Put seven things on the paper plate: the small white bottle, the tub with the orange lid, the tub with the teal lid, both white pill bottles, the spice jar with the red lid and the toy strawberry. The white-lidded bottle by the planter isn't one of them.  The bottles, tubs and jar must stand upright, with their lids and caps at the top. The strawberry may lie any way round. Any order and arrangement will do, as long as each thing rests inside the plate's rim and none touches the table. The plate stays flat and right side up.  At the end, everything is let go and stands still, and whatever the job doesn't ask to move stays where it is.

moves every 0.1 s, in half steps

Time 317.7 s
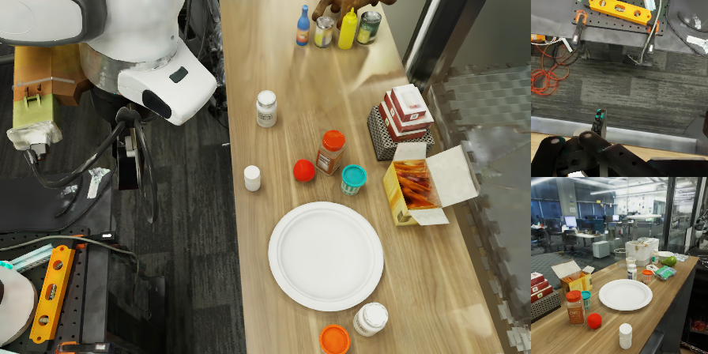C560 R451617328470595495477498597084e357546299

R515520513500500494500
R532540525502498490500
R546560539502498487493
R553572546502498487493
R554578551502500487494
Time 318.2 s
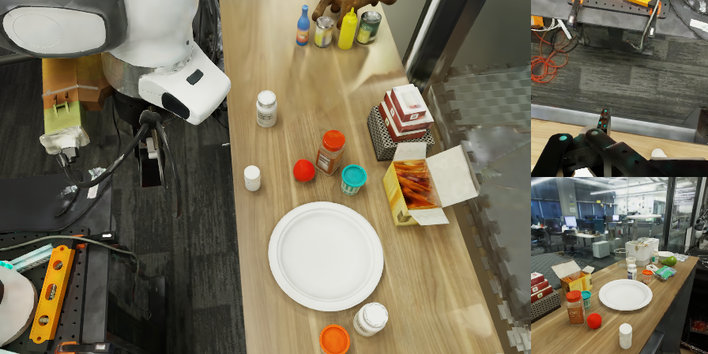C560 R457624333475597495475498597077e360546300

R555578552502500487500
R555576552503502489500
R555574552503502489500
R557572551502502487493
R557572551502502487493
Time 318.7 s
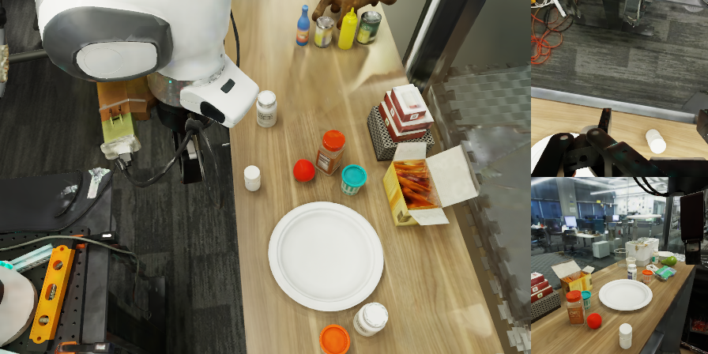C560 R467638341482598497474498596073e369546303

R557574551502502487495
R555574549500502489500
R557574548499500487500
R558574547499500487500
R558574547499500487493
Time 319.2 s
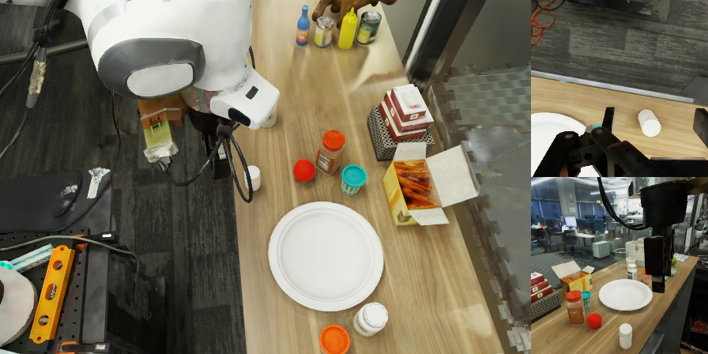C560 R477652350489599499473498596070e379548306

R558574547499500487493
R558570544499500487495
R547552535499502490500
R542544529499502490500
R539534526497502491500
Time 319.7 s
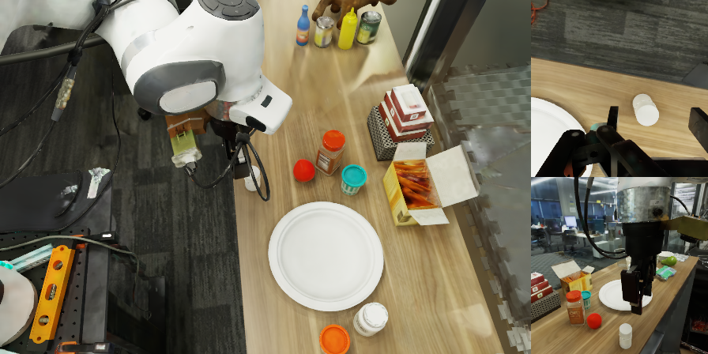C560 R484664356495600500473498596064e388550308

R536530523497502491500
R532526522499500493500
R528524520499500493500
R525520518499502493500
R524516516
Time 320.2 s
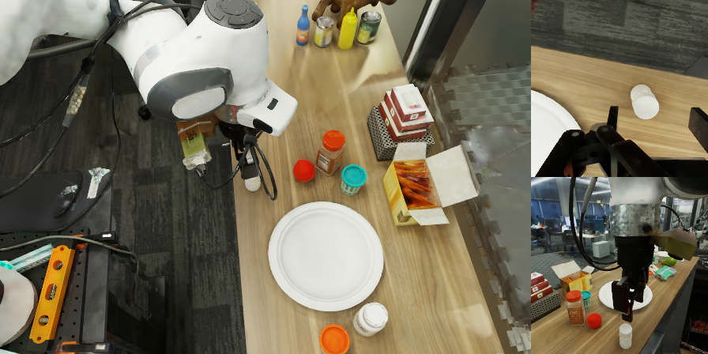C560 R487669359497600501472499596064e392552310

R522514515
R522514515
R522514515
R518510513
R515506510
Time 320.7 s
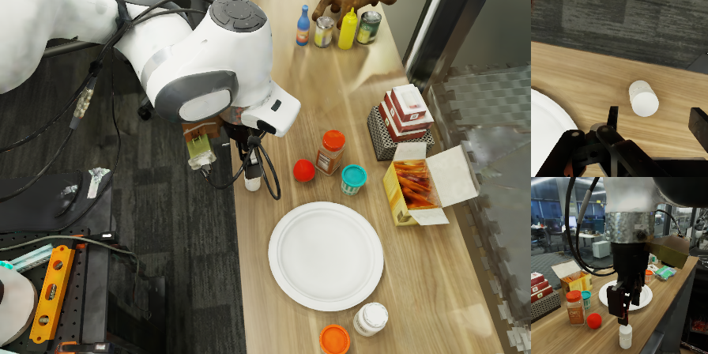C560 R489671360498600501473499596064e395553311

R514502509
R513500507
R511500506
R508500506
R506502503
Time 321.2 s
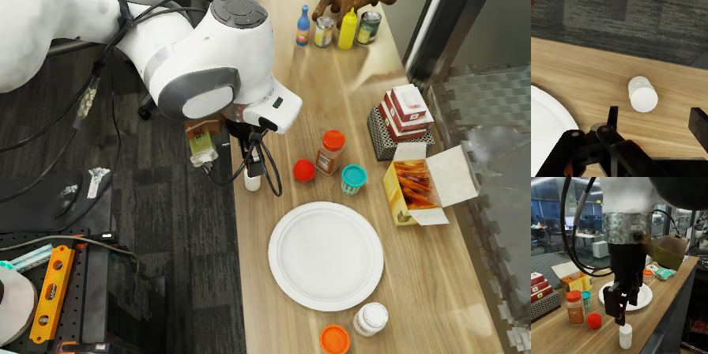C560 R490671361499600500473500596064e395553311

R504502502
hold
hold
hold
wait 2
R502528496
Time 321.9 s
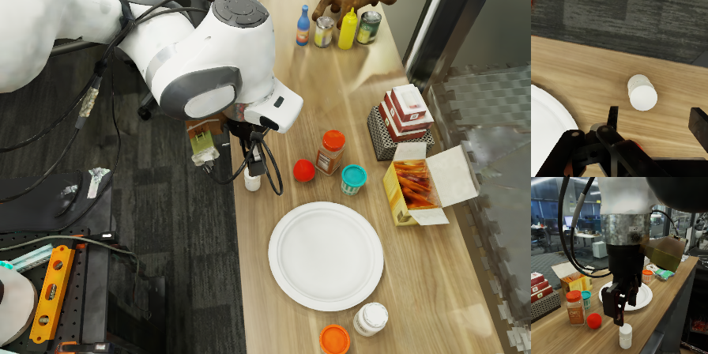C560 R491671362499600500473500596064e396554311

R504558496
R503566494
R499570496
R496562496
R494548497
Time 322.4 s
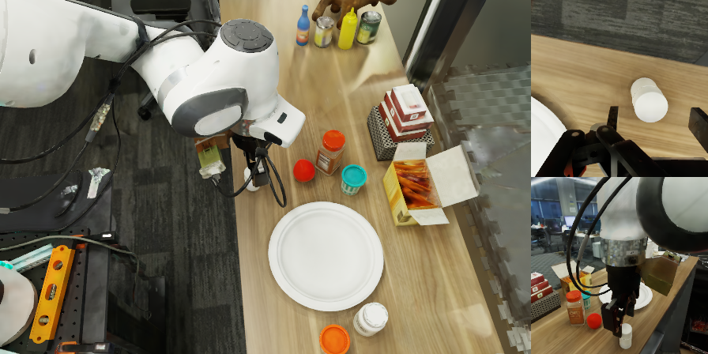C560 R492682362499600500473500596064e402556313

R493538496
R492528497
R490522496
R490516496
R492512494
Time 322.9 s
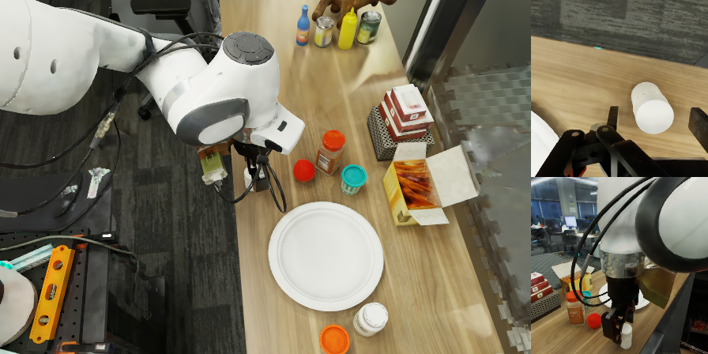C560 R492687362499600500473500596064e404558313

R492508494500500497460
R492506494500500497460
R490504493499500499460
R489504494500500500460
R489502494500500500460
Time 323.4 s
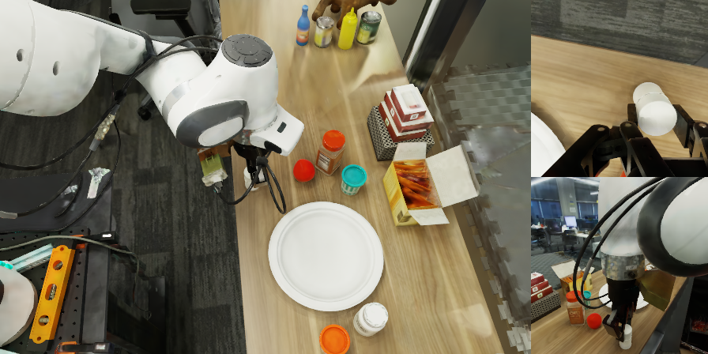C560 R493687362500600500473500596033e405558313

R490502496500500500467
R490494493500500500468
R492486491500500500468
R502466482
R513446473
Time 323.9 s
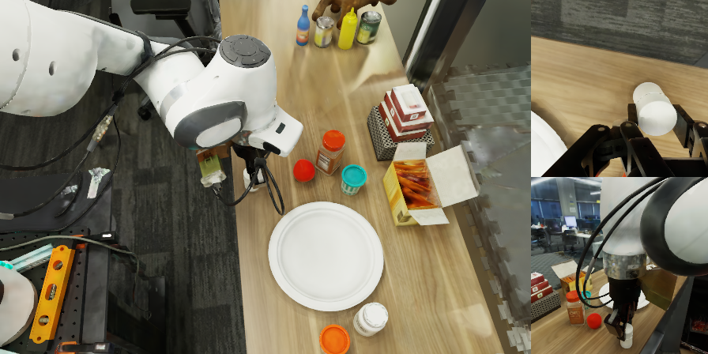C560 R493687361501600500473500596033e404558313

R532438455
R544436442
R550442439
R557454435503496506490
R561464436503494506490
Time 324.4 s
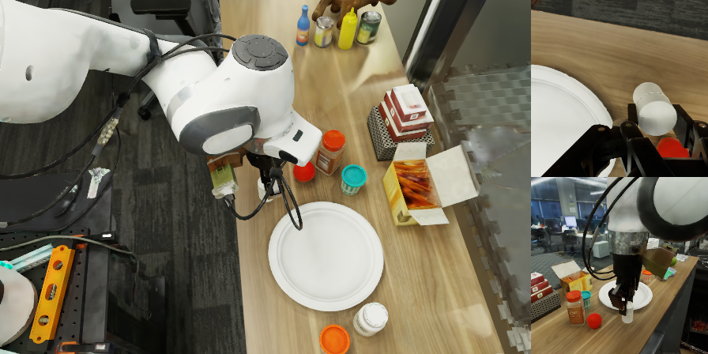C560 R501678350503600499475502597033e402556310

R558472442504494507490
R562482443504494507490
R566490445504496507490
R565496449505496509490
R569500448505496509490
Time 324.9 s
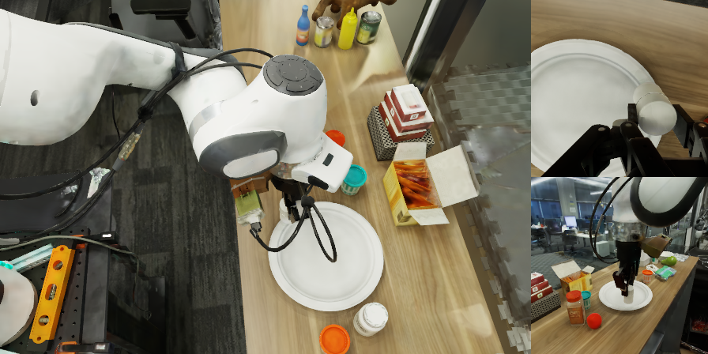C560 R511675337504600498475503597032e406558307

R569502448505496509490
R566502453505494509490
R550502469505494509490
R544504477507494507490
R539506483507496507490
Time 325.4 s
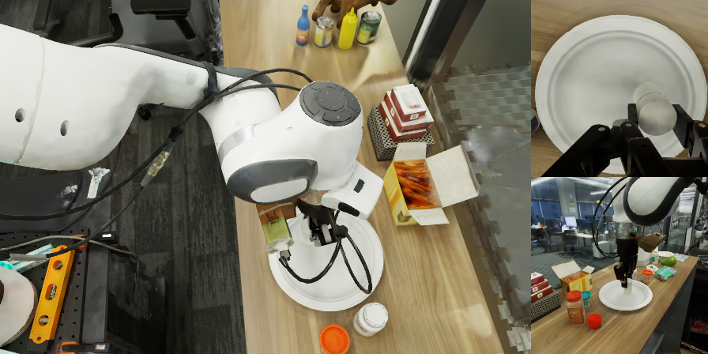C560 R520676327503600497474504597032e412562305

R534506484507496507490
R530506485507496507490
R527504488507496507490
R524502491507496507490
R523500492507496507490
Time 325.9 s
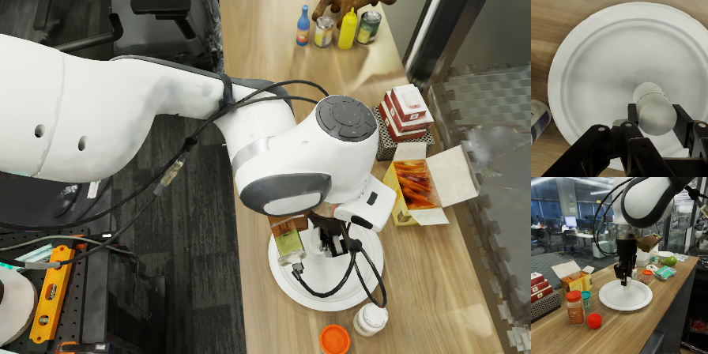C560 R524678323503600497475504597032e415564305

R521500493507496507490
R521502493507496507490
R518502496507496507490
R514500500507494507490
R511498503507494507490
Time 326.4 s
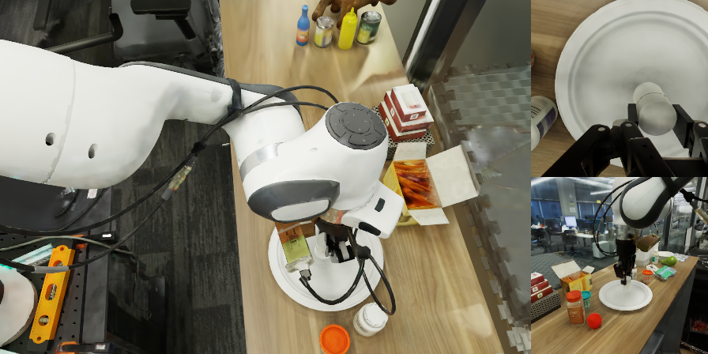C560 R527679321503600497475504597032e416565304

R507496504507496507490
R507496504508496506490
R506496506508496506490
R507498504507496504490
R504500504504498504490
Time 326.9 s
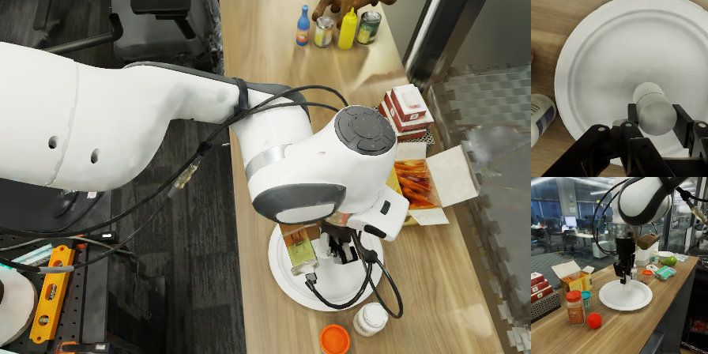C560 R527678321501600499473501596032e417566304

R503500506
R501502507
R500500506
hold
hold
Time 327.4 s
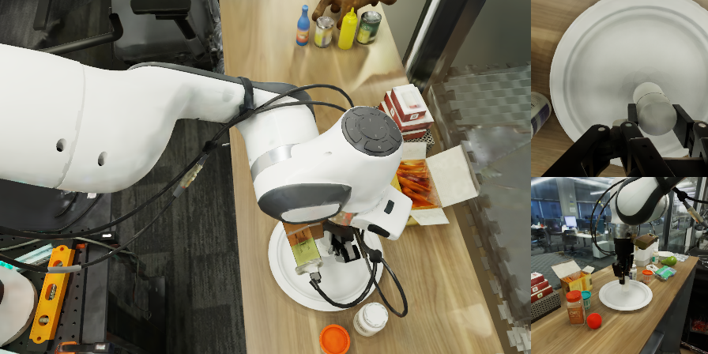C560 R528679322499600500472500596032e419567304

R497498497
R497498497
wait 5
R504510502
R513522505
R513534505
R513544505
R514544503
R517540503
R520530503
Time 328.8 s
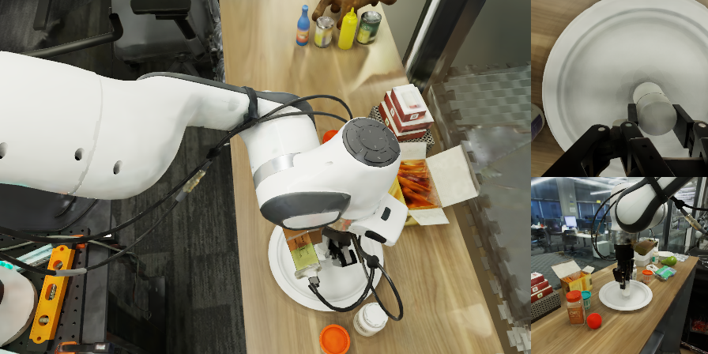C560 R527684322497600500473499596032e420569304

R520522503
R518516502
R518514502500500494490
R518512502500500494516
R518512502500500494516
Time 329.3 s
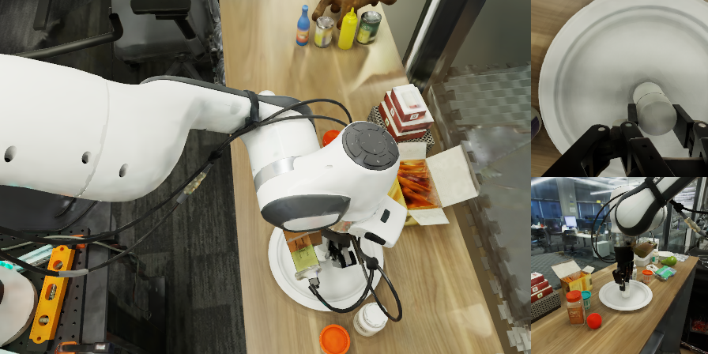C560 R527686322498600500473499596036e421570304

R517510500500500494516
R517510500500500494509
R517494500
R517480500
R513450493499498496506
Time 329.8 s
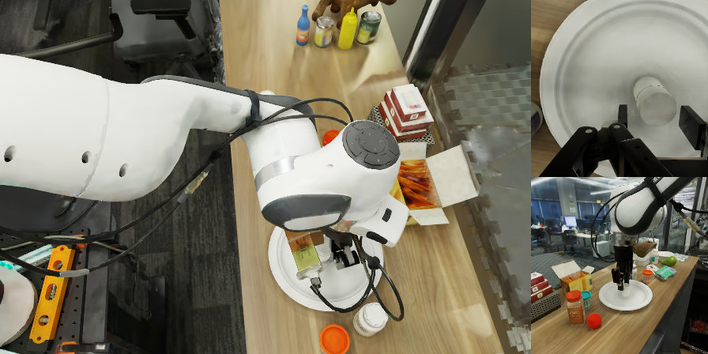C560 R529684322499600501473499596049e421569304

R507424487500496497506
R500420459499494499511
R492426433499494501506
R486440419499494501500
R484464408500494503506
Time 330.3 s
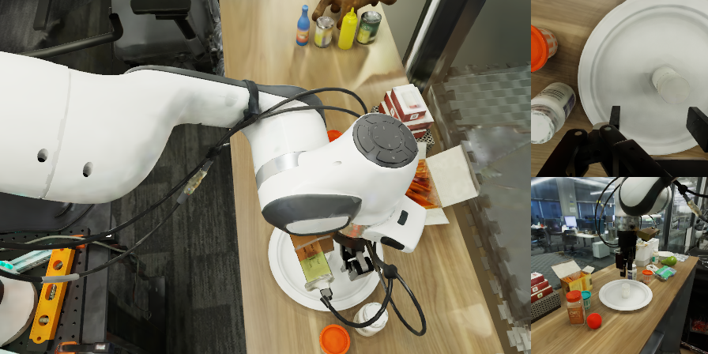C560 R531672314501600500471500596061e418566301

R481484405500494503506
R479496409500494503505
R478506408500492503505
R475510410501492501506
R475512416501494501505
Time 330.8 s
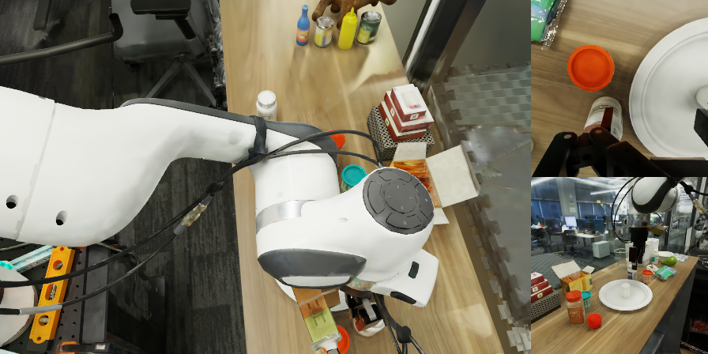C560 R530672296500600500468500595072e417565296

R480508439
R483510450499496499506
R485512461500494497506
R489514466500494497500
R489514466
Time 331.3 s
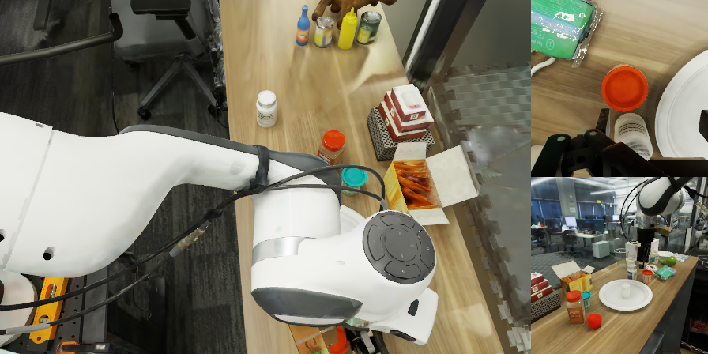C560 R528674287499600500466500594078e416565293

R492512469
R495512474
R496512479
R496512482
R498514480
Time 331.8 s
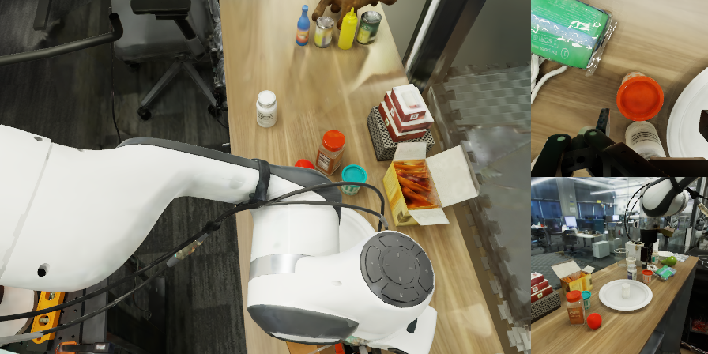C560 R527675282499600500466499594078e416565292

R496514482
R498512486
R500510492
R502510496
R500508497
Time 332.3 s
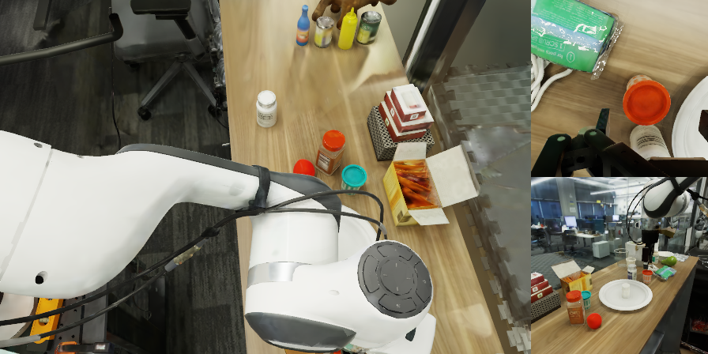C560 R527676281499600500466499594078e416566291

R500508497
R499506499
hold
hold
hold
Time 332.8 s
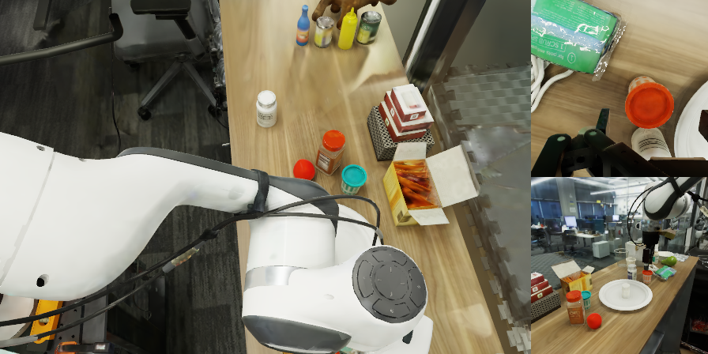C560 R527677280500600500465500594078e416566291

hold
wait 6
R500506500
R501516499
R501532499
R501546499
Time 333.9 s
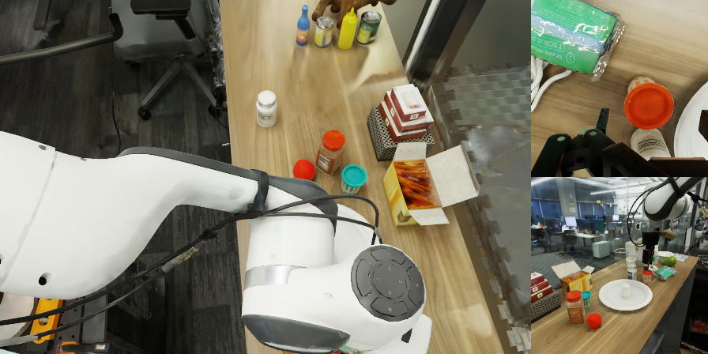C560 R527679280500600500465500594078e417566291

R503552500
R503550500
R504540499
R504532499
R504522499
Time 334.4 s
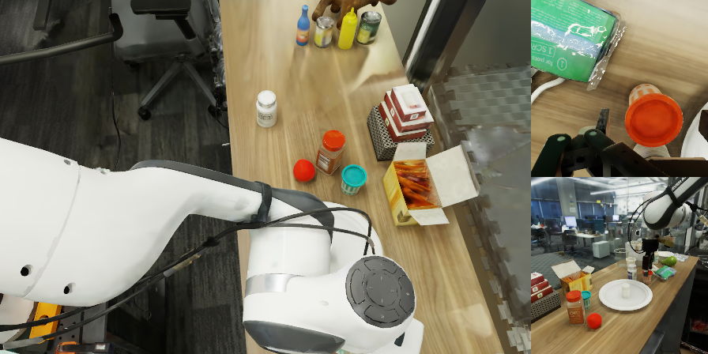C560 R526685280500600500465500594078e419568291

R504518499
R503514500500498500460
R503512500500498500460
R503510500500498500460
R503510500500498500460
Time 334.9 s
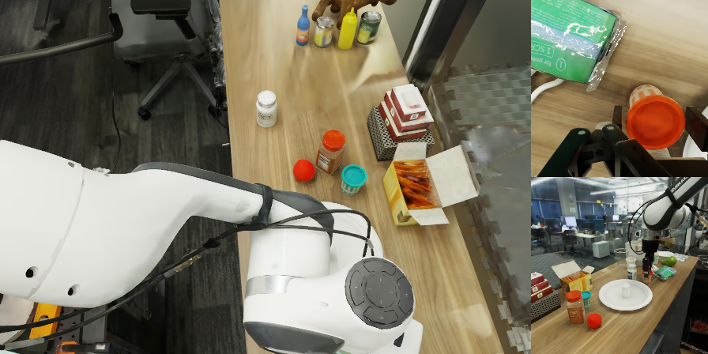C560 R527686280500600500465500594054e419568291

R503510500500498500460
R503510500500498500460
R503502500500500500460
R503492500500500500460
R503466500
R503440500
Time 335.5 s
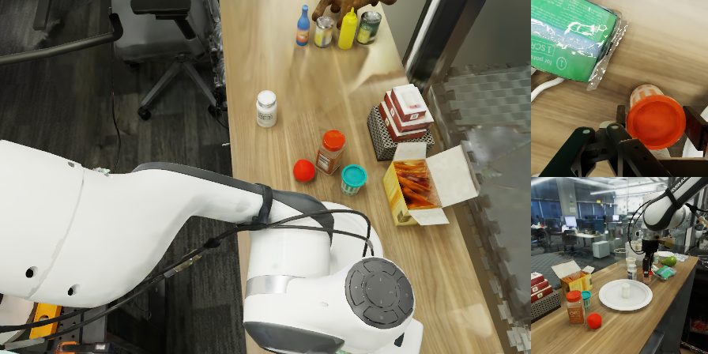C560 R527686280501600500464500593051e419568291

R503398500
R499362501
R491340514500492503490
R485334528500484503490
R480386555500482503490
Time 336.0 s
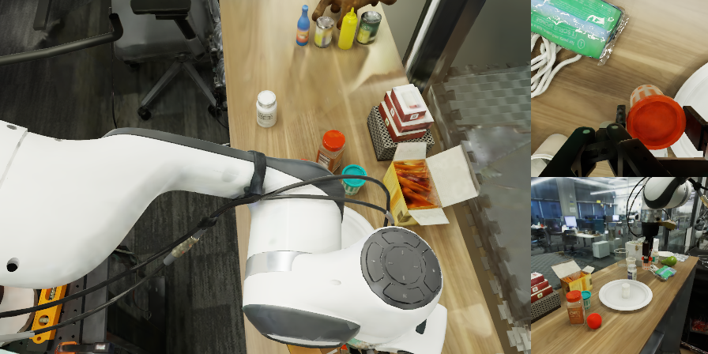C560 R528666282502600500460501592051e414563292

R477442577501480504490
R475488581500482506490
R474528580500482506490
R474546569498484504490
R480548558499484501490
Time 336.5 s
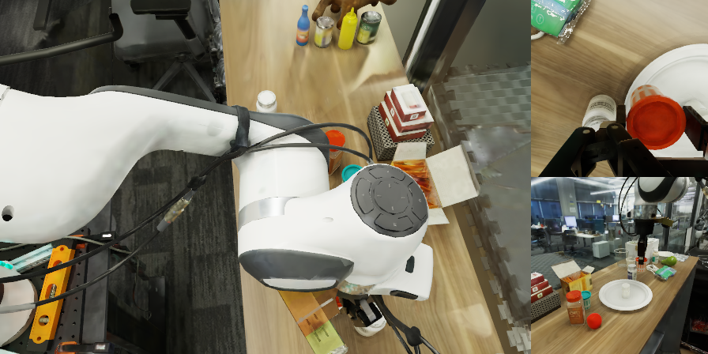C560 R525666297500600501450499587051e411561296

R488536536497488500490
R492530527497490500490
R495524518497490500490
R497520514496492498490
R498518513496492498490
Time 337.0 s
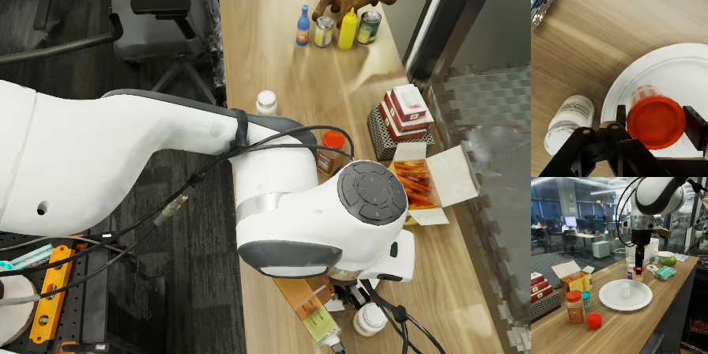C560 R524674303500600502445498584051e413563297

R498514513496492498490
R498510510496494498490
R498506507496494498490
R500504506496494498490
R500504506494494500490
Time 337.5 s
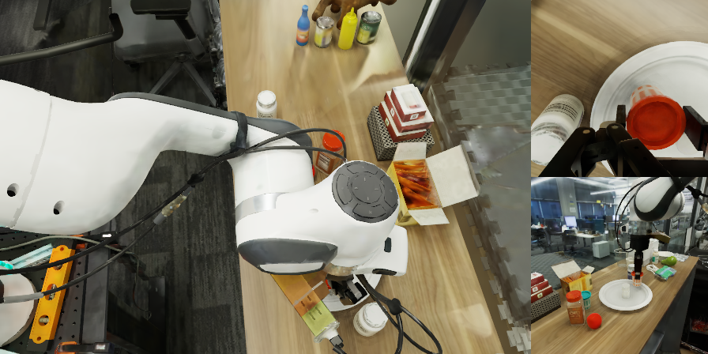C560 R523678306499600503443498582051e414563298

R501502504494494500490
R501500501494496497490
R501494499494496497490
R502492496496498498490
R500488494
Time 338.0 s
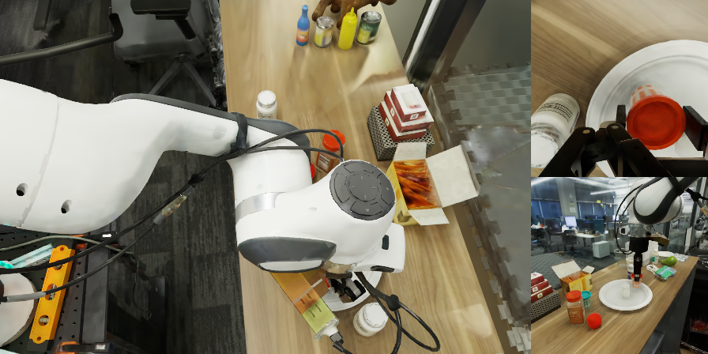C560 R523680307500600502442498581051e415564298

R500488494
R502488496
R500488497
R500488497
R500490497
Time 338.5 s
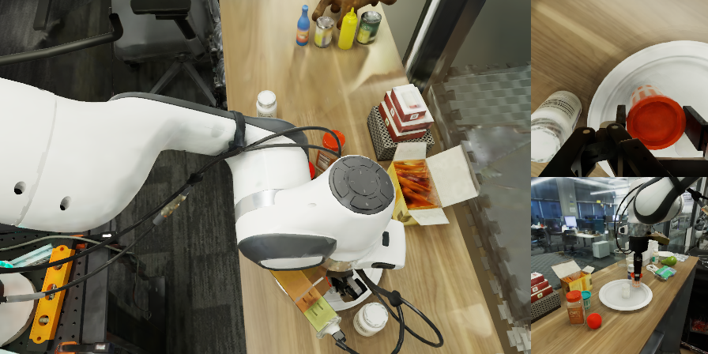C560 R524679306500600501440500580051e415564298

R500494497
hold
hold
R496502501
R496502501
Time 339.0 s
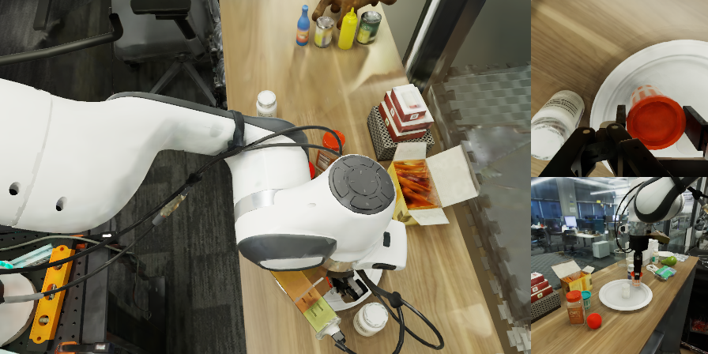C560 R524678306501600501441500581051e414563298

R496502501
hold
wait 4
R509510497
R516522496
R516532496
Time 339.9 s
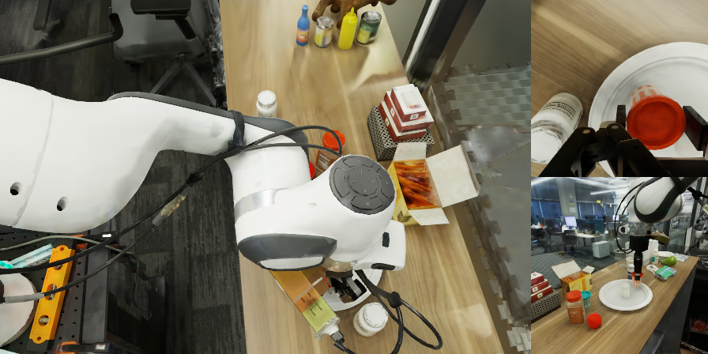C560 R523679306500600500441499581051e415564298

R517542498
R517542498
R520538498
R521530496
R521522496
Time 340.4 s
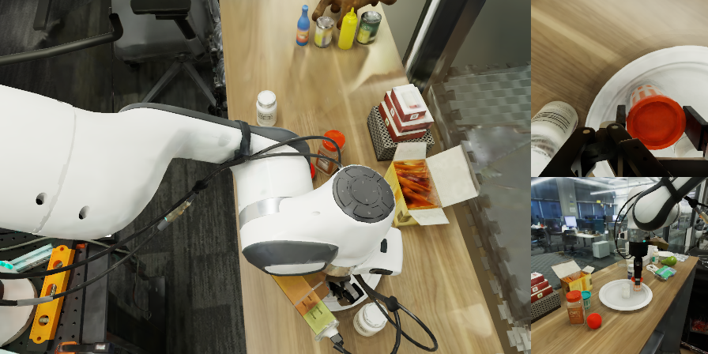C560 R523684306498600500441498581051e417566297

R520518498
R520514498
R520512498500500494515
R518512496500500494515
R518510496500500494515
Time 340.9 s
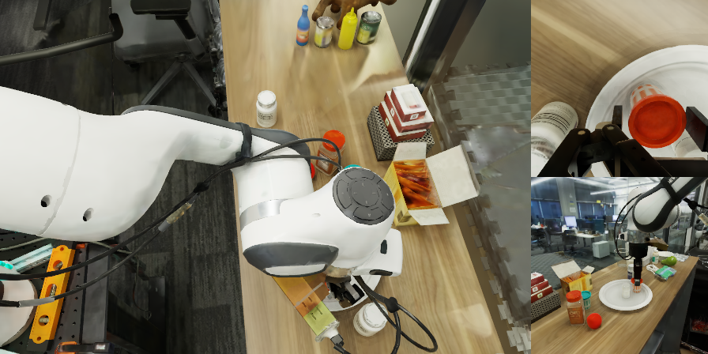C560 R523685306498600500441498581061e417566297

R517510498500500494509
R517496498
R514482498
R504458513497500500500
R497438528
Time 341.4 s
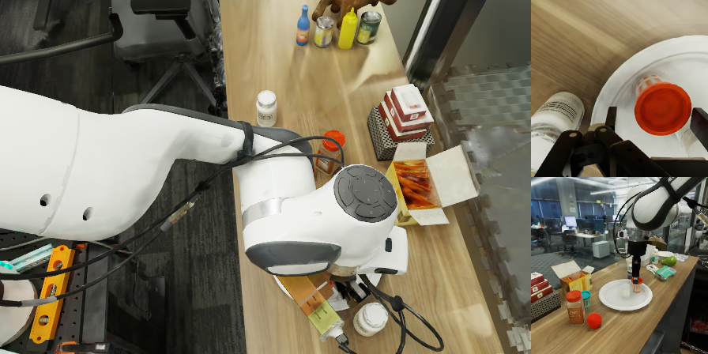C560 R526682306500600500441500581066e417566298

R480438558496500504500
R468442580496500507500
R463454591496500507500
R460466594496500507500
R460474591496500507500
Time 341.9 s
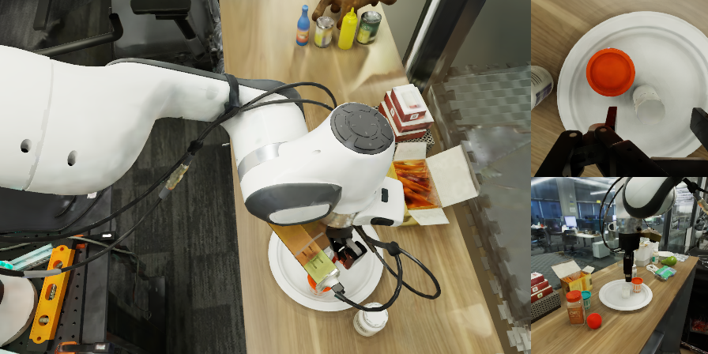C560 R523674321499600499441500581066e414563302

R460478588496500507500
R461478587496500507500
R461478587496500507500
R461478587497500506500
R463480588497500506500
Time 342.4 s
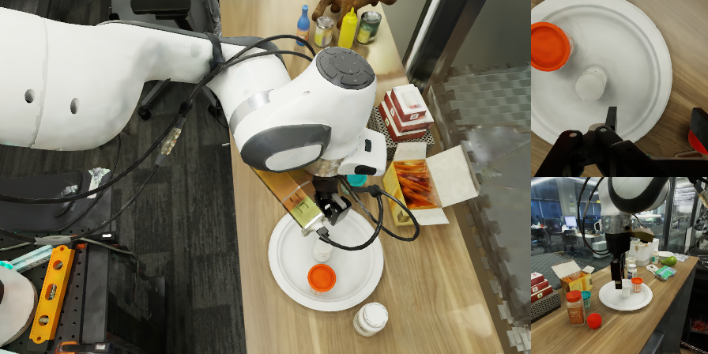C560 R518672339497600497441500581066e413563307

R463482588496500507500
R463482585496500507500
R465484588496500507500
R467486590496500507500
R470490590496500507500
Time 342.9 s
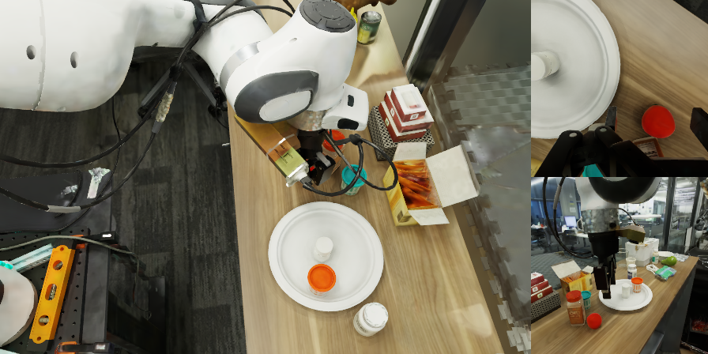C560 R512669356495600496441500581066e412563312

R471494591496500507500
R472498593496500507500
R474498591496500507500
R474500594496500507500
R474500594496500507500
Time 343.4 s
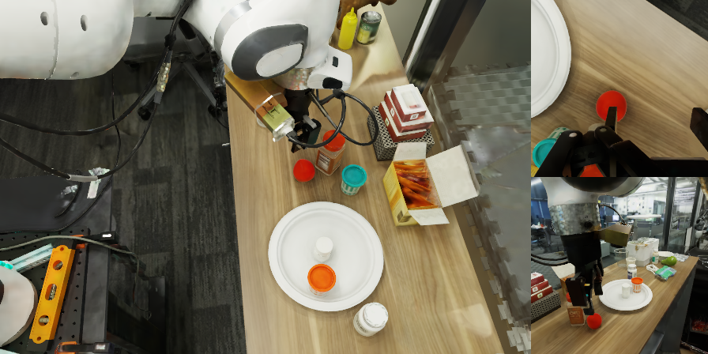C560 R507667373493600494441500581066e413565318

R475500593496500507500
R475500596496500507500
R477500594496500507500
R478500590496500507500
R484502568496500507500
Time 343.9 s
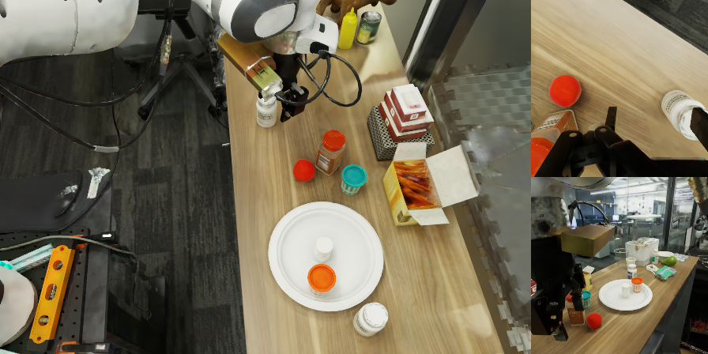C560 R502667390491599493441500581066e415569325

R487504556497500506500
R490506548497500506500
R489506544497500506500
R489506541497500506500
R488506536
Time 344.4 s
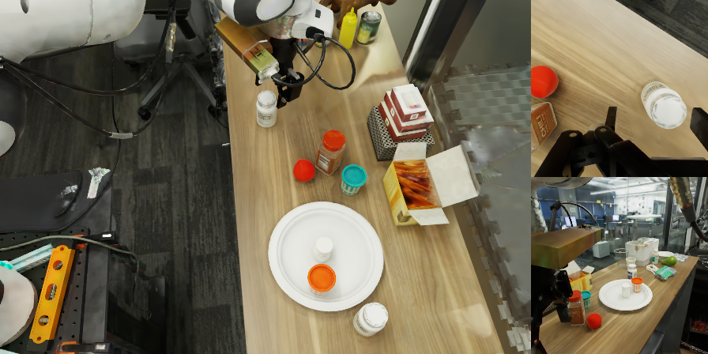C560 R501667398489599492442500581066e417573329

R489506529
R489504527
R490504524
R490502524
R488502522
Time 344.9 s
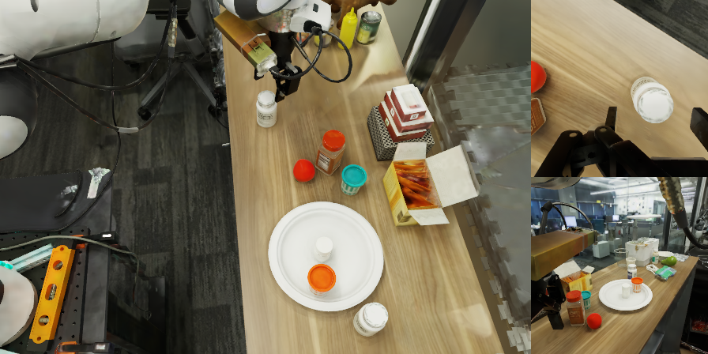C560 R500668402489599492442500581066e418575331

R490502518
R491502511
R493502507
R493502504
R493502504
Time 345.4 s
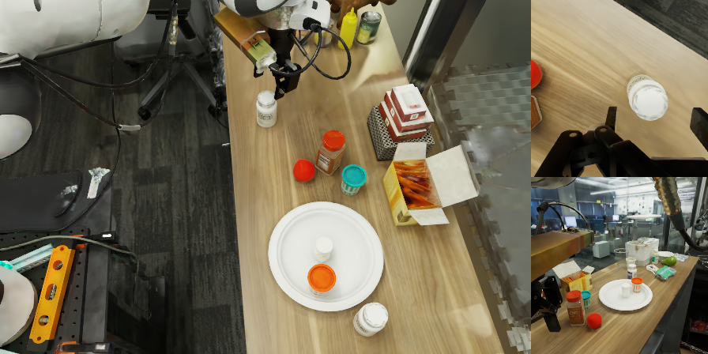C560 R500668403489599492442500581066e418576332

R491502503
R493502504
R496502504
R497502503
hold
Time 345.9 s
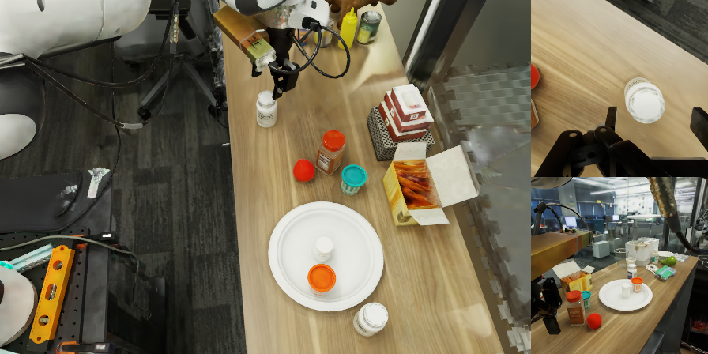C560 R499668404488599491441500581066e418577333

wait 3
R499514499
R497532497
R497546497
R500556497
R501554499
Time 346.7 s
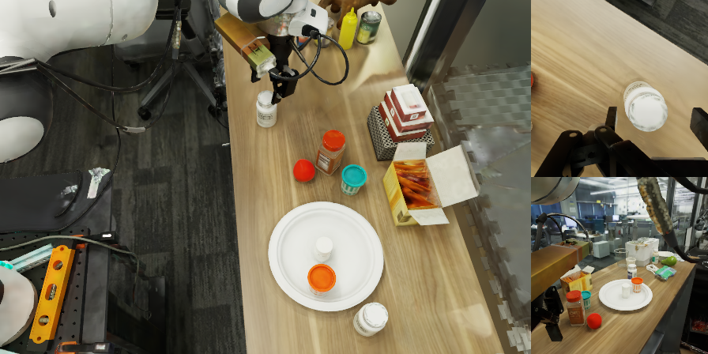C560 R498673404486599490441500581066e419578333

R503548497
R503536497
R504526496
R504518496
R503514494
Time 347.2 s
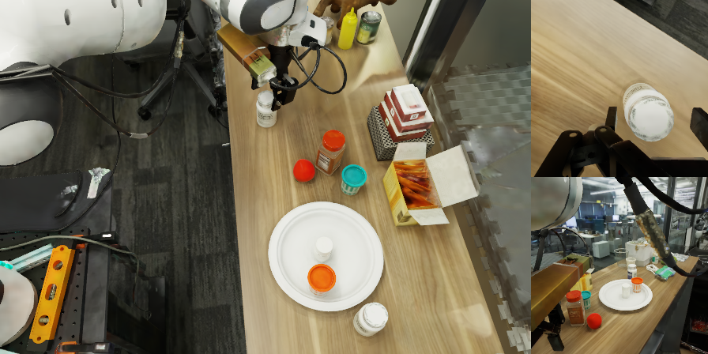C560 R498678404486598490441499581066e421580334

R503512494502500496460
R503510494502500496460
R503510494502500496460
R503510494502500496460
R503508494502500496460
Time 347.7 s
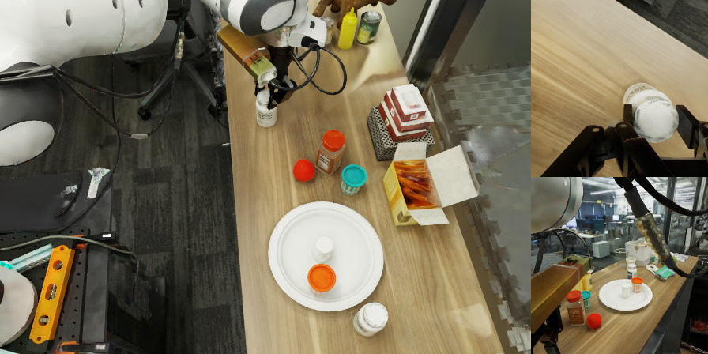C560 R498679404486599490441499581039e421580334

R503508494502500496461
R502498493500500497461
R502490490500500497461
R506468472
R511446454
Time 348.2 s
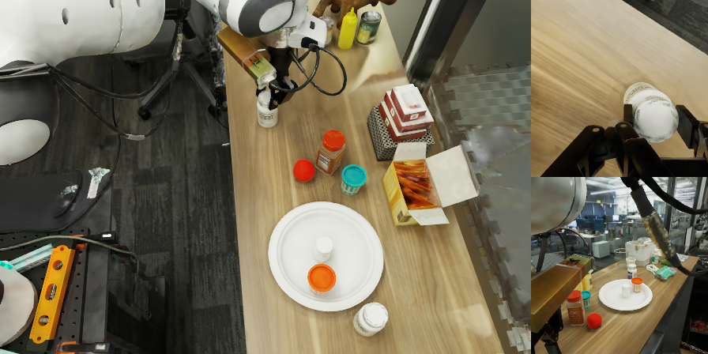C560 R499678403488599491442500581039e420579333

R514434431
R515426414
R511428404
R499442424498496504490
R495450422500494506490
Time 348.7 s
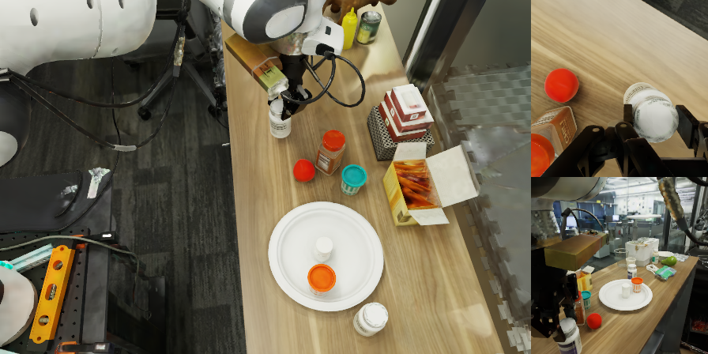C560 R506670390490599491443502582039e418573327

R492456422498494507490
R495456414500494508490
R493460429501494507490
R496460426501494507490
R495462425501496507490
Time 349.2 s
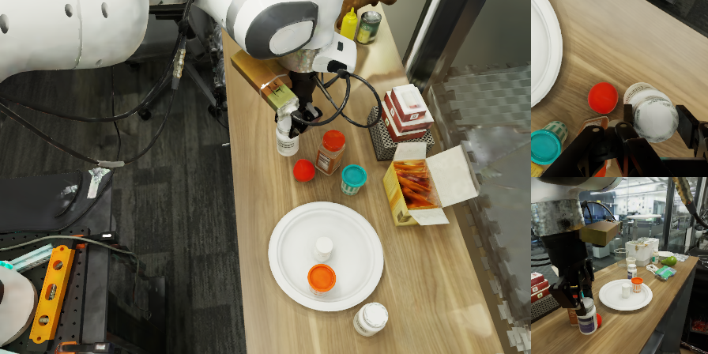C560 R509666375490599490443503582039e416569321

R498462416503496509490
R493466435503496509490
R495466431504494507490
R493468429504494507490
R496468421504494507490
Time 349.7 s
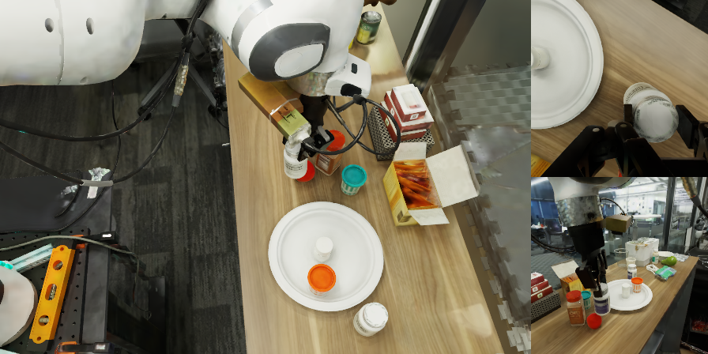C560 R513663360490599489443504582039e415566316

R496470438504496507490
R497472436506496506490
R500474434507496507490
R500476431507494507490
R500476442507496507490
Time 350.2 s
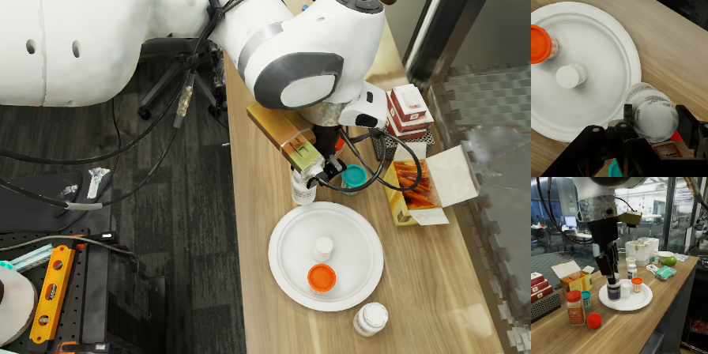C560 R516662345490599488443504582039e414565312

R497482450507496507490
R495488463507496504490
R492492472507494504490
R493492479507494504490
R495490483507494504490
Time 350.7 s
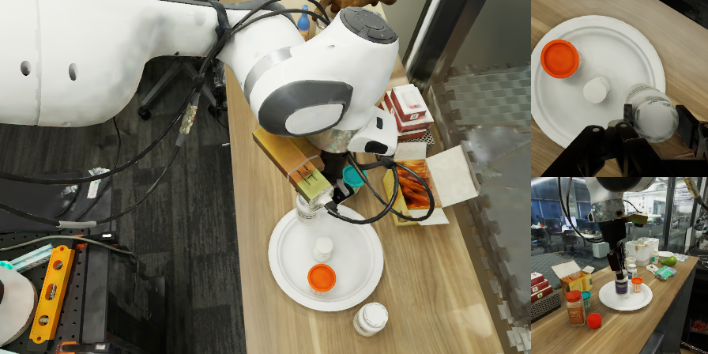C560 R517663336488599488443504582039e414564309

R495488489507496504490
R497488491508496503490
R497488494508496503490
R497488494508494503490
R497488494508494503490
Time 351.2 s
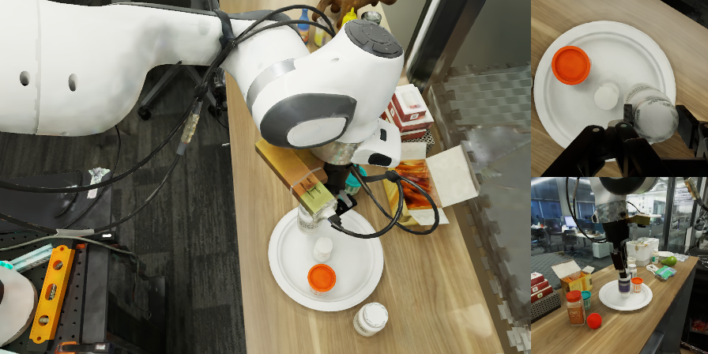C560 R518664332488599488443503582039e415564308

R496488501508496503490
R496486507507496502490
R494486511507496502490
R494486514507496502490
R493484513508496503490
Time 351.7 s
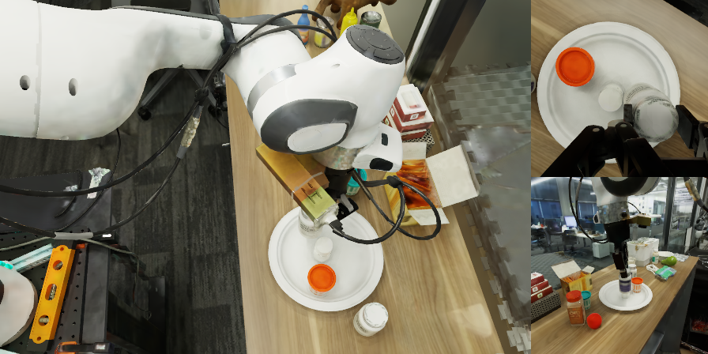C560 R518664331488599488443503582039e415564308

R493484513508496503490
R494484511506496503490
R494486506
R494492503
R494496500
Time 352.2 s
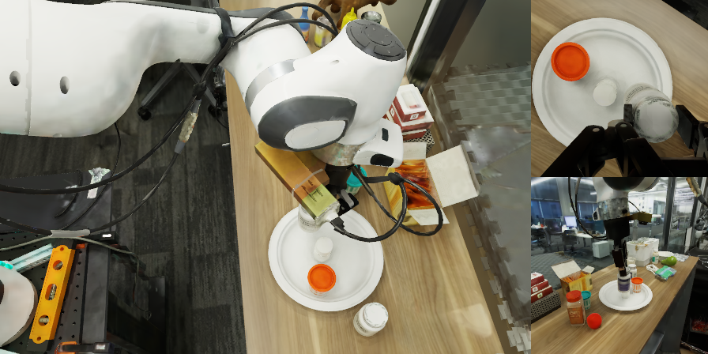C560 R518662332488599491441501581039e414564308

R494500500
hold
hold
hold
hold
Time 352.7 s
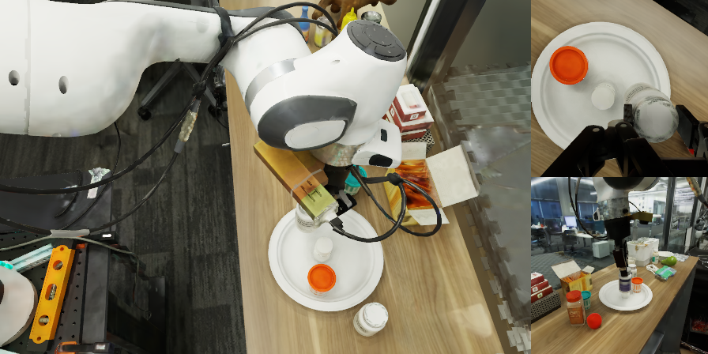C560 R517662332487599491441500581039e414564308

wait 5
R506508503
R510518504
R510538504
R510556504
R510566504
R513570505
R511564503
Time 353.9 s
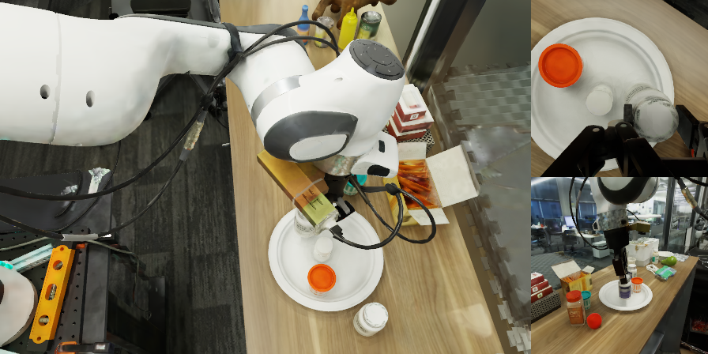C560 R517670333485598491441498581039e417566308

R508556500
R507544499
R506536497500502494490
R506528497499502493490
R504524496497502494490
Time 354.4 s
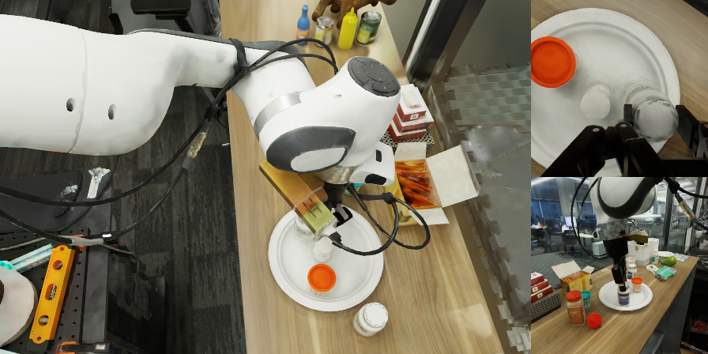C560 R518676333485598492441498581039e419568308

R503520494497502494490
R504518493497502494490
R506516494497502494516
R506514494497502494516
R506514494497502494516
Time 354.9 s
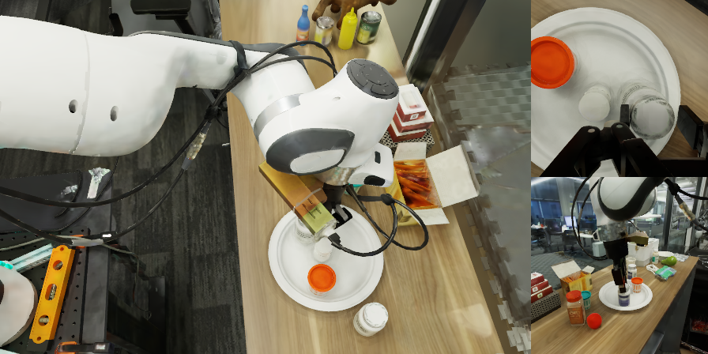C560 R518677334485599492441498581050e419568308

R506512494497502494510
R504498496499498493500
R503480497500494492500
R505450509503492492505
R505420520503488492505
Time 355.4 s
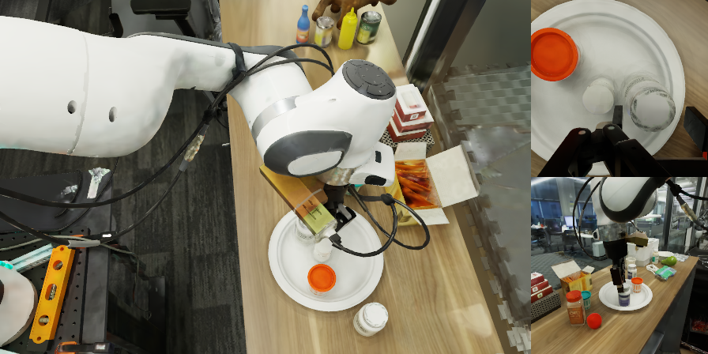C560 R520676334489599493440499580058e419568308

R512406550504486490507
R518402580506484492500
R522422595506484494505
R525444601506484497500
R523466591506488500500
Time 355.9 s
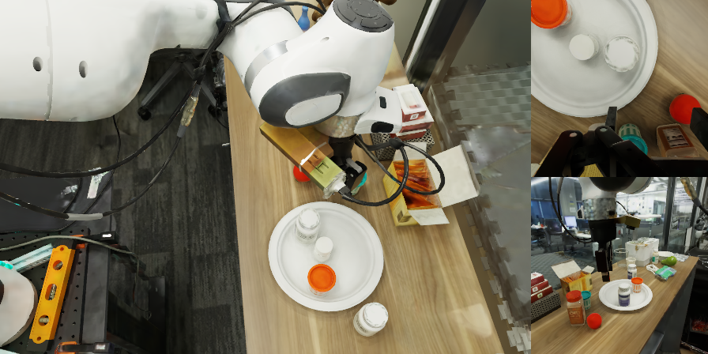C560 R523662348497600496434502575066e416566311

R530486590504490502500
R535498586504492502500
R536504584504492502500
R528504564503496503500
R524506554503496503506
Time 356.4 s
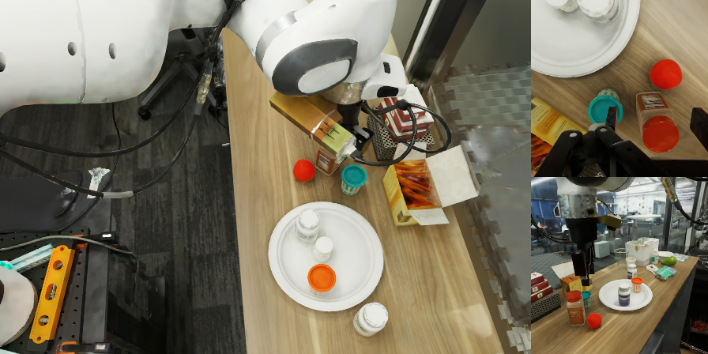C560 R528662362500600498430501572067e420571316

R522506543501498501506
R520506539
R518506536500498503500
R515504533
R512504527500498503500
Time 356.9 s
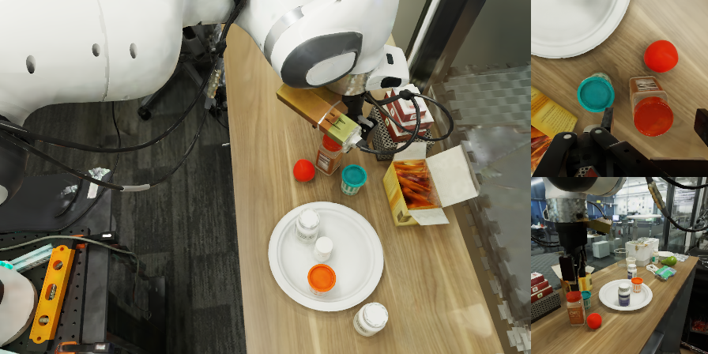C560 R531664369500600500429500570072e423575318

R512502524
R509500521
R509500521499498501500
R508500517
R505498511
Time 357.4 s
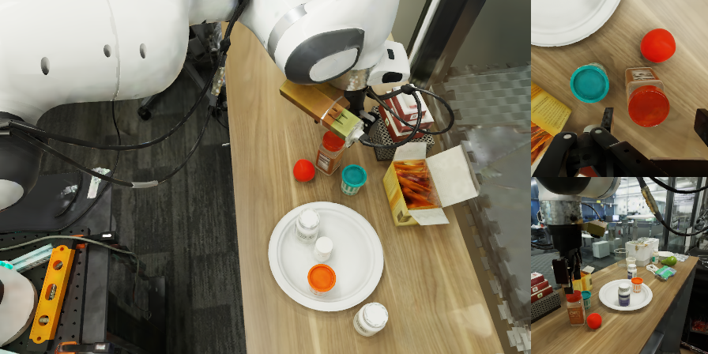C560 R532665372501600501428500569072e425577319

R506498506
R504496504
R504496502
R503496503
R503496503
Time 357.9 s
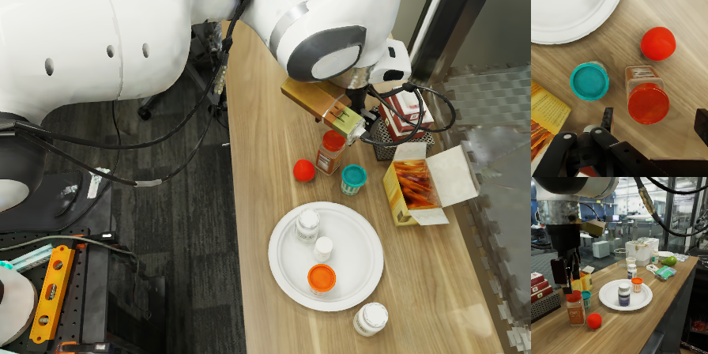C560 R532664373500600500428500569072e425578320

hold
hold
hold
hold
hold
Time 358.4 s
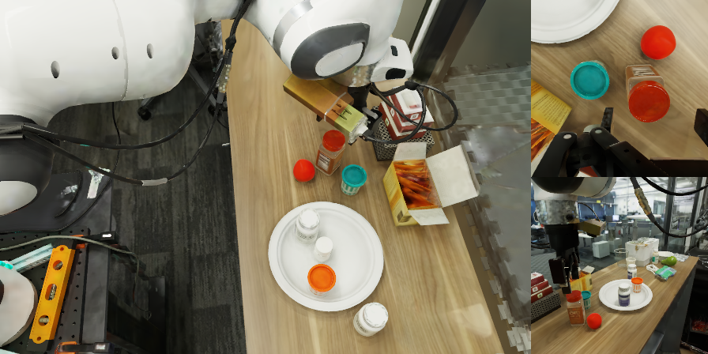C560 R533664373500600500428500569072e426579320

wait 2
R499508499
R497518497
R499532499
R499544499
R499548499
R500546500
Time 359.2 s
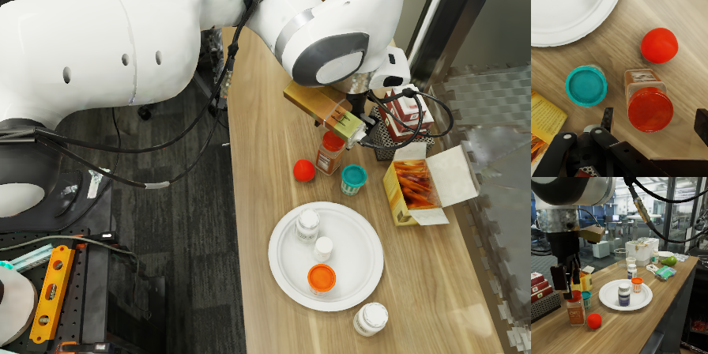C560 R532669373498600499428499569072e427581321

R501536499
R501528499
R501518499
R501514499
R502510496502500496460
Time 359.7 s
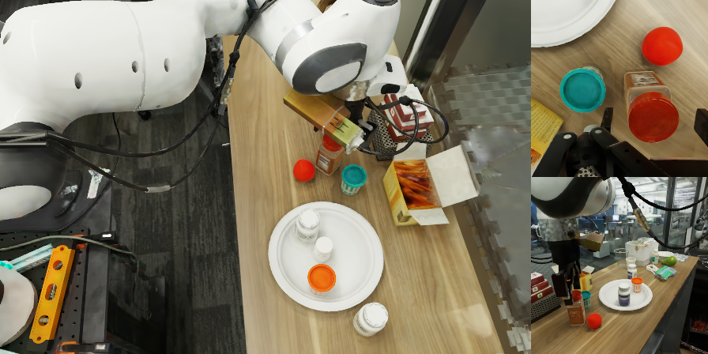C560 R532673373498600499428499569071e428582321

R502510496502500496460
R502508496502500496460
R502508496502500496460
R502508496502500496460
R500508497502500496460
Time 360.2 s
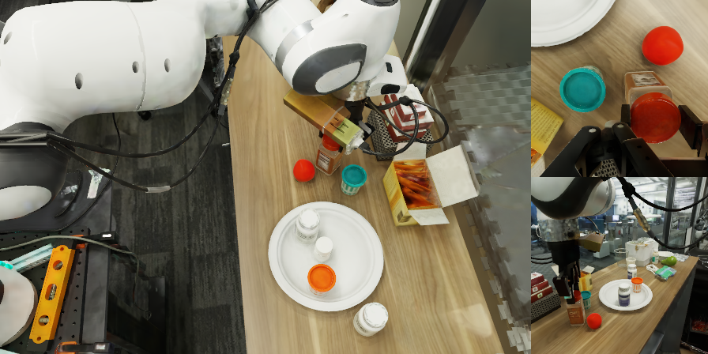C560 R532673373498600499428499569044e428582321

R500498497502500496460
R499490496500502497460
R497462494
R497434494
R497390494
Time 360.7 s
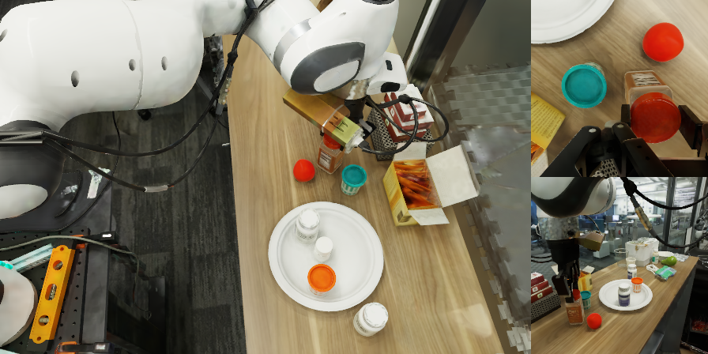C560 R533671374500600500428500570044e427581321

R496352493
R484338469500506503490
R474340447500512503490
R464376427501516504490
R457410414503518506490
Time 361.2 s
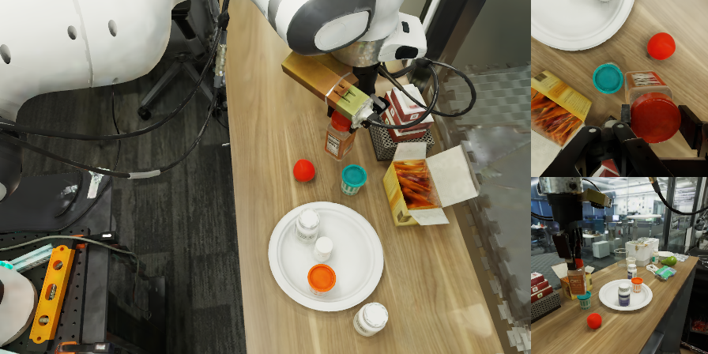C560 R533647366503600498432503573044e422573317

R450438410504516507490
R444460407504516507490
R440468408504516507490
R438468409504516504490
R450472439506512503490
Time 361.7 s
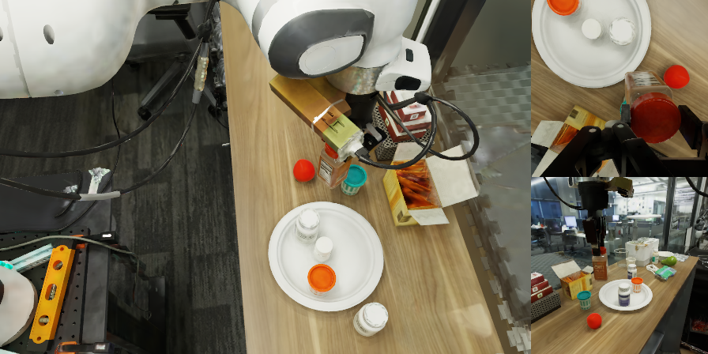C560 R528642348500600497440502580044e414565311

R452476441506510500490
R452480438506512500490
R451484428506514500490
R459484445508510500490
R459488442508510500490
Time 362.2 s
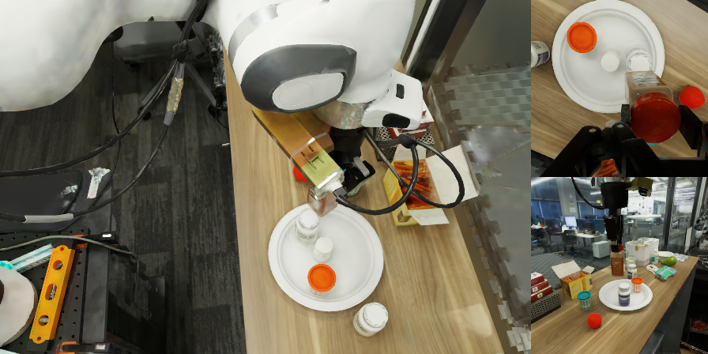C560 R522642335500600497446503584044e407559306

R458492441508510500490
R456496437507510499490
R462494448507508499490
R467500460507506499490
R472504474507504499490
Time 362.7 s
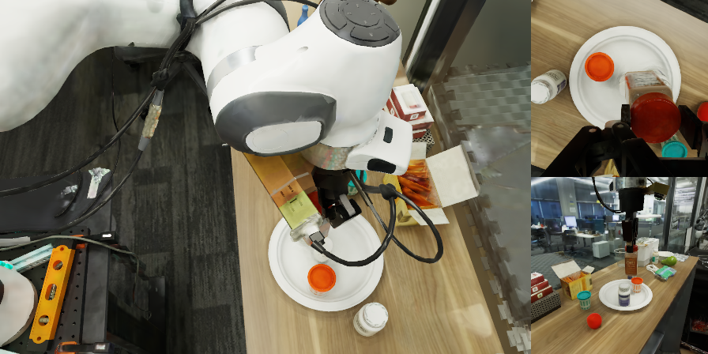C560 R518645323500600497453503588044e402555303

R476508484507504499490
R479508487507504499490
R482504493507502499490
R483498494507502499490
R486494497507502499490
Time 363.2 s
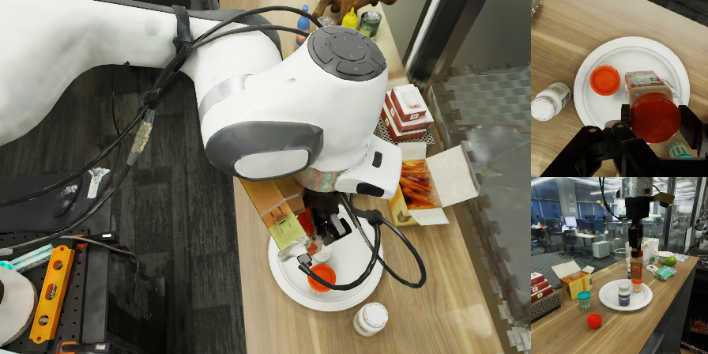C560 R516649319499600496455503589044e401555302

R487492495507502499490
R489492497507504499490
R490490498509504497490
R491486503509502497490
R491484505507502499490
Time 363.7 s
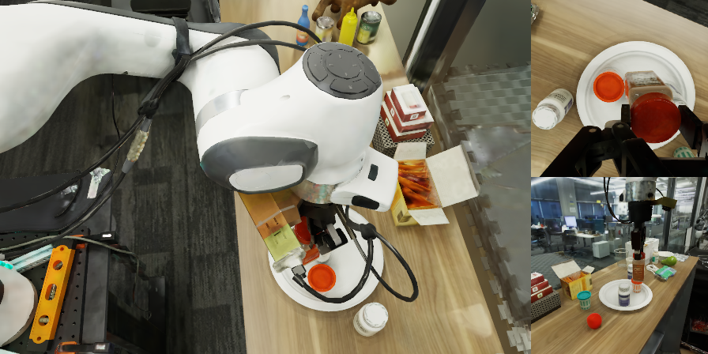C560 R515652316499600497456503590044e400554302

R493480510507500499490
R494478511507500499490
R494478511507500499490
R494478511507500499490
R494480508
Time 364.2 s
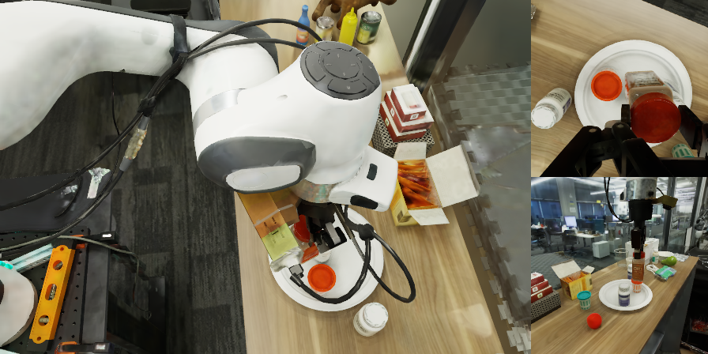C560 R515650317500600499457501590044e399554302

R493486504
R494494500
R496500498
R499504499
R499504499
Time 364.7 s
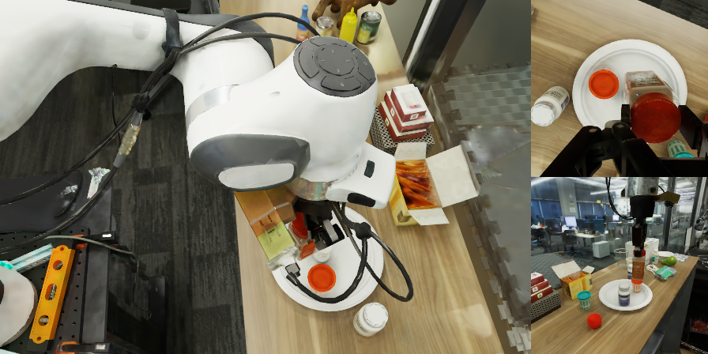C560 R514649318501600500457500590044e398553302

hold
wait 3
R506512500
R508524500
R508550500
R510572502
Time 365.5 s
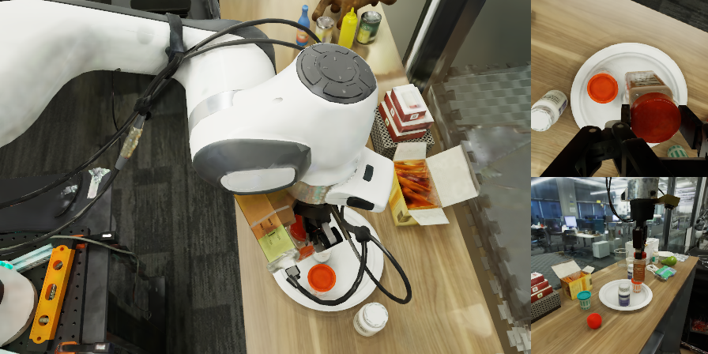C560 R513652317499600500456500590044e399554302

R513582502
R513584502
R513574502
R511566500
R511554500
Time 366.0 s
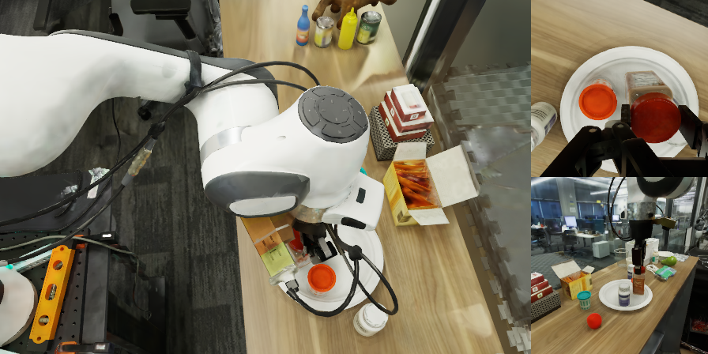C560 R513665318498600501456499590044e403556302

R511546500
R511536500
R513530499
R513522499
R513518499
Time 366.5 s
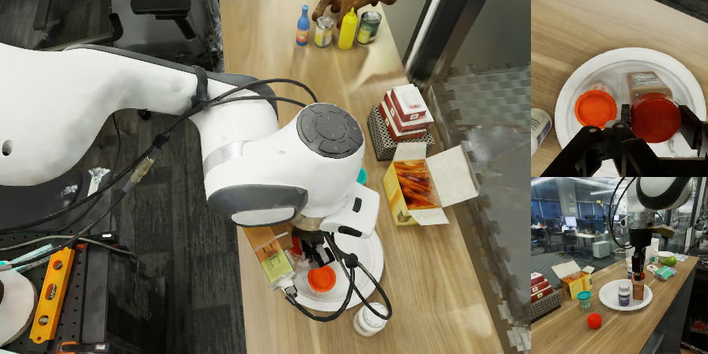C560 R513671318498600501457498590044e405557302

R511516500
R511514500
R511512500499500496516
R511510500499500496516
R511506500499500496516
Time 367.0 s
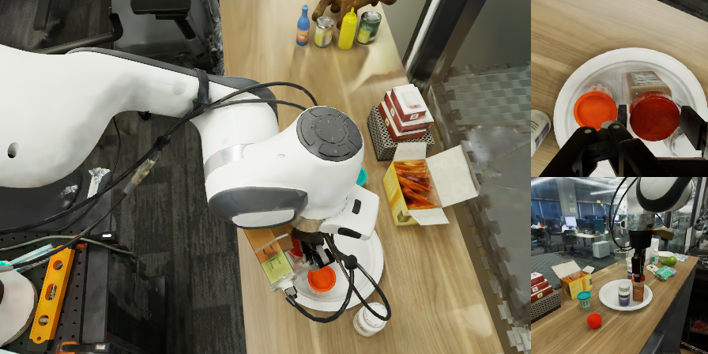C560 R513672318498600501457498590054e406558302

R511506500499500496510
R511490500
R508474500
R508452523
R507432545497504497500
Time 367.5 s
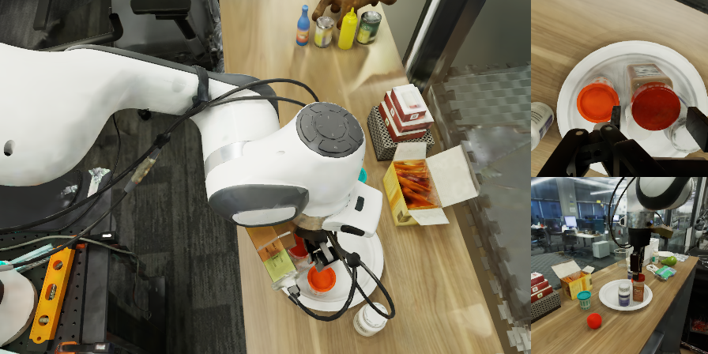C560 R515669319500600501456499590059e406557302

R504442576497506500505
R501460596497508503505
R500482605497508503500
R500496578496506504500
R505512572496508504500
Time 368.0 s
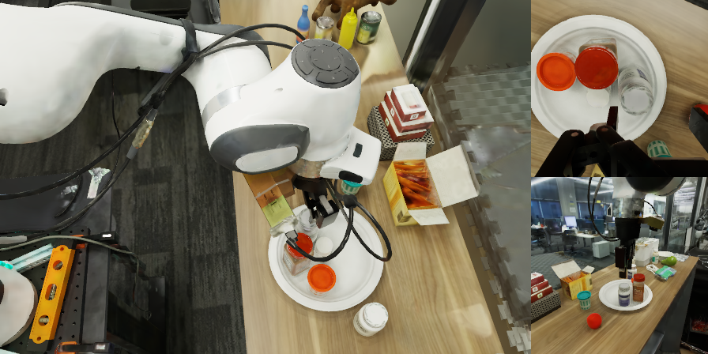C560 R515662335502600502457499590064e405557306

R511522572496508504500
R514528581496508504500
R513526568494508503500
R515530571494508503505
R515534574494508503505
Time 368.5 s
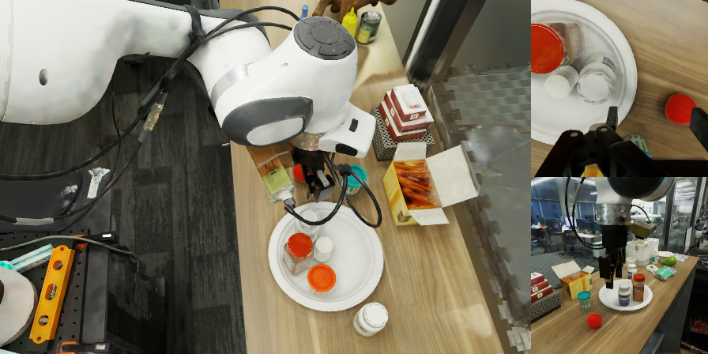C560 R516666348500600503460498592067e408560310

R517536578494508503500
R517534567493506501500
R517536558493506501500
R517536547494506500500
R517534539494506500500
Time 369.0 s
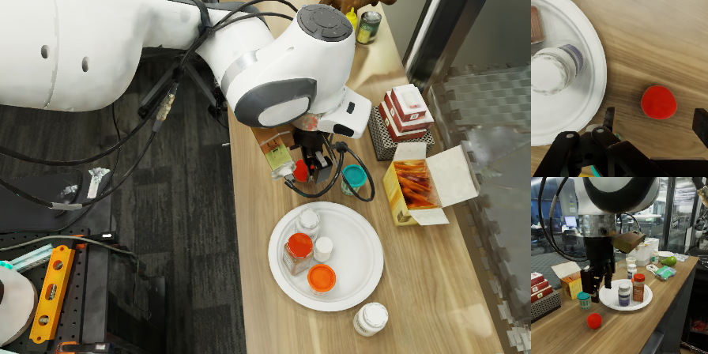C560 R516672359499600502461498592070e413564314

R516532531496506498500
R516528529496506498500
R515524524496506498500
R514520523496506498500
R515520522494506497500
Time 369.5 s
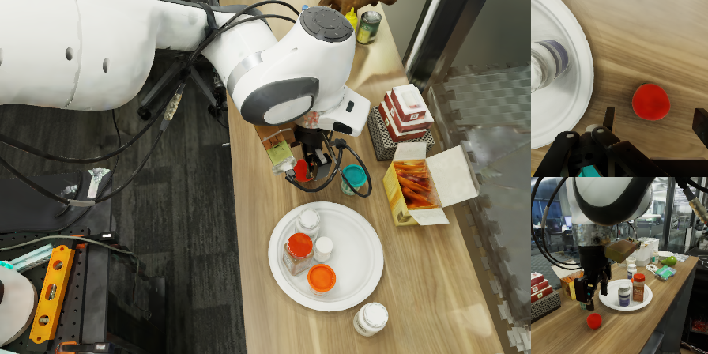C560 R517676363498600502462498593070e416567316

R515518522494504497500
R514520523494504497500
R512516519497504497500
R512512513497504497500
R511510509497504497500
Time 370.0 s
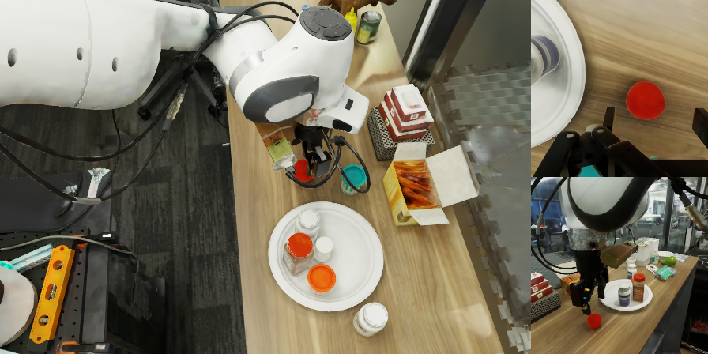C560 R517678366499600502463498593070e417568317

R511506506496504498500
R511506506496504498500
R511506506496504498500
R508506506
R504506504
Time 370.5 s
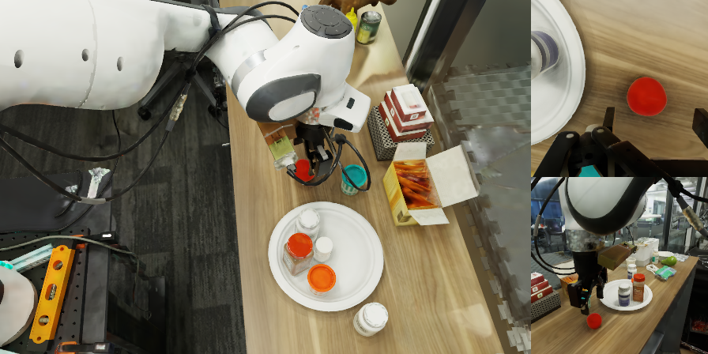C560 R519679366500600501464499593070e418569317

R500504503
R500500500
hold
R497496497
R494496497
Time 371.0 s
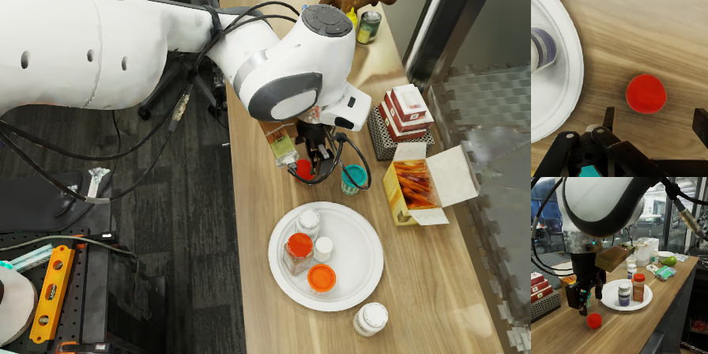C560 R519679367500600500464500593070e418570318

R494498497
R494498497
R496498498
R497498497
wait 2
R499514499
R499530499
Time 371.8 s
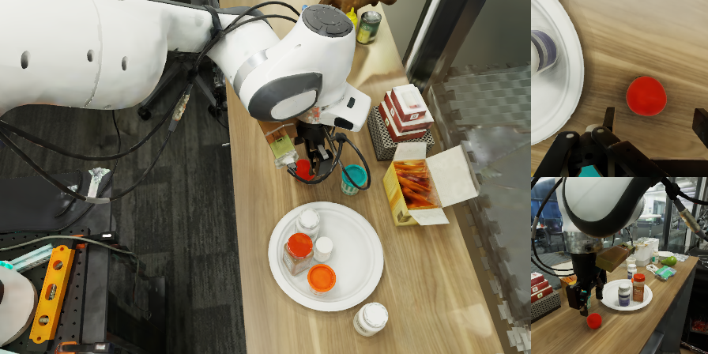C560 R519679366499600500464500593070e419570318

R499544499
R499558499
R503558500
R504554502
R507544502
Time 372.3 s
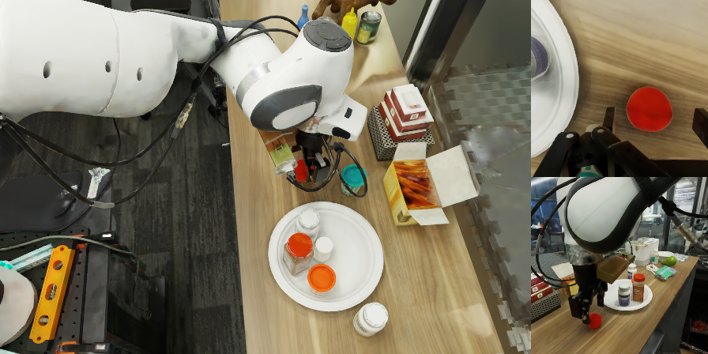C560 R518686366497600499464500593070e421572318

R506534500
R506526500502502493500
R506520500502502493500
R504516499500502494460
R504514499502502496460
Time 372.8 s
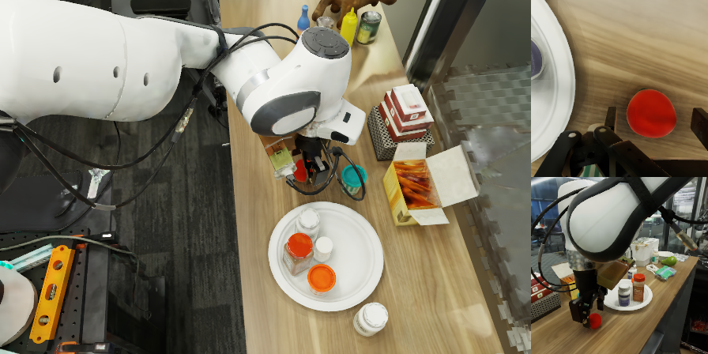C560 R518689366498600499464500593062e422573319

R504514499502500496460
R504514499502500496460
R504514499502500496460
R504512499502500496462
R504502493500500497469
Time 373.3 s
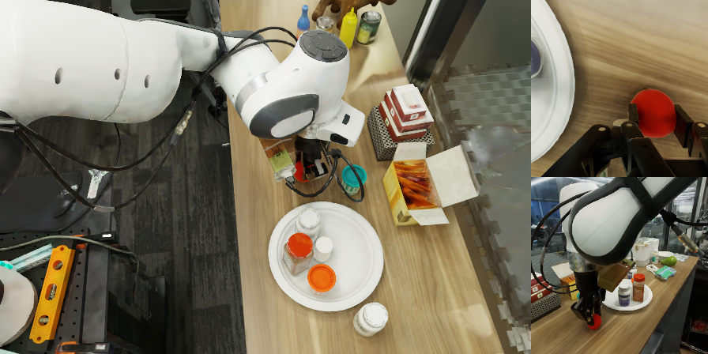C560 R519690366499600500464500593032e422573318

R504492490499500499469
R510468476500500500469
R515444464
R524412444
R527384430
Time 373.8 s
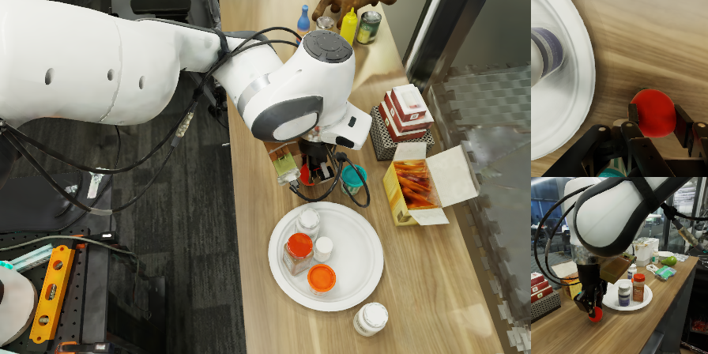C560 R522685361502600500466501594032e421572317

R527368419
R529362414501496504490
R529370412503496506490
R530382410504496507490
R521428433504494507490
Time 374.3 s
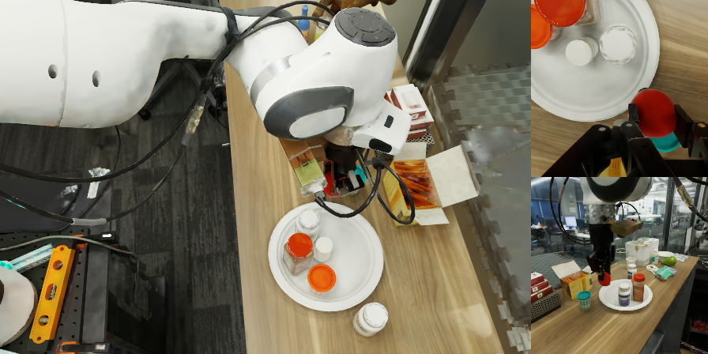C560 R530664344503600497467504594032e417567311

R514470456507494507490
R503502480507494507490
R497514494507494507490
R499516499507494507490
R501512499507496507490
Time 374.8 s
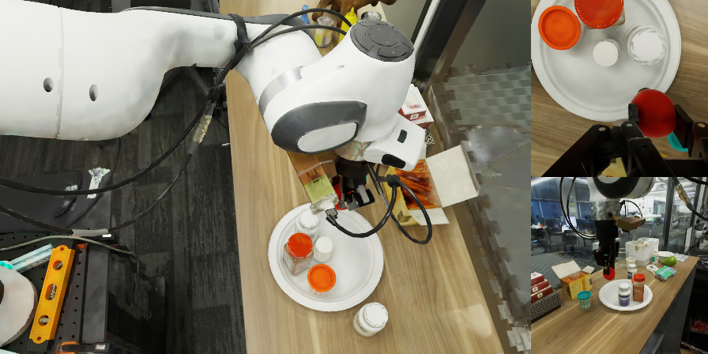C560 R531664338502600497466504594032e418567309

R503510497507496504490
R506508497507496504490
R507506499508496503490
R507502502508496503490
R507498504508494503490
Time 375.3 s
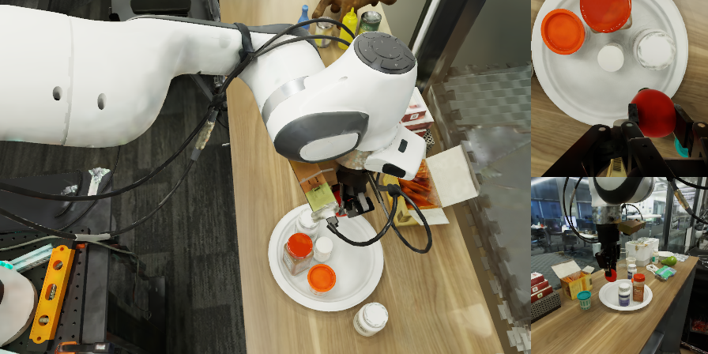C560 R531666336500600496467504594032e419568309

R507496507507494502490
R507494510508494500490
R507494510508496500490
R505494509507496502490
R504494507507496502490
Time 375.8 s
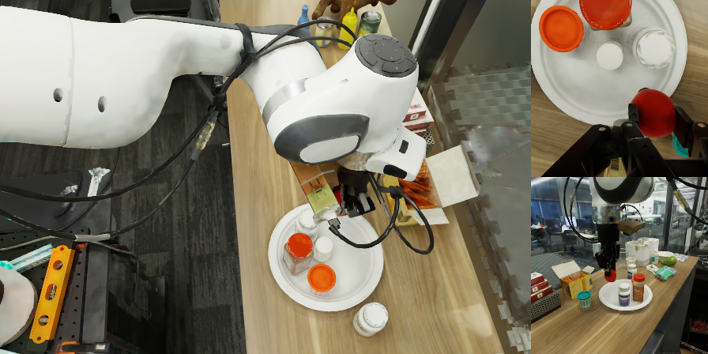C560 R532666336501600498465502594031e419568309

R504496504
R503496503
hold
hold
R497502503
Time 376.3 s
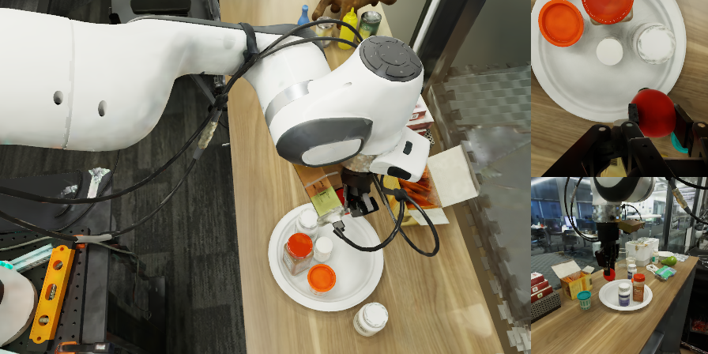C560 R533665336501600500464500593031e419568308

R496500501
R496500501
R496498498
hold
hold
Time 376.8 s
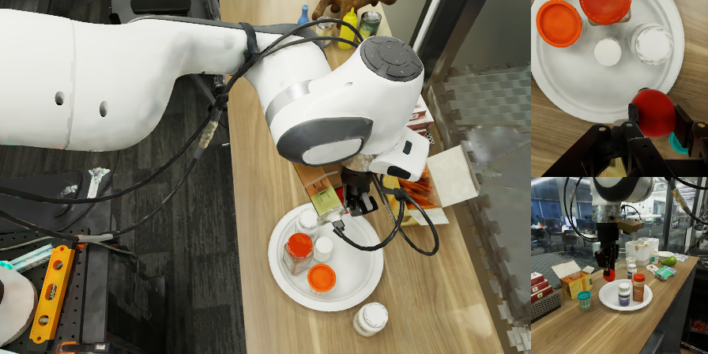C560 R532666337500600500464500593031e419569308

hold
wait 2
R500512500
R500526500
R500546500
R501566499
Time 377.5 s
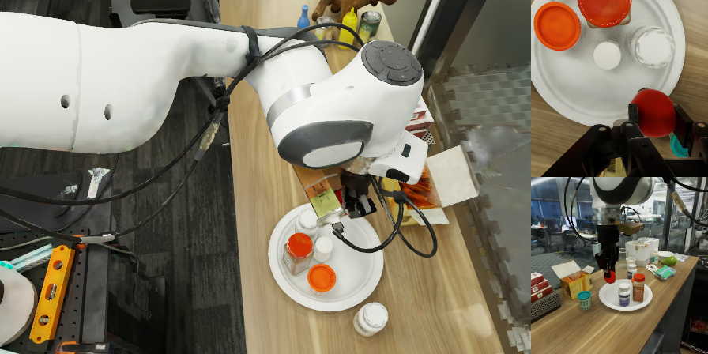C560 R532668337499600500464499593031e420569308

R503576500
R504580499
R504574499
R503566497
R504554496
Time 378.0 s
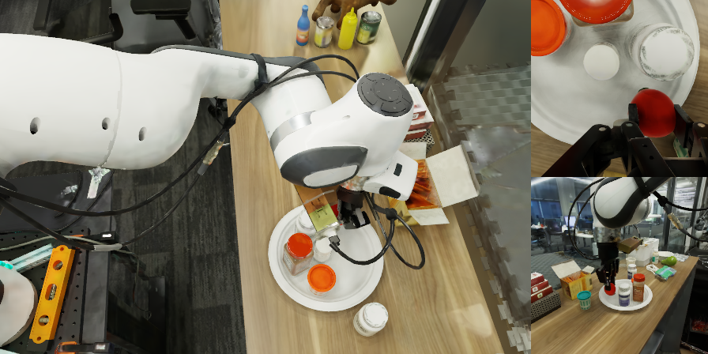C560 R532681337497600501464498593031e424573309

R503546494
R503538494497502494490
R503532494497502494490
R503524494497502494490
R502520493497502494490
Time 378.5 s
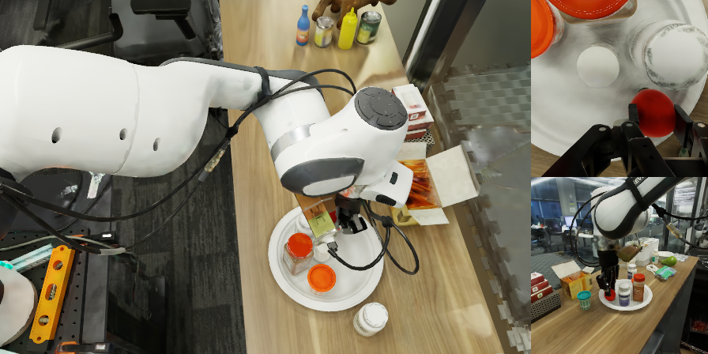C560 R532687338497600501464498593031e426576309

R502514493497502494490
R502512493497502494490
R502510493497500494528
R502510493497500494528
R502508493497500494528
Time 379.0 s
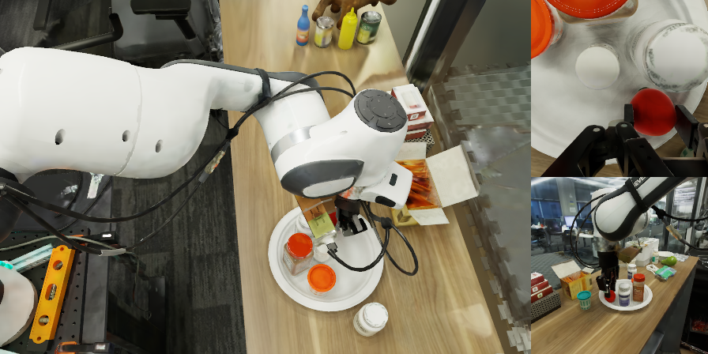C560 R532688338497600501464498593043e426576309

R502508493497500494520
R500490492496500496512
R499472493
R504438507497508497507
R509408519497514497506
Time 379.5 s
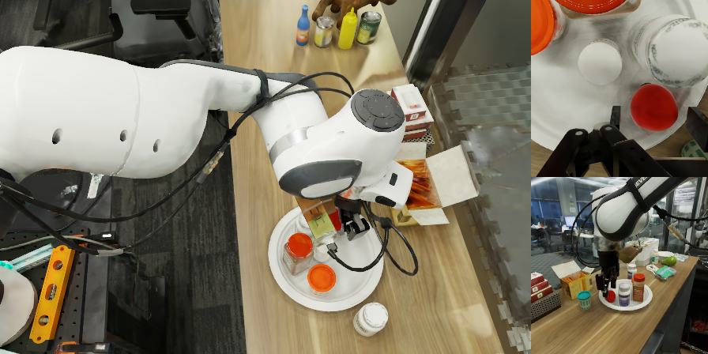C560 R534686338500600502465499594063e426575309

R519410546497518500512
R525424567496518501506
R531446579497518503505
R525470564496514504500
R530496554496512504506
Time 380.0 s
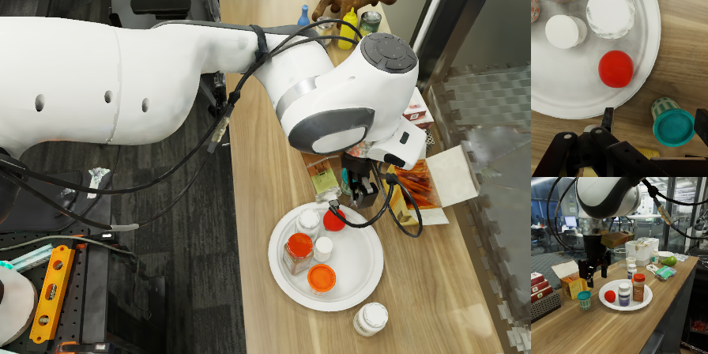C560 R537673349502600502474499596072e425575313

R532512542496510504506
R532518536496510504505
R529518530496510504500
R523512527496508504500
R521508525497508503500
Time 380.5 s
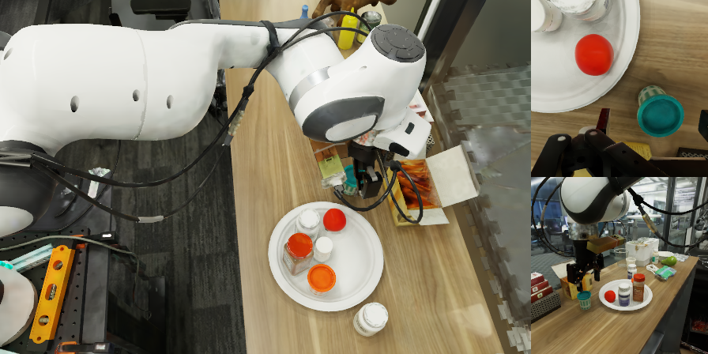C560 R541677355501600502478499597078e429582316

R518504522497506503500
R515502519496506501500
R514502517496506504500
R514502517496506504500
R510500513496504504500
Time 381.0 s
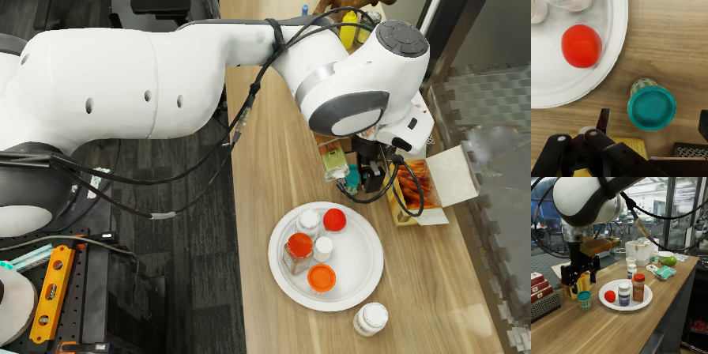C560 R543678358501600502480498598078e431585318

R508500509496504501500
R506498503496504501500
R504496502496504501500
R503496500
R503496500
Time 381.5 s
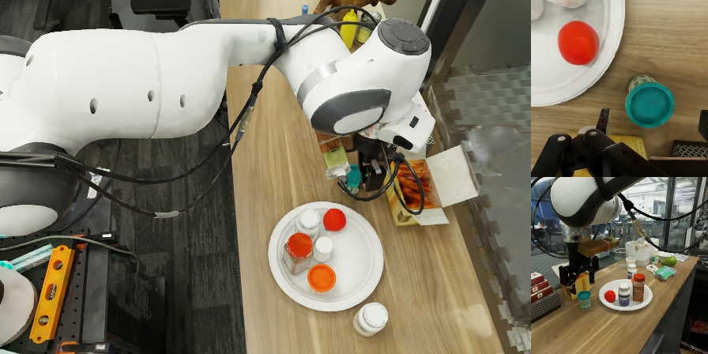C560 R543678359501600501481499598078e432586319

hold
hold
hold
hold
hold
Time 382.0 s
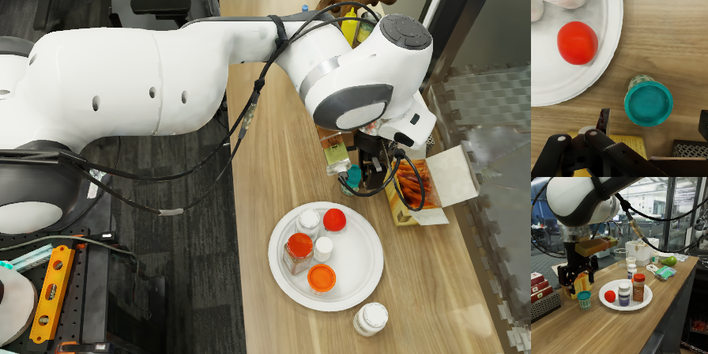C560 R544677359500600500482500598078e432587320

hold
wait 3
R499508501
R499518501
R499534501
R499546501
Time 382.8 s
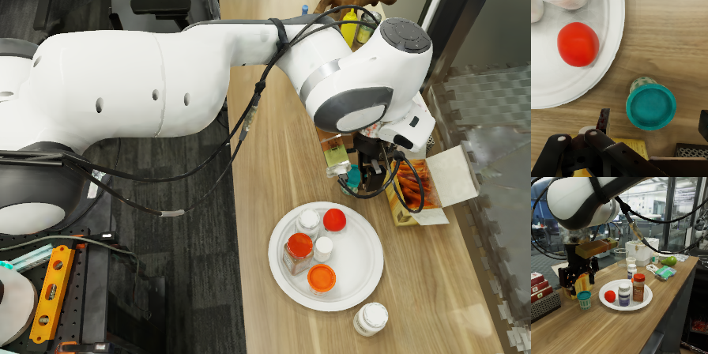C560 R543680359499600499482500598078e432588320

R501548501
R504544502
R504534502
R504526502
R504518502
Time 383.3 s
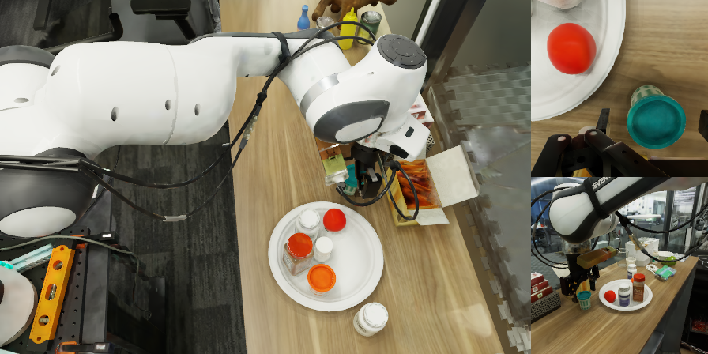C560 R543686359498600499481501598078e434591320

R504514502
R503510500502500496460
R503508500502500496460
R503506500502500496460
R503506500502500496460
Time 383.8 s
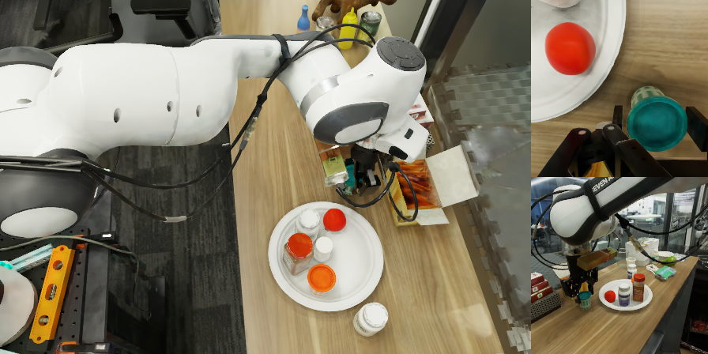C560 R543687359499600499481501598053e434592320

R503506500502500496460
R500506500501500499460
R499498499501500499460
R496488498500500500460
R496462498
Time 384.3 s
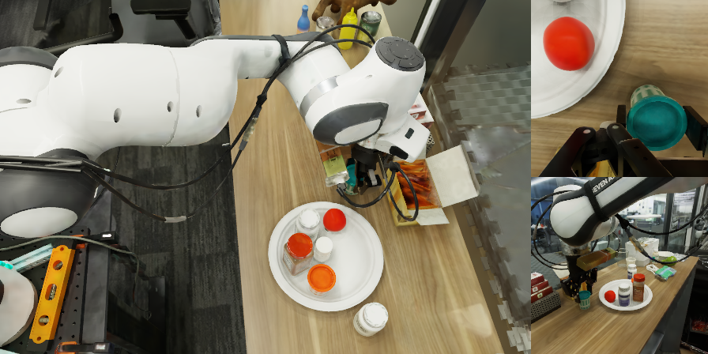C560 R544687359500600500481500598051e434591320

R494436497
R493396484500508500490
R491364470501516501490
R486352442500522503490
R482356420501526504490
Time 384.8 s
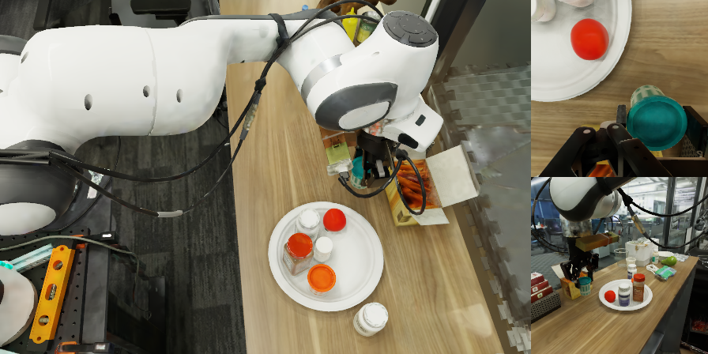C560 R546671355503600499489502599051e431585318

R478390408503524506490
R474426403504522507490
R469454413505520509490
R468490420505520509490
R468510429505520509490
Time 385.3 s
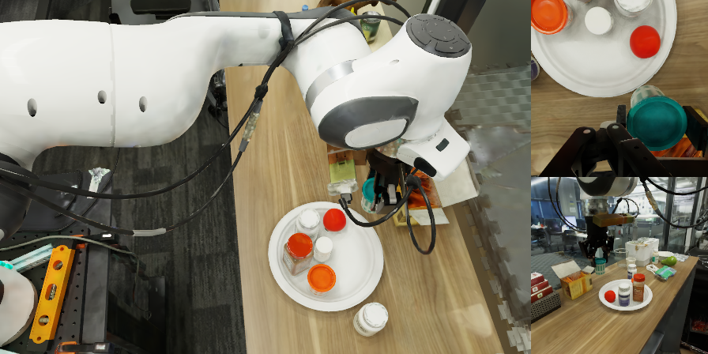C560 R546661335502600497502503600051e428578312

R469522438506518506490
R475514463507512504490
R478518483508510503490
R480518497507510502490
R484518504507510502490
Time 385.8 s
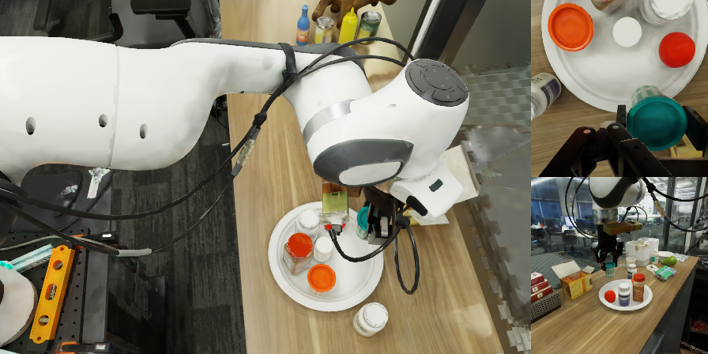C560 R544668327500600497510503599050e427577309

R486516505507508502490
R489512505507506502490
R490508507508506500490
R493506507508506500490
R493506507508506500490
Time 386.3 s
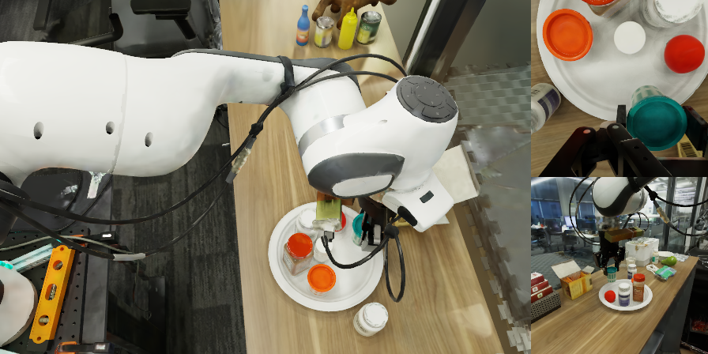C560 R543673325500600497514503599050e427577309

R493504507507506502490
R494502508507504502490
R496498510507504502490
R497494511508502500490
R498492513508502500490
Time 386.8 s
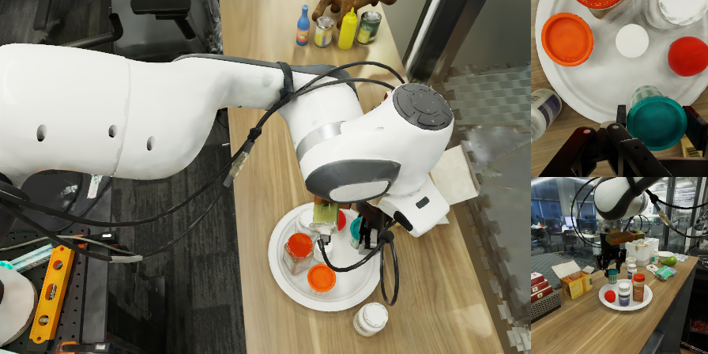C560 R542675325500600497515503599050e427577309

R498490513507502502490
R497488511507502502490
R498488513507502502490
R498488510
R500488506
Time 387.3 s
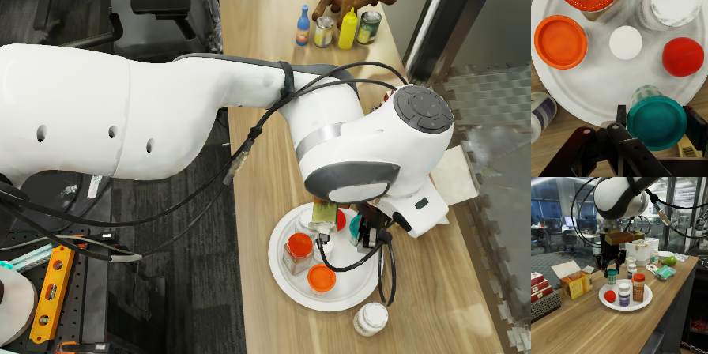C560 R542675326500600499517501599050e427577309

R500490503
R500492500
R497496500
hold
hold
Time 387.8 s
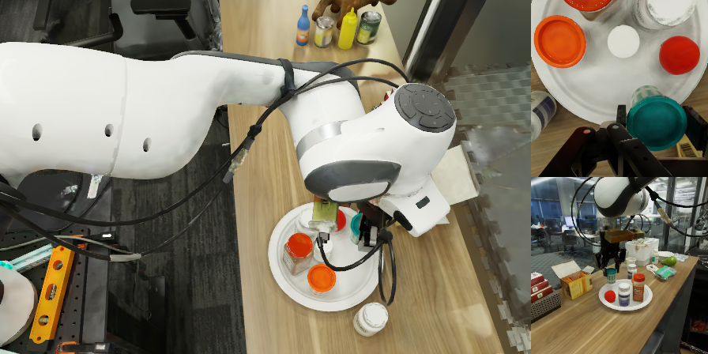C560 R542674326500600500517500599050e427577309

hold
hold
hold
hold
hold
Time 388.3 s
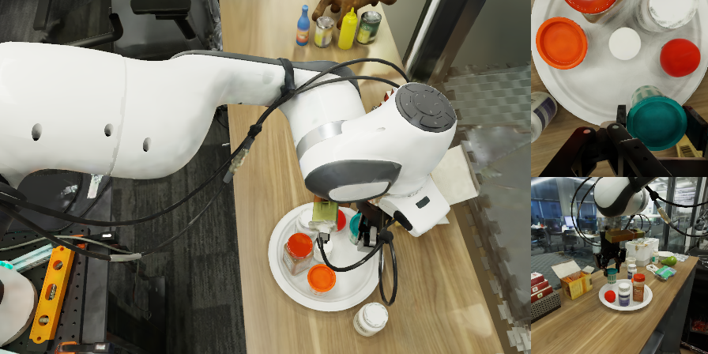C560 R542674326499600500516500599050e427577309

R503512500
R506524500
R506540500
R506554500
R507558502
R510558502
R510548502
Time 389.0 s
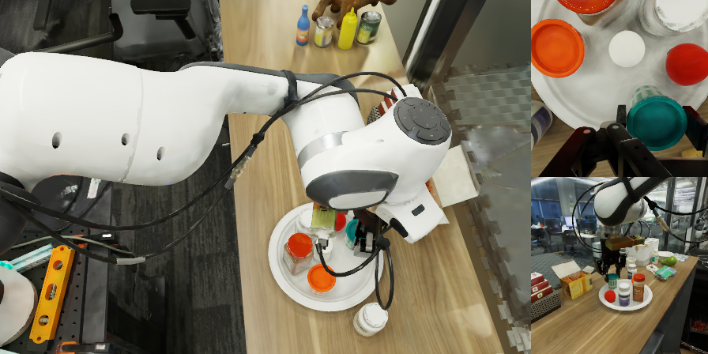C560 R541681326497600499516501599050e429579309

R510540502
R510530502
R508526500
R507522502
R507520502
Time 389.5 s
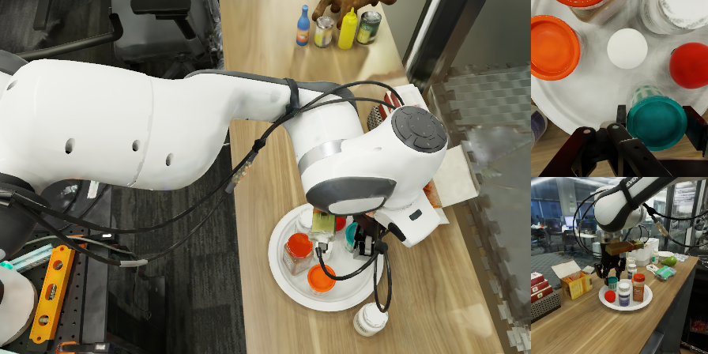C560 R541684326497600499516501599050e430581309

R507518502500500494516
R507516502500500494516
R506514500500500494516
R504512502500500494510
R504498502
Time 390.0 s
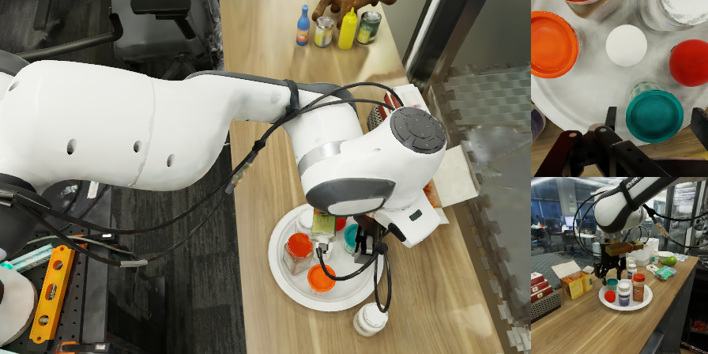C560 R542685326499600500516501599067e430581309

R501482501
R500450486
R499422473
R497418445
R495426422
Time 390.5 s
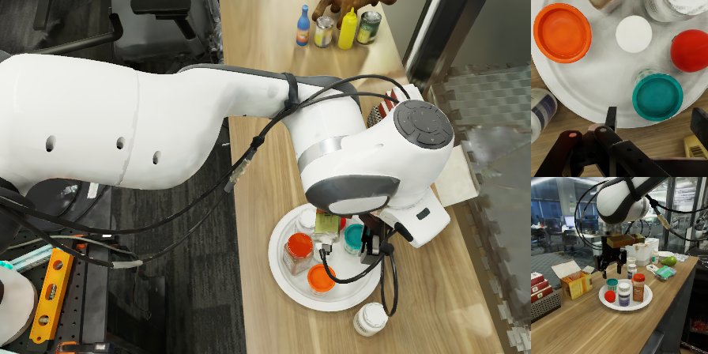C560 R544676323502600500516500599067e428578307

R494442406
R492466428
R492478428
R492484428
R493484423
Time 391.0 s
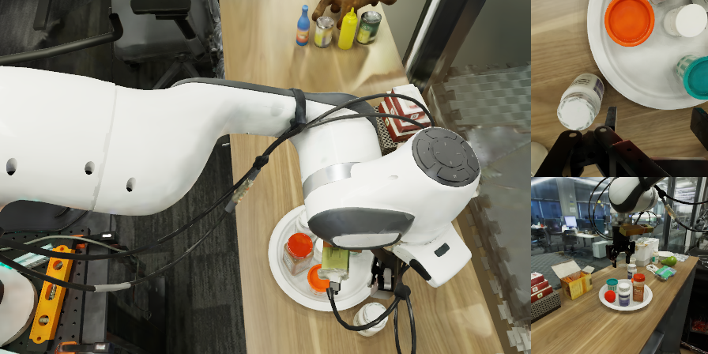C560 R544671307502600500516500599067e426575302

R492484436
R491486442
R493490452
R494492459
R494494464
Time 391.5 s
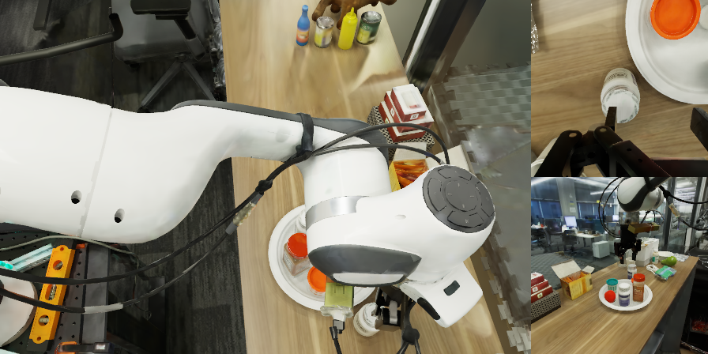C560 R544670296502600500516500599067e426575299

R495494469
R495496474
R495496477
R496496479
R496496479
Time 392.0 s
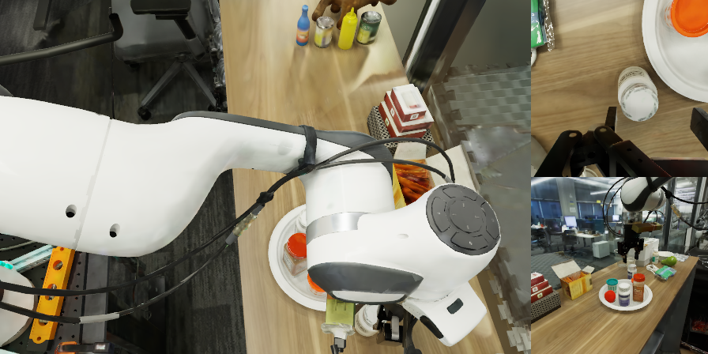C560 R544670292502600500516500599067e426575297

R498496480
R498496486
R497496491
R497496497
R499496499
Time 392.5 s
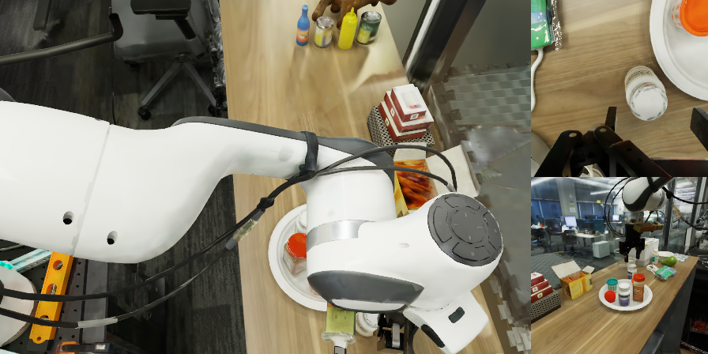C560 R544670290502600500516500599067e426575296

R499496499
R499496499
hold
hold
hold
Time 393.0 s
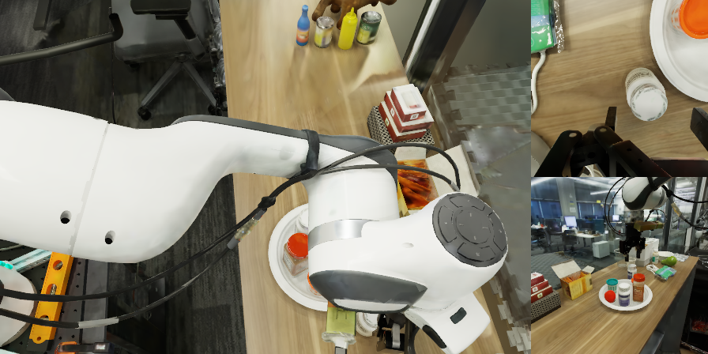C560 R544669289500600500516500599067e426575296

R503504500
R503506500
R501504501
hold
hold
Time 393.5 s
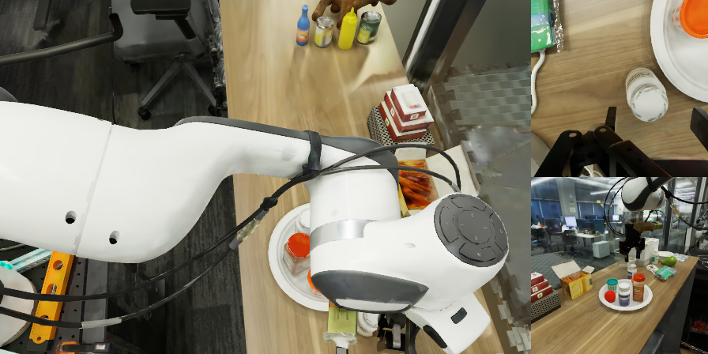C560 R544670289500600500516500599067e427576297

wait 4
R500510500
R500520500
R500534500
R500546500
R503548500
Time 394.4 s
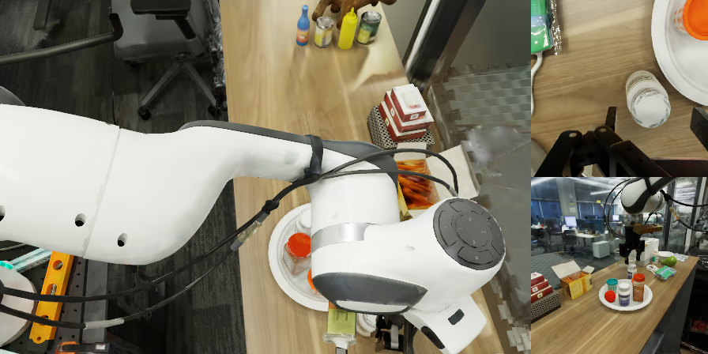C560 R544673289499600500516501599067e428577297

R503546500
R503536500
R500528500
R500520500
R500514500
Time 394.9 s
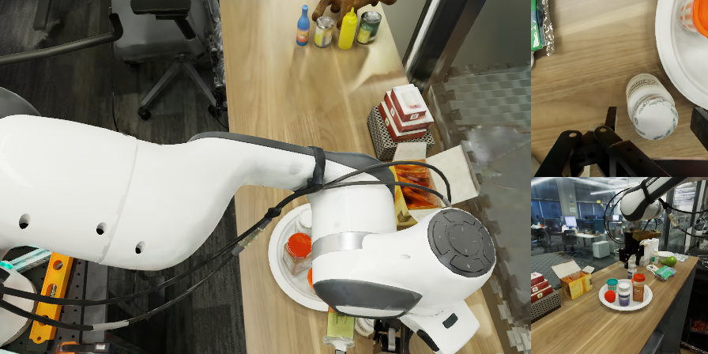C560 R544679289498600500516501599067e429579297

R500510500500500497460
R497508500500500497460
R500508500500500497460
R500508500500500497460
R500508500500500497460
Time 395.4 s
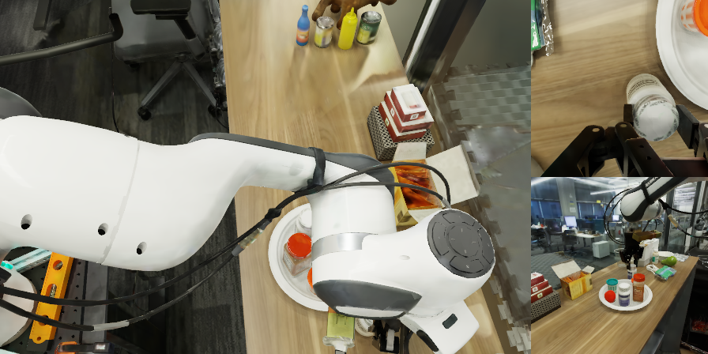C560 R544679289499600500516501599040e430579297

R497506500500500497461
R497498500500500497461
R494488500501500499461
R493460501
R493432504
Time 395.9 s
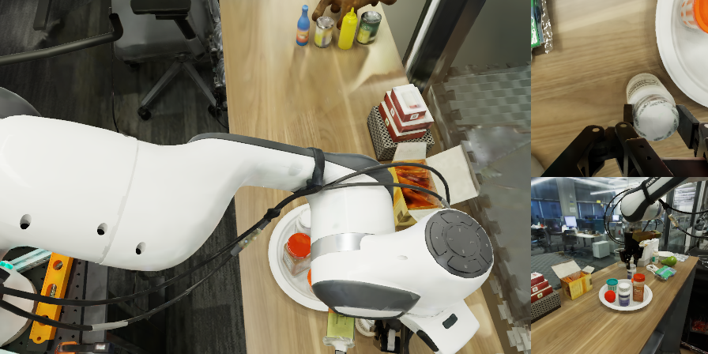C560 R545678289500600500516500599040e429578297

R490388515
R485354528
R476364553
R471390574
R467424581
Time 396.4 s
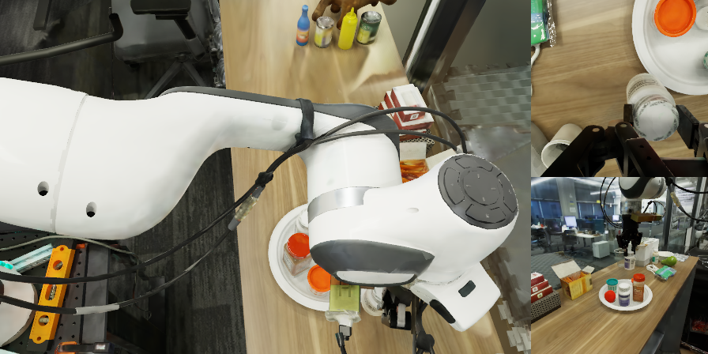C560 R544659296502600500514500599040e424573299

R472458563500504506490
R471488550500504506490
R472506538498506504490
R472512532498506504490
R477508528499506501490
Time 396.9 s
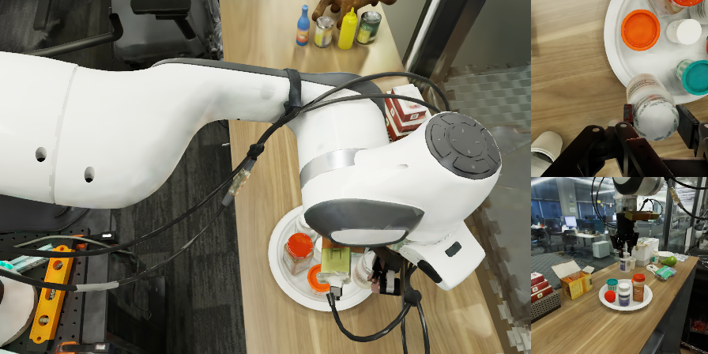C560 R541660306500600501514499599040e423571302

R481502526
R484496521
R484494518
R485492517
R485492517
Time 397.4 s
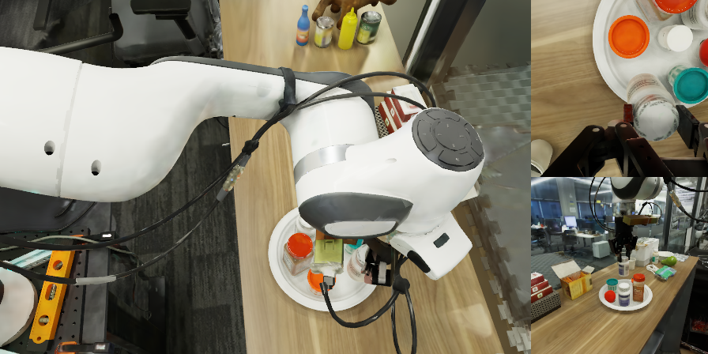C560 R540663309500600501514499599040e422571303

R487492518
R488488514
R488486508
R490482504
R490482501
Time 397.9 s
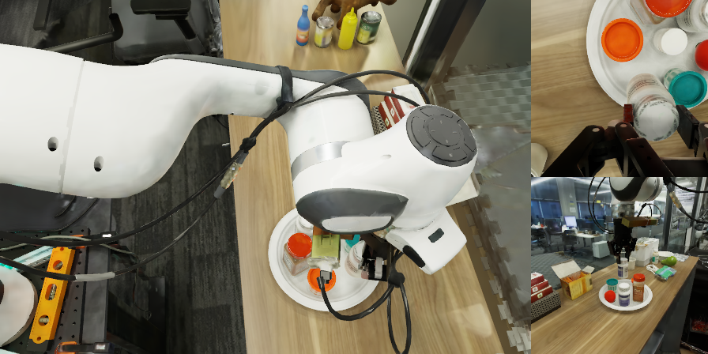C560 R539664311500600501514499599040e422571304

R492482500
R492482500
R493484501
R493488498
R496494496
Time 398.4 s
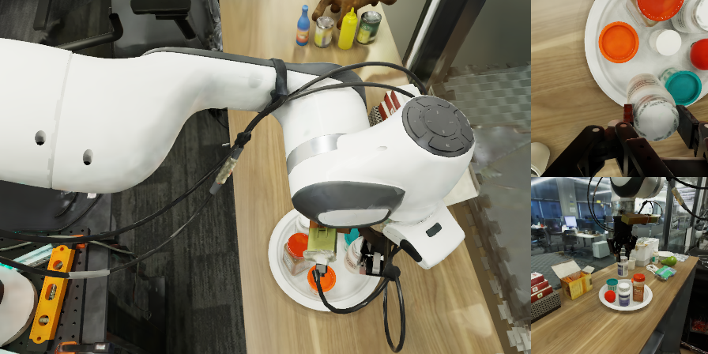C560 R539661312501600501516499599040e421569304

R497500494
R500504494
R502504496
hold
hold
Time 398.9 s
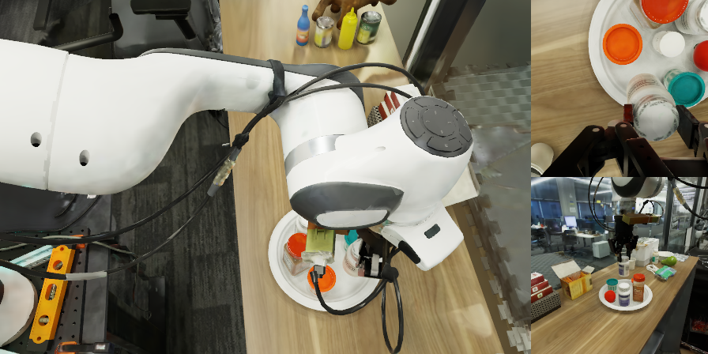C560 R538662311500600500516500599040e421569303

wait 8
R506510500
R510520499
R510538499
R510554499
R513560499
R510562499
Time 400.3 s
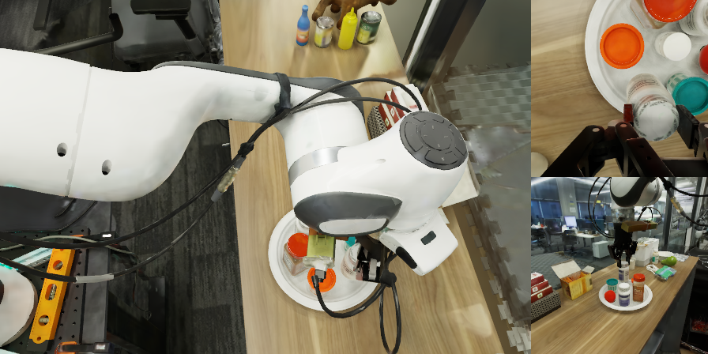C560 R538669312499600500516500599039e423571303

R507554499
R504546499
R503534497
R500526497
R500520497
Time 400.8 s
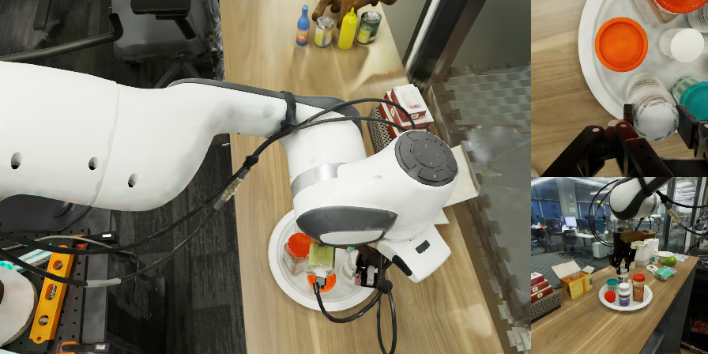C560 R539676312499600500516501599039e425574304

R499514496
R499512496
R499510496
R499508499500500497516
R499508499500500497516
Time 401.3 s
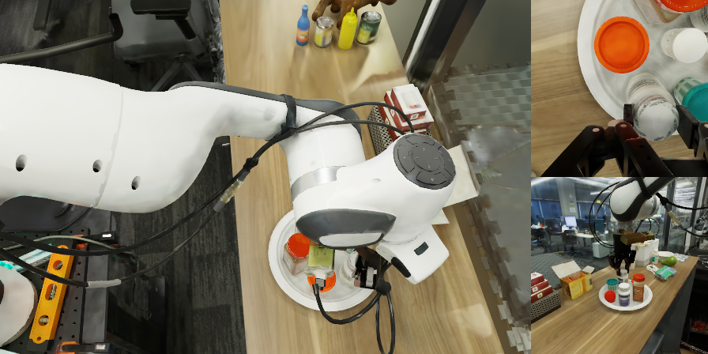C560 R539678312499600500516501599042e426575304

R499506499500500497516
R499504499500500497510
R497490497500500497511
R492476497501500499509
R485444495501500499518
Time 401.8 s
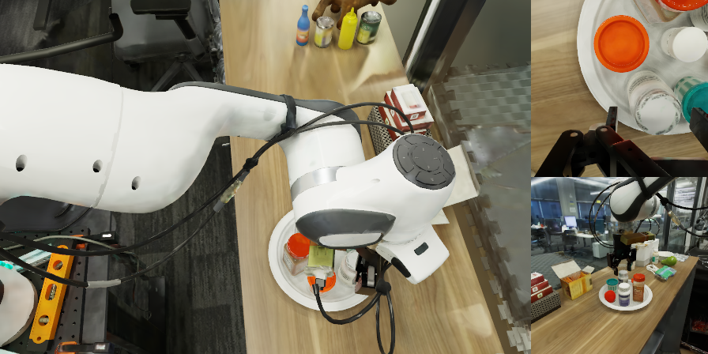C560 R540677311499600500516500599066e425574304

R479414495501500499509
R465384495500500500518
R453364495500500503510
R456396495500498503508
R463434496
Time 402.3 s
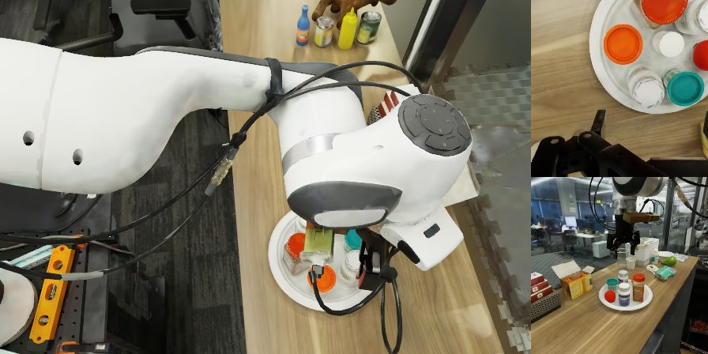C560 R537659311501600500516500599084e419568303

R473474498
R476500498
R479508498
R483504500
R489494500
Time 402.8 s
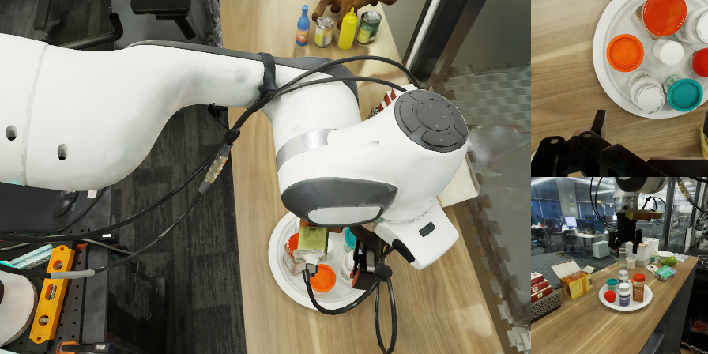C560 R535659311499600500516500599084e418566303

R494490500
R497488500
R499492501
hold
hold
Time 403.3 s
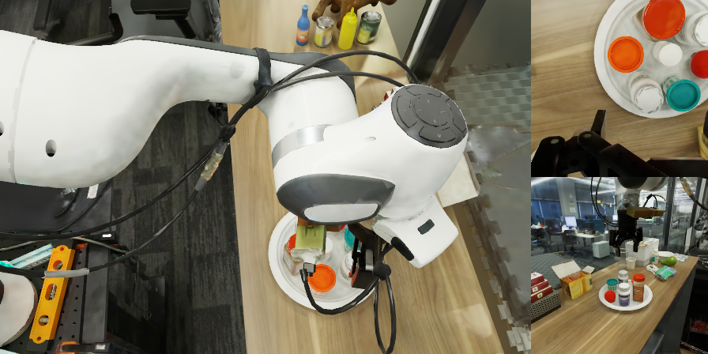C560 R534657311500600500515500599084e417565303

R501504501
R501504501
hold
hold
R504502499
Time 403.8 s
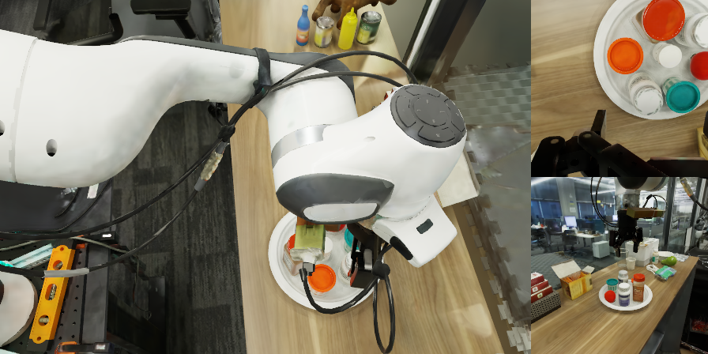C560 R534657311500600500515500599084e417565303

R504502499
R504502499
R504502499
R504502499
R504502499
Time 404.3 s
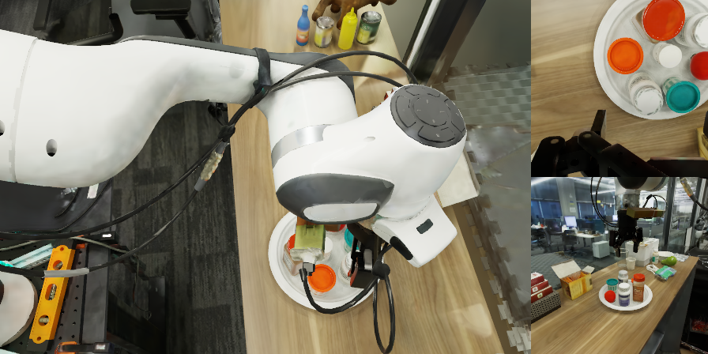C560 R534657311500600500515500599084e417565303

R504502499
hold
hold
hold
R504500502
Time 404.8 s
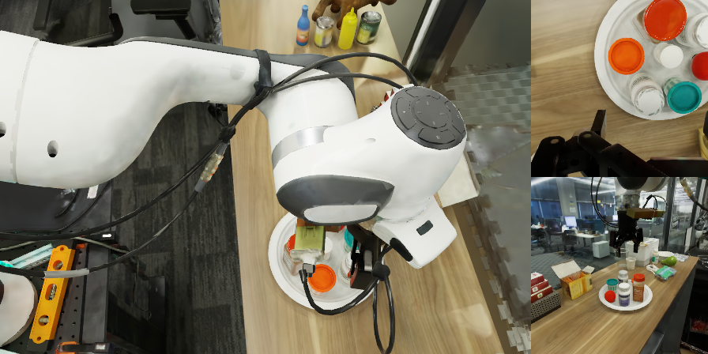C560 R534657311499600500515500599084e417565303

R504498502
R504498502
R504498502
done
